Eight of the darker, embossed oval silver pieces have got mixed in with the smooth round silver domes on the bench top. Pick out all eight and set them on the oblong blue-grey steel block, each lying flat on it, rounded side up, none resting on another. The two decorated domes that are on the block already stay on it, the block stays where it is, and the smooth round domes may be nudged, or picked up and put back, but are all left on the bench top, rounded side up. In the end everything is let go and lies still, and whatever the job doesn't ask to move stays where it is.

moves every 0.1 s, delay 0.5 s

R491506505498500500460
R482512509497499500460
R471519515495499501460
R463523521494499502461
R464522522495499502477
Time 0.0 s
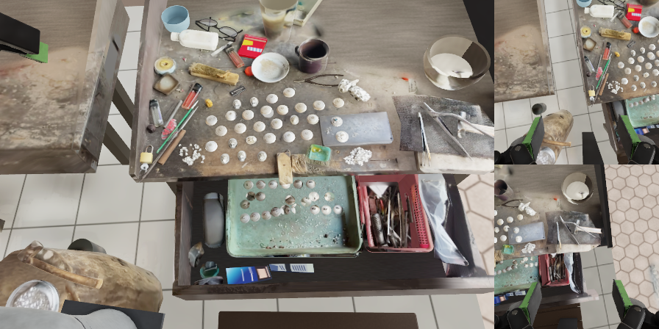C564 R599581310507587549599498489088e566537162 L419581332505588547599501488088e420535182

R463522523494499502484
R462523524494499503500
R460522524494499503500
R458522526494499503500
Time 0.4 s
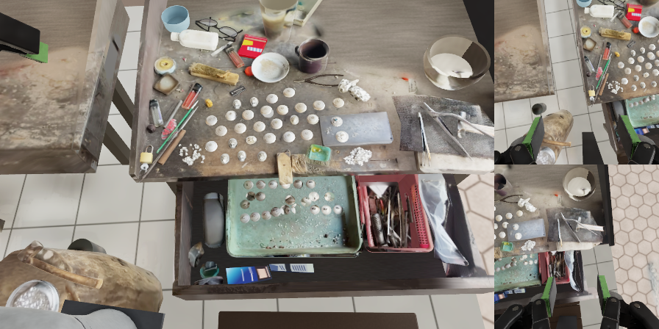C564 R594585311507589545600497491046e567535165 L419581332505588547599501488088e420535182

R457521526494499503500
R458520527494499503500
R458520527494499503500
R457520528494499503500
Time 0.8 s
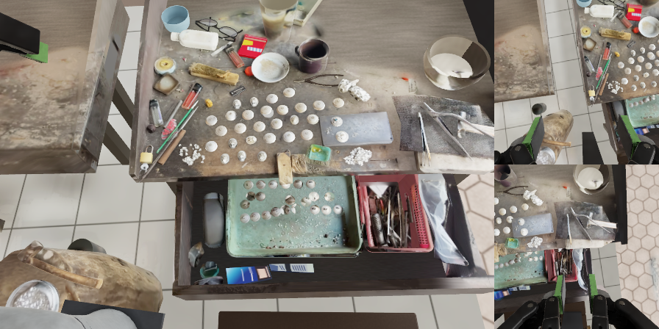C564 R585593316506592539600496493031e569528171 L419581332505588547599501488088e420535182

R458520528494500503500
R457521528494500503500
R456522528494500503500
R456522527494499503500
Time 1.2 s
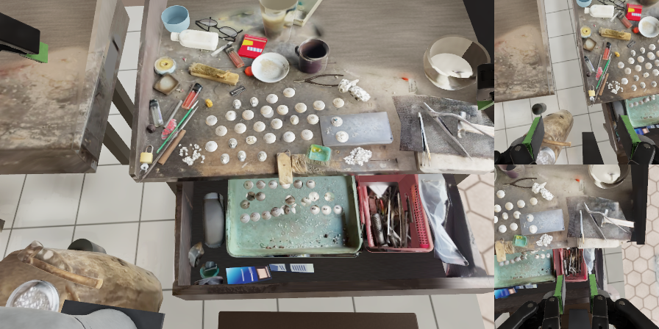C564 R574600322506594534600496495031e570521181 L419581332505588547599501488088e420535182

R455523527493499504500
R455523528493500504500
R456522528493500504500
R455523528493500503500
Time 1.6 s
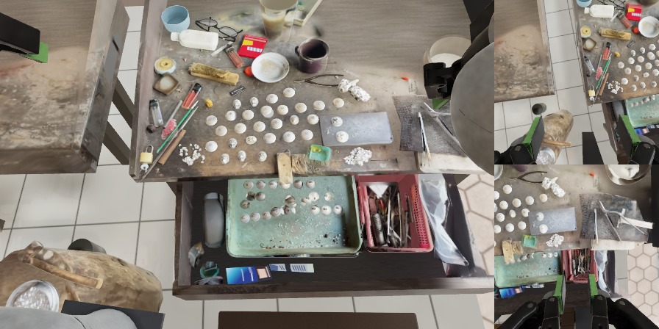C564 R565606327505595529600496496031e570516192 L419581332505588547599501488088e420535182

R455523528493500503500
R456523527494500503500
R456523528494500502500
R457524528494499502500
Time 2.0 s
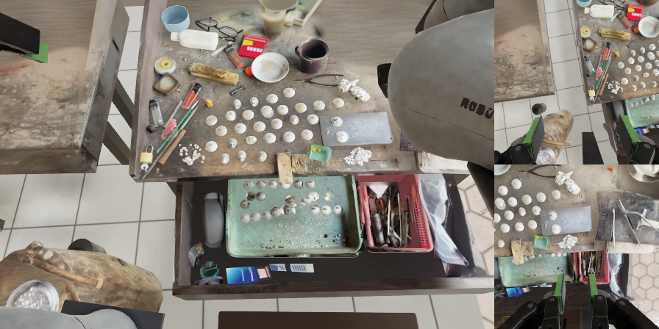C564 R554614332504597523600496498031e569511206 L419581332505588547599501488088e420535182

R459523528494499501500
R459524528494499501500
R459524528494500500500
R461523527494500500500
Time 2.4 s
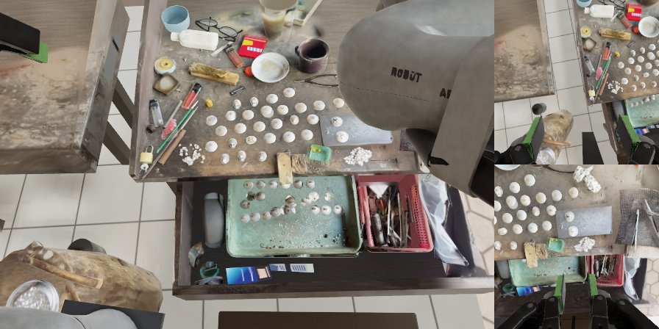C564 R540622338502599516600498500031e568510223 L419581332505588547599501488088e420535182

R470517521495500500500
R475514518495500500500
R479511516495500499500
R480508514496500499500
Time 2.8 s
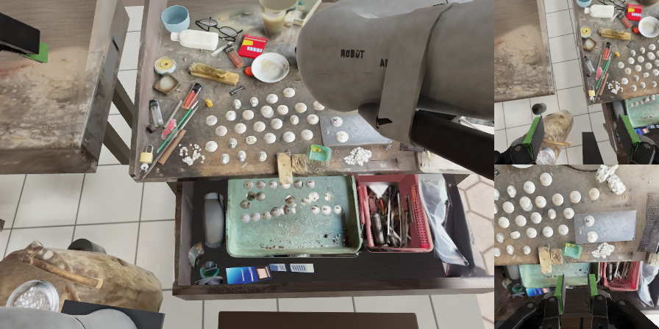C564 R529629344500599511600500501031e567511237 L419581332505588547599501488088e420535182

R481507513496500499500
R483506511497500499500
R488504509
R489503509
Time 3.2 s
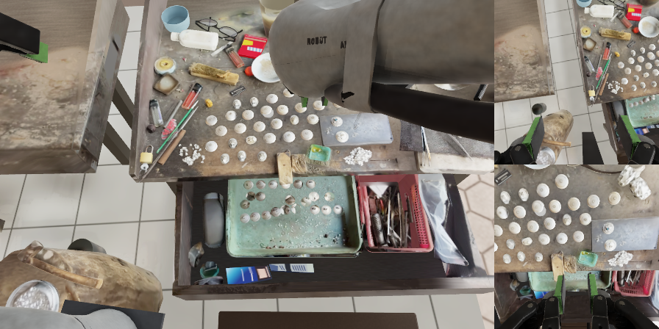C564 R522635348499600506600501502031e566513248 L419581332505588547599501488088e420535182

R490503508498500499500
R490502507
R490503508498500498500
R490503507
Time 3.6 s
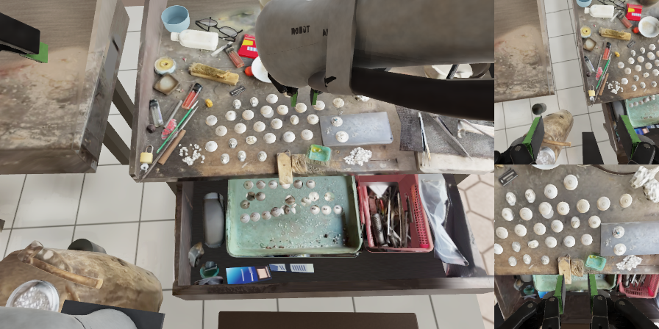C564 R517637351499600503600501503031e565516254 L419581332505588547599501488088e420535182

R492502506
R494500505
R496499504
R498498504
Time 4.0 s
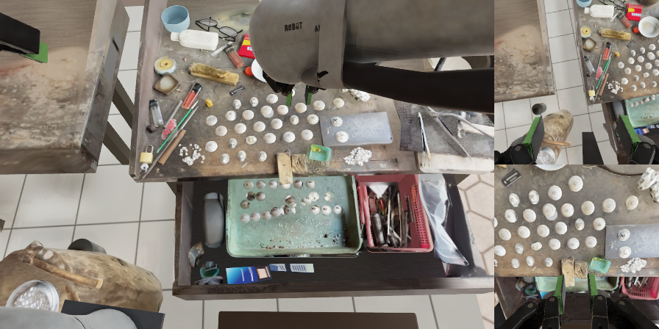C564 R515639352498600501600502504031e565517257 L419581332505588547599501488088e420535182

R498497504
R498498503
R497498503
R498499502
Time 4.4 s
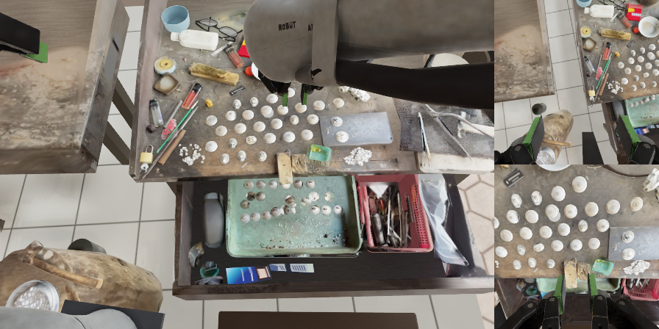C564 R514640353499600501600501504031e565518259 L419581332505588547599501488088e420535182

hold
hold
hold
hold
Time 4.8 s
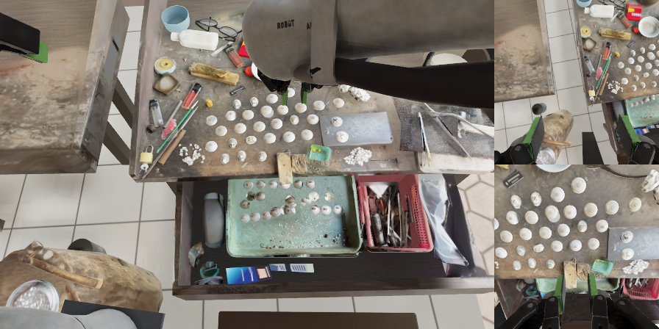C564 R513639353500600501600500504031e564518260 L419581332505588547599501488088e420535182

hold
hold
R495506495500501500500
R489512490500502500500
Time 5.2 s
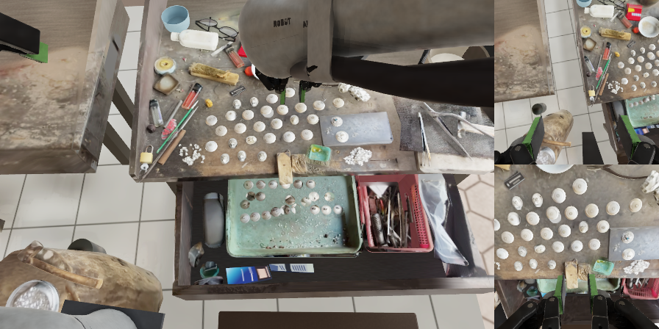C564 R513639354500600500600500503031e564519260 L419581332505588547599501488088e420535182

R480521483500504500500
R474528477500504501500
R479525480500503501500
R479526479501503501500
R479527479501504501500
R480524480502504501500
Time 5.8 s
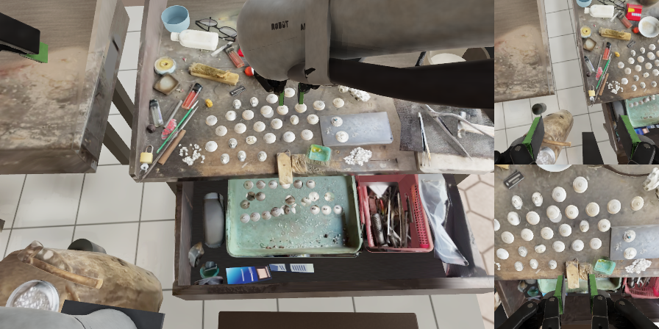C564 R511641353500600500600500502031e564519261 L419581332505588547599501488088e420535182

R480530480502504501500
R483532482502504501500
R487530485501504501500
R493529490501503501500
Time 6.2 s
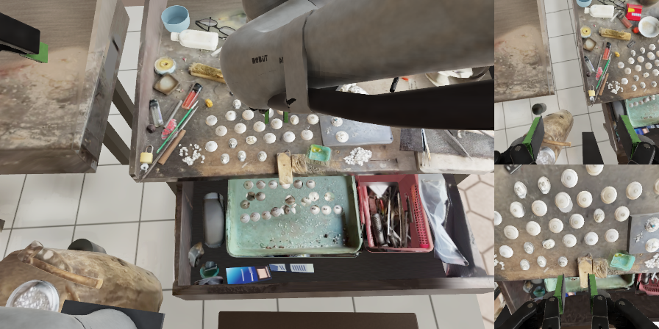C564 R504649346501600498600499497031e561521264 L419581332505588547599501488088e420535182

R498526495501503501500
R500522498502503502500
R501519498502502502500
R501515498502502501500
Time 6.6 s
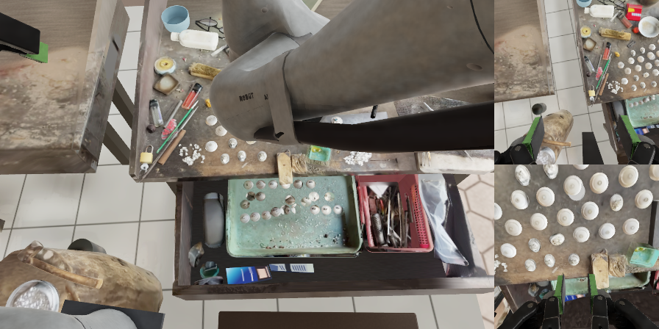C564 R497657341501600499600499493031e558523266 L419581332505588547599501488088e420535182

R500510497
R500509497
R499508497
R499509498501501502500
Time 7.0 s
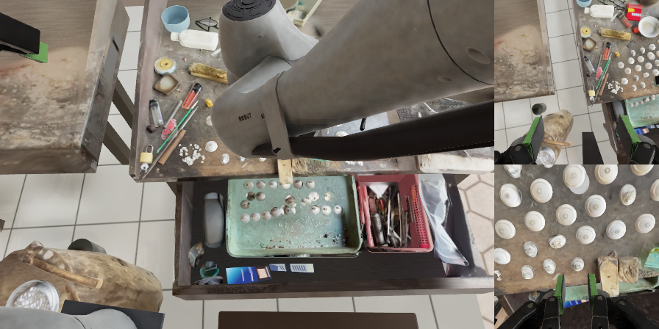C564 R497664340501600499600499490031e556526270 L419581332505588547599501488088e420535182

R500510498
R500508498
R499505498
R499502498
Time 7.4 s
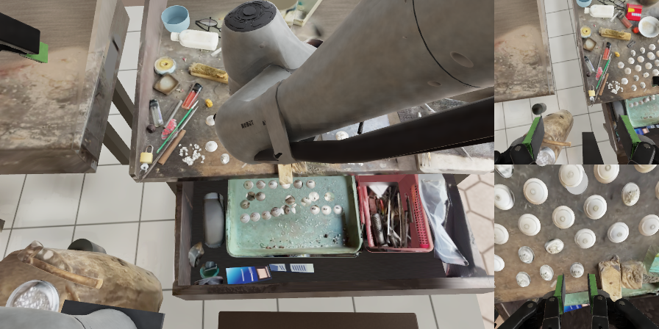C564 R497667340501600499599499489031e556527271 L419581332505588547599501488088e420535182

R499500498
R500500498
R501500497
R501500497
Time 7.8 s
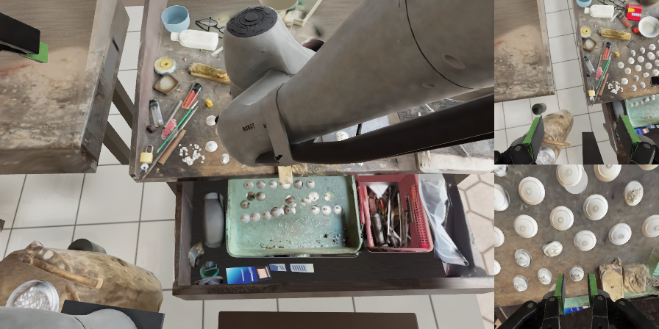C564 R497670340501600498599499489031e555528272 L419581332505588547599501488088e420535182

R502499497
R501498498
R501497499
R501497500
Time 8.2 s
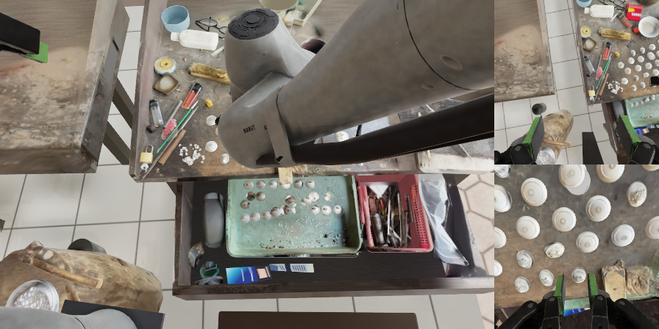C564 R496670340499600499599500489031e555528273 L419581332505588547599501488088e420535182

R501497500
R501497500
R501497500
R501497500
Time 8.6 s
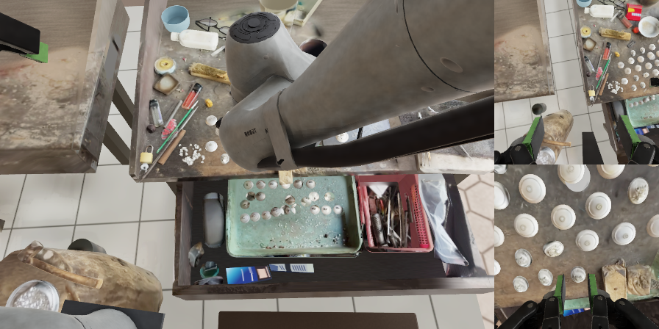C564 R497671340499600499599501489031e555528273 L419581332505588547599501488088e420535182

R501498499
R501499498
R501500498
hold
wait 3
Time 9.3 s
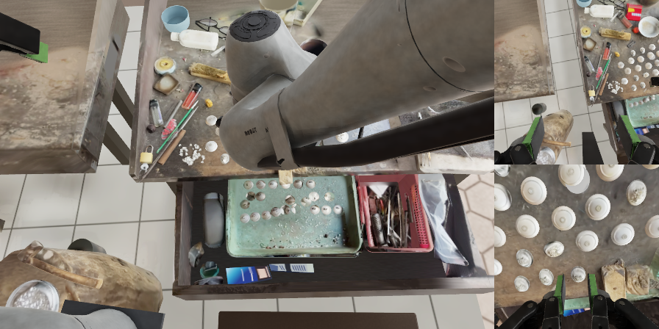C564 R497670340499600500599501489031e555528272 L419581332505588547599501488088e420535182

R499504500
R499507500
R498510501
R498510501
R497512502
R496513503
R496514503
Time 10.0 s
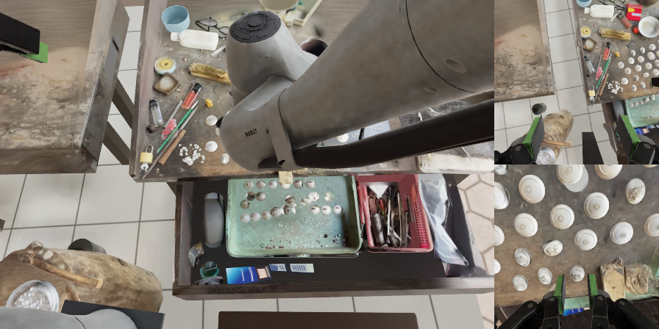C564 R497670339500600500599500489031e555528272 L419581332505588547599501488088e420535182

R495515504
R496515503
R496515503
R496514503
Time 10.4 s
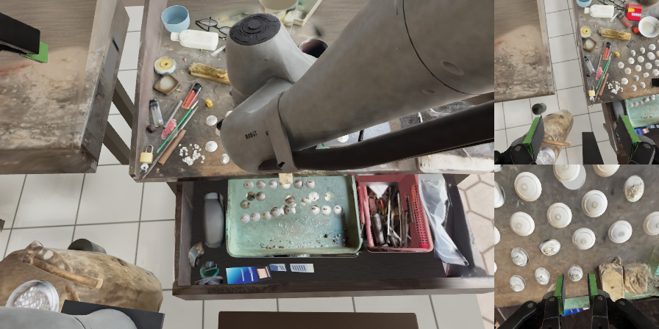C564 R498671339500600500599500488031e555528272 L419581332505588547599501488088e420535182

R496512504
R496511504
R495510504
R496510504
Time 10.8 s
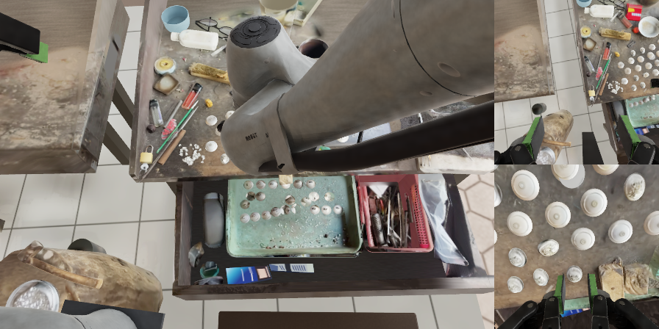C564 R498672339500600499599500488031e555528272 L419581332505588547599501488088e420535182

R497507504
R497504505
R500500500
hold
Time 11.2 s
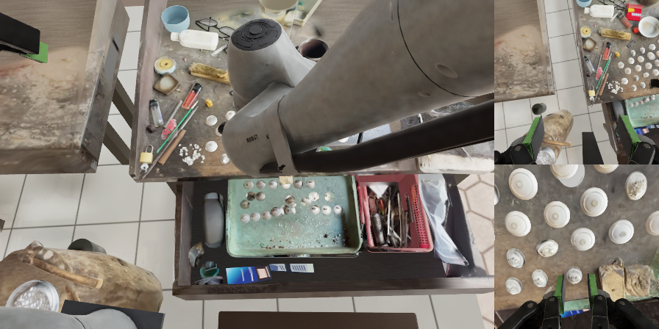C564 R498673338500600500599500488031e555529273 L419581332505588547599501488088e420535182

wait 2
R500500500500500500469
R500500500500500500469
R500500499500500500470
R500501499500500500481
R500501499500500500481
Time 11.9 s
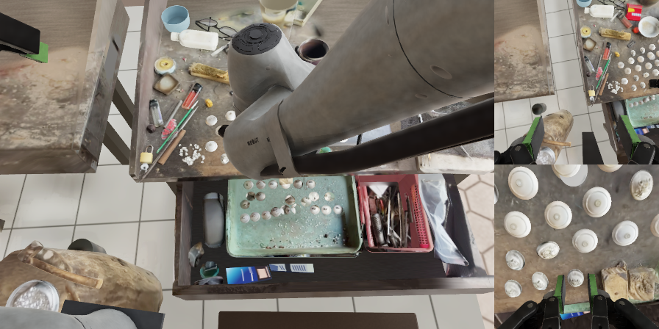C564 R497674338500600500599500488031e554529274 L419581332505588547599501488088e420535182

R500501499500500500481
hold
hold
hold
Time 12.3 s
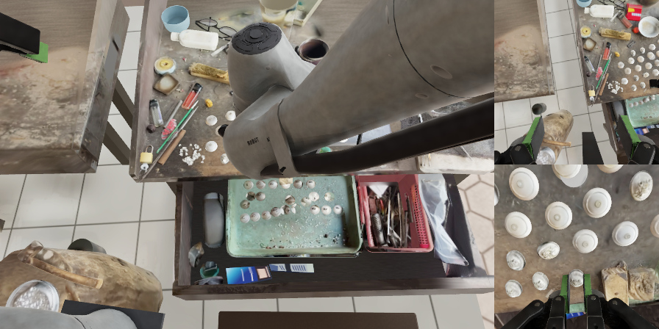C564 R497674339499600500599501488019e555529273 L419581332505588547599501488088e420535182

hold
R500491499
R500481499
R501471499500499500490
R503461499500497500490
R514453502499494500490
R527449504499492500490
R541459506498492500490
R550471506498492500490
R553482504498493500490
R539488499498495500490
R537489499498495501490
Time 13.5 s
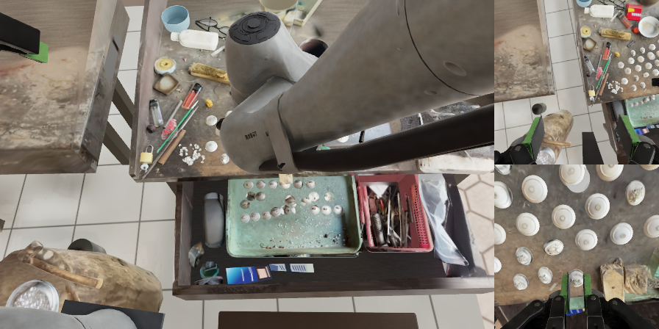C564 R498666341500600501600500492019e556526270 L419581332505588547599501488088e420535182

R538488501499494501490
R544486504499493501490
R536486502500495501490
R537486503500495502490
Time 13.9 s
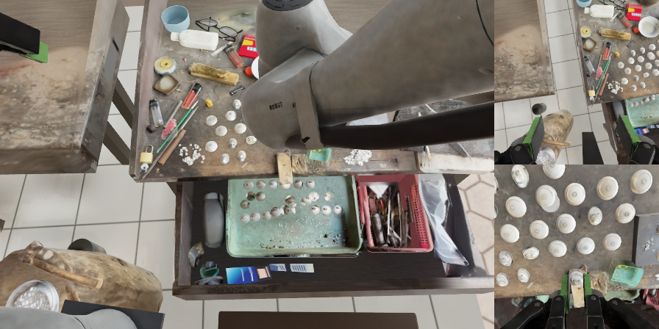C564 R510662345501600501600499498019e561523267 L419581332505588547599501488088e420535182

R538486503500494502490
R544486505500493502490
R535486503500495501490
R537486504500495501490
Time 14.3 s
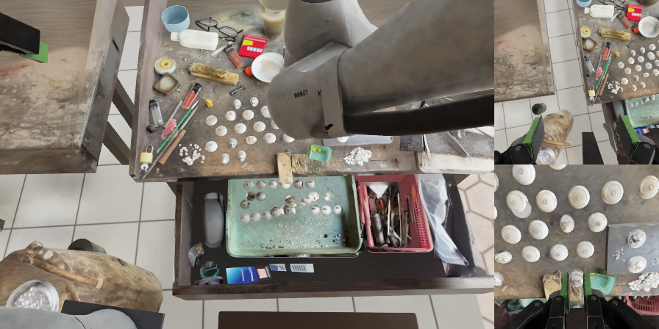C564 R521663348501600500600499503019e564523268 L419581332505588547599501488088e420535182

R538487504500494501490
R543487506500493502490
R534487503500495502490
R536487504500495502490
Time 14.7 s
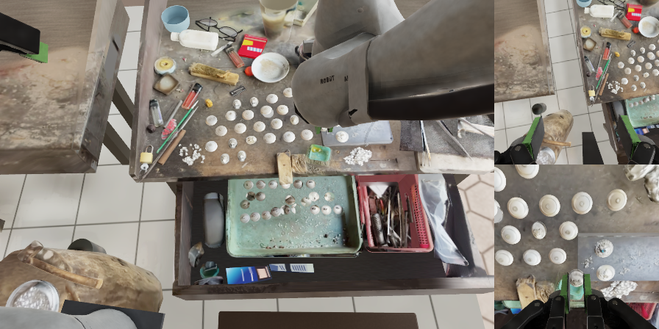C564 R534662351501600500600499508019e568522267 L419581332505588547599501488088e420535182

R536486506500494502490
R538486507500494502490
R532486507500495502490
R528490507500495502490
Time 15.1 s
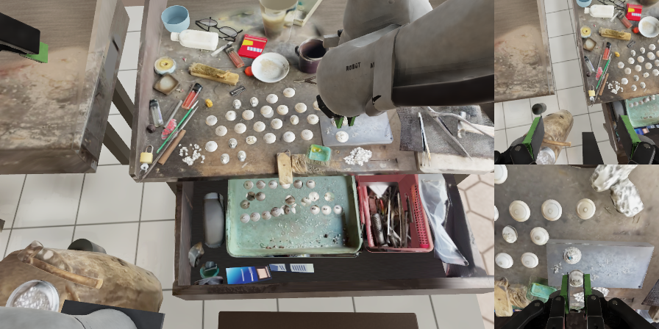C564 R544662354501600500599499513019e571522268 L419581332505588547599501488088e420535182

R522493506500495502490
R518495506500495502490
R515497507500495502490
R513498507500495502490
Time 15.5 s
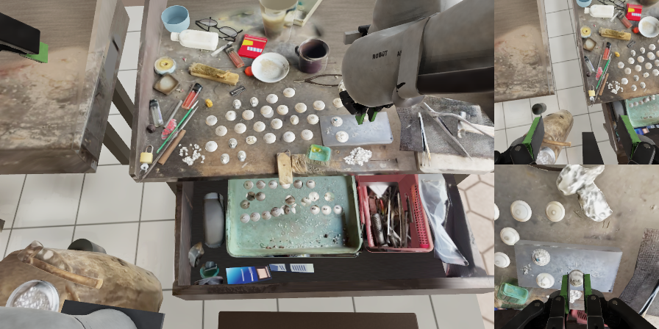C564 R555662356502600499598499517019e574522268 L419581332505588547599501488088e420535182

R509499507500496502490
R506501506500497502490
R504503506500497502490
R504505506500497502490
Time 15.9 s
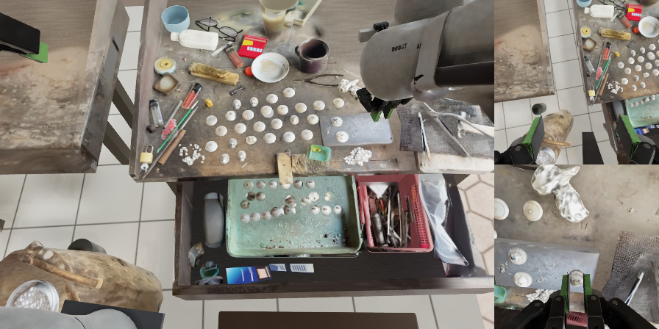C564 R562662357502600500598498521019e576522268 L419581332505588547599501488088e420535182

R504506507500497502490
R505505507500497502490
R504502507500497502490
R504499507
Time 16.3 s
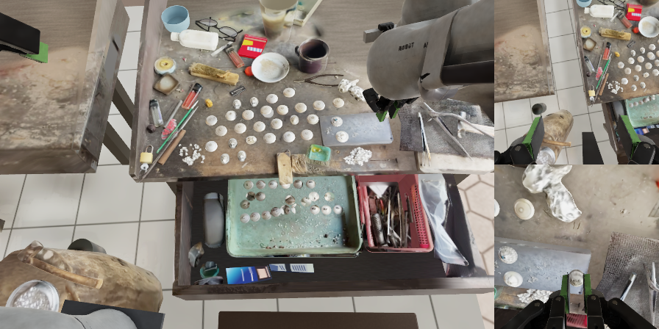C564 R565663358502600500597498524019e577523269 L419581332505588547599501488088e420535182

R503497506
R503495506
R502495506
R502496505
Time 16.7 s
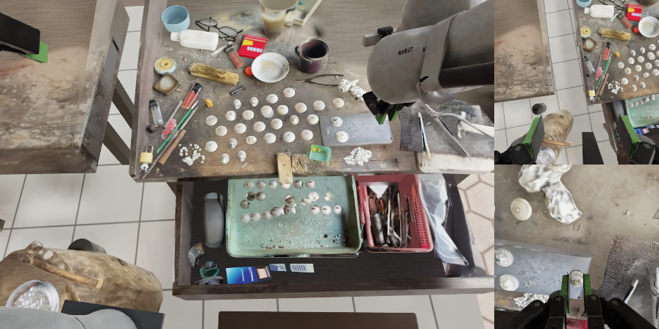C564 R565666358501600500597499525019e577524270 L419581332505588547599501488088e420535182

R500497502
R498499500
R497500498
R497500498
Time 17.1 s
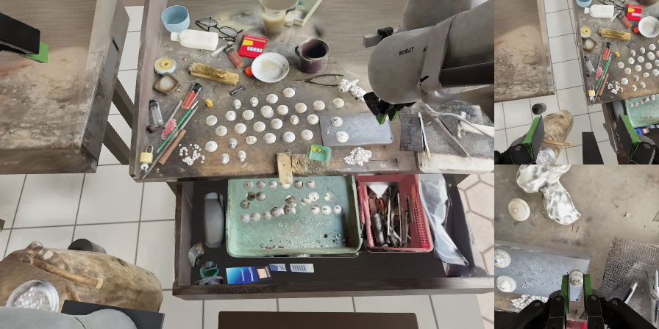C564 R566666359501600500597499526019e578524270 L419581332505588547599501488088e420535182

R498500498
hold
hold
hold
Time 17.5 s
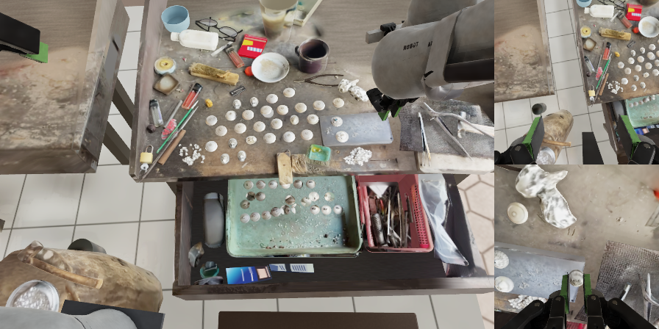C564 R567665360500600501596500527019e578524270 L419581332505588547599501488088e420535182

hold
R501503501
R501506501
R501507501
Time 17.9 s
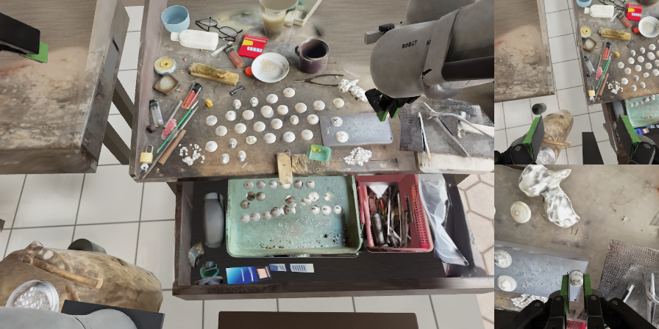C564 R566665359500600500596501527019e579524271 L419581332505588547599501488088e420535182

R501509501
R501509502
R502508502
R502507502
R502505502
R503503503
R503502503
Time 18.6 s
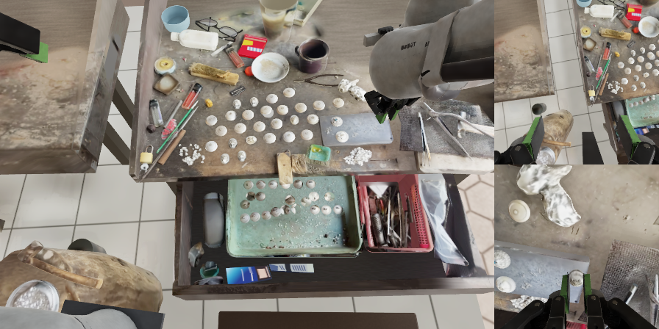C564 R565667359499600498596501527019e579525271 L419581332505588547599501488088e420535182

R503502503
R503502503
R503502502
R502501500
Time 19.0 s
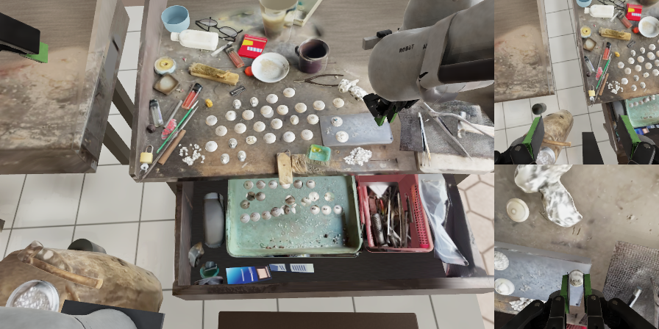C564 R565669358499600498596502527019e579525272 L419581332505588547599501488088e420535182

hold
hold
hold
hold
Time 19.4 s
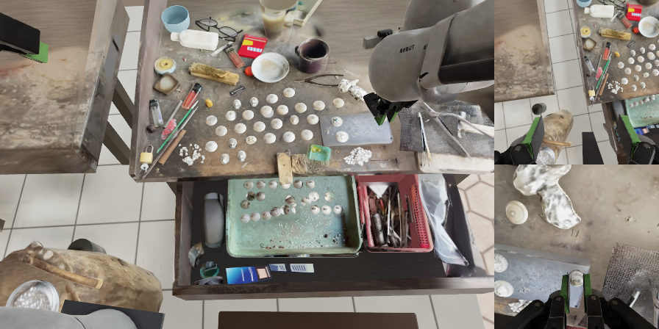C564 R566669359499600499597502526019e579526273 L419581332505588547599501488088e420535182

hold
hold
hold
hold
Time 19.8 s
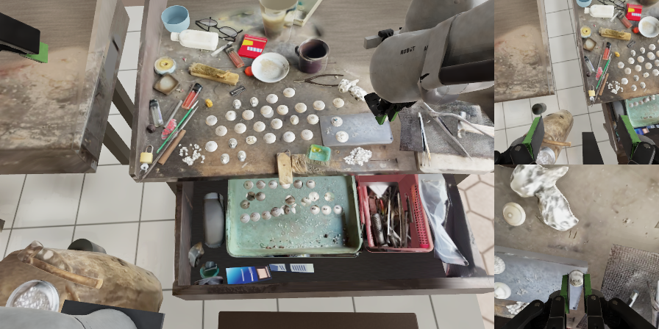C564 R566669360499600500596501527019e579526273 L419581332505588547599501488088e420535182

hold
hold
R500498500500501499514
R500498500500501499506
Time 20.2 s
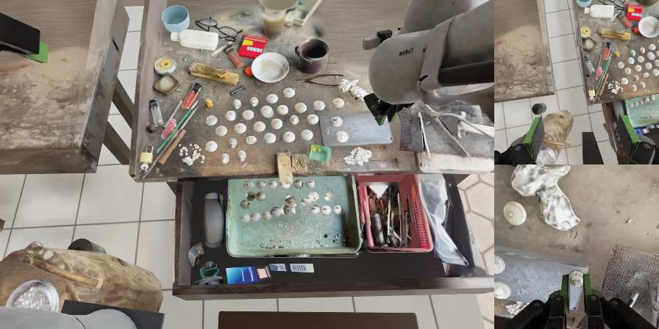C564 R566669359499600500596501527019e579526273 L419581332505588547599501488088e420535182

R500498500500500499506
R500498500
R502488499
R502478499
R499470499500501500500
R497464498
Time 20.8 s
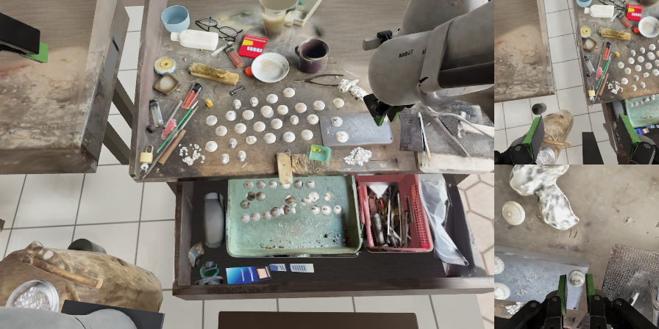C564 R565669359500600500596500527026e579526273 L419581332505588547599501488088e420535182

R480471498499503501506
R464480497498504502506
R463490497498503502506
R456496498498503502500
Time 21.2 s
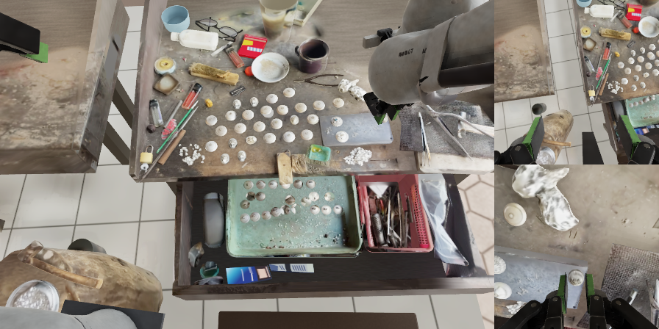C564 R566668360501600501596499527025e578525272 L419581332505588547599501488088e420535182

R455498501498503502500
R451498503498504502500
R461498504497503502500
R460499506497502502500
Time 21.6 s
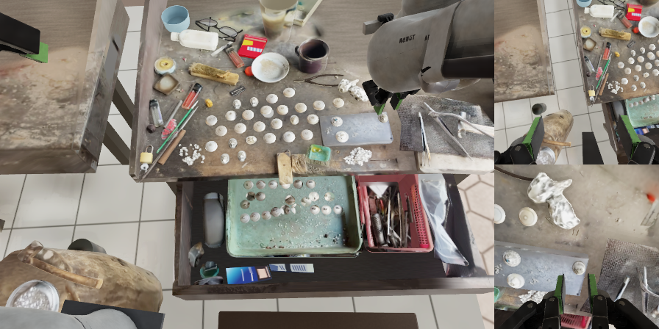C564 R561660360502600502597497525031e576522268 L419581332505588547599501488088e420535182

R458501508497503502500
R452503510498503502500
R460505509497502502500
R457508509497502502500
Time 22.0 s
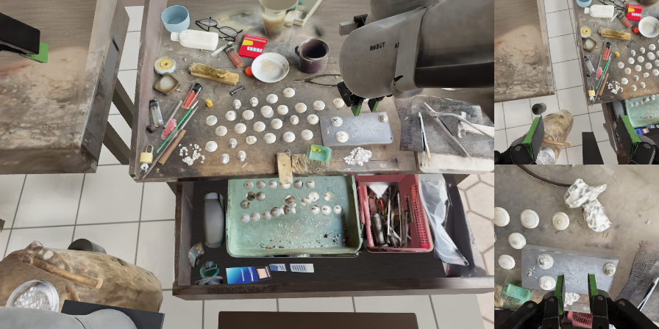C564 R550659360502600502597497522031e573522267 L419581332505588547599501488088e420535182

R456510510497503502500
R454511511497503502500
R462510510497502501500
R469516509497502501500
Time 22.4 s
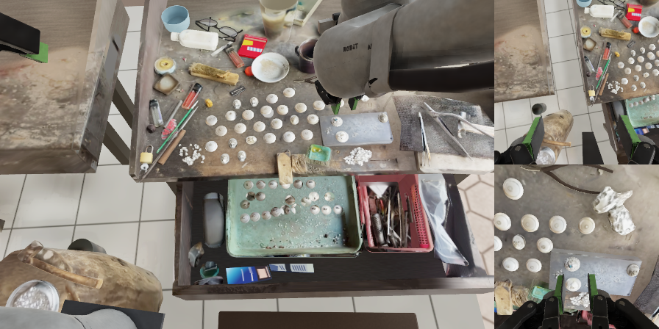C564 R538657360502600502598498520031e569523268 L419581332505588547599501488088e420535182

R476520509498502501500
R480523509
R482522509
R483520510499501501500
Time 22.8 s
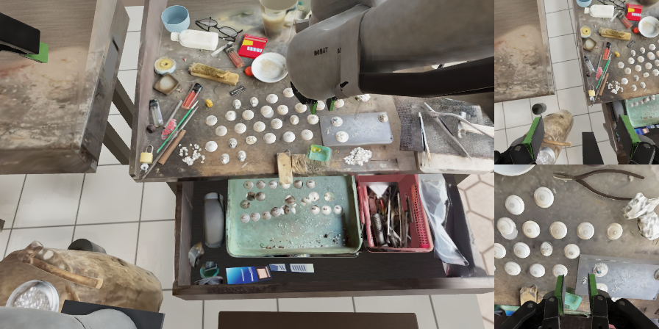C564 R526659361501600502599499517031e566525271 L419581332505588547599501488088e420535182

R486516510
R488515510
R491514510
R492515510499501501500
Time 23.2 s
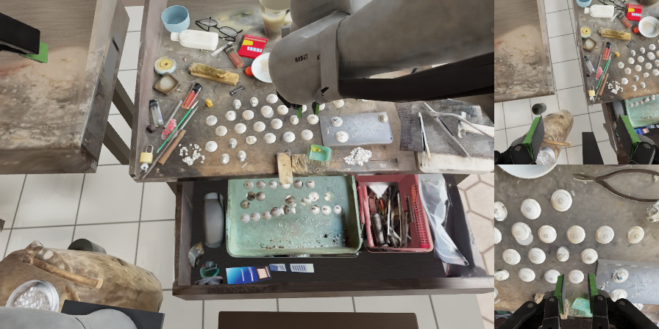C564 R521663360501600501599499516031e563527274 L419581332505588547599501488088e420535182

R492516509
R492515509
R492513509
R493510509
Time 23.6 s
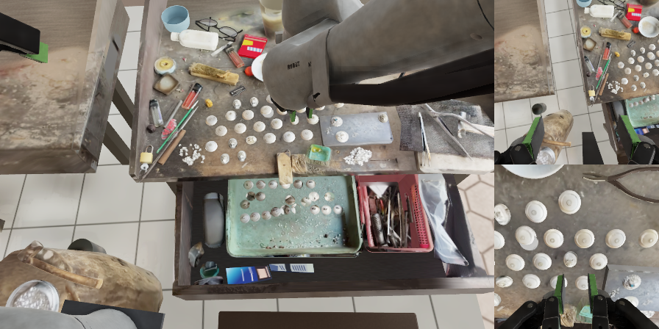C564 R519666361501600500599499515031e562530276 L419581332505588547599501488088e420535182

R494508509
R494506509
R495506509
R495506507
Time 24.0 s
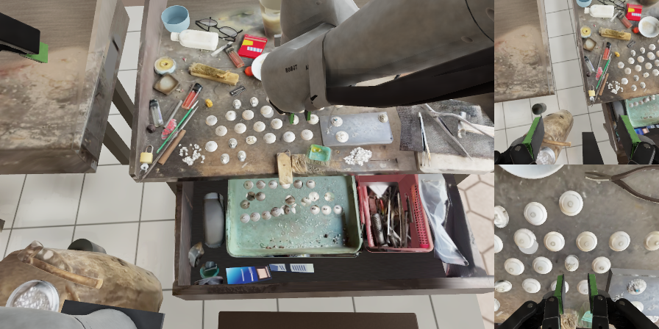C564 R518668361501600500599499514031e562531277 L419581332505588547599501488088e420535182

R497506505
R498504502
hold
R500498499
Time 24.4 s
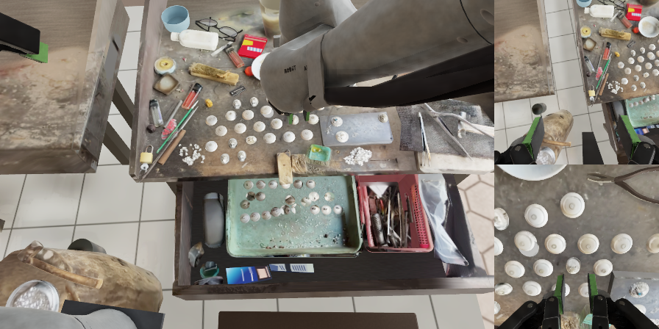C564 R517669362500600500599500514031e561532279 L419581332505588547599501488088e420535182

R501497498
R501497498
R501497497
R501497497
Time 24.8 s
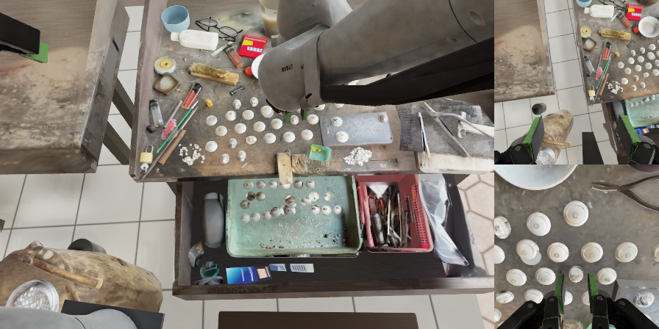C564 R516671363500600499599500514031e561534280 L419581332505588547599501488088e420535182

R501497497
R501497497
R501497498
R501497498
R501497498
R501497498
R501498498
R501499498
R500500498
R500501498
R500501498
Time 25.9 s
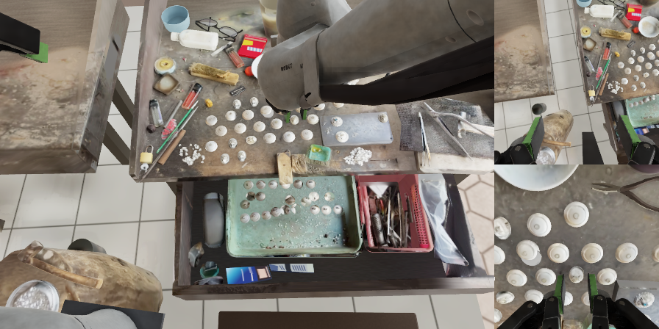C564 R516670363500600499599500514031e561534280 L419581332505588547599501488088e420535182

R500501498
hold
hold
R500503500
R499506501
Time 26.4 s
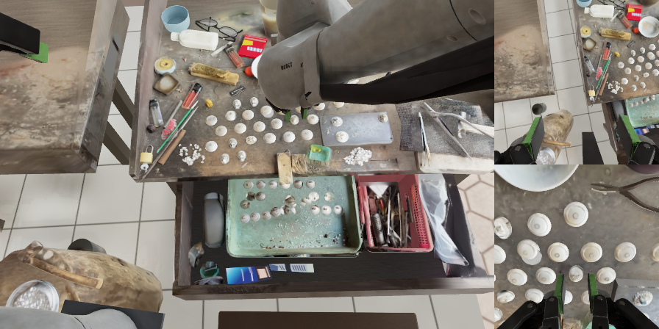C564 R517670363500600499599500514031e561534280 L419581332505588547599501488088e420535182

R499507501
R499509502
R499512503
R499512504
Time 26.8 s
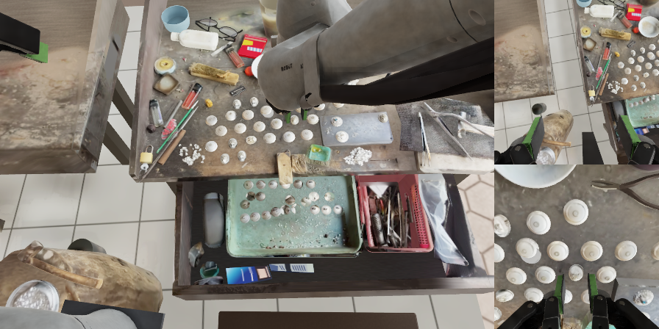C564 R517670363500600499599500514031e561533280 L419581332505588547599501488088e420535182

R499513504
R499512505
R499511506
R499510506
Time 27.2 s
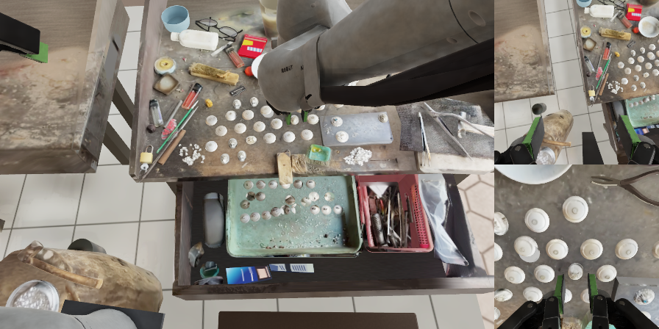C564 R517671362501600498599500514031e561533280 L419581332505588547599501488088e420535182

R499509507
R499509506
R499507505
R498504504
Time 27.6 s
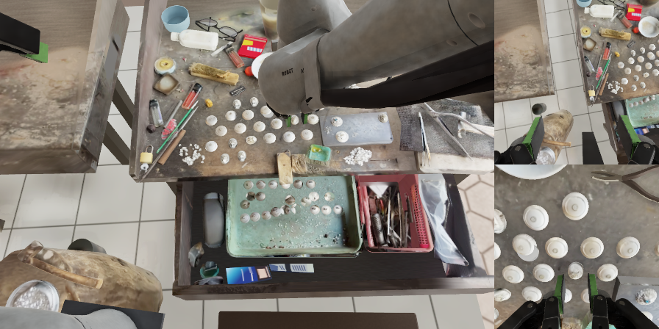C564 R517672361500600498599500514031e561534280 L419581332505588547599501488088e420535182

R498501504
R498500504
R498500503
hold
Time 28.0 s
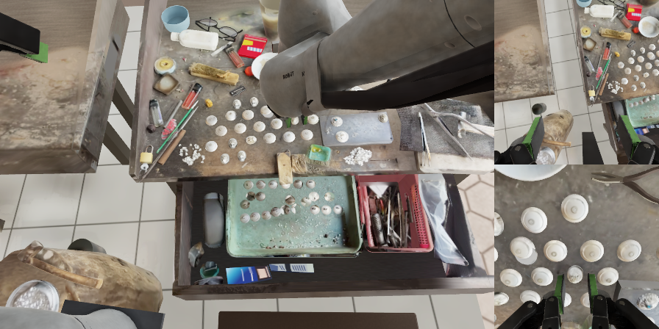C564 R517673362500600499599500514031e561534281 L419581332505588547599501488088e420535182

hold
hold
R501500498
R501500498
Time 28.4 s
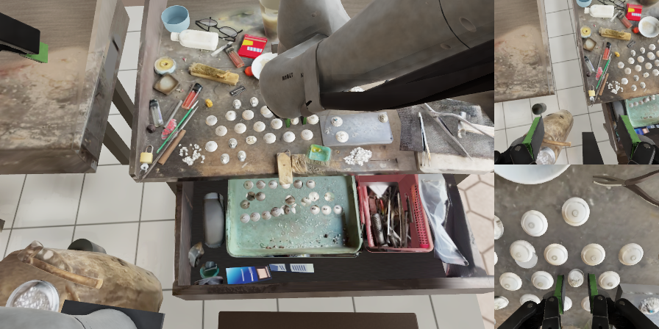C564 R516674363500600500599500514031e561535282 L419581332505588547599501488088e420535182

R501500498
R501500498
R501500498
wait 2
R501500499500501500469
R501500499500501500469
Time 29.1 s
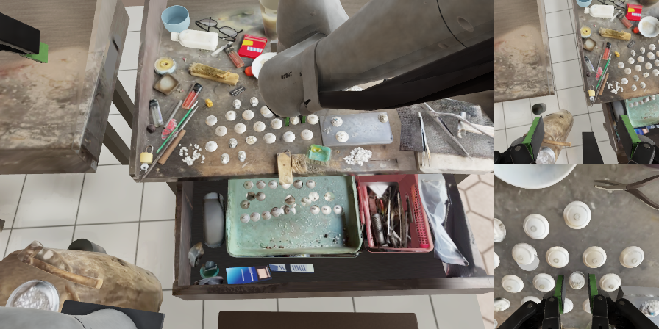C564 R516674363500600500599500514031e561535282 L419581332505588547599501488088e420535182

R501500499500500500470
R502501499500500500481
R502501499500500500481
R502501499500500500481
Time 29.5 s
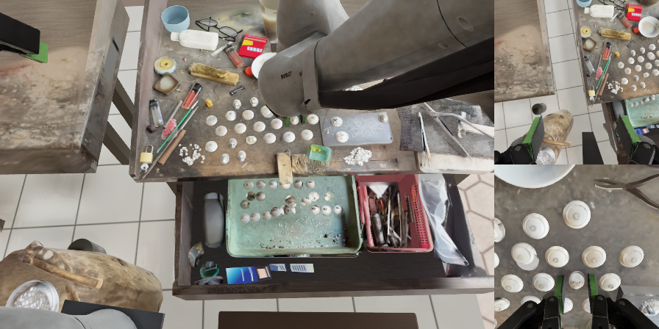C564 R516674363500600500599500514030e561535282 L419581332505588547599501488088e420535182

R502501499
R501501499
R501501499
R501501499
R501491499
R501481499
R502471499500504500490
R502462499500507500490
R511454498501514500490
R519450495501520501490
R532460490501521502490
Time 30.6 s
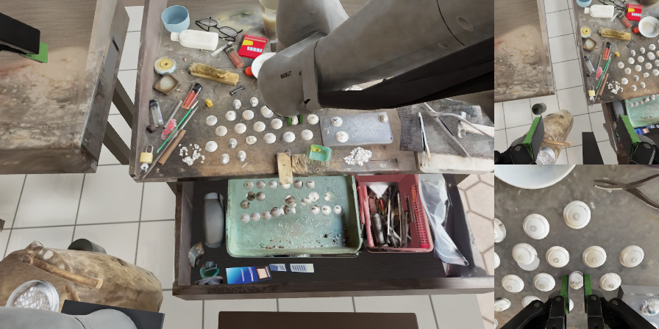C564 R516674363500600499599500514019e561535281 L419581332505588547599501488088e420535182

R541471485501521502490
R544481482500519502490
R545487482501518503490
R543488483501518503490
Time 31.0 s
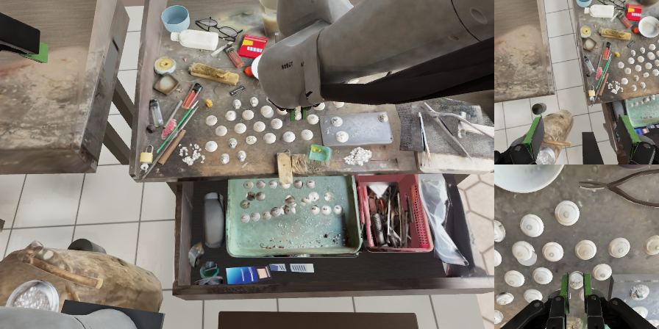C564 R519668364502600499600498506019e561532279 L419581332505588547599501488088e420535182

R540488485502518503490
R540488485502518503490
R539487486503518503490
R536487487503517503490
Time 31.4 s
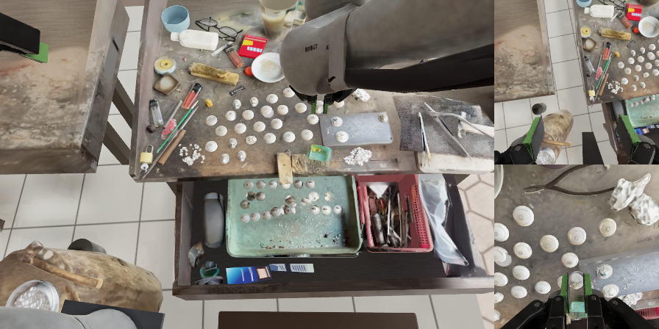C564 R533662361503600498599496484019e565527273 L419581332505588547599501488088e420535182

R525486489503513503490
R519490491503512503490
R513493492503512503490
R511496493503512503490
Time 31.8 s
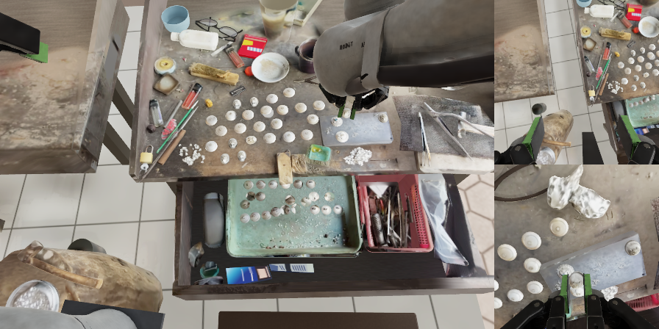C564 R546662359503600497595496469019e568524270 L419581332505588547599501488088e420535182

R510497494503511503490
R508496496503509503490
R504494497503507503490
R501495499503506503490
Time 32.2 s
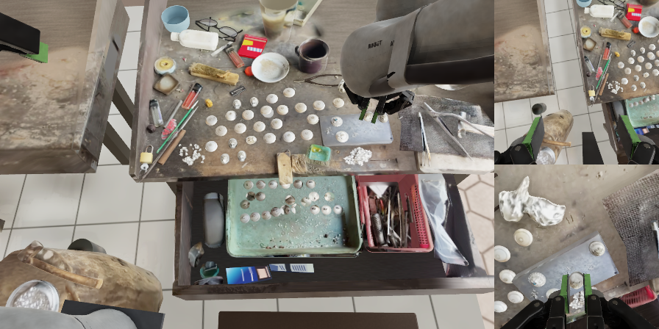C564 R557663356503600497589496455019e571522268 L419581332505588547599501488088e420535182

R499496500503506503490
R498498500503506503490
R498501500503506503490
R497501501503505503490
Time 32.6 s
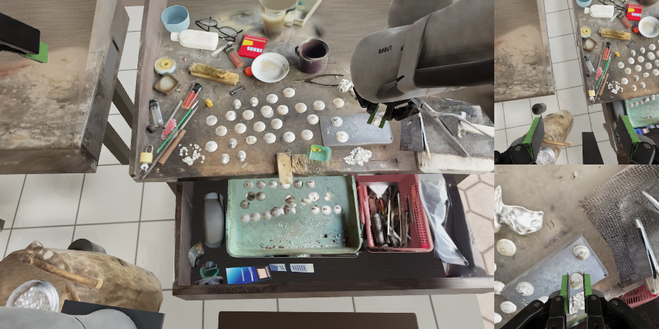C564 R561664354503600497586496448019e571522268 L419581332505588547599501488088e420535182

R496499502503504503490
R495498503503503503490
R495497503502502503490
R495497503502502503490
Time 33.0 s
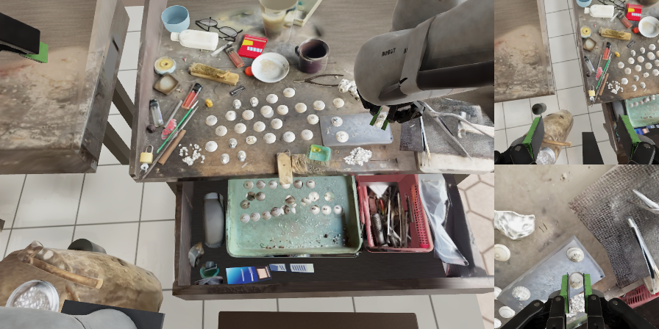C564 R562665354503600497583496445020e572522268 L419581332505588547599501488088e420535182

R495497503502502503490
R495497503502501502490
R496497502
R497498500
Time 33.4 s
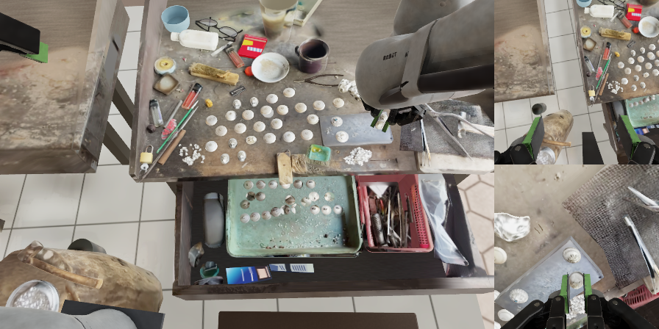C564 R562666353503600498582497443020e572522268 L419581332505588547599501488088e420535182

R498498499
R499498499
R500498499
R500498499
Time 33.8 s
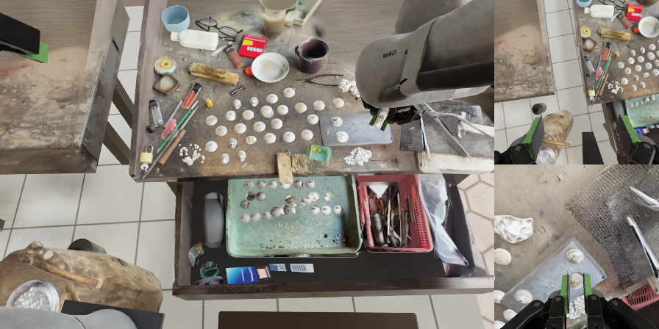C564 R562666354501600499580499441020e572522268 L419581332505588547599501488088e420535182

R501498499
R501498499
R501498499
R501498499
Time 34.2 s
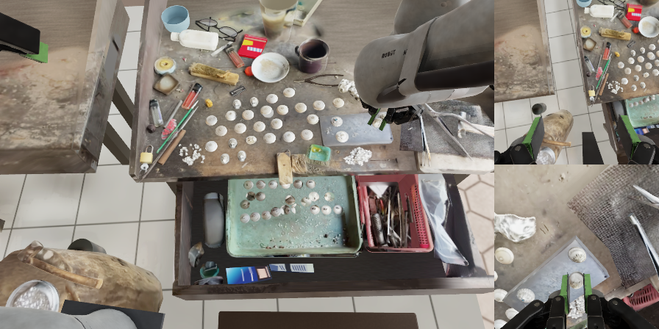C564 R561666354500600500580499441019e572522268 L419581332505588547599501488088e420535182

R500498499
R500498499
hold
hold
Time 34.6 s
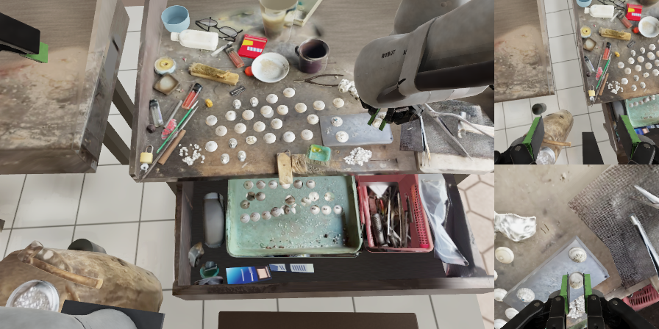C564 R561666354500600500581499441019e572522268 L419581332505588547599501488088e420535182

hold
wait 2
R500503501
R499506502
R499507502
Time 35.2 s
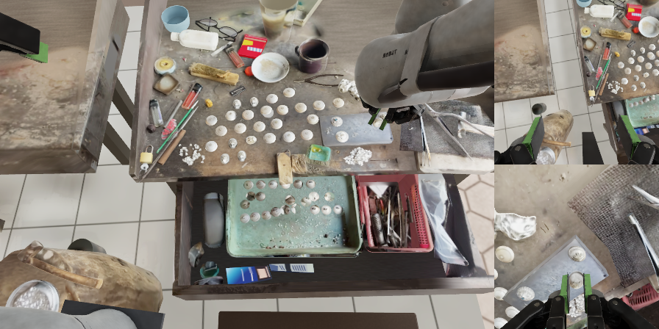C564 R561665354500600500581500441019e572522267 L419581332505588547599501488088e420535182

R499510502
R499512503
R499513503
R499514503
R499513503
R499512504
R499511505
R499510506
R499510506
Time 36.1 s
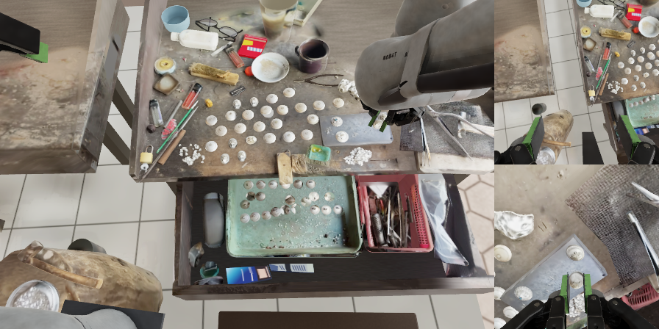C564 R561666353500600500581499441019e572522267 L419581332505588547599501488088e420535182

R499509505
R500507505
R500504506
R500500506
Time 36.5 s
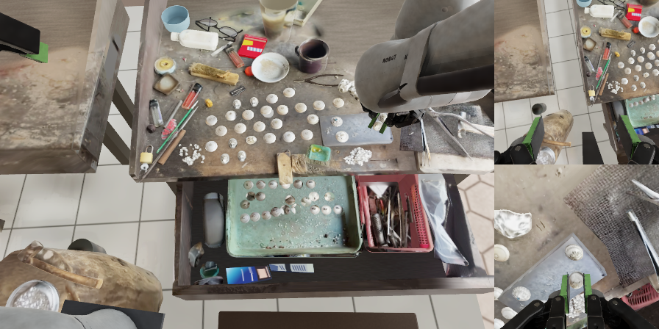C564 R561667353500600500581500441019e572522268 L419581332505588547599501488088e420535182

R500498504
R501498501
R501498499
R501499498
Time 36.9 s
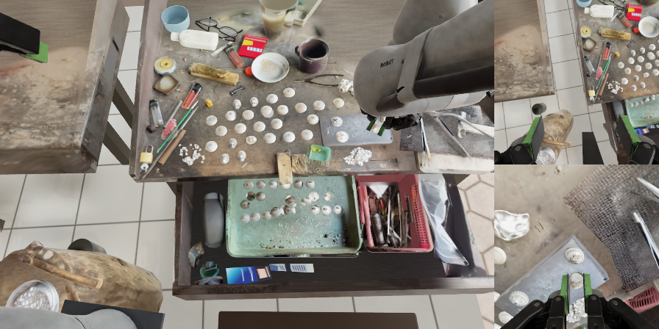C564 R561669353500600500581500441019e572523269 L419581332505588547599501488088e420535182

R501499498
R501499498
R501499498
R501499498
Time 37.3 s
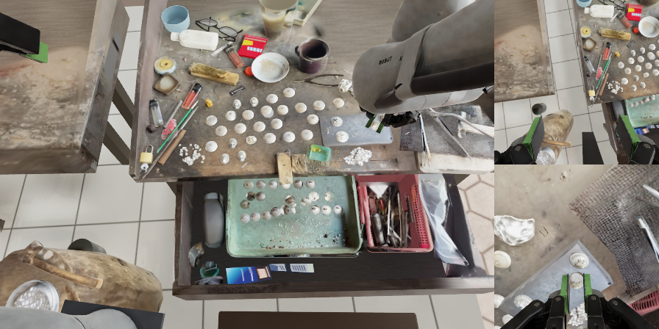C564 R561669355500600500581500441019e572524270 L419581332505588547599501488088e420535182

hold
hold
hold
hold
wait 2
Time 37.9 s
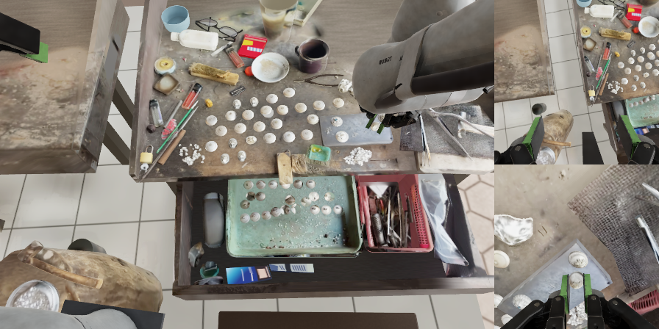C564 R561669354500600500581500441019e572524270 L419581332505588547599501488088e420535182

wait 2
R500498500500500500514
R500498500500500500506
R500498500500500500506
R500498499
R500489499
R500479499
R499472499500497501500
R498468499501495501500
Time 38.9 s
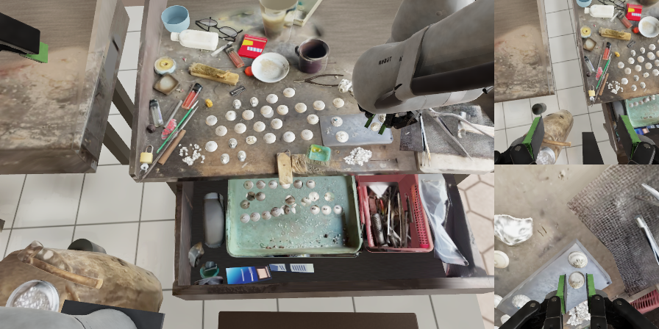C564 R561669354500600499581499441027e572524270 L419581332505588547599501488088e420535182

R483475496501490501506
R469483493500486501506
R456493489500485501506
R451500487500485501500
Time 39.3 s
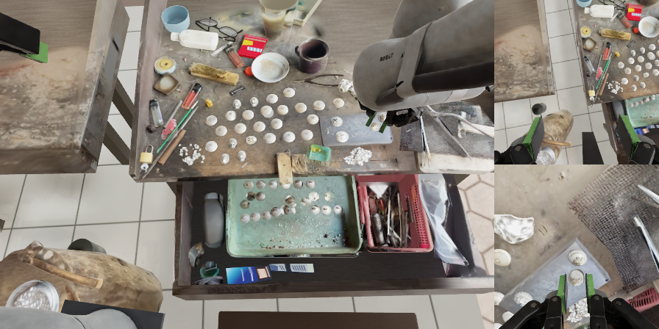C564 R561667354501600499581499441025e572523269 L419581332505588547599501488088e420535182

R454503487500486501500
R456503487500486501500
R457503487500487501500
R458503488500487501500
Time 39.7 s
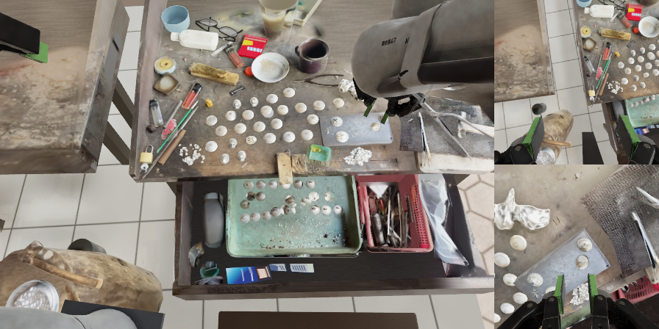C564 R557659355501600500585499447031e571520264 L419581332505588547599501488088e420535182

R457503489500487501500
R455504489499487501500
R457504491499488501500
R455507493499488501500
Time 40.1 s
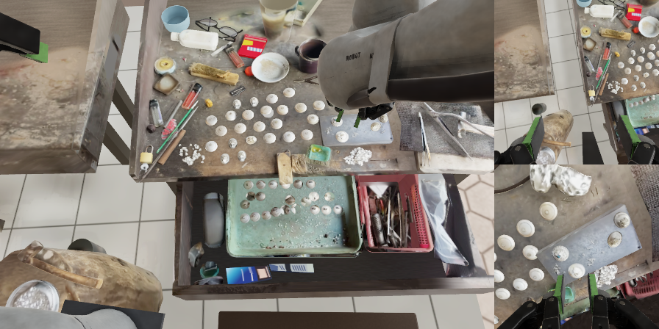C564 R540658351501600500591499460031e567519263 L419581332505588547599501488088e420535182

R454510495500487501500
R455513496499488501500
R453517497499488501500
R451520498499488501500
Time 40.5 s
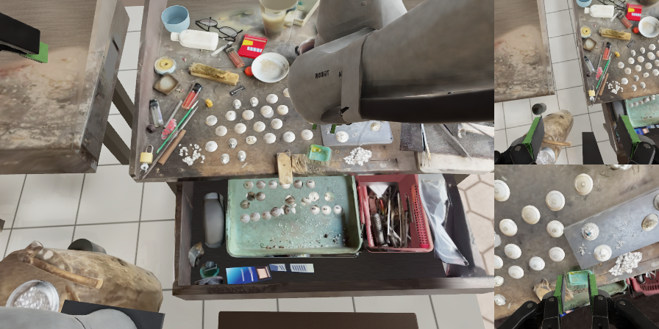C564 R527658347501600500596499470031e564519262 L419581332505588547599501488088e420535182

R452522499499489501500
R450520498499489501500
R450517498499490502500
R452514498499490502500
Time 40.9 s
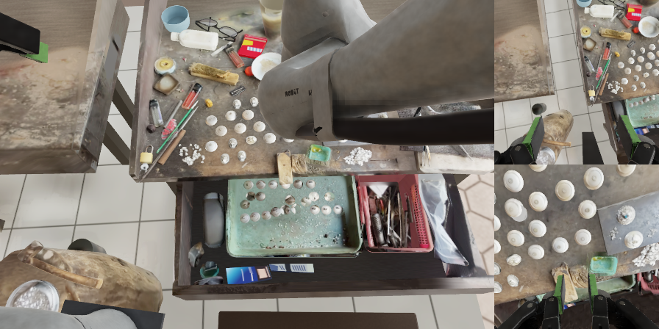C564 R515658344501600501598499482031e560520262 L419581332505588547599501488088e420535182

R464512500498493502500
R470514501498493501500
R474516502498493501500
R476518502499493501500
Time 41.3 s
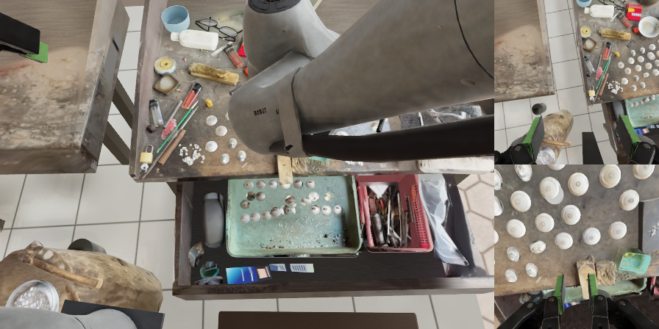C564 R502661341501600501600499494031e556523265 L419581332505588547599501488088e420535182

R477518501499493502500
R479517500499493502500
R482514501499495502500
R485515503499495502500
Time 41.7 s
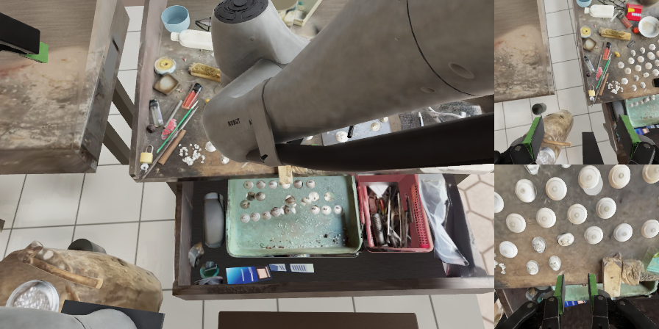C564 R494662340501600501600499500031e553525267 L419581332505588547599501488088e420535182

R488516503499495502500
R489518503499495502500
R489520503498495503500
R489518504499495503500
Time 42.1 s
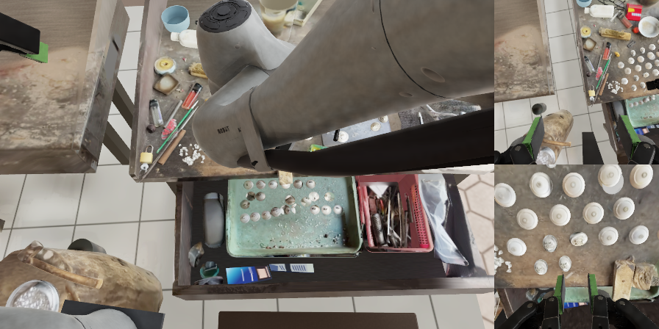C564 R490664339502600501600498505031e551527269 L419581332505588547599501488088e420535182

R489515504499496503500
R490512504499496503500
R490510504499497503500
R490510504499497503500
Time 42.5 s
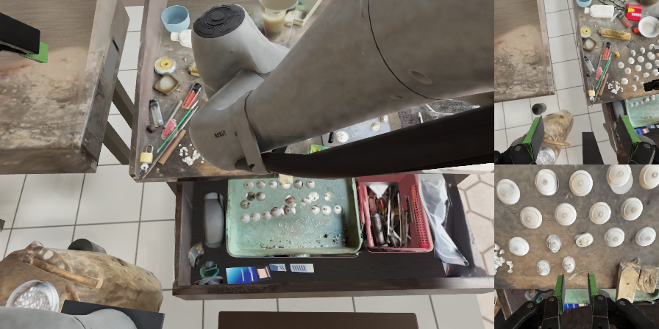C564 R488666339503600501600497508031e550528270 L419581332505588547599501488088e420535182

R491510504499497503500
R492510503499498503500
R494508502
R496504501
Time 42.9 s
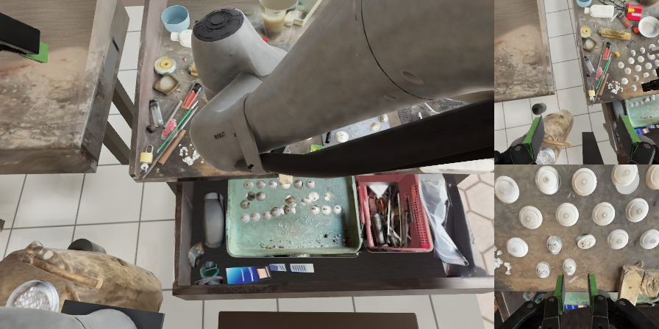C564 R488667339503600500600497509031e550529271 L419581332505588547599501488088e420535182

hold
R500497500
R501496499
R502497498
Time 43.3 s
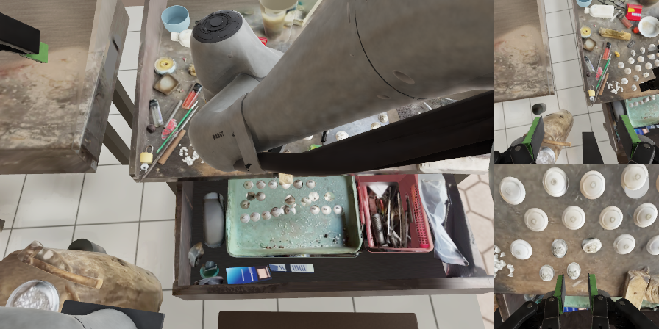C564 R486669340501600500599499512031e549530272 L419581332505588547599501488088e420535182

R502498497
R501498497
R501498497
R502498497
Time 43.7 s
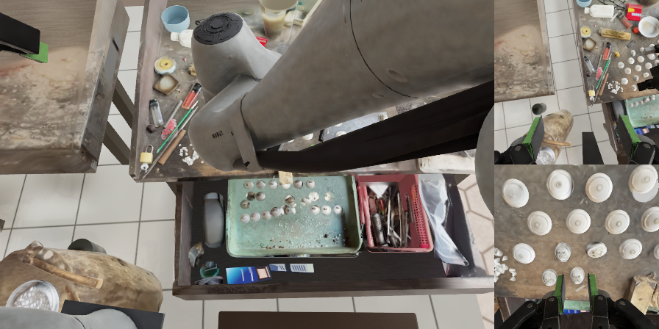C564 R485671340500600500599500512031e549532274 L419581332505588547599501488088e420535182

R502498498
R502498498
R502498498
R502498498
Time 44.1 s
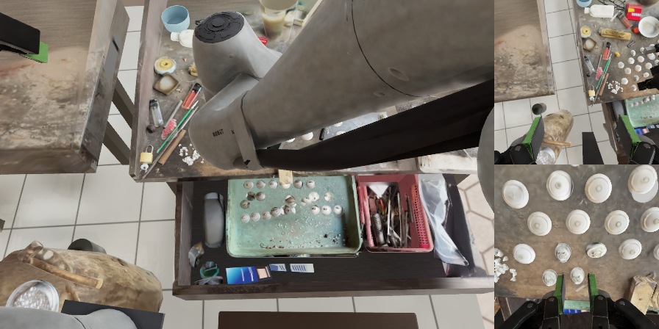C564 R485670340500600499599500511031e549532274 L419581332505588547599501488088e420535182

R502498498
R502498498
R502498498
R502499498
R502500499
R501500499
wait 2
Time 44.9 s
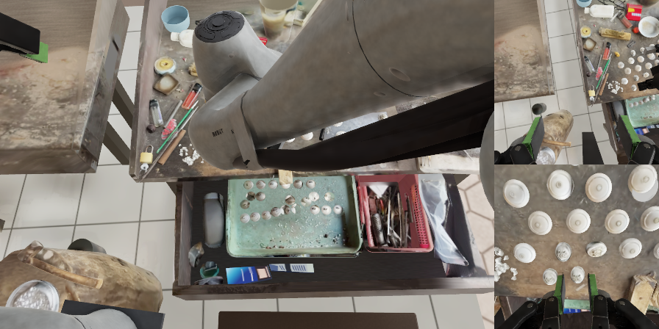C564 R485670340500600499599500511031e549531274 L419581332505588547599501488088e420535182

R500504501
R500507501
R499508501
R499510502
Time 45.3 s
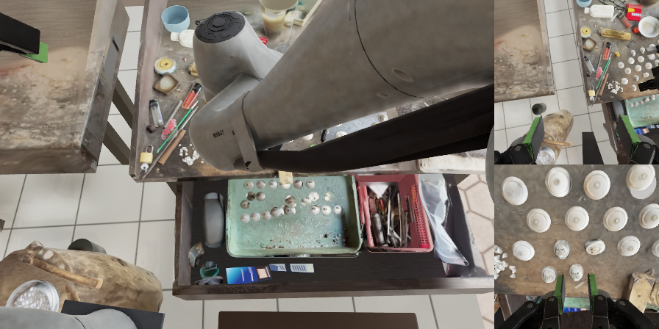C564 R486670340500600499599500511031e549531273 L419581332505588547599501488088e420535182

R498512503
R498513503
R498513503
R496513503
R495512504
R495511504
R495511505
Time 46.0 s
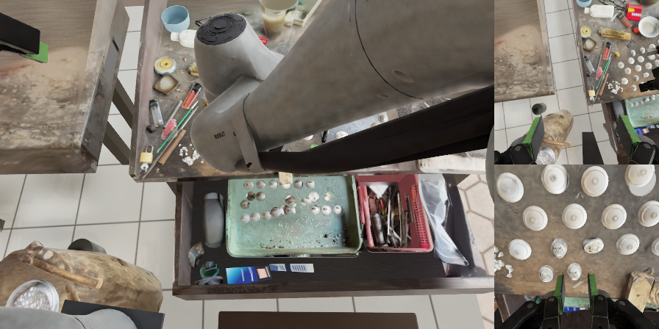C564 R487671339500600499599500511031e549531273 L419581332505588547599501488088e420535182

R495510505
R495510505
R496507504
R497504505
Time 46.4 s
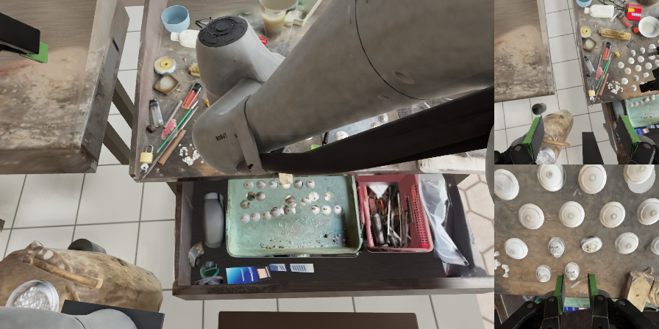C564 R487671338501600498599500511031e549531273 L419581332505588547599501488088e420535182

R497500505
R500500500
hold
hold
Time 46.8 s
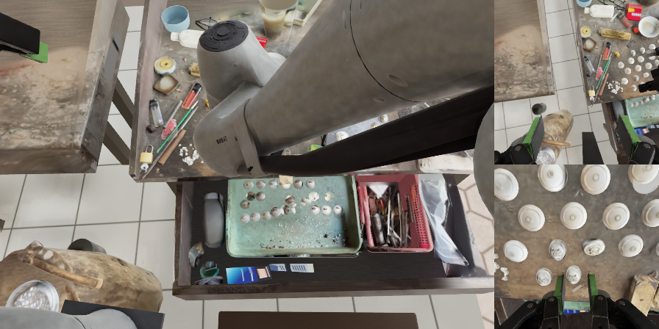C564 R487674338500600499599500511031e549532274 L419581332505588547599501488088e420535182

hold
hold
R501500499500500500469
R501500499500500500469
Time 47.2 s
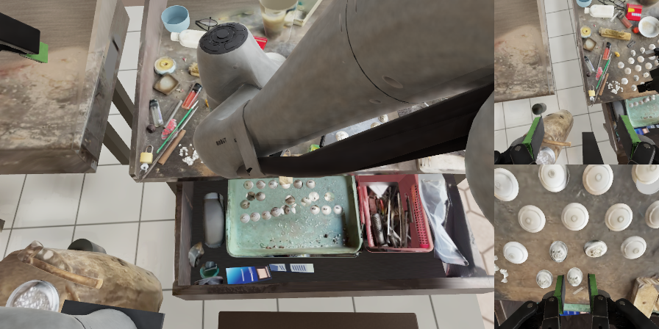C564 R486674339500600499599500511031e548532274 L419581332505588547599501488088e420535182

R501500499500500500470
R501501499499500500482
R501501499499500500482
R501501499499500500482
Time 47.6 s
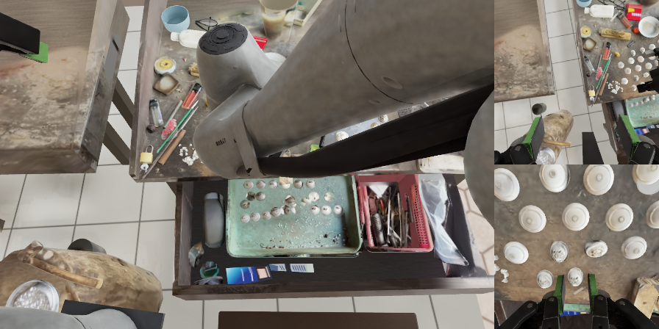C564 R486674339500600499599500512031e548532274 L419581332505588547599501488088e420535182

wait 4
R501491499
R501481499
R502471499499499500490
R503462499500497500490
R513453501500494500490
R524449502501492501490
R537458501500491501490
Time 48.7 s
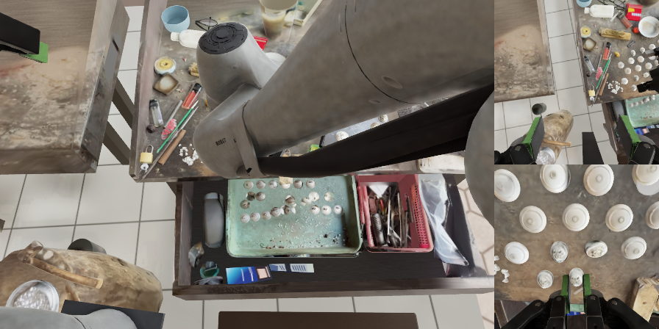C564 R486674339500600499599500512018e548532274 L419581332505588547599501488088e420535182

R548470499500492501490
R553481496500493500490
R553487495500493500490
R550488496501493501490
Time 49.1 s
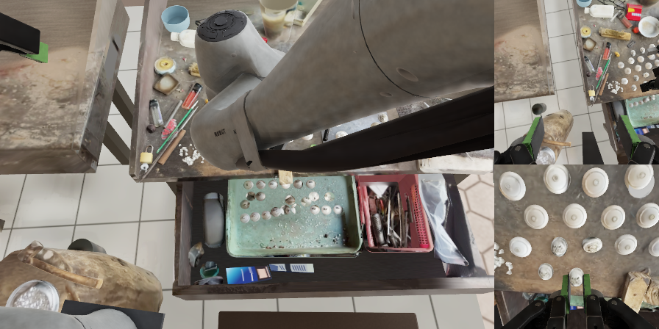C564 R487668340500600499599500515018e551530272 L419581332505588547599501488088e420535182

R548487498502493502490
R548486499502493502490
R549485499502493501490
R549485500502493501490
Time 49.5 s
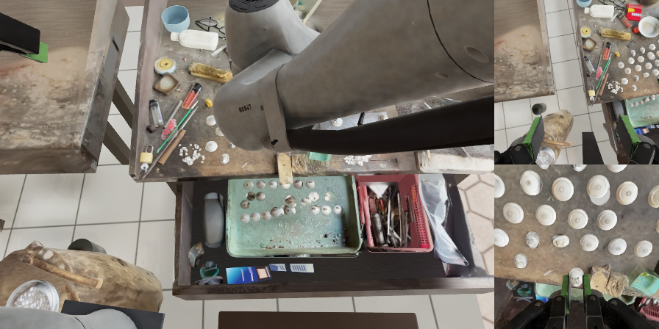C564 R501662342501600498597500523018e557525268 L419581332505588547599501488088e420535182

R549485500503493501490
R549486500503493502490
R549486500503493502490
R549486500503493501490
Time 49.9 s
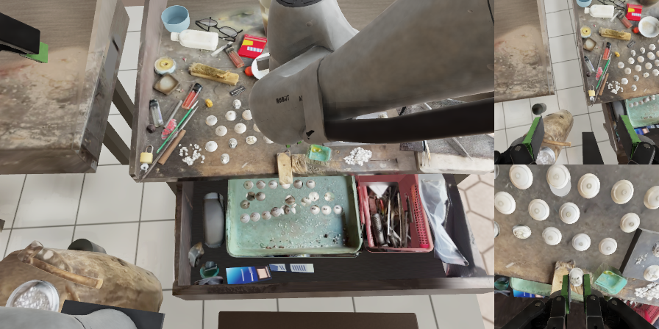C564 R517663343501600497595500531018e562522266 L419581332505588547599501488088e420535182

R549486501503494501490
R548486501503494501490
R548486501503493501490
R548486501503493501490
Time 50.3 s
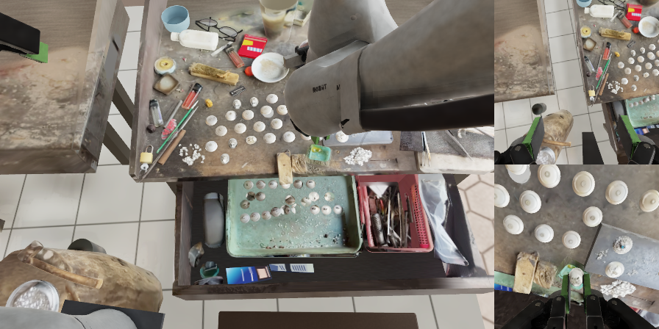C564 R532662345501600497592501539018e567521265 L419581332505588547599501488088e420535182

R545486501503494501490
R533486500503496501490
R526490499503496501490
R520493499503495501490
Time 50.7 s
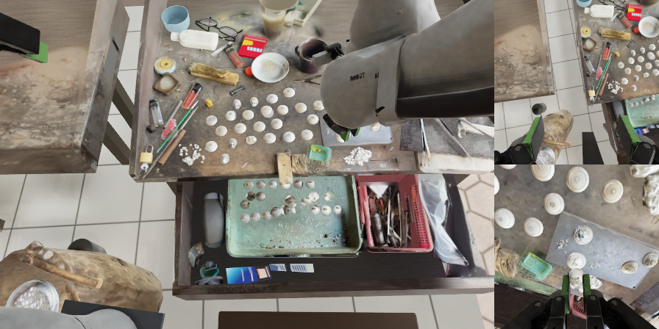C564 R545662346501600497590501544018e570520263 L419581332505588547599501488088e420535182

R518495499502495501490
R516496499502496501490
R514496500502497501490
R510496501503498501490
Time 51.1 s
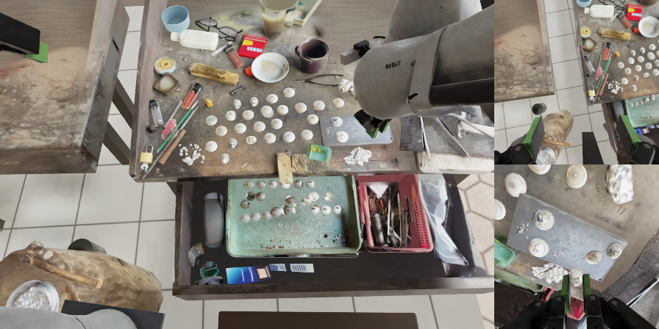C564 R559662348501600497587501550018e574519263 L419581332505588547599501488088e420535182

R506499501503498501490
R504501501502498501490
R503503501502498501490
R503505502502498501490
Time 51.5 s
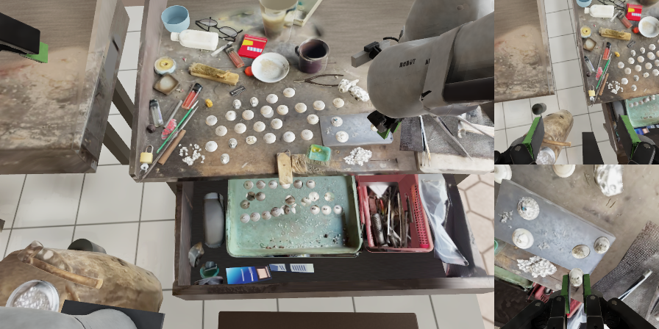C564 R564663347501600497584501554018e575519263 L419581332505588547599501488088e420535182

R503505503502498500490
R503503503
R503500503
R502497503
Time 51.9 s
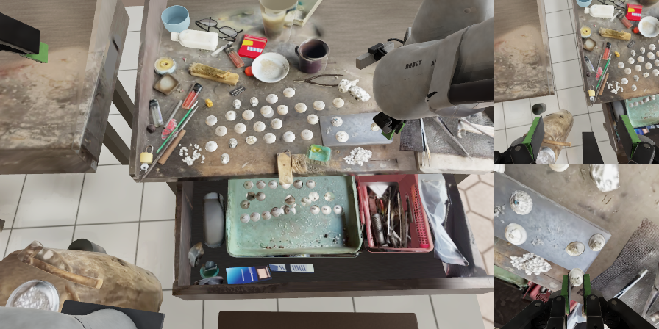C564 R566664347500600498584501555018e576519263 L419581332505588547599501488088e420535182

R502496504
R502496503
R502496501
R501497500
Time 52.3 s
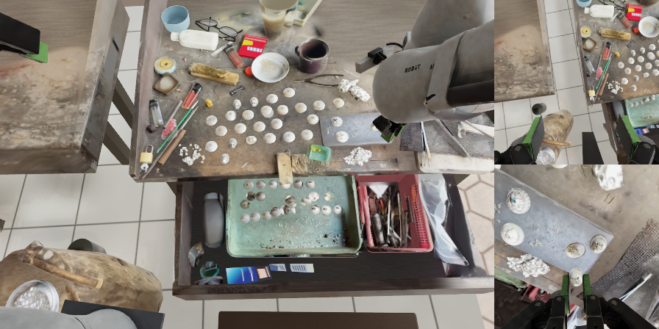C564 R566666347500600497583501555018e576520264 L419581332505588547599501488088e420535182

R500497499
R500497499
R500497499
R500497499
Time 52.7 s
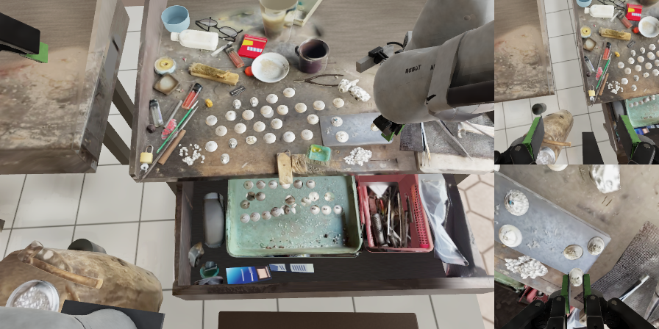C564 R567666348500600499583501556018e576520264 L419581332505588547599501488088e420535182

R500497499
R500497498
R500498498
R500499497
R500500498
hold
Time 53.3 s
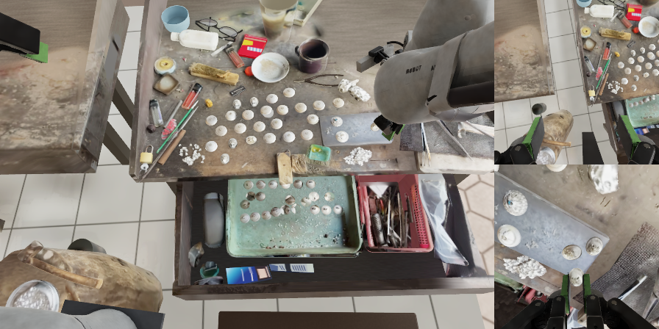C564 R567666348500600499583500556018e576520264 L419581332505588547599501488088e420535182

hold
hold
hold
R500503501
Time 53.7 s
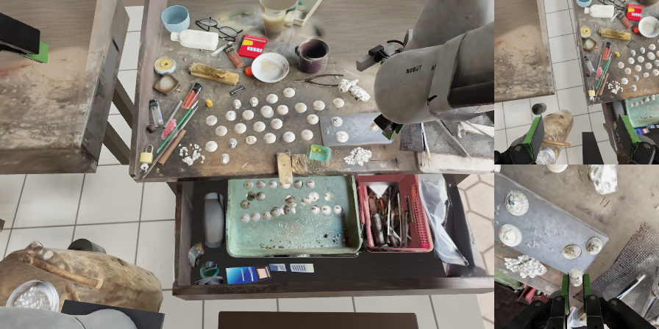C564 R567665348500600500582500557018e576520264 L419581332505588547599501488088e420535182

R500506502
R501507503
R500510503
R500512503
R499513503
R499514503
R498513504
R498513505
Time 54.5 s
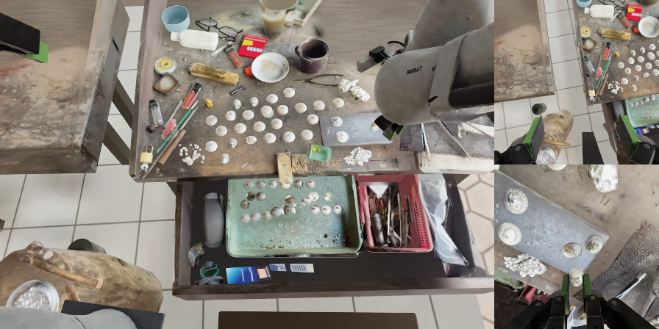C564 R567665348501600500582500557018e576520264 L419581332505588547599501488088e420535182

R498512505
R498511506
R498511506
R498510506
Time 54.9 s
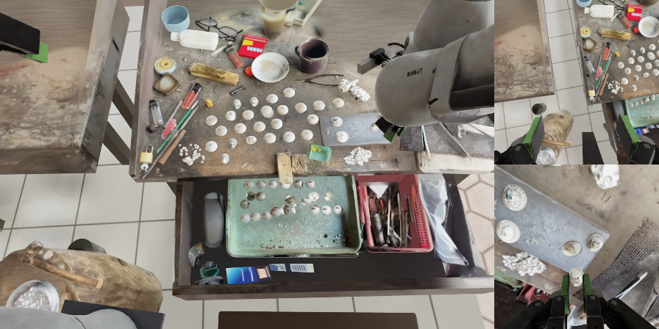C564 R567666347501600499582500557018e576520264 L419581332505588547599501488088e420535182

R498510505
R499507505
R499504505
R501501504
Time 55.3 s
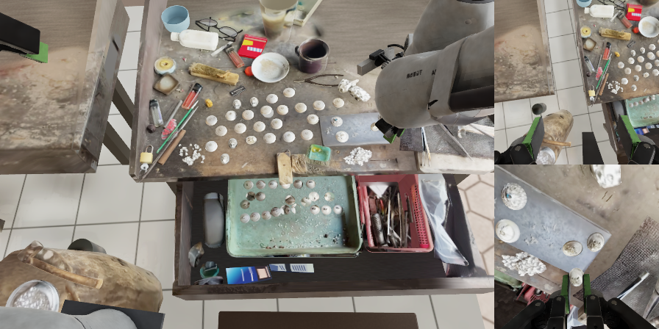C564 R567667347501600499582500557018e576520264 L419581332505588547599501488088e420535182

R501499504
R501499502
R501498501
R501499499
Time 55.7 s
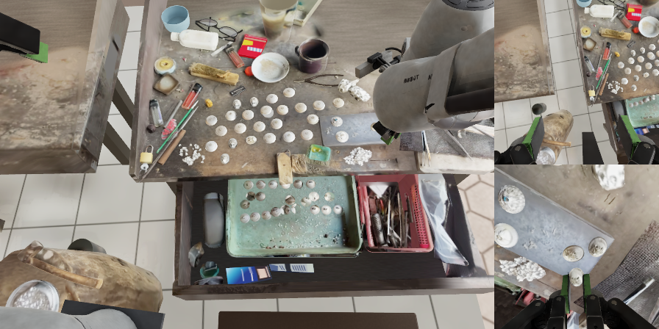C564 R567669347500600499582500557018e576521266 L419581332505588547599501488088e420535182

R501499498
R501499498
R501499498
R501499498
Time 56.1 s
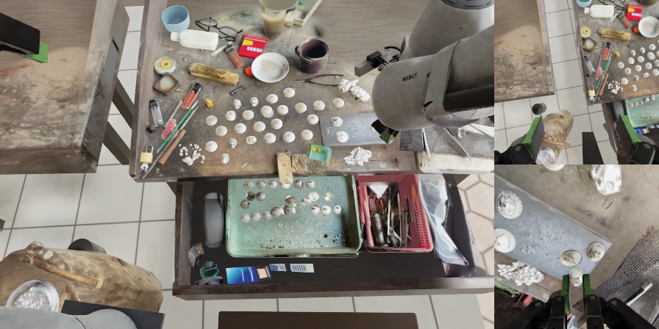C564 R567669349500600500583500556018e576522267 L419581332505588547599501488088e420535182

R501499498
R501499498
R501499498
R501499498
R501499498
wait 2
R501499498500500501514
R501499498500500501506
R501499498500500501506
R502499499
R503489500
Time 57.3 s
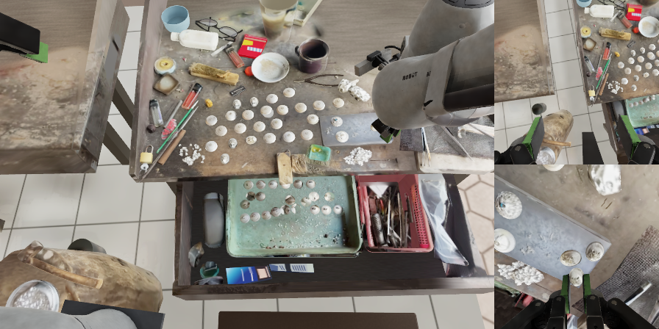C564 R567669349500600500583500556018e576522267 L419581332505588547599501488088e420535182

R501479500
R500470500501496501500
R496464500501491501500
R476470501501484502508
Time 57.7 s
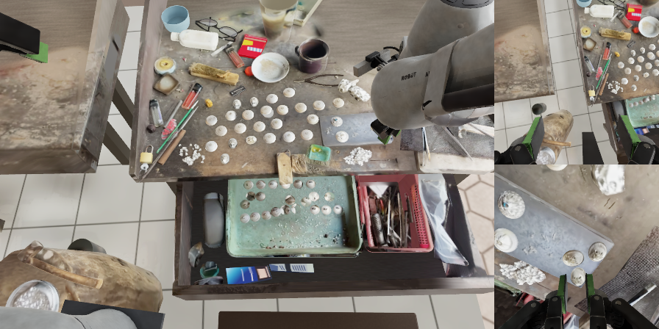C564 R566669348500600499583500556024e577521266 L419581332505588547599501488088e420535182

R458478500501479502508
R456488500501482502507
R451494500500483502500
R449497501500483502500
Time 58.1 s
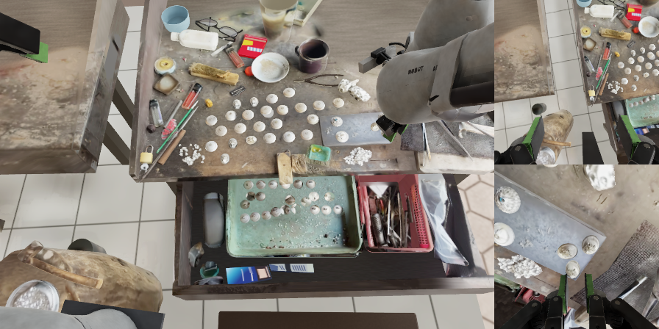C564 R569666348501600499582500557024e577520265 L419581332505588547599501488088e420535182

R445497503500481501500
R454497505501485501500
R452499506501485501500
R451500507501483501500
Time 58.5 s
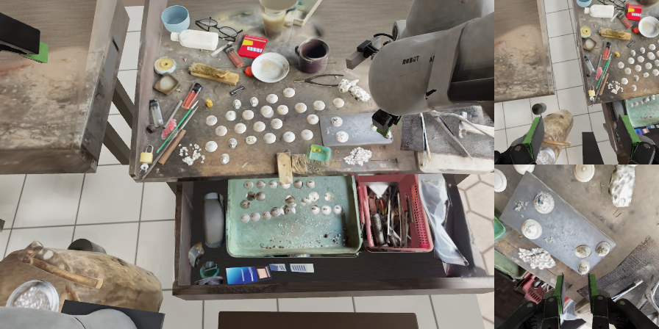C564 R562660348501600499571500570032e575518260 L419581332505588547599501488088e420535182

R446502507500481501500
R454503508500485501500
R452504509500485501500
R450505509500483501500
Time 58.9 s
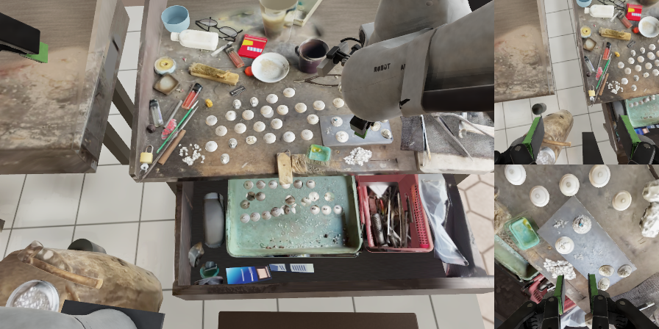C564 R549659347500600499561501580032e572518260 L419581332505588547599501488088e420535182

R444506509500481501500
R451506508500485501500
R449509508500485501500
R448511508500483501500
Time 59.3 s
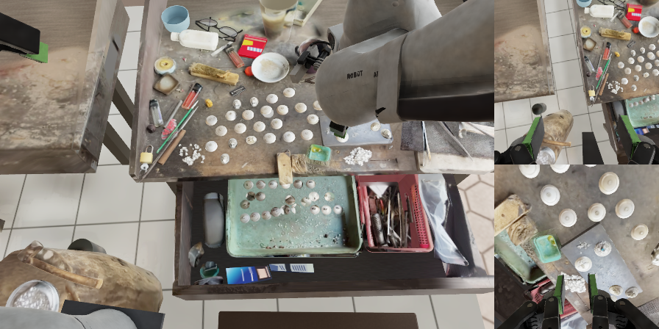C564 R537658347500600500548500588032e570518261 L419581332505588547599501488088e420535182

R443513508499481501500
R451512507499485501500
R449514507499485501500
R448515508500483501500
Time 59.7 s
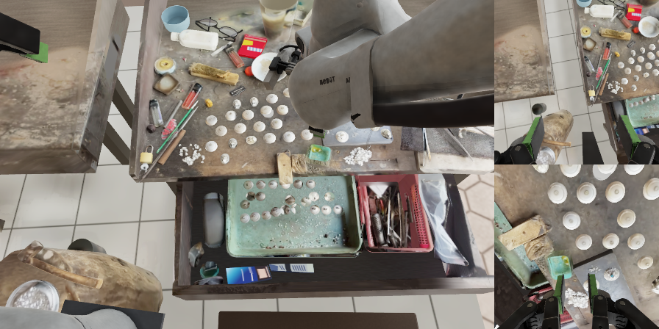C564 R526658347501600500535500594032e567520264 L419581332505588547599501488088e420535182

R445515507500482501500
R450514506500485501500
R453514506499485502500
R458514506499485502500
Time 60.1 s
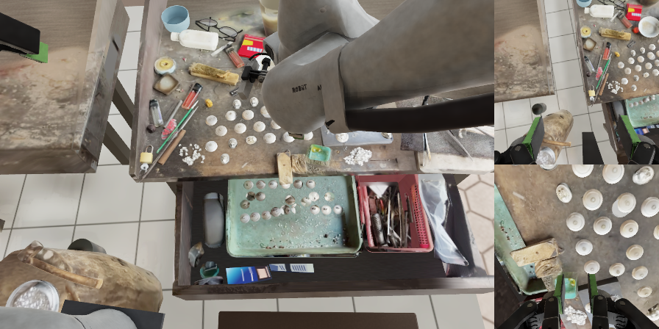C564 R515660348501600500521500598032e564523268 L419581332505588547599501488088e420535182

R462513506499485501500
R465512505500487501500
R468511504500489501500
R472509503500491502500
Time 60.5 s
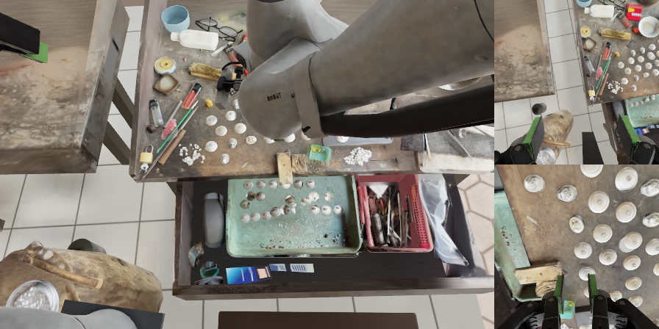C564 R505662348501600500508500600032e561526272 L419581332505588547599501488088e420535182

R476510502500492501500
R479512502500492501500
R480513502500493501500
R480515501500493502500
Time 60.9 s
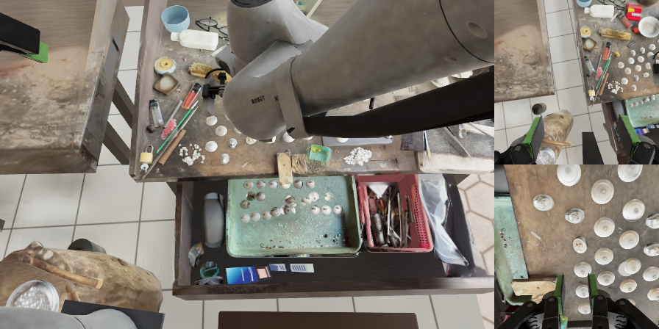C564 R499664349501600499496501600032e559529275 L419581332505588547599501488088e420535182

R480514502500493502500
R480512502500494502500
R480509503500495502500
R480507503501496502500
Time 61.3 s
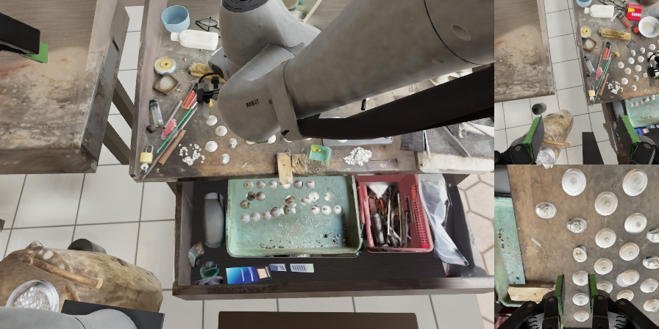C564 R496666349501600500491501600032e558531277 L419581332505588547599501488088e420535182

R481506503501497502500
R482505502501497502500
R482505502501497502500
R484505502501498502500
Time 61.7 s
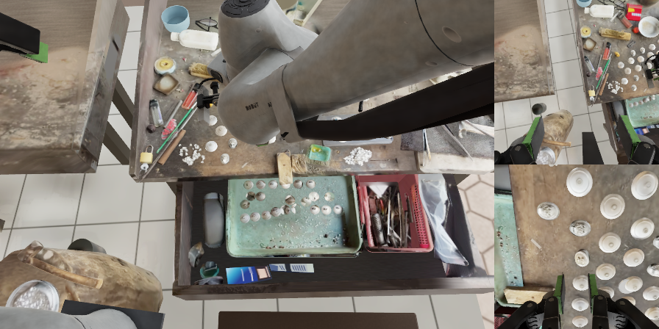C564 R496669349502600499487502599032e558533278 L419581332505588547599501488088e420535182

R488505502
R494503502
R499501502
R502499501
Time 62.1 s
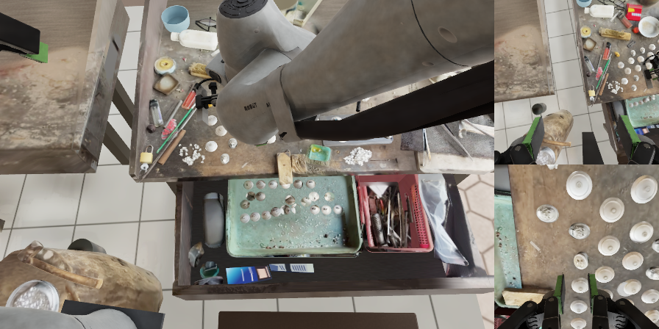C564 R495669349502600499486501599032e557533279 L419581332505588547599501488088e420535182

R503498500
R503498500
R503498500
R503498499
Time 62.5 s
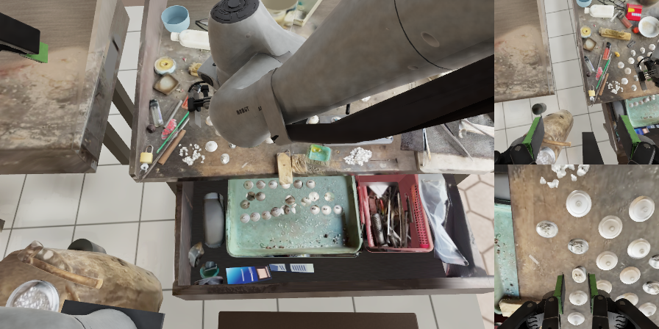C564 R490670349500600499484501599032e556535280 L419581332505588547599501488088e420535182

R502498499
R502498499
R502498499
R502498499
R502498499
R502498498
R502498498
R501498498
R501498498
R501499498
R501500497
R501500497
R501500498
hold
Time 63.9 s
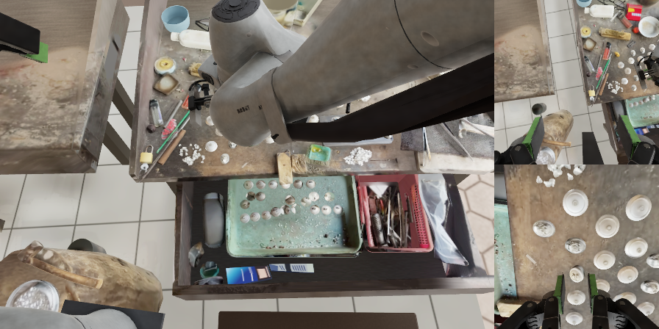C564 R491670350500600500484500599032e556535280 L419581332505588547599501488088e420535182

R500503501
R499506502
R499507502
R498510502
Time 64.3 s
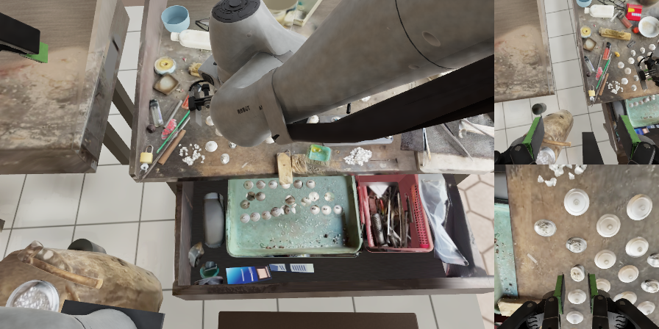C564 R491670350500600500484500599032e556535280 L419581332505588547599501488088e420535182

R498512503
R497513502
R497513502
R496512502
R495511502
R495510503
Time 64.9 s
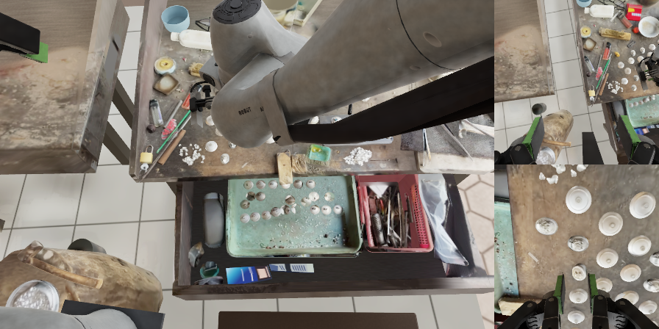C564 R492670349500600500484500599032e556535280 L419581332505588547599501488088e420535182

R494509503
R495509503
R495507504
R496504504
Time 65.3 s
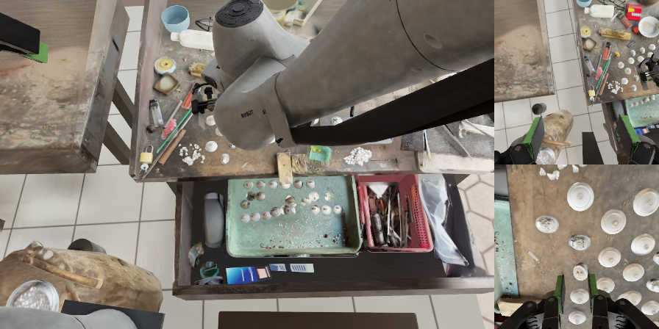C564 R493671349501600500484500599032e556535280 L419581332505588547599501488088e420535182

R496501505
R497499504
R499499502
hold
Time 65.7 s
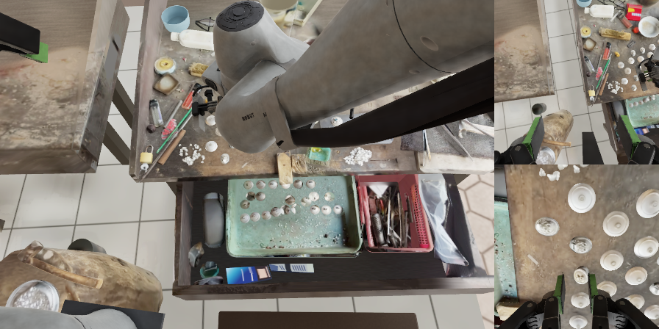C564 R492673349500600500484500599032e556535281 L419581332505588547599501488088e420535182

R502499499
R502499498
R502499498
R502499498
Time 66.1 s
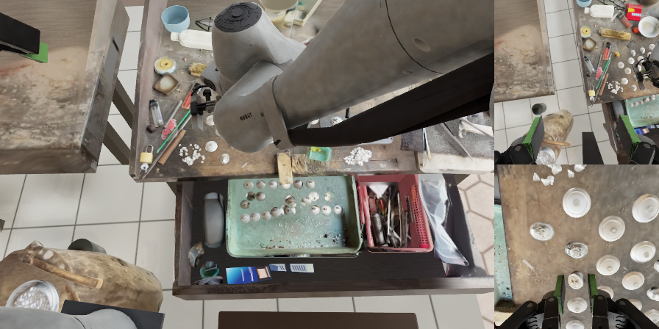C564 R491674350500600500484500599032e556537282 L419581332505588547599501488088e420535182

R501499498
hold
hold
hold
hold
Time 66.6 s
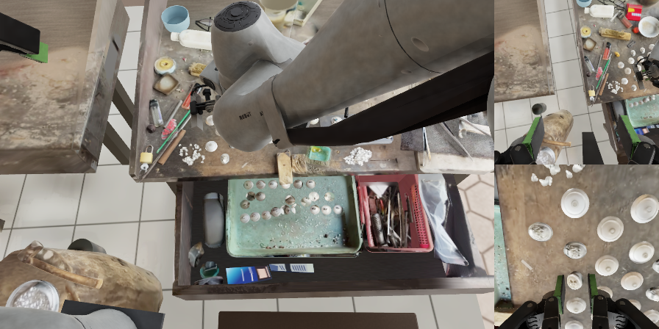C564 R491674350500600500484500599032e555537282 L419581332505588547599501488088e420535182

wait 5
R501499499499500500468
R501499499499500500468
R501499499500500500470
R500500499500500500481
R500500499500500500481
R500500499500500500481
hold
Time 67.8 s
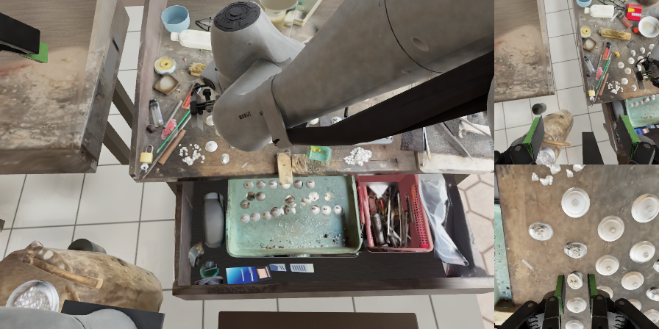C564 R491674350500600500484500599025e555537282 L419581332505588547599501488088e420535182

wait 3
R500490499
R500480499
R501472500500503501490
R502465501500507501490
R517471503500514501490
R532479504500519501490
R545485505500520502490
R552489505500520502490
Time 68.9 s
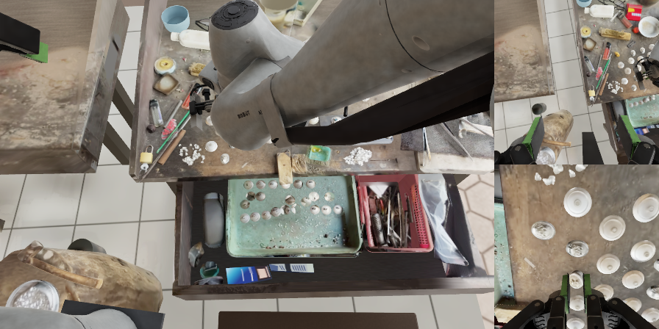C564 R491672350501600499484501599019e556536281 L419581332505588547599501488088e420535182

R550489506500518502490
R548486506501517502490
R545484506502517502490
R542484506502517502490
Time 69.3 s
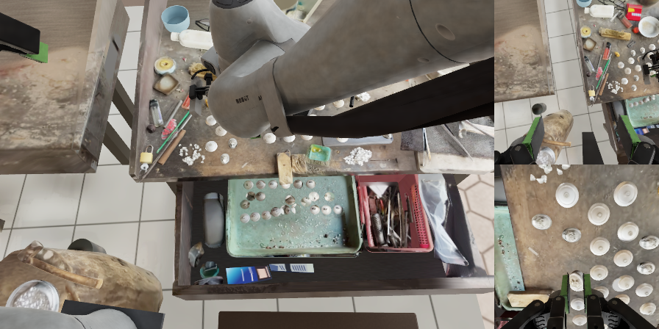C564 R495665351501600499496501600019e557532277 L419581332505588547599501488088e420535182

R544486506502517502490
R546489506502517502490
R545492507502516502490
R546494507503517502490
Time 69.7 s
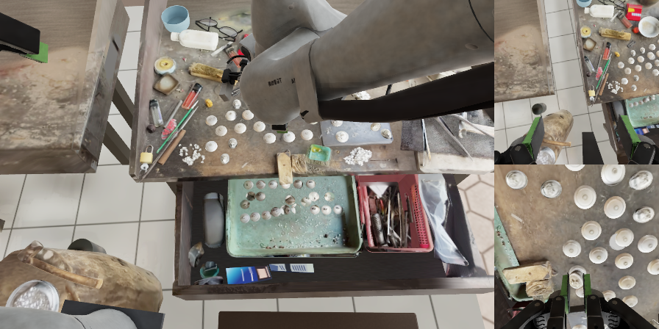C564 R510663353502600498514502599019e562528274 L419581332505588547599501488088e420535182

R546496508503517502490
R543496507503517502490
R544496508502517502490
R544495508502517502490
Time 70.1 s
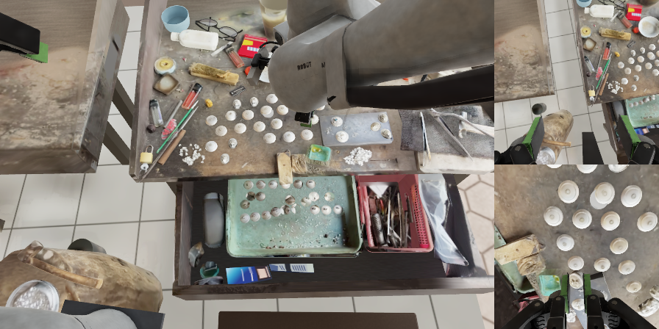C564 R523660354502600497530502595019e566525271 L419581332505588547599501488088e420535182

R541495508503516502490
R530495507503512502490
R524499505503511502490
R518502505502511502490
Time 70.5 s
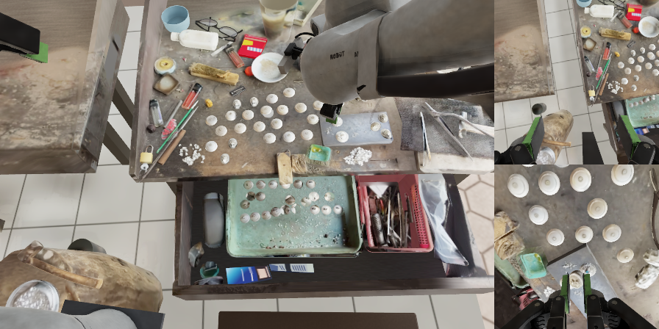C564 R537660356502600497545501589019e570523269 L419581332505588547599501488088e420535182

R517504505502511502490
R515505505503510502490
R513505506503509502490
R510505506503507503490
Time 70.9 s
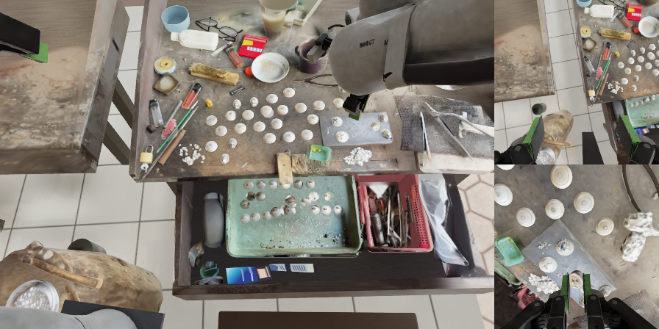C564 R550660358502600497558501581019e572523269 L419581332505588547599501488088e420535182

R506506506502506503490
R504508507502505502490
R503510507502506502490
R503512507502506502490
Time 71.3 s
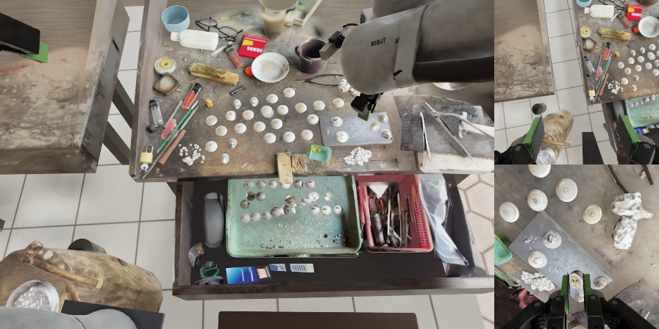C564 R555661358502600498565500576019e573523269 L419581332505588547599501488088e420535182

R502512508502505502490
R501510508502503502490
R501508509502502502490
R500506509502501502490
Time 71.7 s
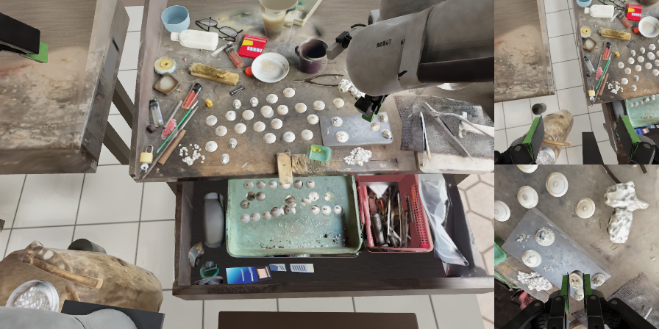C564 R556662358501600498569501572019e574523269 L419581332505588547599501488088e420535182

R500505509502501502490
R500505509502501502490
R500505507
R500504506
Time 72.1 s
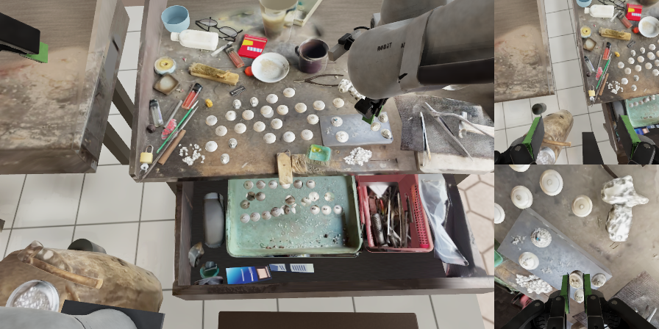C564 R557664358501600498571501570019e574523270 L419581332505588547599501488088e420535182

R500502504
R499500504
R499498503
R500498502
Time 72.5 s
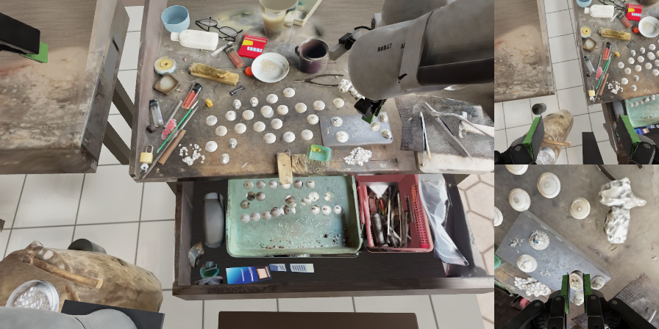C564 R557665359500600499572501570019e574524270 L419581332505588547599501488088e420535182

hold
hold
hold
hold
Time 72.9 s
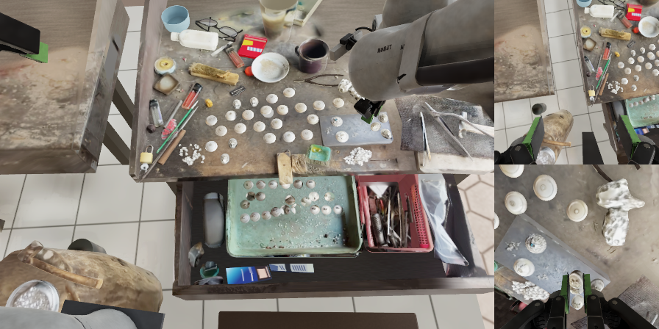C564 R557666359500600499572501569019e574524271 L419581332505588547599501488088e420535182

R500503499
R501506499
R501507499
R501509500
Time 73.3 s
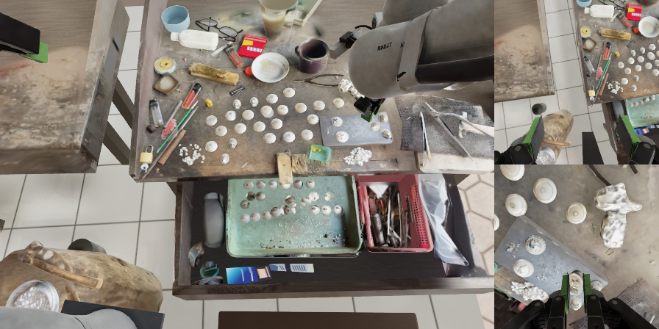C564 R557665360499600500572501570019e574525271 L419581332505588547599501488088e420535182

R501509501
R501508501
R501507501
R501504502
R500502502
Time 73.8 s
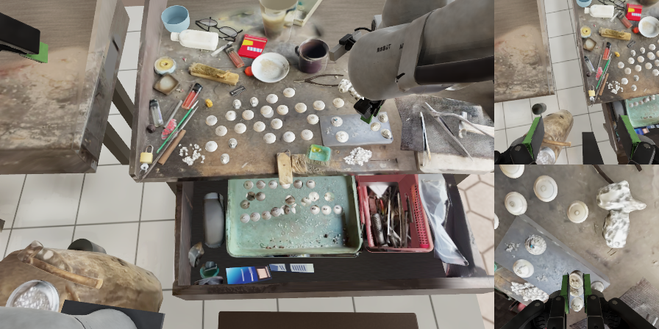C564 R557667359499600499572502570019e574525272 L419581332505588547599501488088e420535182

R500501502
R500500502
R500500502
hold
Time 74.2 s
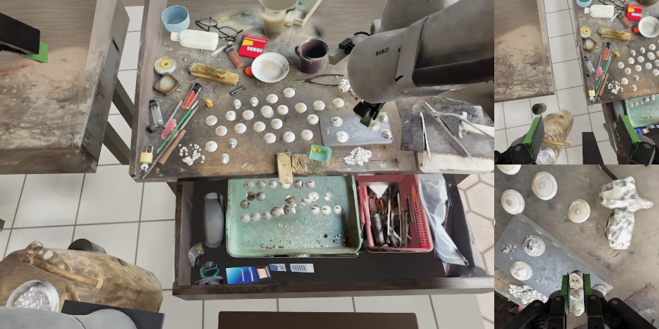C564 R557669359499600498572502570019e574526273 L419581332505588547599501488088e420535182

hold
hold
hold
hold
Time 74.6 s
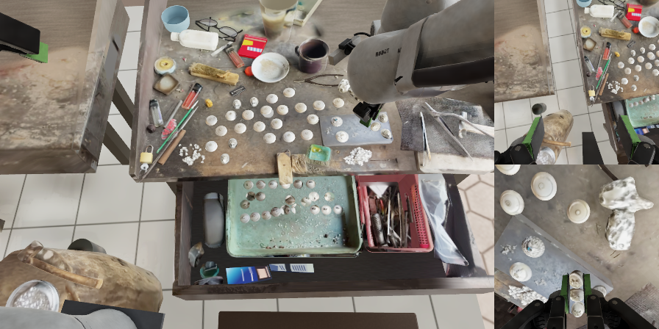C564 R557669359499600498572502570019e574526273 L419581332505588547599501488088e420535182

hold
hold
hold
R501500499500501499514
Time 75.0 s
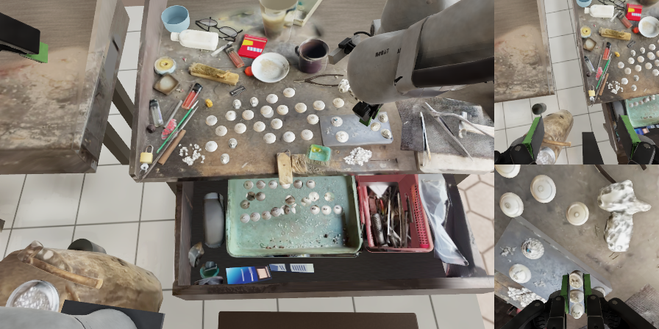C564 R557669360499600499572502570019e574526273 L419581332505588547599501488088e420535182

R501500499500501499506
R500499499500501500506
hold
R500489499
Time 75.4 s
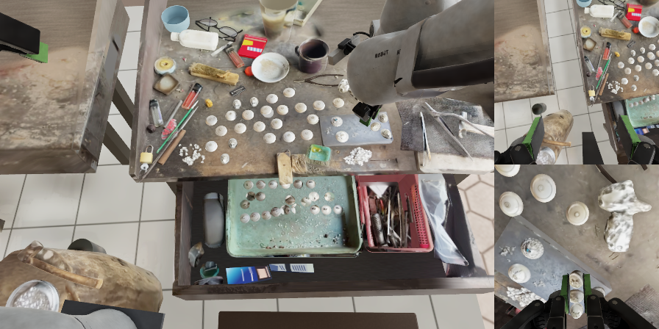C564 R557669360499600499571501570019e574526274 L419581332505588547599501488088e420535182

R500480499
R499471499500503500500
R498464499500505500500
R484467501499510500507
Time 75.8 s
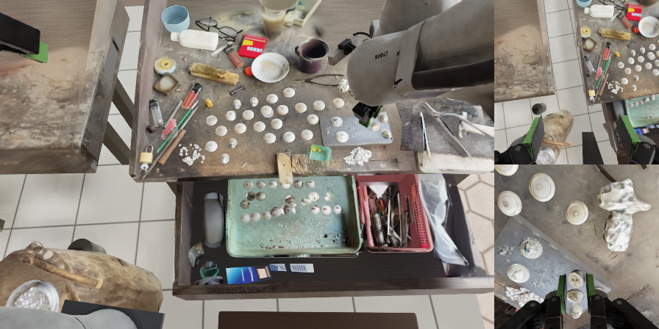C564 R557669360500600499571501570025e574526273 L419581332505588547599501488088e420535182

R469473503499513501507
R455481506499513501506
R448488509498512502500
R451492511498511502500
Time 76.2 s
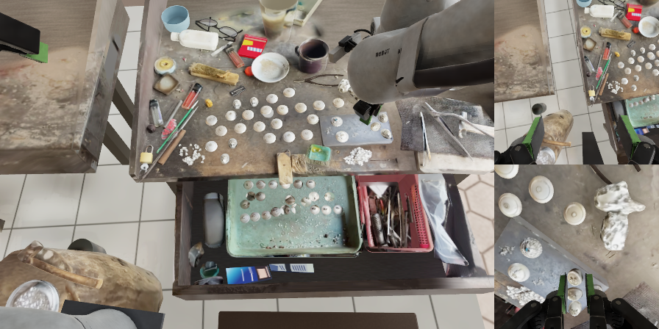C564 R557666361500600500573499569025e574525272 L419581332505588547599501488088e420535182

R452495514498511502500
R452499517497512502500
R454501517497511502500
R453503518497511502500
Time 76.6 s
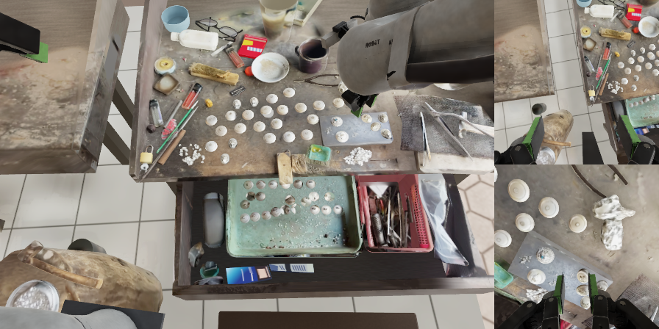C564 R548660362501600502580498559032e571524270 L419581332505588547599501488088e420535182

R452504519497512502500
R455503518497511502500
R454506519497511501500
R454508519497511501500
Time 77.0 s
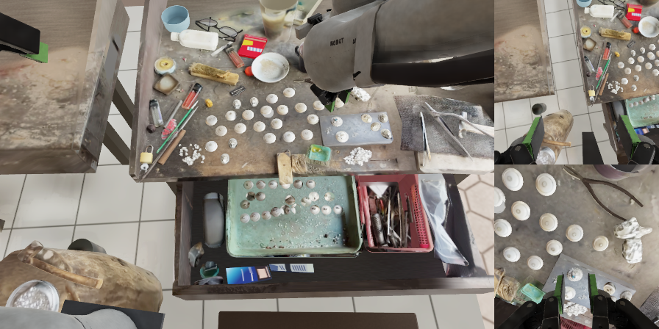C564 R534659364501600502587498550032e566525272 L419581332505588547599501488088e420535182

R456510519498511501500
R455511519498511501500
R456511519498511501500
R459509519497510501500
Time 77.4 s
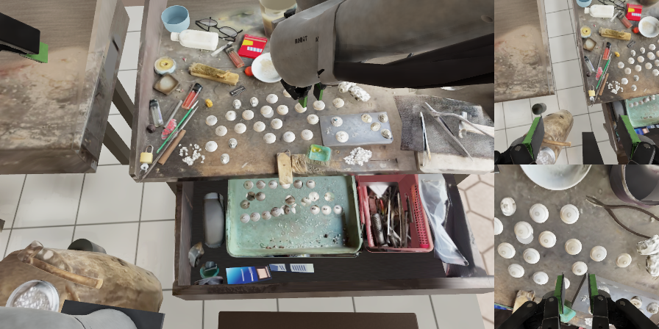C564 R522659367501600502591499542032e562529275 L419581332505588547599501488088e420535182

R469506516497508500500
R474507515497508501500
R479507513498508501500
R481507511498508501500
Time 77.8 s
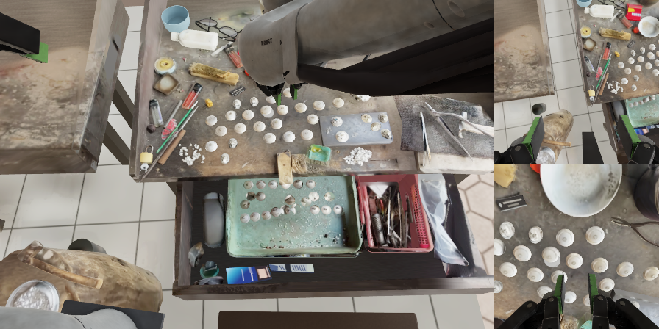C564 R508663371500600502595499530032e556535280 L419581332505588547599501488088e420535182

R482507509498507501500
R484505508497506501500
R487503507497504501500
R491504506497504501500
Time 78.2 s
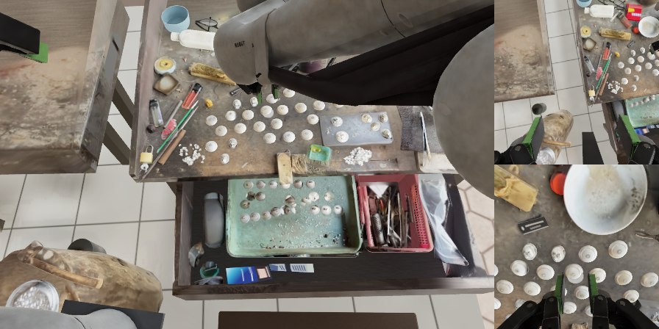C564 R500665374500600502597499524032e551540283 L419581332505588547599501488088e420535182

R493505505497504501500
R494507504497504501500
R494508504497504501500
R494506504498503501500
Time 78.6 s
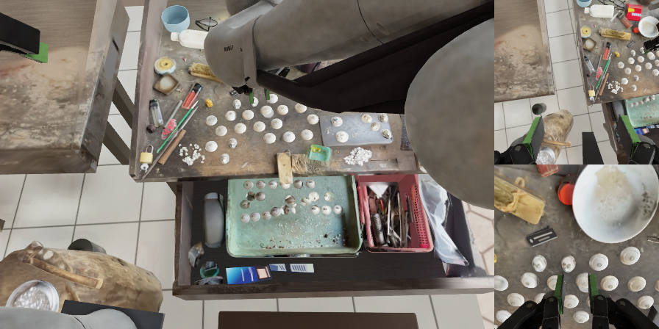C564 R495667376501600502598499517032e548543285 L419581332505588547599501488088e420535182

R494504504498503502500
R495501504498502502500
R495499504498502502500
R495499504
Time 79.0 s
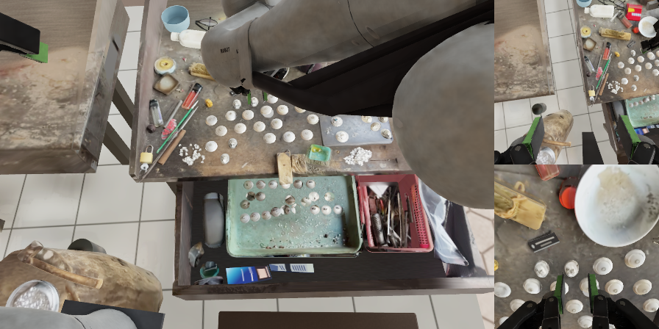C564 R494669376501600502599499515032e547545286 L419581332505588547599501488088e420535182

R495499504
R496500503
R498500502
hold
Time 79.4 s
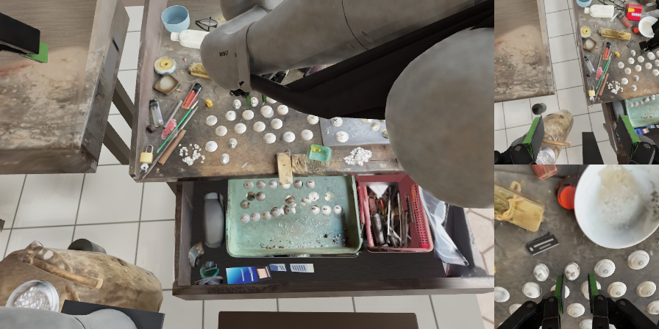C564 R494670376501600501599498513032e547546286 L419581332505588547599501488088e420535182

hold
hold
hold
hold
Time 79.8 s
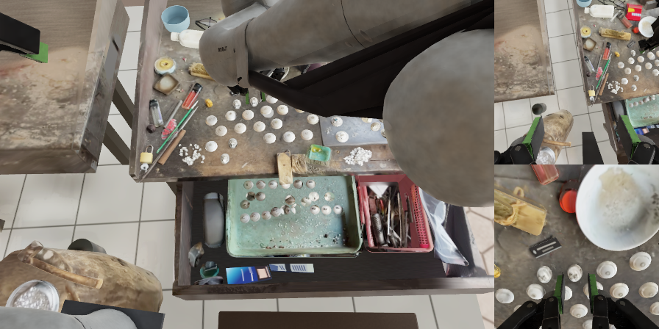C564 R493670377500600500599500511032e547547287 L419581332505588547599501488088e420535182

hold
hold
hold
hold
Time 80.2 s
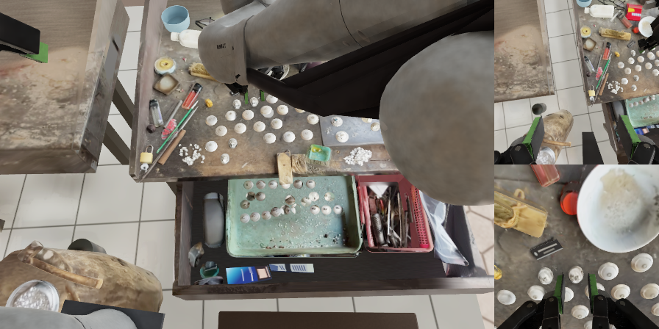C564 R493670377500600500599500511032e547548287 L419581332505588547599501488088e420535182

hold
hold
hold
hold
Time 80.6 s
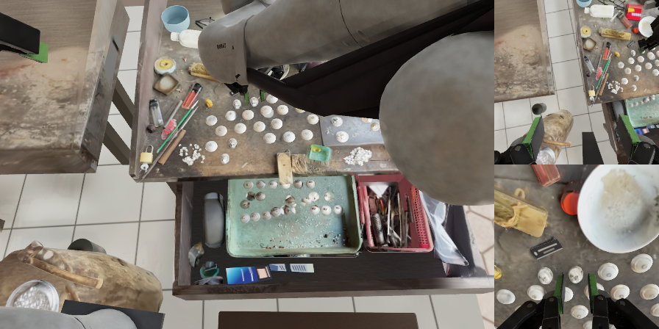C564 R493671377500600500599500512032e546548287 L419581332505588547599501488088e420535182

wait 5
R500502499
R499505499
R499507499
R499509499
R499512499
R500513499
R500512499
R500510500
R499508501
R498506501
R498506501
R498505501
R499504501
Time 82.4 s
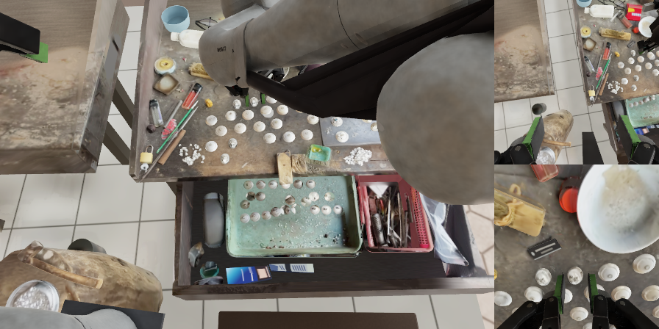C564 R493672377500600499599500512032e546549287 L419581332505588547599501488088e420535182

R500502501
hold
hold
hold
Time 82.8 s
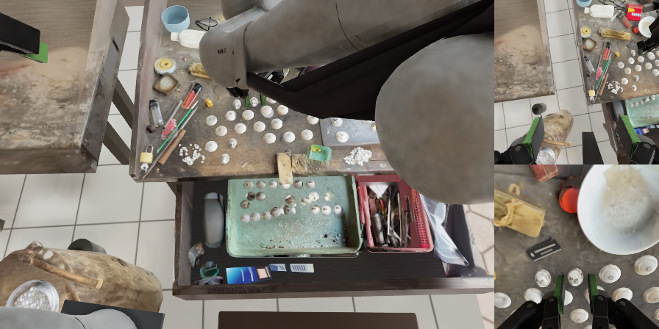C564 R493673377500600499599500512032e546549288 L419581332505588547599501488088e420535182

R500500500500500500468
R500500500500500500468
R500490500500500500470
R500481499500500500481
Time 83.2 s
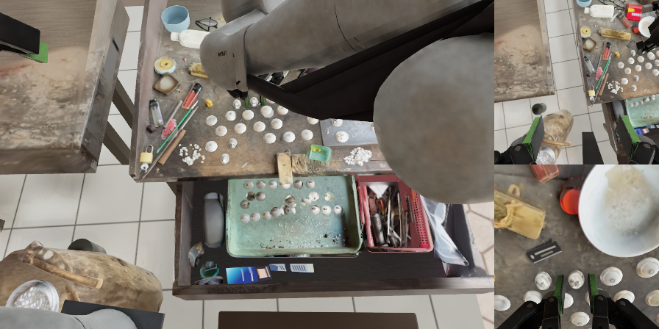C564 R493674377500600500599500512032e546549288 L419581332505588547599501488088e420535182

R501472498500503500481
R503464497500507500481
R517467489499513499490
R531474481498519499490
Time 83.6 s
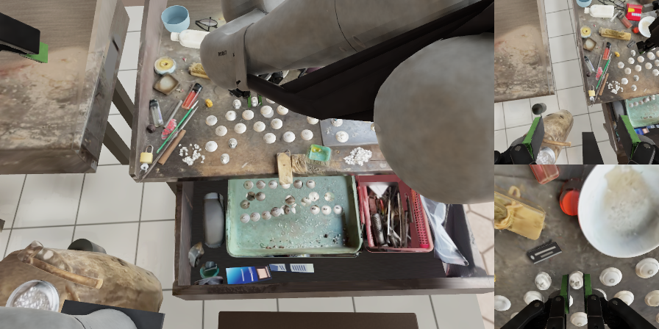C564 R493674377500600500599500512019e546549288 L419581332505588547599501488088e420535182

R543479474498520499490
R549481470498519499490
R548481469499517500490
R548479468500517500490
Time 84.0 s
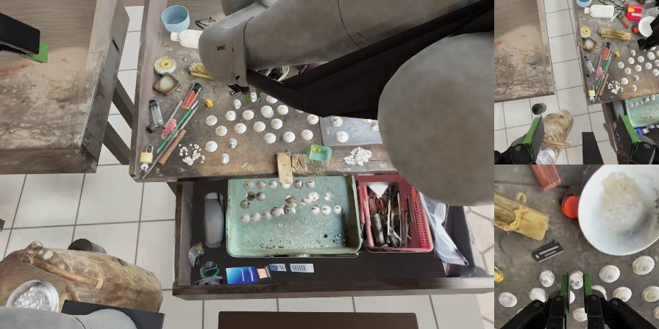C564 R492670378499600501600501509019e547547287 L419581332505588547599501488088e420535182

R547478468500517501490
R545478469500517501490
R545481469500517501490
R545484469500517501490
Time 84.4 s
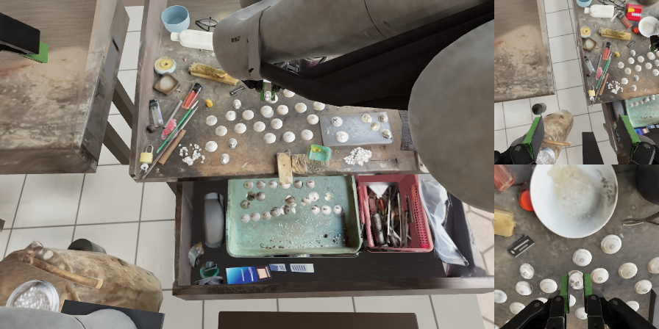C564 R503666375500600500600500491019e550540283 L419581332505588547599501488088e420535182

R544487469500516501490
R544489469500516501490
R544490469500516501490
R543490470500516501490
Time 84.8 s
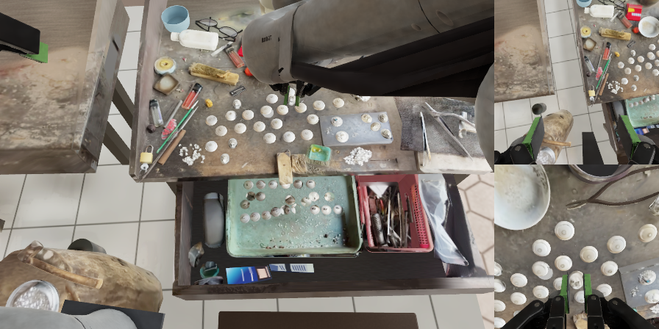C564 R516663369500600500597500475019e555532277 L419581332505588547599501488088e420535182

R543490471500516501490
R542489471500516501490
R539489473501516501490
R528489478501512501490
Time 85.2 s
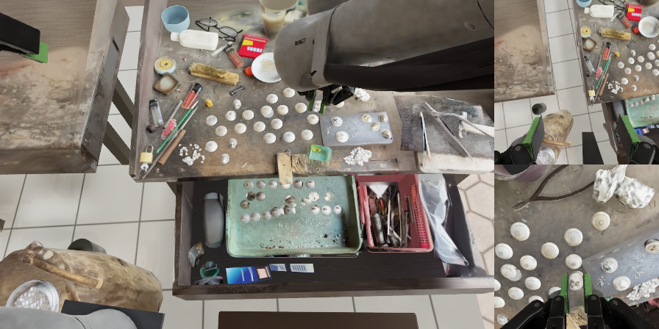C564 R530662362500600500592500460019e559526271 L419581332505588547599501488088e420535182

R522493480501511501490
R516496483500511501490
R514498485500511501490
R513499487500510501490
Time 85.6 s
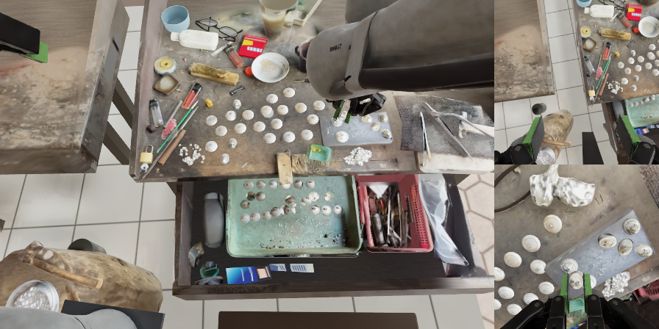C564 R544662356500600499584499446019e563523267 L419581332505588547599501488088e420535182

R512498489501508501490
R508495491501506501490
R505496492501505501490
R502497493501505501490
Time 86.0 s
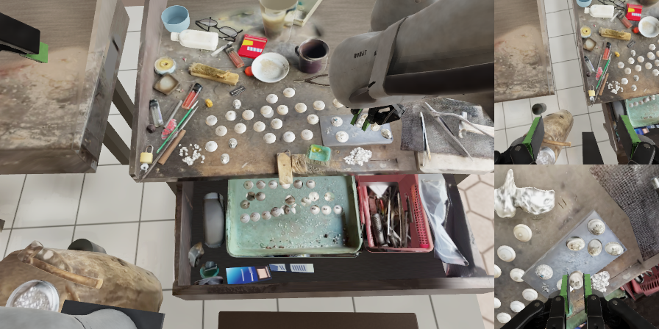C564 R551662352500600500578499437019e566520264 L419581332505588547599501488088e420535182

R501499494500505501490
R501501494500506500490
R501500495500505500490
R501499497500503500490
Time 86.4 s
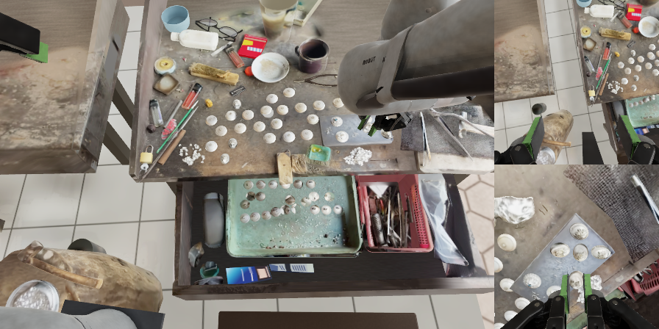C564 R555664350500600500573500431019e566520264 L419581332505588547599501488088e420535182

R500498497
R499498498
R499498498
R499498498
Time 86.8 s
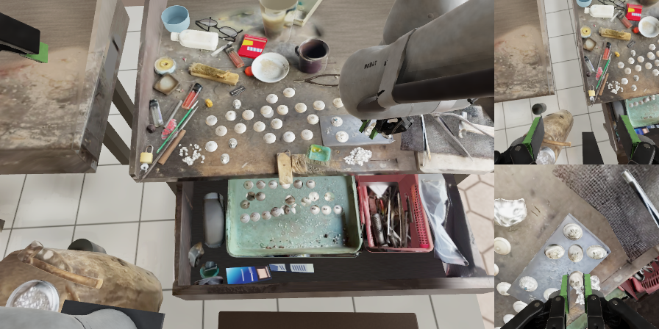C564 R556665349500600500570500429019e566520264 L419581332505588547599501488088e420535182

R499498499
R499497499
R499497499
R499497499
R499497499
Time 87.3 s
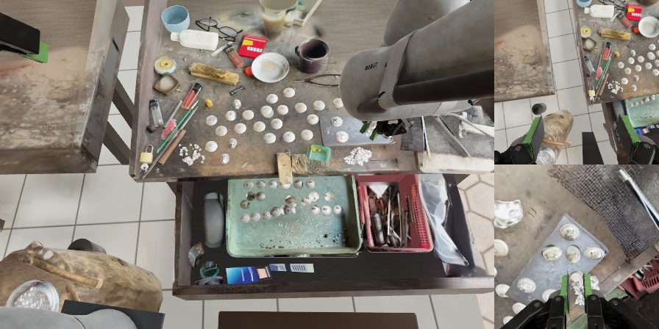C564 R556666348500600500569499427019e566520264 L419581332505588547599501488088e420535182

R500497499
R500497499
R501498499
R501499499
hold
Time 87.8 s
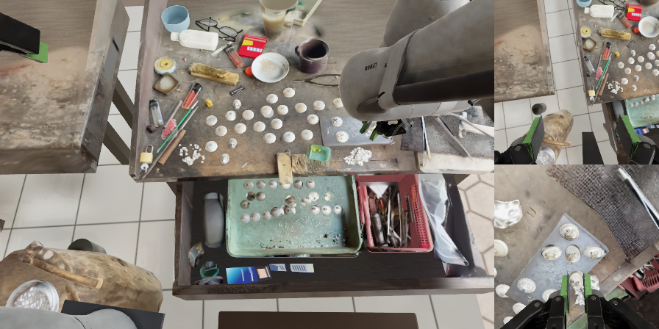C564 R556666348500600499568499427019e566520264 L419581332505588547599501488088e420535182

hold
hold
hold
hold
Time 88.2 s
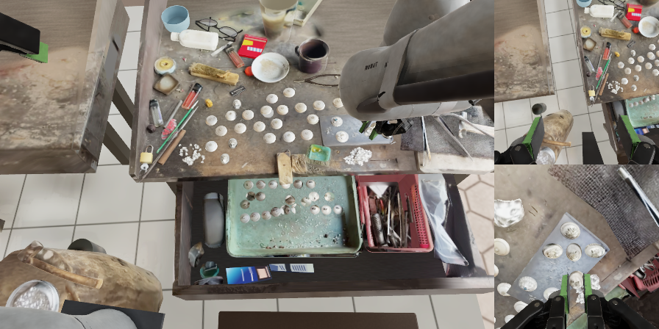C564 R556665348500600500568500427019e566520264 L419581332505588547599501488088e420535182

R501503501
R500506501
R500507501
R500510502
R500512503
R501513503
R501513502
R501513503
R500512504
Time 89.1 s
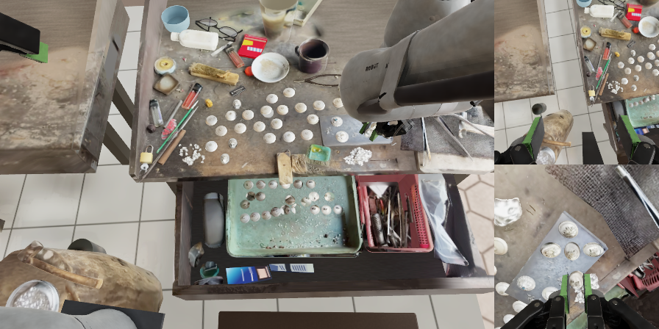C564 R556665348500600500568500427019e567520263 L419581332505588547599501488088e420535182

R500511505
R500510505
R500510505
R500510505
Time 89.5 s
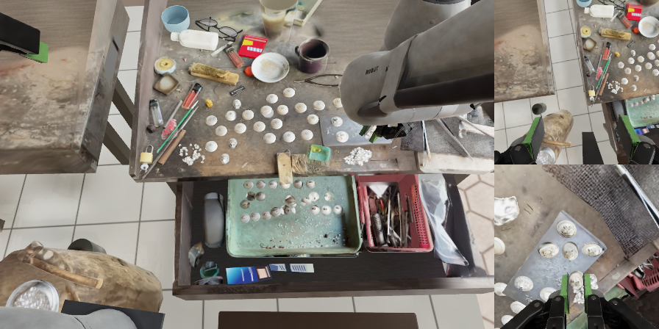C564 R556666347500600500568500427019e567520264 L419581332505588547599501488088e420535182

R500509505
R500507505
R500504505
R499500505
R499498504
R500498502
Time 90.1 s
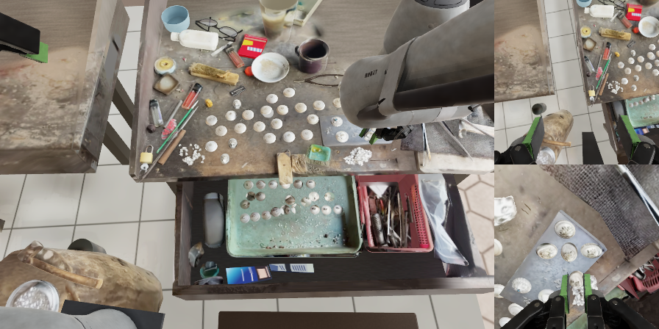C564 R556668347500600500568500427019e566521264 L419581332505588547599501488088e420535182

hold
hold
R500499498
R500499498
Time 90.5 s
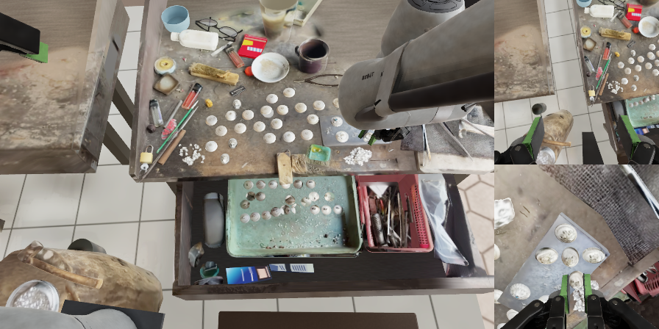C564 R556669348500600500568500427019e566522266 L419581332505588547599501488088e420535182

R500499498
hold
hold
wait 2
R500499500501500501514
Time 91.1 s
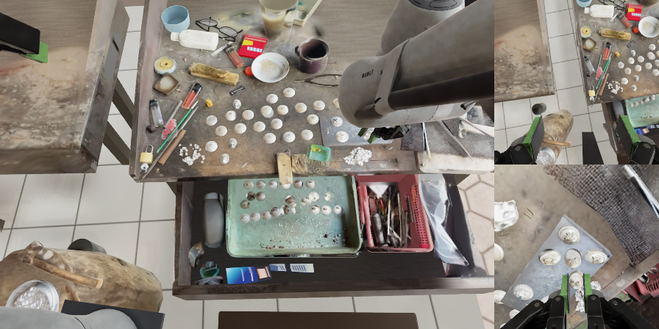C564 R556669348500600500568500427019e566522266 L419581332505588547599501488088e420535182

R500499500501500501506
R500499499501500501506
R499498499
R499489499
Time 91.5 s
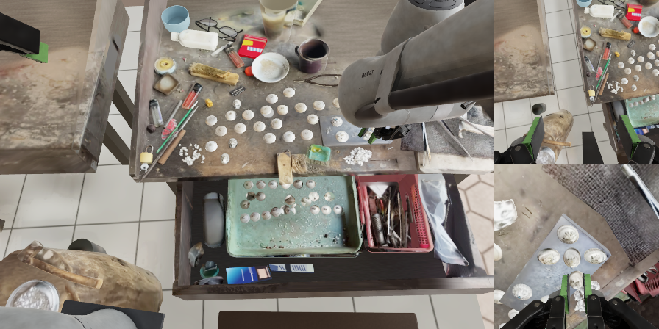C564 R556669348500600500568499427019e566522266 L419581332505588547599501488088e420535182

R498479499
R497470499501498500500
R496465497500495500500
R482471496500489500506
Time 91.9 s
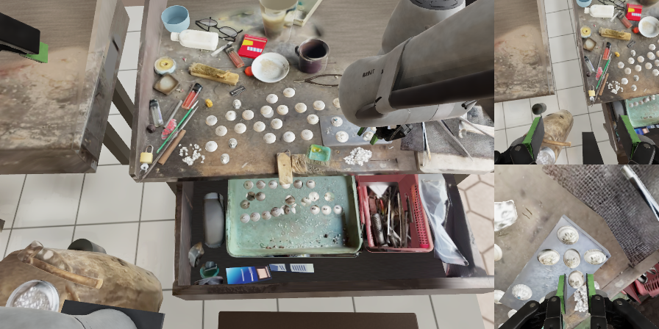C564 R556669348500600500569500427025e566521266 L419581332505588547599501488088e420535182

R468480496500485500506
R469489496499487499506
R464496497499488498500
R462498498499488498500
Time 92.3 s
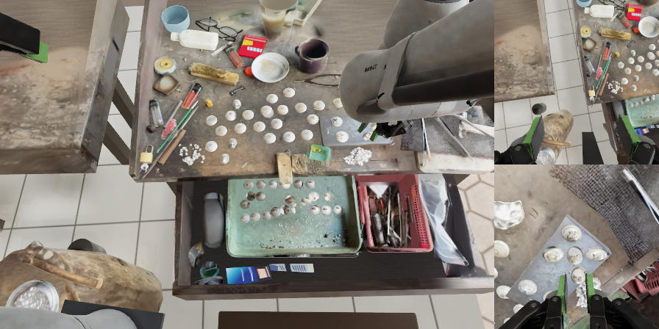C564 R556665349500600500569501428025e567520264 L419581332505588547599501488088e420535182

R458499500500487498500
R468501501500489498500
R467503502500489497500
R465505504499489497500
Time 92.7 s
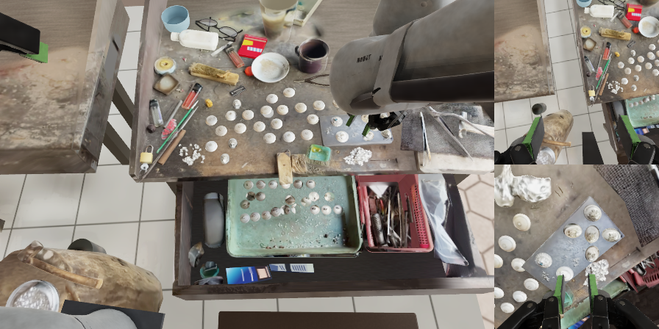C564 R546659348498600500578502438031e566518260 L419581332505588547599501488088e420535182

R459506505499487497500
R467507505499490497500
R465510505500489497500
R464513505500489497500
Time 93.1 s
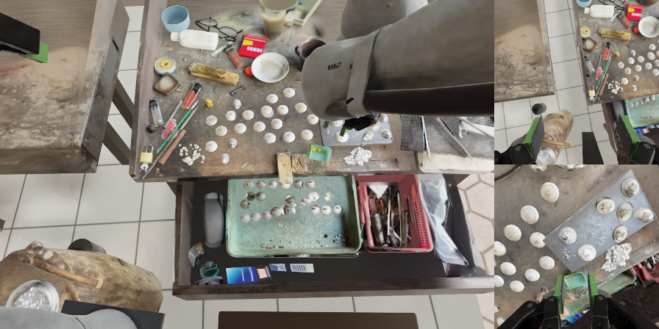C564 R534658347497600501584503447031e563518260 L419581332505588547599501488088e420535182

R458514505500487497500
R467513505500490497500
R465515506499490497500
R464516506499489497500
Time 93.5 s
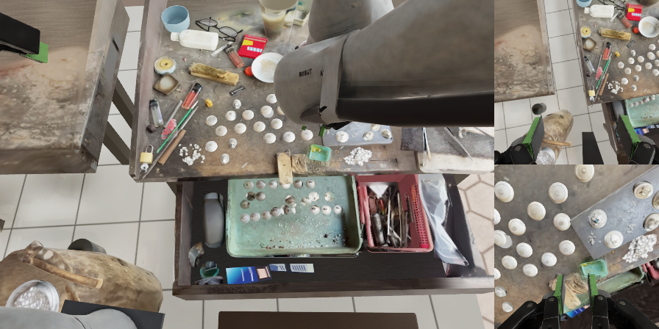C564 R524657347497600500589503455031e561519261 L419581332505588547599501488088e420535182

R459517507500487497500
R467515506500490497500
R464513506500490497500
R462510506500489497500
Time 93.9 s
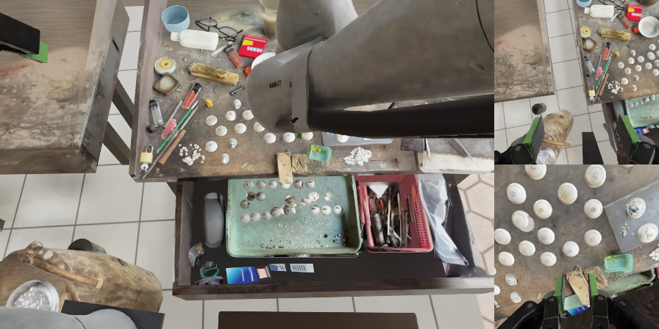C564 R511659347497600500594503465031e556522264 L419581332505588547599501488088e420535182

R459508506500488497500
R465508506500490498500
R469511506500489497500
R475514506501490497500
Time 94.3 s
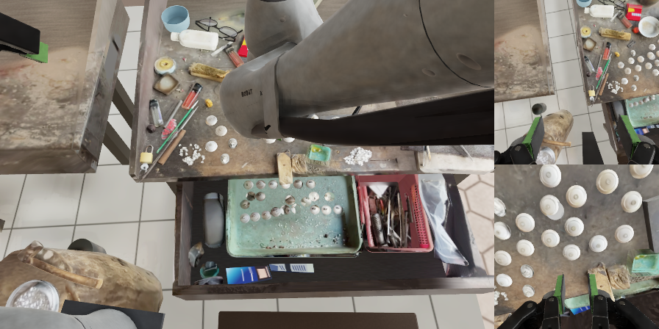C564 R500662347497600500597502475031e552525267 L419581332505588547599501488088e420535182

R479515506501490497500
R481515505501491497500
R484514505501492497500
R488512505500494497500
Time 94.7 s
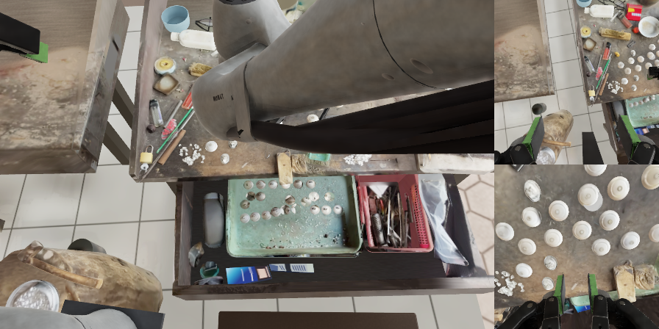C564 R489662347497600499599503485031e549528269 L419581332505588547599501488088e420535182

R492513505500495497500
R495514505501496497500
R496515504501496497500
R496516504501495497500
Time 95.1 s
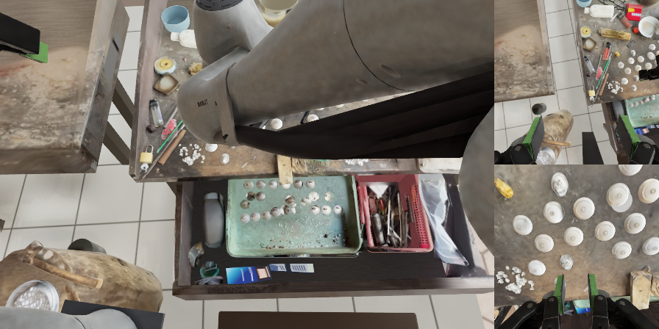C564 R483664347497600500600503494031e546531271 L419581332505588547599501488088e420535182

R495516504501495498500
R496513504501496498500
R496511505502498498500
R497509505502498498500
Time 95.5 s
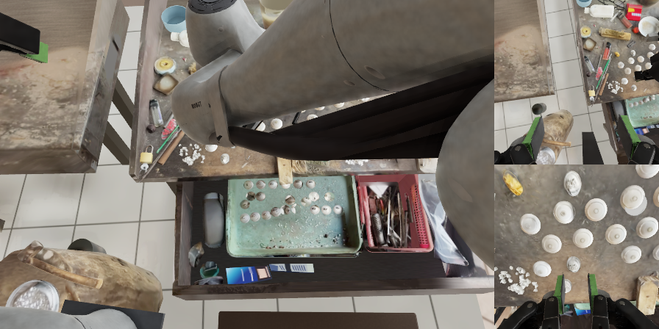C564 R482666347498600499600502497031e545533273 L419581332505588547599501488088e420535182

R497508505502499498500
R497508505
R497508504
R497507504
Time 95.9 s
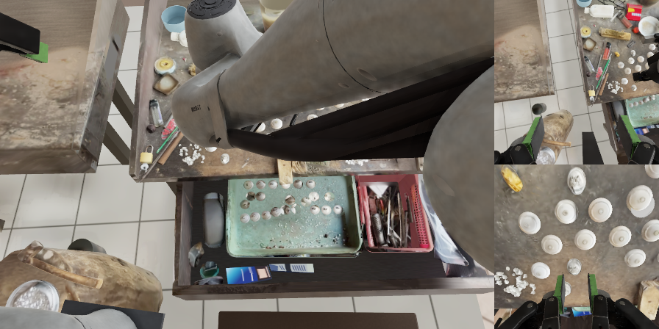C564 R481668347498600498600502500031e544534274 L419581332505588547599501488088e420535182

R498506503
R500503503
R501500502
R502498501
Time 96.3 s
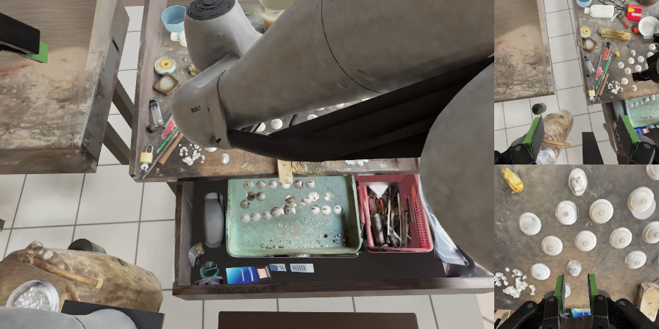C564 R481668347499600499600501501031e544534274 L419581332505588547599501488088e420535182

R501498500
R501498499
R501498499
R501498499
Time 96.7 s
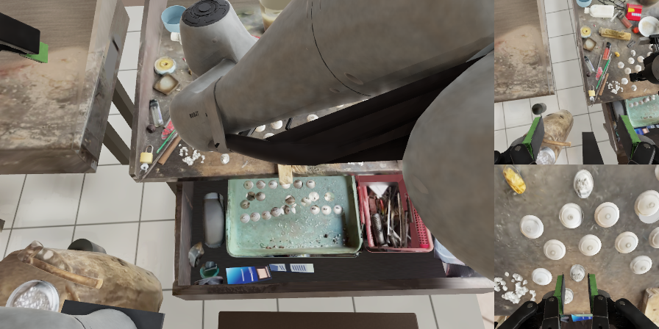C564 R480671348500600500600500502031e543536275 L419581332505588547599501488088e420535182

R501498499
R501498499
R501498499
R501498499
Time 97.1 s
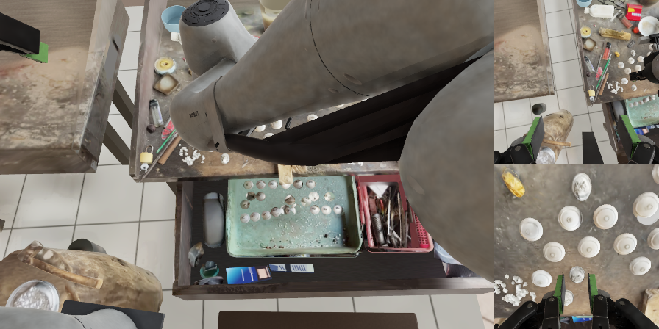C564 R480670349500600500600500501031e543536275 L419581332505588547599501488088e420535182

R501498499
R501498499
R501498499
R501498499
R501499499
R501499498
R501500498
R502500498
R502500498
R501503498
R501506499
R501507499
R501510500
R500512500
R500512500
R499513500
R498512501
R497511502
R497510502
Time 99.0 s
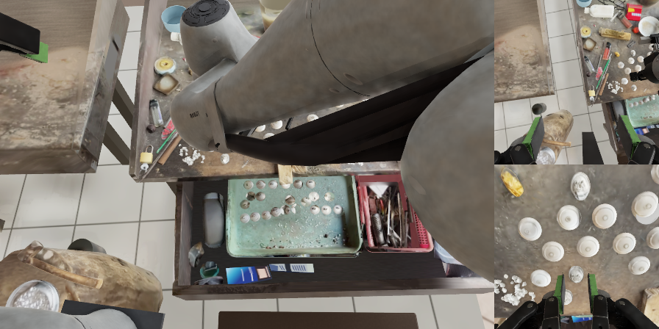C564 R481671348500600500600500501031e543536275 L419581332505588547599501488088e420535182

R497510503
R497509502
R498507502
R498503502
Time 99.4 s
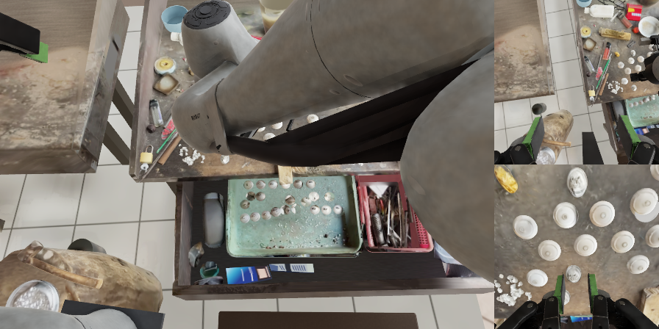C564 R481671348501600499600499501031e543536275 L419581332505588547599501488088e420535182

R498500502
R499500502
R499500502
R499500502
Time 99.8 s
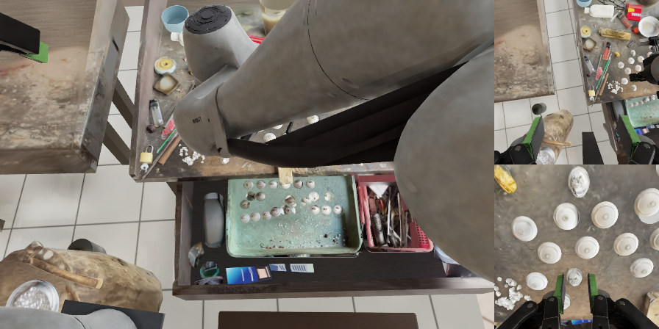C564 R481674348500600500600500501031e542537276 L419581332505588547599501488088e420535182

R499500502
hold
hold
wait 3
R500500499500500500469
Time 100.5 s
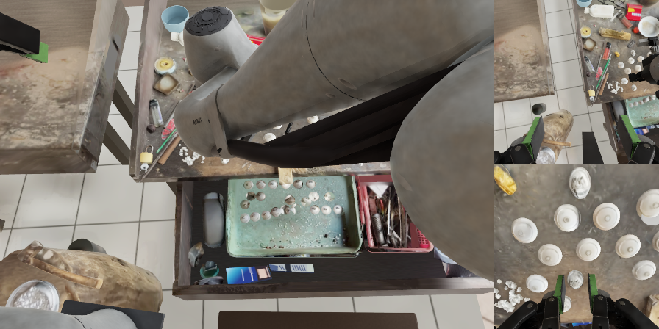C564 R481674348500600500600500501031e542537276 L419581332505588547599501488088e420535182

R500499499500500500469
R501490499500500500470
R501480498499500500481
R502472498499503500481
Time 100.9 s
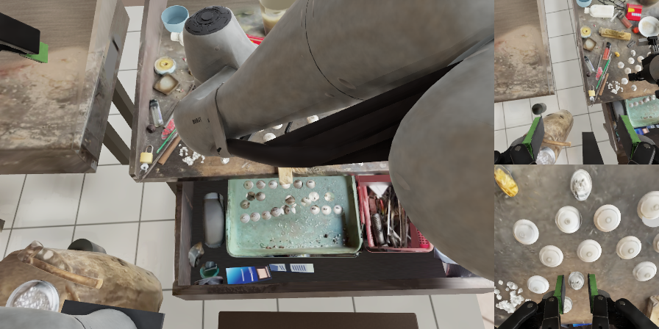C564 R480674348500600500600500501031e542538276 L419581332505588547599501488088e420535182

R504464498499507500481
R519467498499513500490
R533473499499518500490
R546481499499520501490
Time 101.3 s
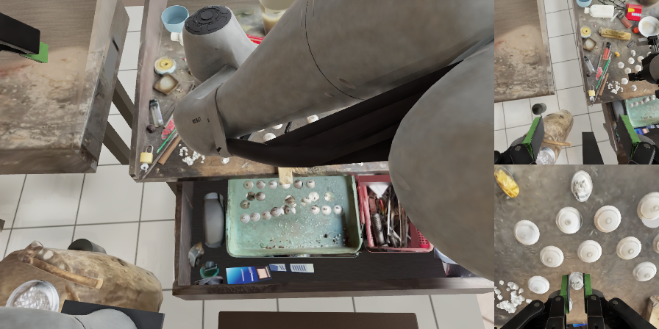C564 R480673349500600500600500501020e542537276 L419581332505588547599501488088e420535182

R554487496499520502490
R554490494498518502490
R552487494499517503490
R550483494499517503490
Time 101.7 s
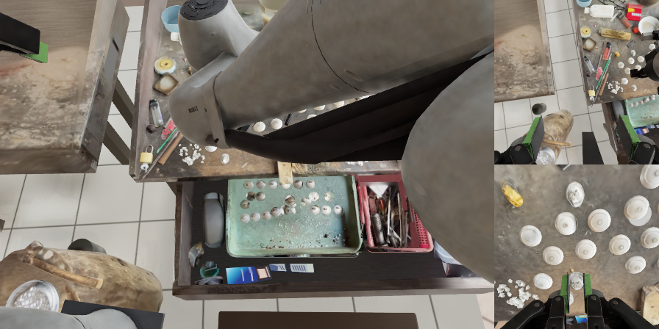C564 R482667351501600501600499491020e544535274 L419581332505588547599501488088e420535182

R547480494500517504490
R547478494500517504490
R547478493500517504490
R546478493500517503490
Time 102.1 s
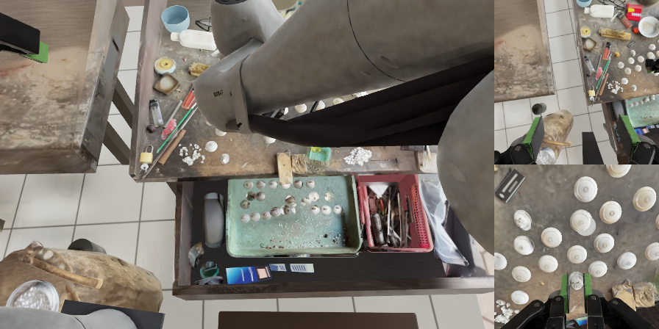C564 R496667354503600500597497475020e547532273 L419581332505588547599501488088e420535182

R547482493500517503490
R547486493500517503490
R546489493500517503490
R547491494501517504490
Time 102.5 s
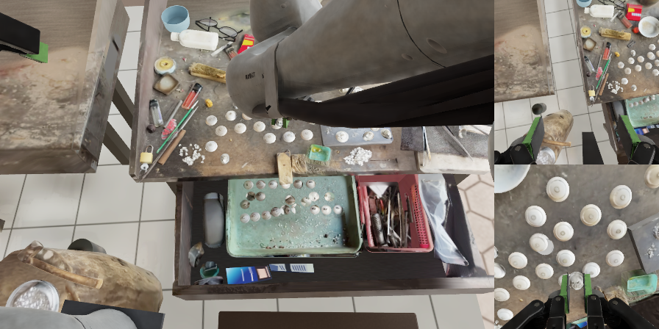C564 R510664357503600500592498460020e552529272 L419581332505588547599501488088e420535182

R546491494501517504490
R543491494501516504490
R531491492501512504490
R524494492501512504490
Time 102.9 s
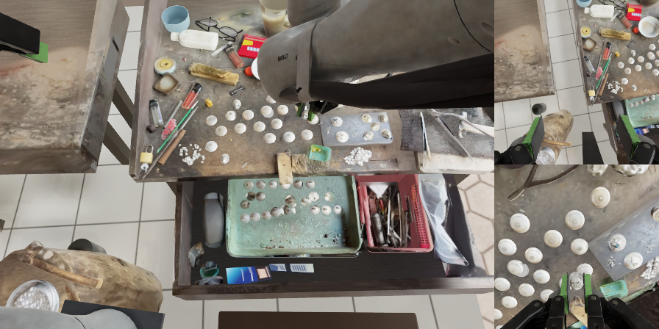C564 R526661359503600499583497444020e557526270 L419581332505588547599501488088e420535182

R518497491501512504490
R516499491501512503490
R514500491501511503490
R512500492501509503490
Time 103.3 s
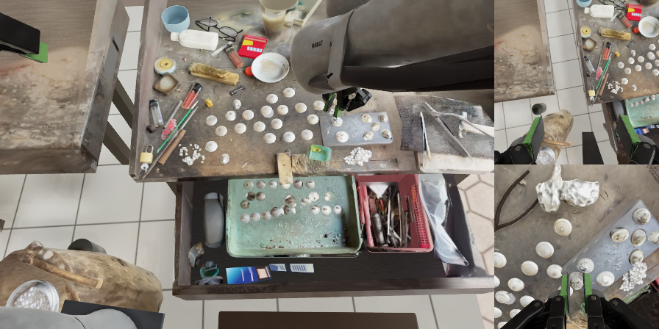C564 R538661361503600500574497433020e560525270 L419581332505588547599501488088e420535182

R508499492501507504490
R505501493501506504490
R504503493500506504490
R503506493500506503490
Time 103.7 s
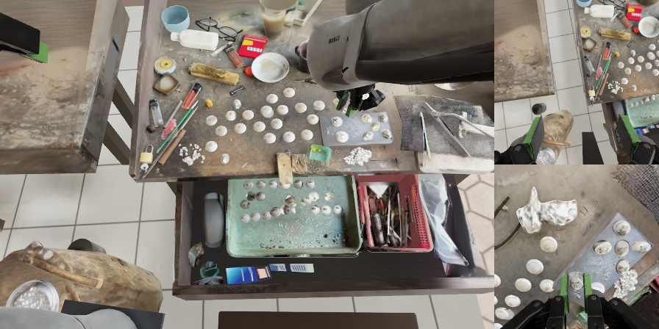C564 R545662361503600500566498425020e562525270 L419581332505588547599501488088e420535182

R503508494500506503490
R502508494501505503490
R501506495501504503490
R500503495501503503490
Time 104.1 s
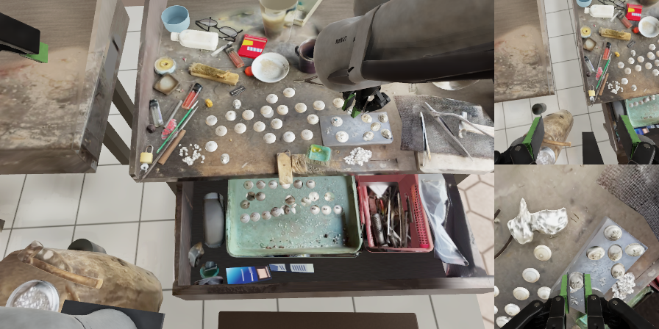C564 R548663361503600500562498422020e562525270 L419581332505588547599501488088e420535182

R500501495501502503490
R500499495501502503490
R500499494501502503490
R500499494500501503490
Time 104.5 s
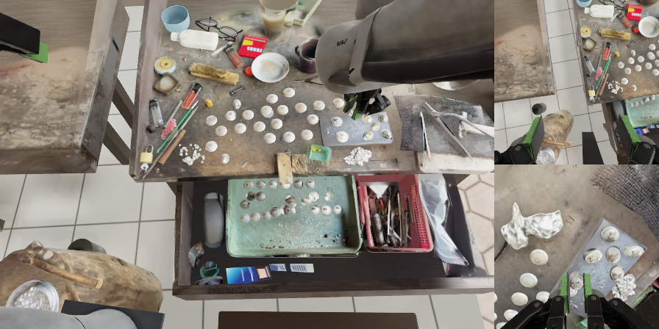C564 R548665361503600500559498419020e562525271 L419581332505588547599501488088e420535182

R501498495
R500496496
R499495498
R498495498
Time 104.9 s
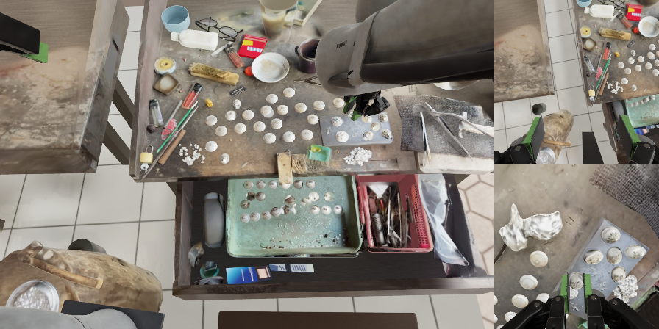C564 R548666361502600500558499418020e562526271 L419581332505588547599501488088e420535182

R498495498
R499497498
R500499498
hold
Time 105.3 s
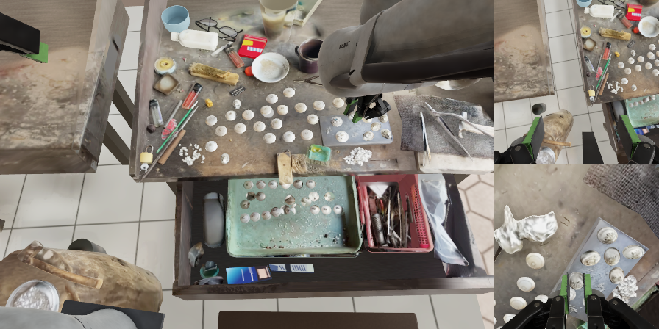C564 R549666360500600500557500418020e562525271 L419581332505588547599501488088e420535182

hold
hold
hold
hold
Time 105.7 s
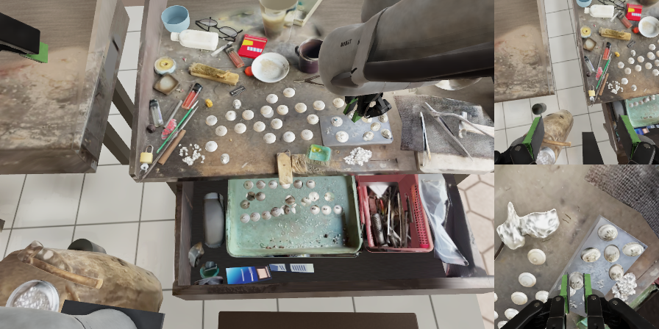C564 R548665360499600500558501418020e563525270 L419581332505588547599501488088e420535182

R500504502
R500506503
R500507503
R500510503
R500513503
R500514502
R500514503
R500513504
R500511505
R500510505
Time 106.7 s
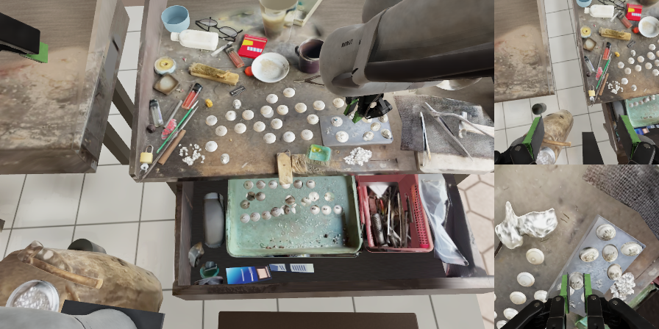C564 R549665359499600500558500418020e563525270 L419581332505588547599501488088e420535182

R500509506
R499509506
R499508505
R499506504
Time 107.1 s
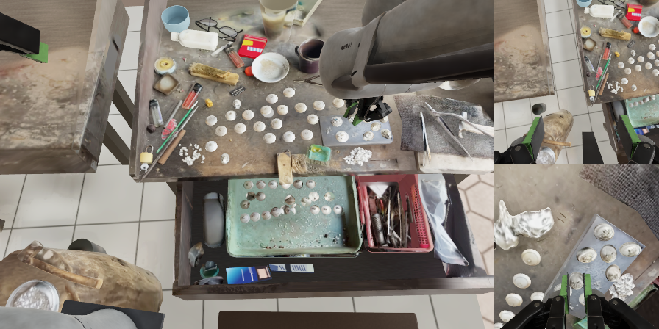C564 R549667358499600499558500418020e563525270 L419581332505588547599501488088e420535182

R499503504
R499500504
R499498504
R500498503
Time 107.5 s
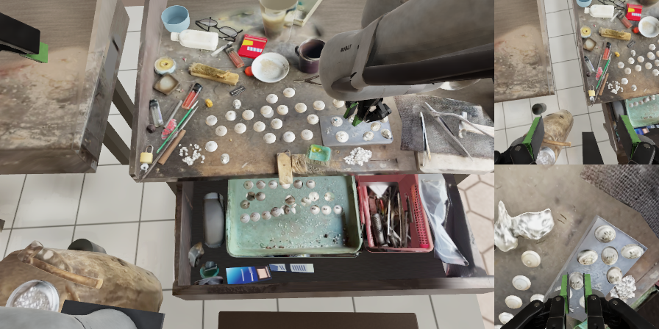C564 R549668359499600500558500418020e563525271 L419581332505588547599501488088e420535182

hold
hold
hold
R500500498
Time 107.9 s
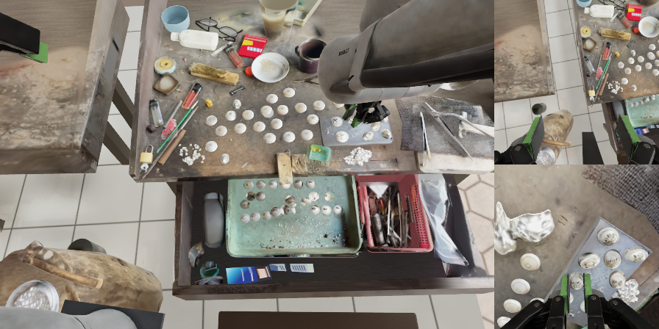C564 R549669359500600500558500418020e562526272 L419581332505588547599501488088e420535182

hold
hold
hold
hold
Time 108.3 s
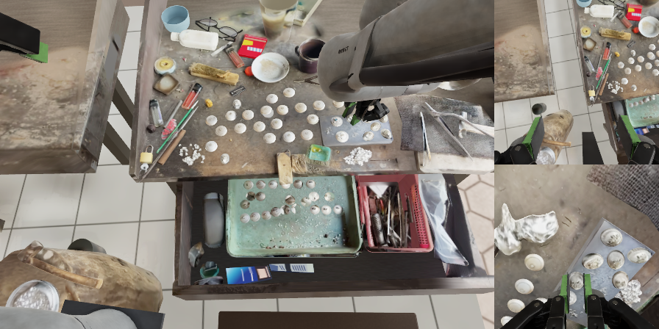C564 R548669360499600501558501418020e562526272 L419581332505588547599501488088e420535182

R500499500500500500514
R500499500500500500506
R500499500500500500506
hold
R500490499
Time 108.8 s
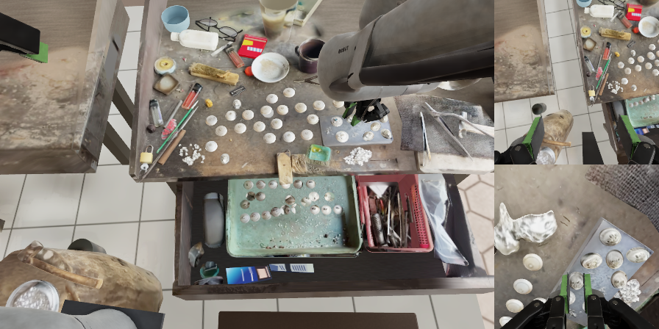C564 R549669360500600500558500418020e562526272 L419581332505588547599501488088e420535182

R500480499
R499472499500497500500
R499465499501493500500
R485469501501487499506
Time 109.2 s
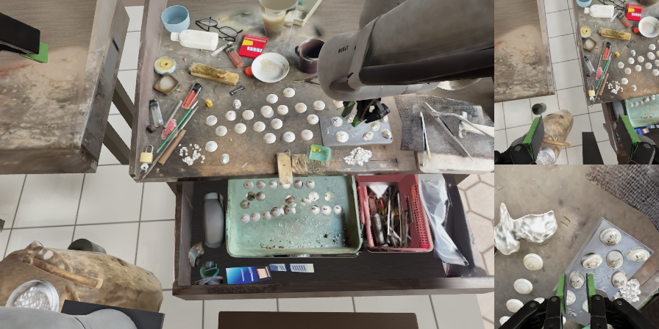C564 R548669360500600500558500418025e562526272 L419581332505588547599501488088e420535182

R472476502501482499506
R461485504501480499506
R456492507501480498500
R457497509501482497500
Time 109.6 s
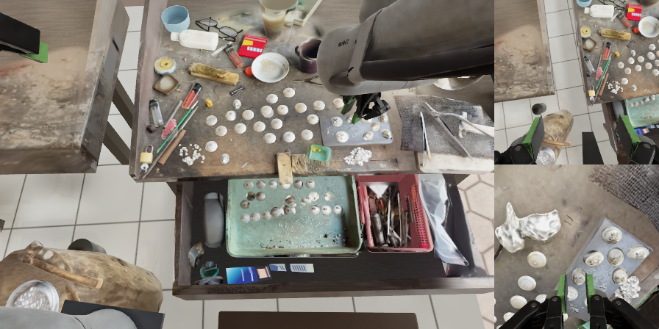C564 R548665361499600499559500420025e563526271 L419581332505588547599501488088e420535182

R458501512501482497500
R458504515501482497500
R460506516500483497500
R460509516501483497500
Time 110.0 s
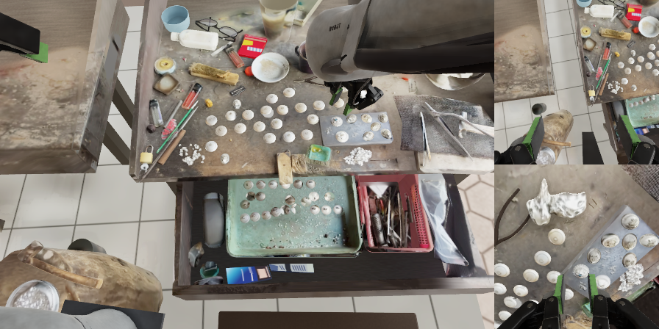C564 R537659362497600500572502431031e562525269 L419581332505588547599501488088e420535182

R459512517501483497500
R460513517501483497500
R459514517501483497500
R458514518501483497500
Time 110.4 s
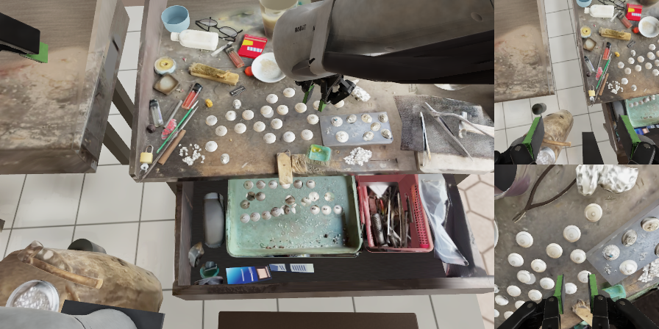C564 R525658364497600500582502442031e558526271 L419581332505588547599501488088e420535182

R459513518502483497500
R457510518502483497500
R457507518502483497500
R460504517502484497500
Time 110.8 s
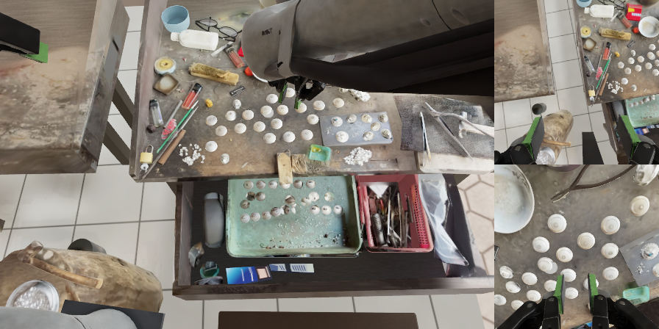C564 R510661367497600499591502458031e553532276 L419581332505588547599501488088e420535182

R471503515502488497500
R477506514502488497500
R482509513502488497500
R483510512502488497500
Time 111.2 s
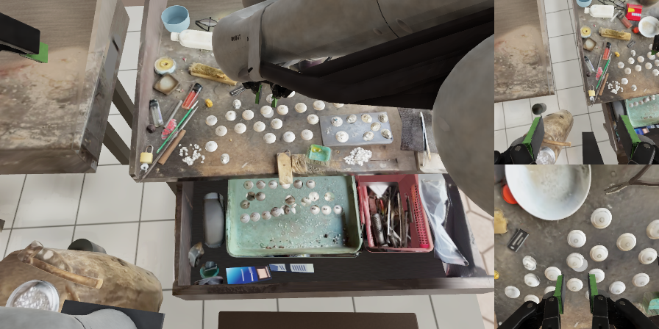C564 R499663370497600499596502471031e549537280 L419581332505588547599501488088e420535182

R484510511502490497500
R486509509502491497500
R490507508502493497500
R494507507502494497500
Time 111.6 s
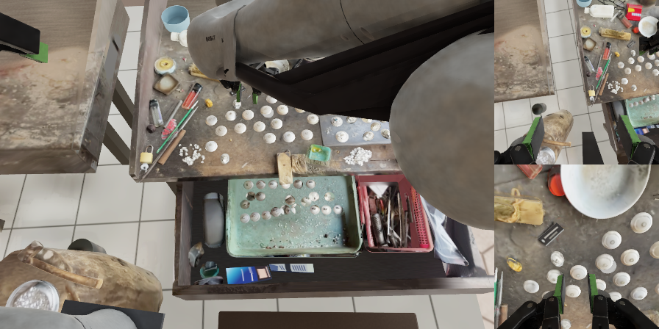C564 R488664373497600498599503485031e545543283 L419581332505588547599501488088e420535182

R497508507502494497500
R498510506502494497500
R498511505502494497500
R498510505502495497500
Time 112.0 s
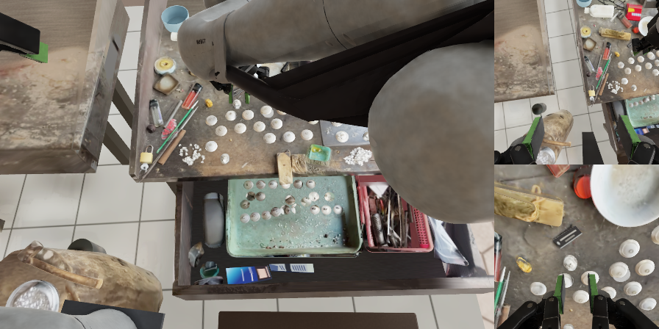C564 R484666374497600498600503492031e544547285 L419581332505588547599501488088e420535182

R498507505503496497500
R499504505503497497500
R499501505503498497500
R499501505503498498500
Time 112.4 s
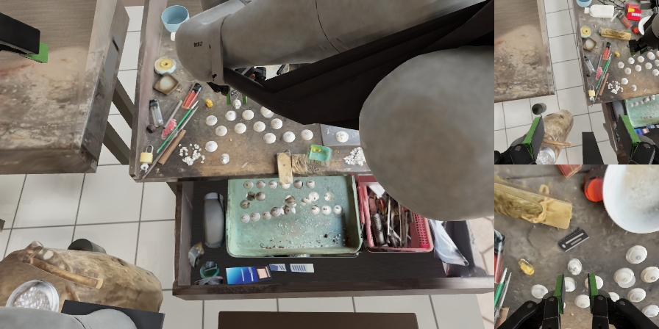C564 R483668374497600498600503497031e543549286 L419581332505588547599501488088e420535182

R499501505503498498500
R499501504502499498500
R499502503
R499502502
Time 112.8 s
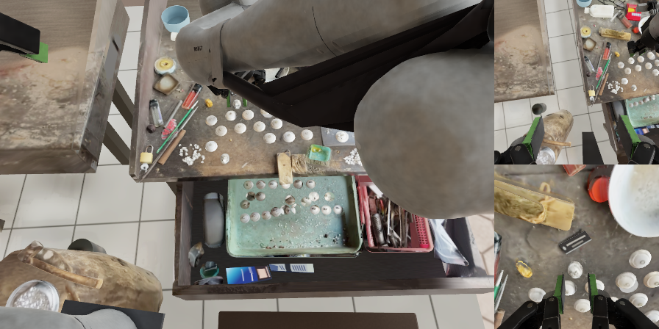C564 R483670374498600497600502499031e542550287 L419581332505588547599501488088e420535182

R500501502
hold
hold
hold
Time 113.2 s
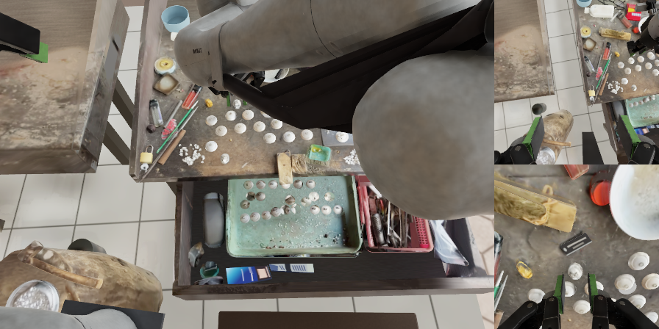C564 R482670375500600499600500502031e542550287 L419581332505588547599501488088e420535182

hold
hold
R501503500
R500506501
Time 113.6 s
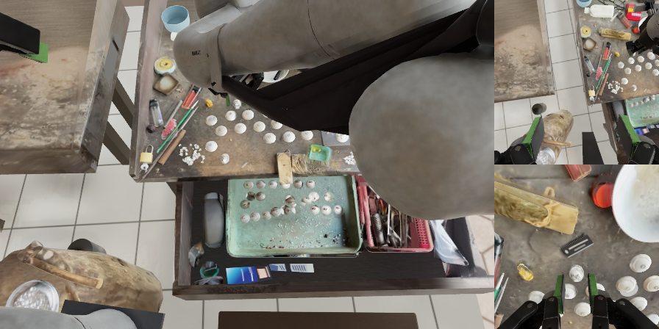C564 R482670376500600499600500501031e542551287 L419581332505588547599501488088e420535182

R500507501
R499509501
R499510501
R499508500
R500507500
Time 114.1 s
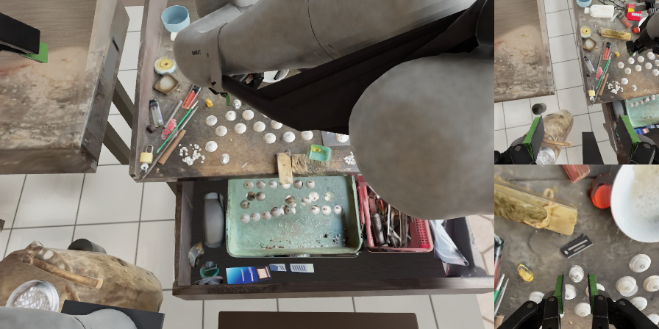C564 R482670376500600499600500500031e542551287 L419581332505588547599501488088e420535182

R500504500
hold
hold
hold
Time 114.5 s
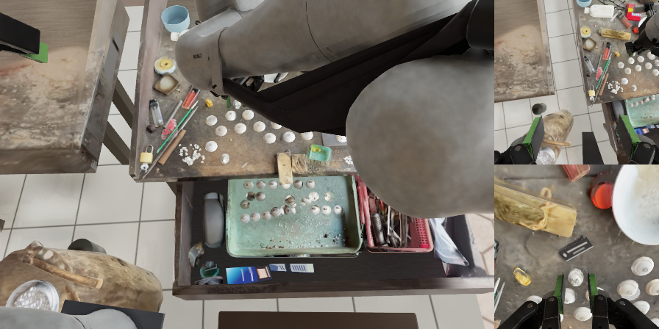C564 R482673376500600499600500500031e541552287 L419581332505588547599501488088e420535182

R500500500501500500469
R500500500500500500469
R500490499500500500470
R502480498500500500481
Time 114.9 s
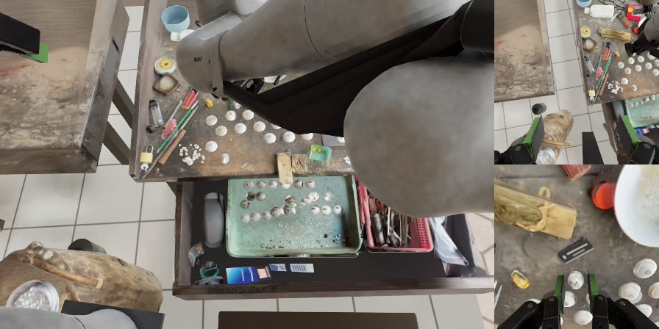C564 R482674376500600499600500500031e541553288 L419581332505588547599501488088e420535182

R503472498500498500481
R505464496499496500481
R520468489499492499490
R535475483498488499490
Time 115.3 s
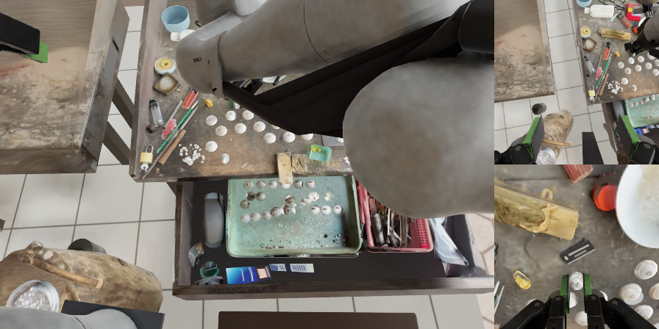C564 R482674376500600500600500501019e541553287 L419581332505588547599501488088e420535182

R535484481498490499490
R544490476498490500490
R546491474498490501490
R550492471499489501490
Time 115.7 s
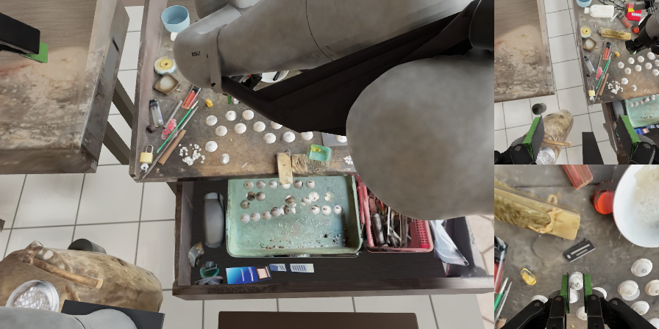C564 R482669377499600502600501501019e542551287 L419581332505588547599501488088e420535182

R552487469499489501490
R552482468499489501490
R550479467499488501490
R549477467499488501490
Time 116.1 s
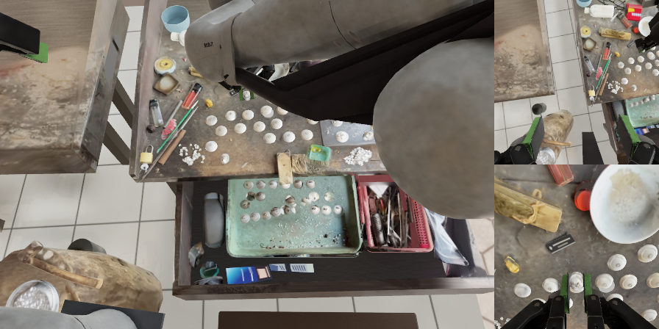C564 R491666376501600501599499510019e546545284 L419581332505588547599501488088e420535182

R549478466499488501490
R549479467499488501490
R549483467499489502490
R549487467500489502490
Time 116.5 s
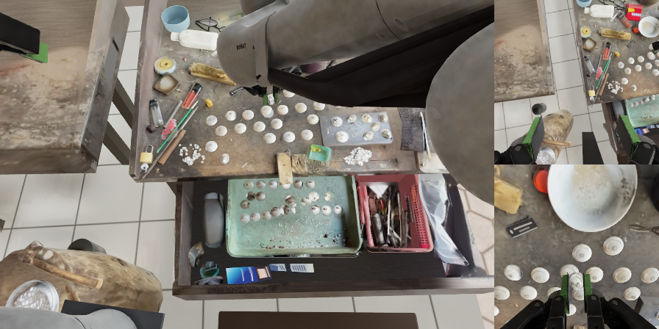C564 R506665372501600501598499519019e552538281 L419581332505588547599501488088e420535182

R548490467500489502490
R548491466499489502490
R547491466499489502490
R543490468499489502490
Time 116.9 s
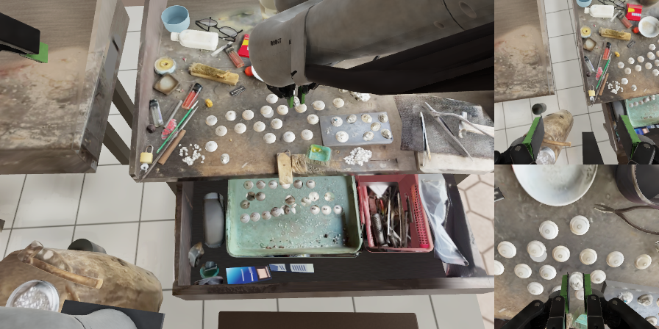C564 R518662368501600500596499527019e558531277 L419581332505588547599501488088e420535182

R531490472500492502490
R525494474500492502490
R519497476500492502490
R517499478500492502490
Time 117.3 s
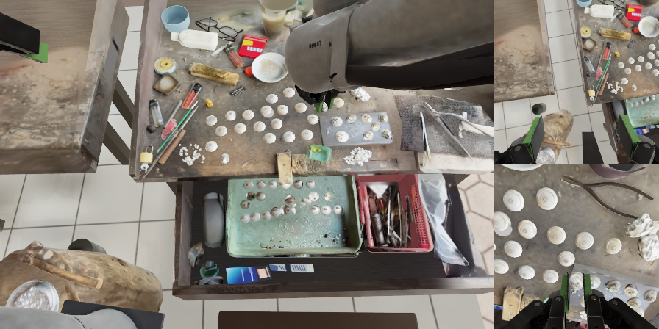C564 R533661363502600500593498536019e564526272 L419581332505588547599501488088e420535182

R516499480500493502490
R515498481500494502490
R511496483500495502490
R508496485500495502490
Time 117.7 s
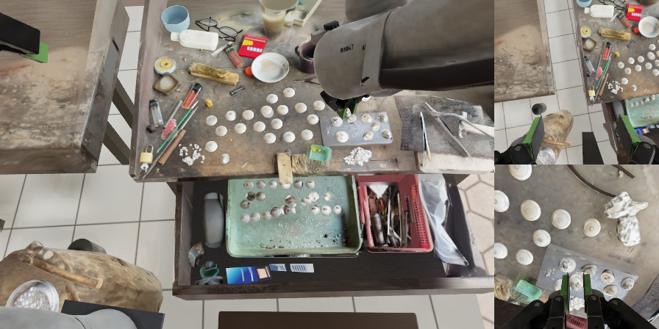C564 R544662359502600500590498543019e568523269 L419581332505588547599501488088e420535182

R505497486500496502490
R504499486500496502490
R504501486500496502490
R504502487500496502490
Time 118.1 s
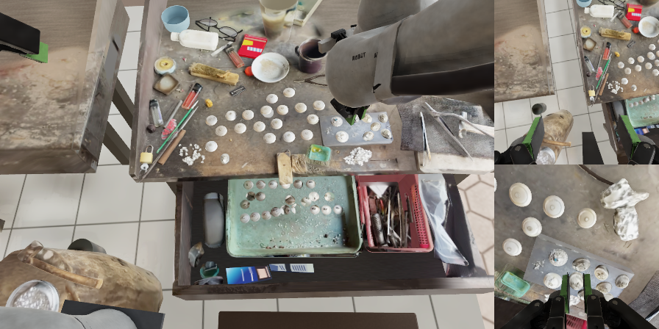C564 R549664357502600500588499548019e569523269 L419581332505588547599501488088e420535182

R503500488500496502490
R502499490500497502490
R502498490500497501490
R501497491
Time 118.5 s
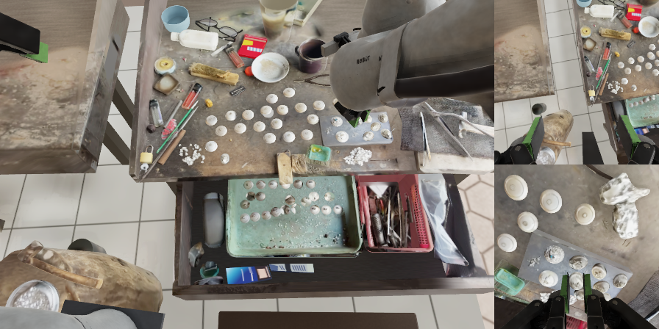C564 R550665356501600500587499549019e570523269 L419581332505588547599501488088e420535182

R501497491
R501497491
R501497491
R501496493
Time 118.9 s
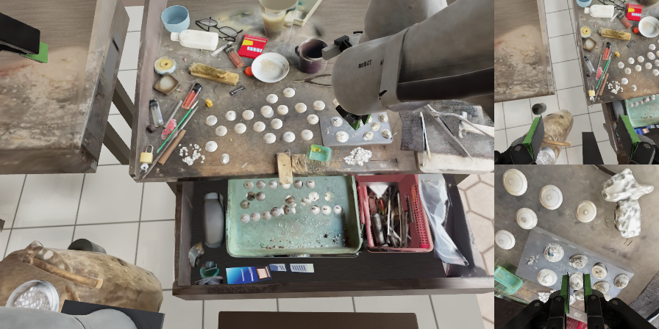C564 R550666355501600500586499550019e570523269 L419581332505588547599501488088e420535182

R501495495
R500494497
R499496498
R499498499
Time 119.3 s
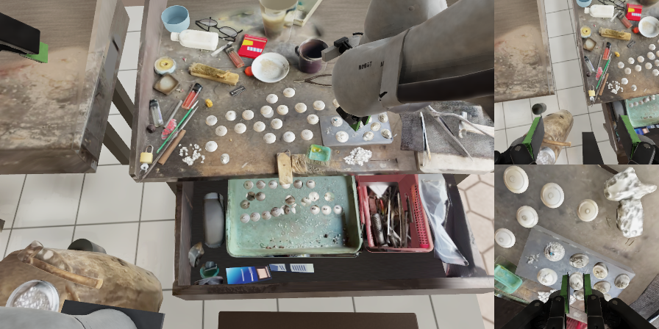C564 R550666354501600500585499552019e570523269 L419581332505588547599501488088e420535182

hold
hold
R499502501
hold
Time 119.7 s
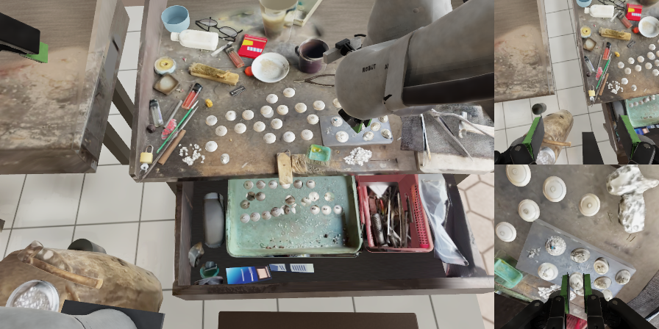C564 R551665353501600500585499553019e571522267 L419581332505588547599501488088e420535182

hold
hold
hold
hold
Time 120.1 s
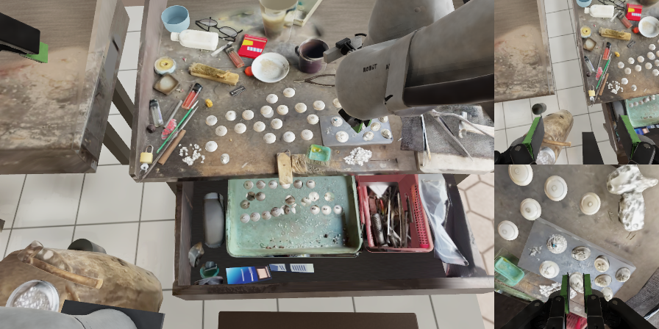C564 R551665353500600501585499553019e571522267 L419581332505588547599501488088e420535182

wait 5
R499505502
R499508503
R499509504
R499510505
R499510506
R499509506
R500507506
R500505506
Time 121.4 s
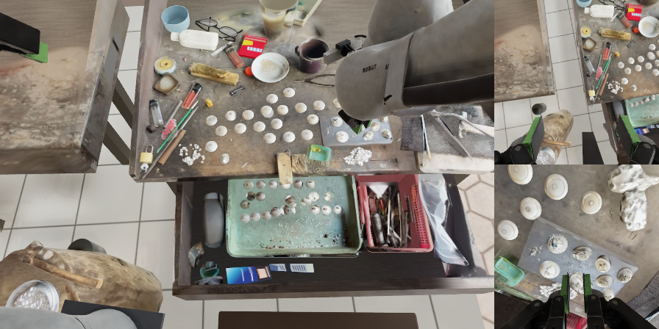C564 R551666352500600500585500552019e571522267 L419581332505588547599501488088e420535182

R501503506
R501501506
R501501506
R501501506
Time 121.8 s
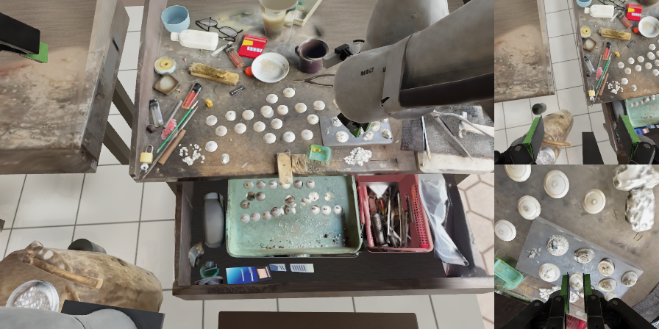C564 R550668352500600499585501552019e570523269 L419581332505588547599501488088e420535182

R501501506
R501501505
R501501504
R500501503
hold
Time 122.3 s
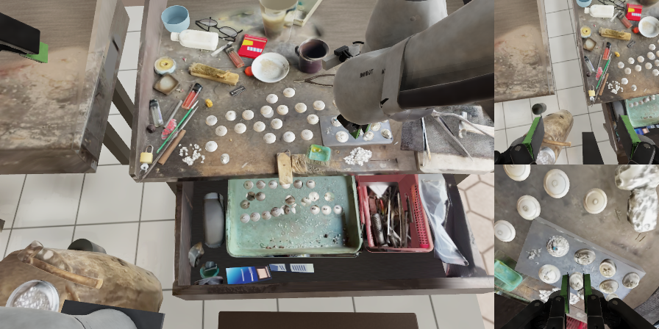C564 R550669352500600499585501552019e570523269 L419581332505588547599501488088e420535182

hold
hold
hold
hold
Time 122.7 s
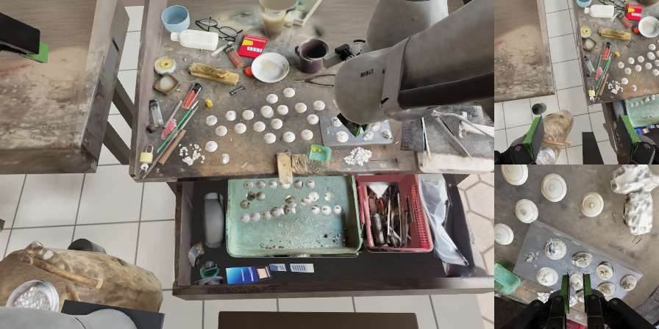C564 R550669353499600500585500552019e570524270 L419581332505588547599501488088e420535182

hold
hold
R500500499499501500514
R500499499499501500506
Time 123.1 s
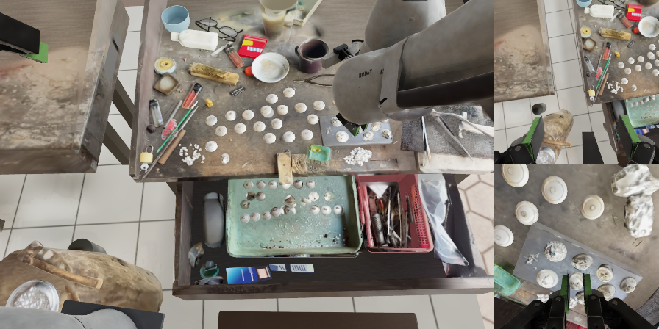C564 R550669353500600500585500553019e570524270 L419581332505588547599501488088e420535182

R500499499499501500506
hold
R500490499
R500480499
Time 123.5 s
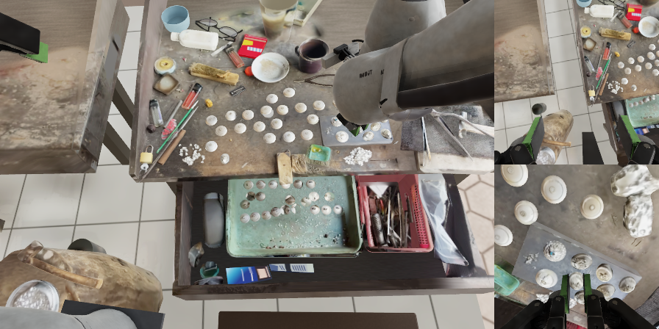C564 R550669353500600500585500553019e570524270 L419581332505588547599501488088e420535182

R498472498500502501500
R496465497500504501500
R481469491500508501506
R466475486500510501506
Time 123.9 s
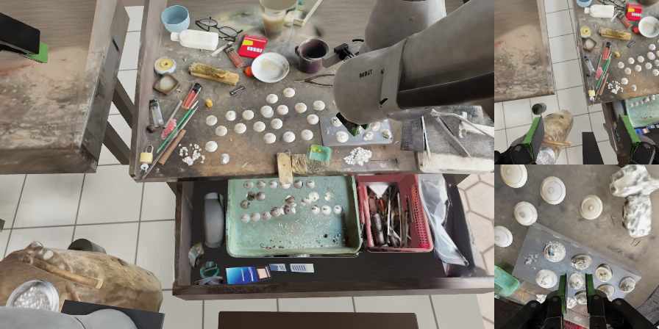C564 R550669353500600500585500552025e570524270 L419581332505588547599501488088e420535182

R465483485499509502506
R459490483499508502500
R459492483499508502500
R455493484499509502500
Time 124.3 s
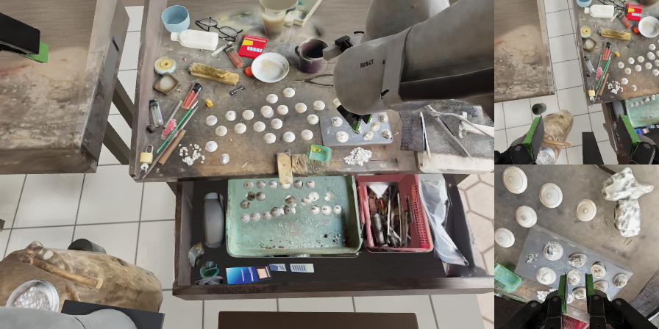C564 R550663355501600500587499550025e570522268 L419581332505588547599501488088e420535182

R465493486499507502500
R463494487499507502500
R462495488499508501500
R456495487499509501500
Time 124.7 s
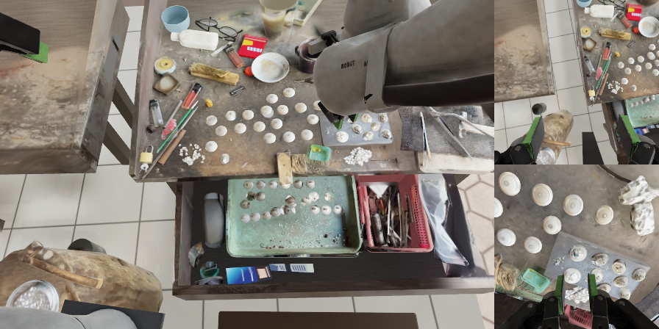C564 R540661353501600501590499543031e567521266 L419581332505588547599501488088e420535182

R464496490499506501500
R463501490499506501500
R462507491499507501500
R458511491498508501500
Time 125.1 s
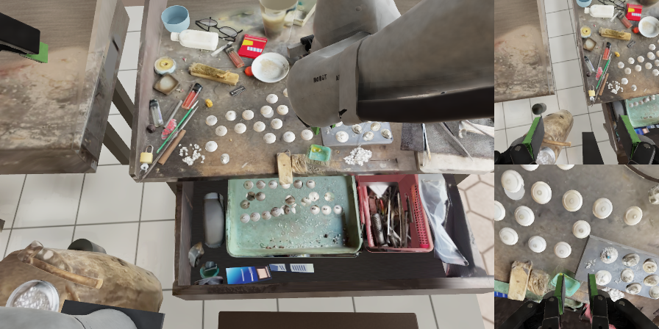C564 R529661350501600501593499536031e564521265 L419581332505588547599501488088e420535182

R465511494498506501500
R463510494499506501500
R461509495499507501500
R456507493499508501500
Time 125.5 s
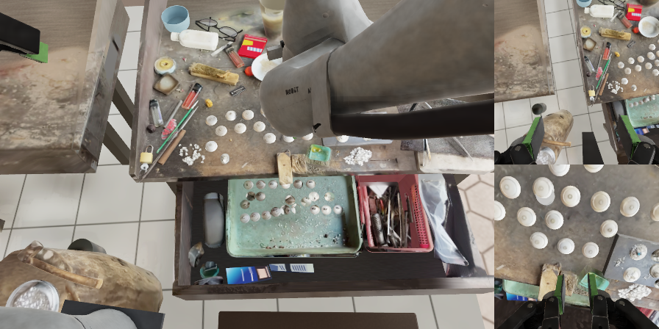C564 R516660346501600501596499528031e560522264 L419581332505588547599501488088e420535182

R464505495499506500500
R462503494499506500500
R461502494499506500500
R459501494500507500500
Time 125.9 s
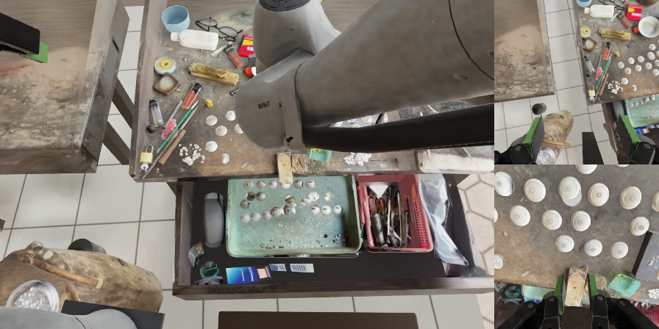C564 R505663344500600500598500521031e556524266 L419581332505588547599501488088e420535182

R466501495500505500500
R470504495499505500500
R475506497499505500500
R479508498499506499500
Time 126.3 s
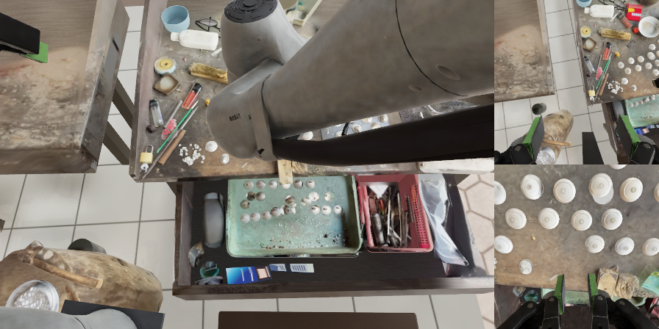C564 R493664341500600500599500514031e551526268 L419581332505588547599501488088e420535182

R481508499499505499500
R484507499499504499500
R489505500
R493505501500502500500
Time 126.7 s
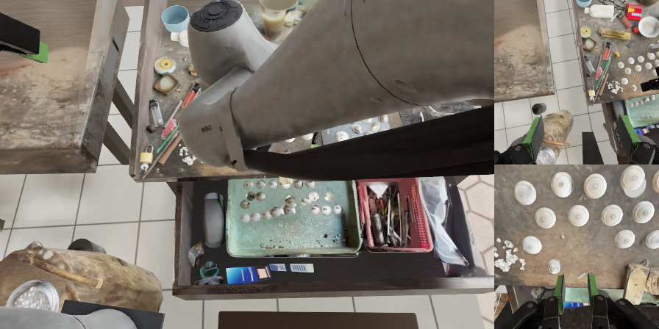C564 R483664339499600500600501508031e547528268 L419581332505588547599501488088e420535182

R496507502500502500500
R497508502
R497509502500502500500
R496509502
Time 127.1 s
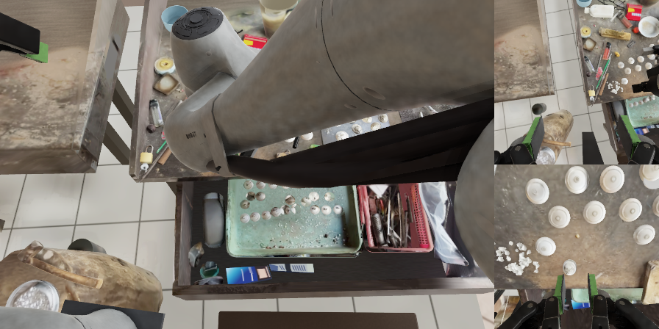C564 R478666338500600500600500503031e544530270 L419581332505588547599501488088e420535182

R496507502
R496504502
R497502503
R497500503
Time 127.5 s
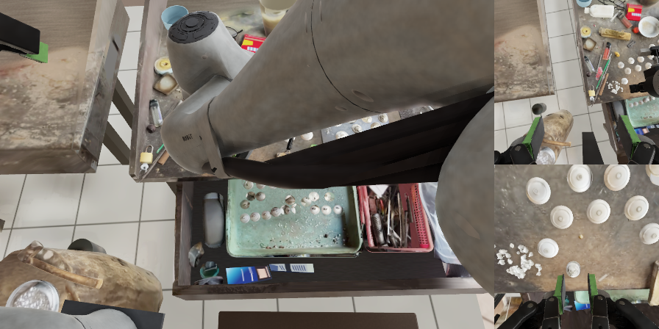C564 R477668338500600499600500501031e543532270 L419581332505588547599501488088e420535182

R498500503
R498500502
hold
hold
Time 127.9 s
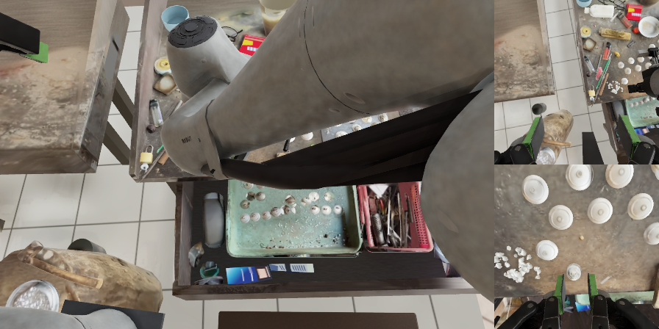C564 R477670338500600498600500500031e542533271 L419581332505588547599501488088e420535182

hold
hold
hold
R500503501
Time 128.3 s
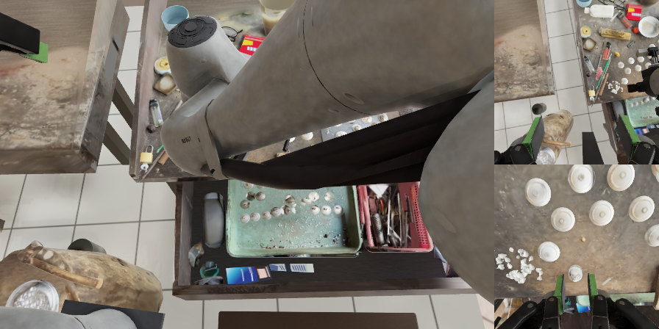C564 R476670338500600499600500500031e542533271 L419581332505588547599501488088e420535182

R499506501
R498508501
R498510500
R499510500
R500508500
R501506499
R501503499
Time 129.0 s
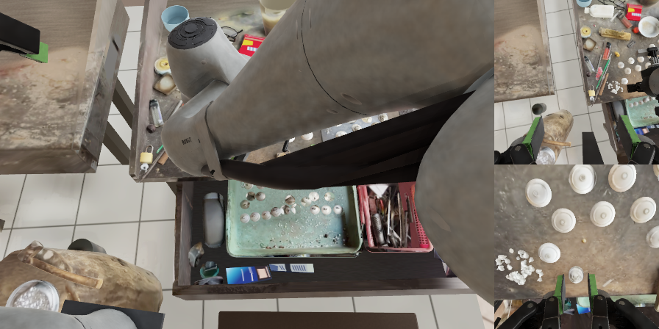C564 R476671339500600500600500500031e542534272 L419581332505588547599501488088e420535182

hold
hold
hold
hold
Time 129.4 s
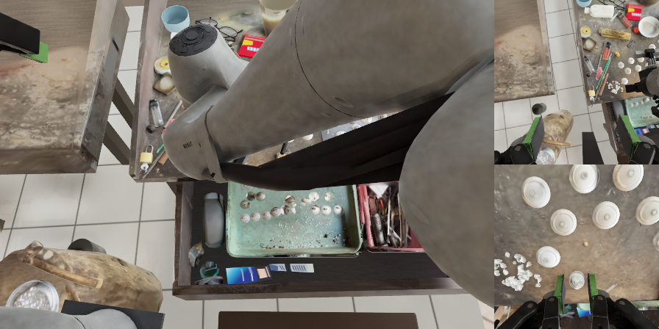C564 R476674339500600499600500500031e541535273 L419581332505588547599501488088e420535182

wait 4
R501501499500501500469
R501500499500501500469
R501491499500501500470
R501481498500500500481
R501473498500496500481
R502464498500492500481
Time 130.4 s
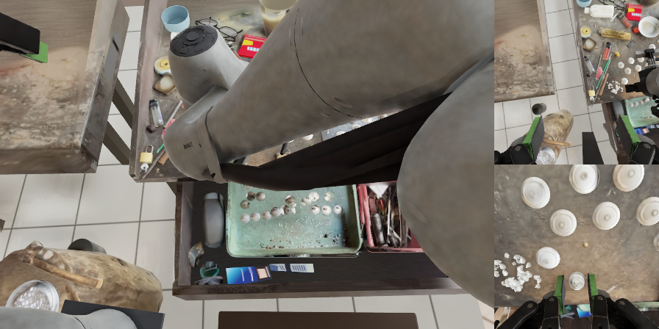C564 R476674339500600500600500500030e541535273 L419581332505588547599501488088e420535182

R512457500500485499490
R522452500499479499490
R536459502499477499490
R548467503499477500490
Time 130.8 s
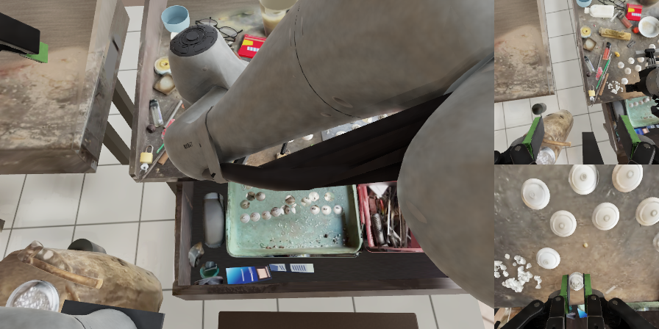C564 R476673339499600500600501500020e541534272 L419581332505588547599501488088e420535182

R549476501499480500490
R551482499499481500490
R550484499499480500490
R544485498499481501490
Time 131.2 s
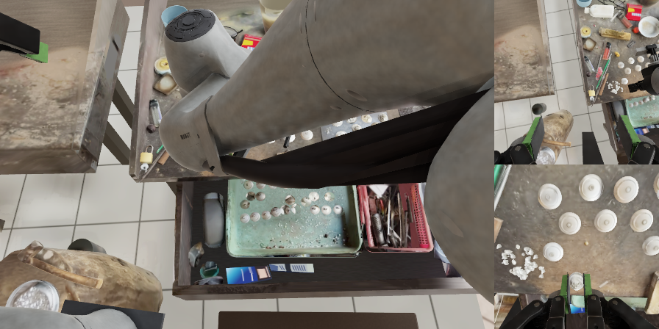C564 R478665341500600501599500515020e544531270 L419581332505588547599501488088e420535182

R545485500500481501490
R546485501500480501490
R542485500500481501490
R544485501500481501490
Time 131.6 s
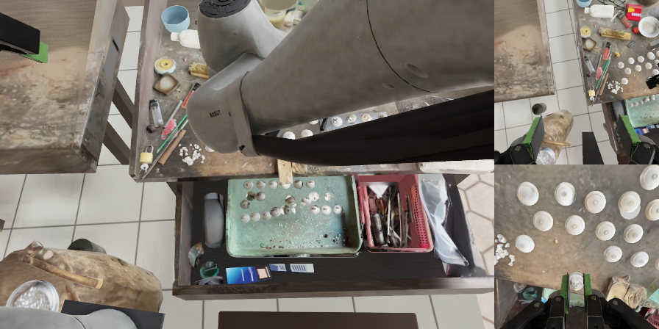C564 R492663344501600500594499533020e551527269 L419581332505588547599501488088e420535182

R545485501501480501490
R542485501501482501490
R544485501501481501490
R543484500501481501490
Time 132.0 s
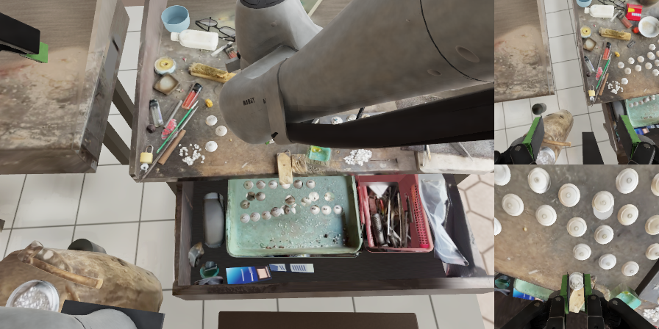C564 R505663347501600499587500550020e556525269 L419581332505588547599501488088e420535182

R541484500501482501490
R530485498501486501490
R523489497500487501490
R518492496500487501490
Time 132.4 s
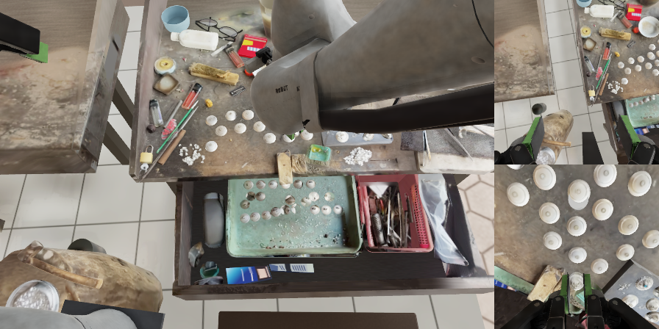C564 R516663349501600499579500562020e560524268 L419581332505588547599501488088e420535182

R516495496500487501490
R515496497501488501490
R514496498501489501490
R510495498501491500490
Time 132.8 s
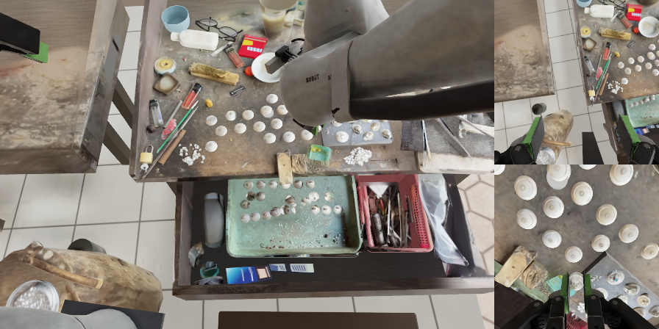C564 R528663351500600499568500574020e564523268 L419581332505588547599501488088e420535182

R507496498500492500490
R504498498500493501490
R503501498500492501490
R504503499500492501490
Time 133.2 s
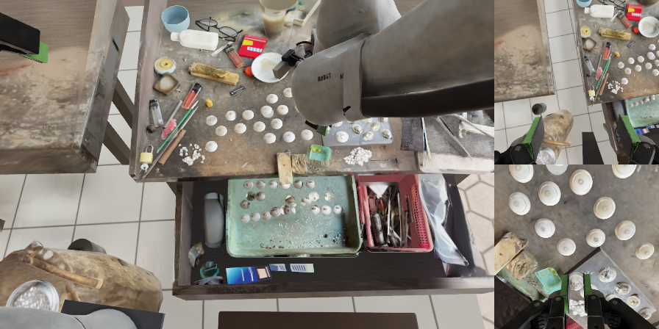C564 R532664351500600499561500580020e566523268 L419581332505588547599501488088e420535182

R503502499500494501490
R502499500500496501490
R502497500500497501490
R502495500500497501490
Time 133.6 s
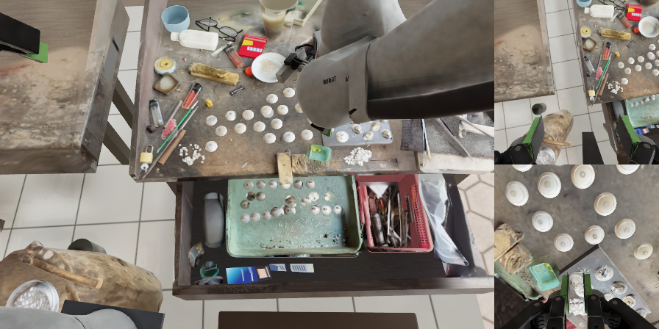C564 R533665351501600499556500583020e566523268 L419581332505588547599501488088e420535182

R502494500500497501490
R502494500500497501490
R502494500
R501495500
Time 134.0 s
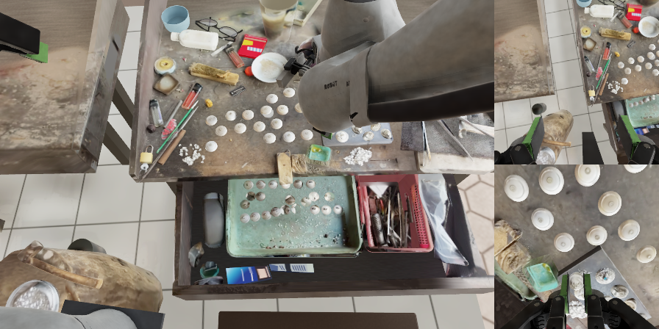C564 R534667351501600499553500585020e566524269 L419581332505588547599501488088e420535182

R500495500
R500495499
R500496499
R500496499
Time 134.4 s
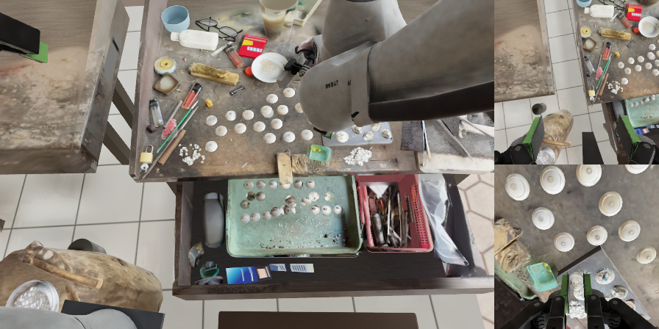C564 R534667351500600499551500586020e567524269 L419581332505588547599501488088e420535182

R501497499
R501498498
R501499497
R501500497
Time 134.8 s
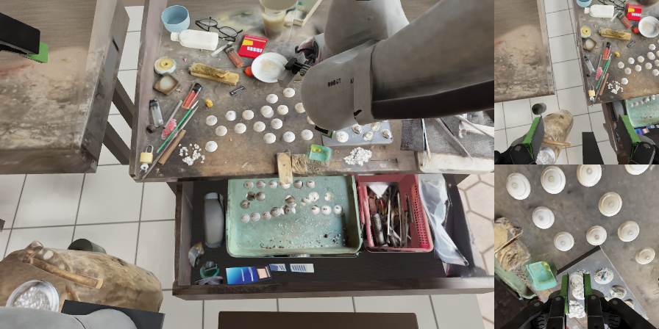C564 R534666351500600499551500586020e568524269 L419581332505588547599501488088e420535182

R500500497
R500500498
hold
hold
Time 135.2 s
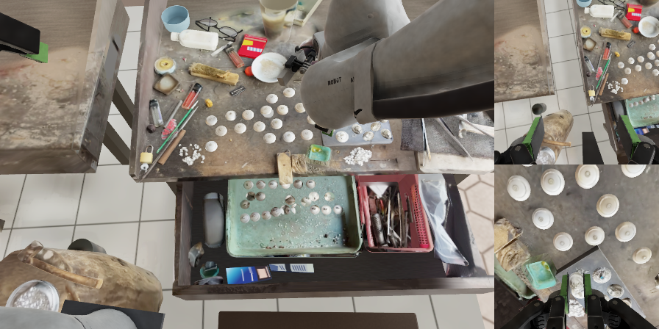C564 R534665352500600500551500586020e568523269 L419581332505588547599501488088e420535182

hold
R499503500
R499506501
R499507501
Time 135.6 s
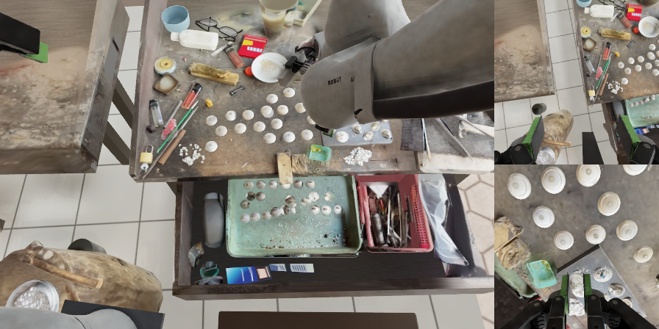C564 R534665351500600499551500586019e568523269 L419581332505588547599501488088e420535182

R499509502
R499511503
R499512503
R499513503
R499512504
R498511505
R498510507
R498510507
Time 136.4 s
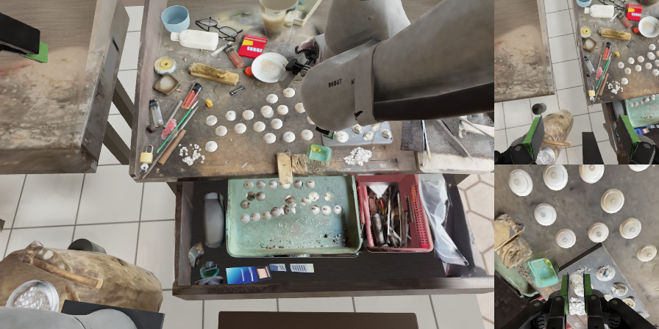C564 R535666350501600499551501586019e568523269 L419581332505588547599501488088e420535182

R498510507
R498510507
R498510506
R498508505
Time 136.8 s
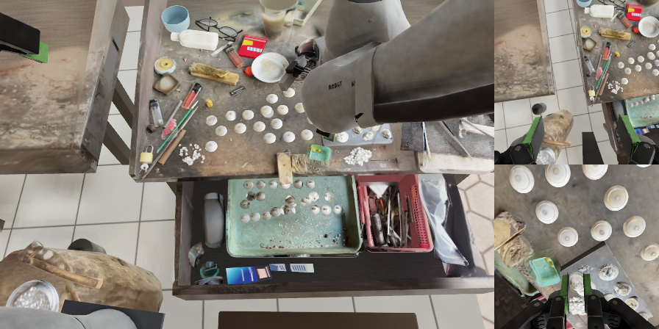C564 R535667349501600498551501586019e568523269 L419581332505588547599501488088e420535182

R498505505
R499501505
R499498505
R499499503
hold
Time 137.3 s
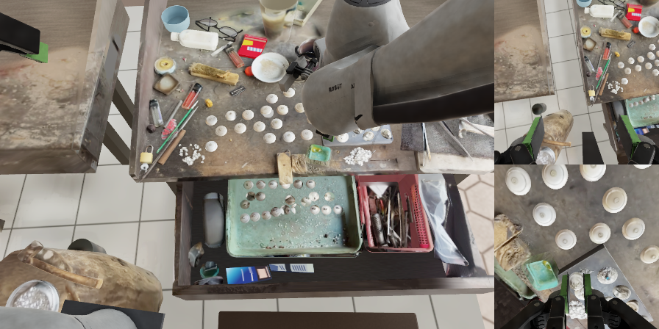C564 R535669350500600499551501586019e567524270 L419581332505588547599501488088e420535182

hold
hold
hold
hold
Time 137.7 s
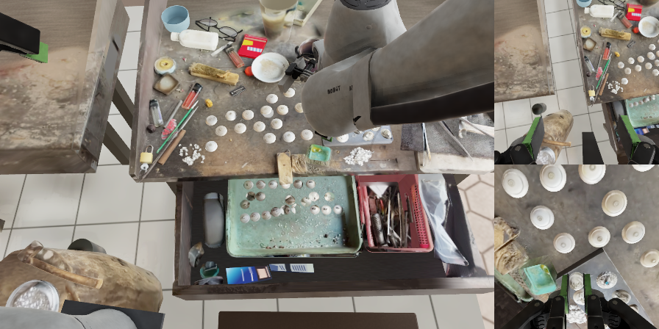C564 R534669351500600500551500586019e567525271 L419581332505588547599501488088e420535182

hold
hold
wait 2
R500499500500500500514
R500499500500500500506
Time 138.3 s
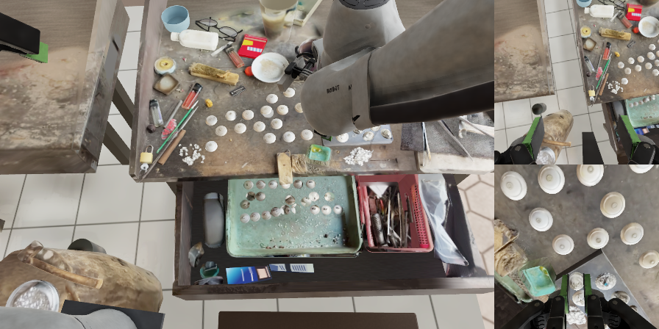C564 R534669351500600500551500586019e567525271 L419581332505588547599501488088e420535182

R500499500500500500506
R500499500
R500489499
R500479499
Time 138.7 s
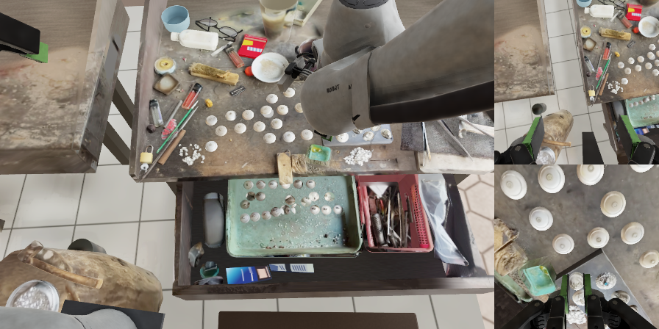C564 R534669351500600499551500586019e567525271 L419581332505588547599501488088e420535182

R500474499501503501500
R500471498501507501500
R501468495500513501500
R502466492500518502500
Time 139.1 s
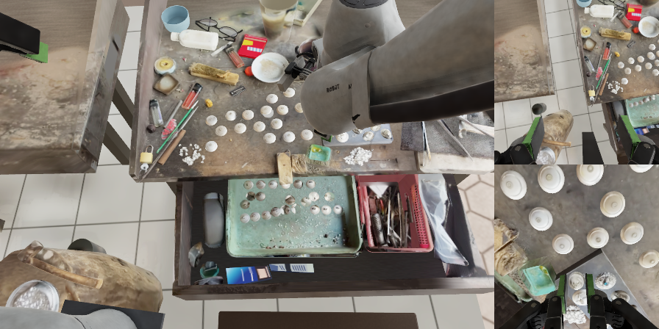C564 R534669351500600499551500586025e567525271 L419581332505588547599501488088e420535182

R505462490500521502540
R508458488500522502540
R510459487500522502540
R512461486500523502540
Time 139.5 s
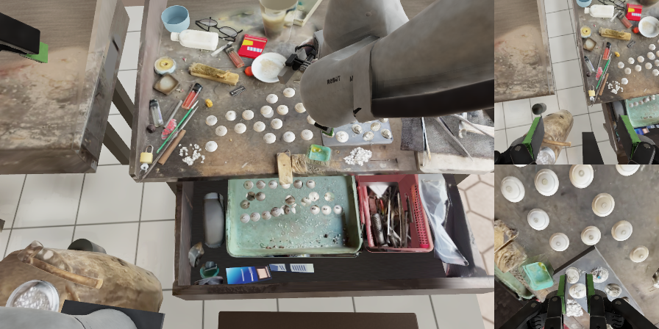C564 R535664353501600500555499583025e567523268 L419581332505588547599501488088e420535182

R511469485500519502535
R510477485500515502523
R506486486500510502510
R504493487500506502500
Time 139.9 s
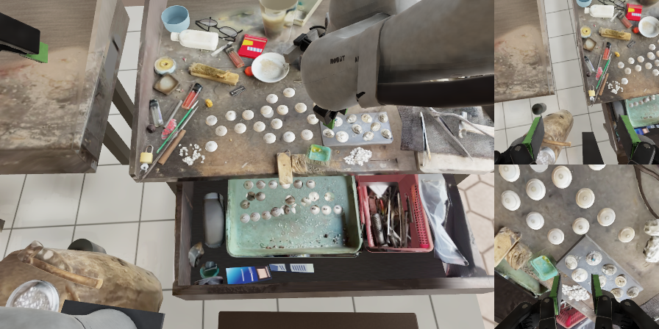C564 R536654353501600500571499570052e568519262 L419581332505588547599501488088e420535182

R502496488500503502500
R501497489500502502500
R501497490
R501496490
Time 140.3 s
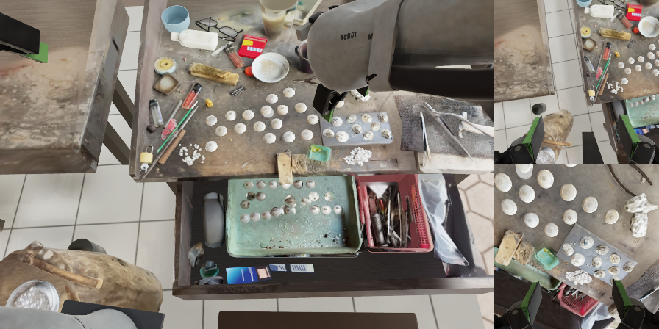C564 R539647352502600500581499559087e568517257 L419581332505588547599501488088e420535182

R501496492
R502496494
R501497497
hold
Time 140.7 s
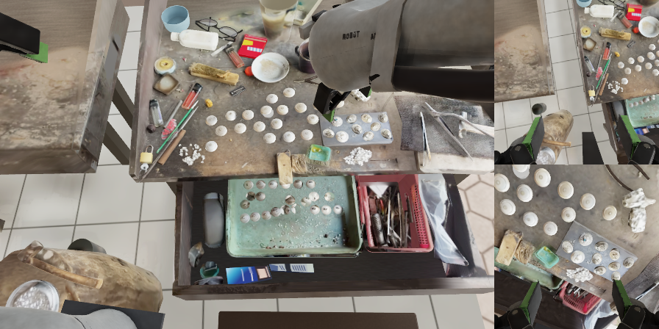C564 R539646351502600499583499556087e568516256 L419581332505588547599501488088e420535182

R500501502
R500502503
R500502503
R500502503
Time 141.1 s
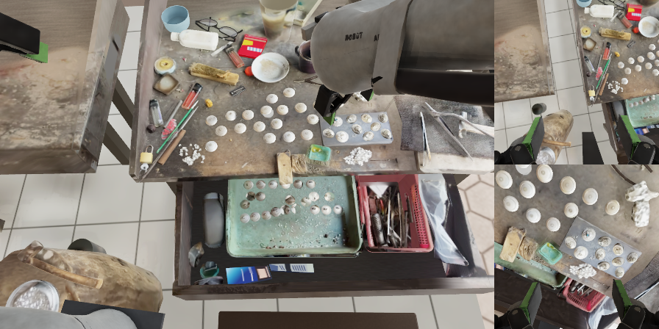C564 R539645349501600499584500555087e568515254 L419581332505588547599501488088e420535182

R500502502
R499502502
R499502502
R499502502
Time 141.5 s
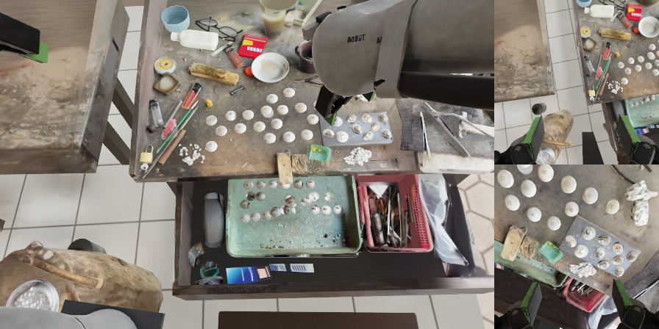C564 R539645348500600500583500555087e568515253 L419581332505588547599501488088e420535182

R499502502
R499502502
R499502502
R499502502
R499502502
R499501502
R499500502
R499499502
R499499502
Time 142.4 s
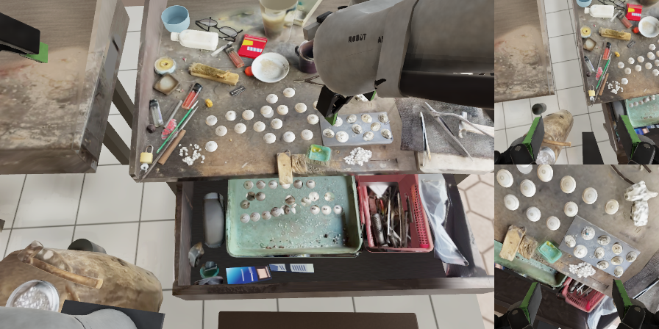C564 R540645348500600500583500555087e568515253 L419581332505588547599501488088e420535182

hold
hold
hold
hold
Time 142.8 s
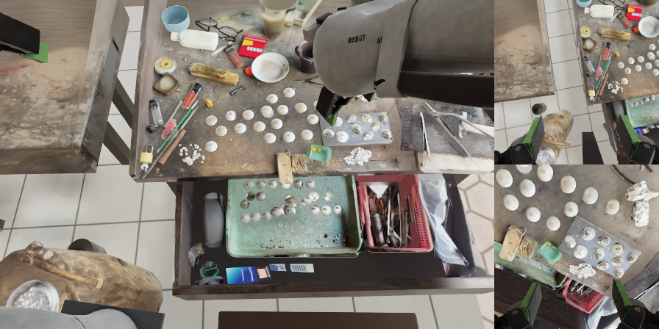C564 R540645349500600500583500555087e568515253 L419581332505588547599501488088e420535182

hold
hold
hold
hold
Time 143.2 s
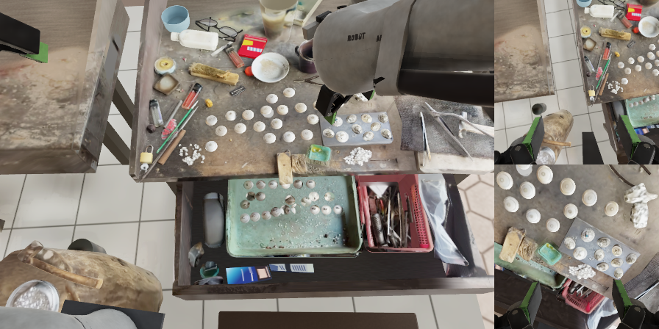C564 R539645349500600500583500555087e568515254 L419581332505588547599501488088e420535182

hold
hold
hold
hold
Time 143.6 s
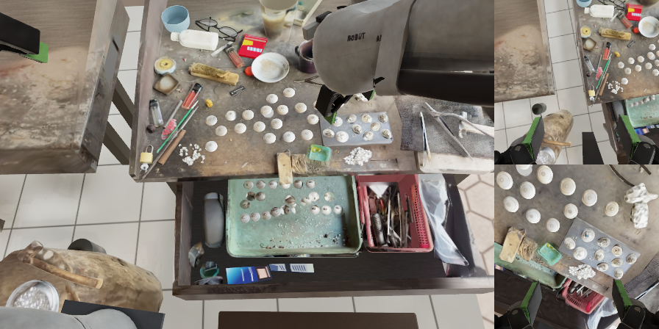C564 R539645349500600500583500555087e568515254 L419581332505588547599501488088e420535182

hold
hold
hold
hold
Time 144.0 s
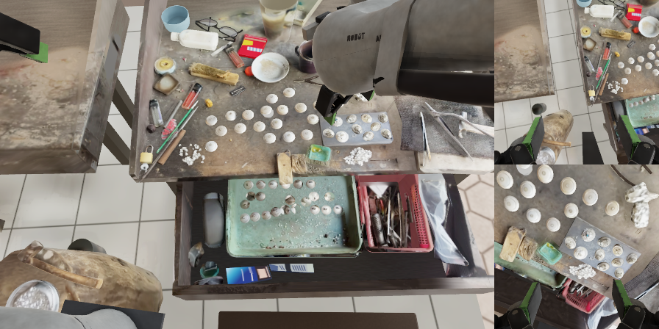C564 R539645349500600500583500555087e568515254 L419581332505588547599501488088e420535182

done
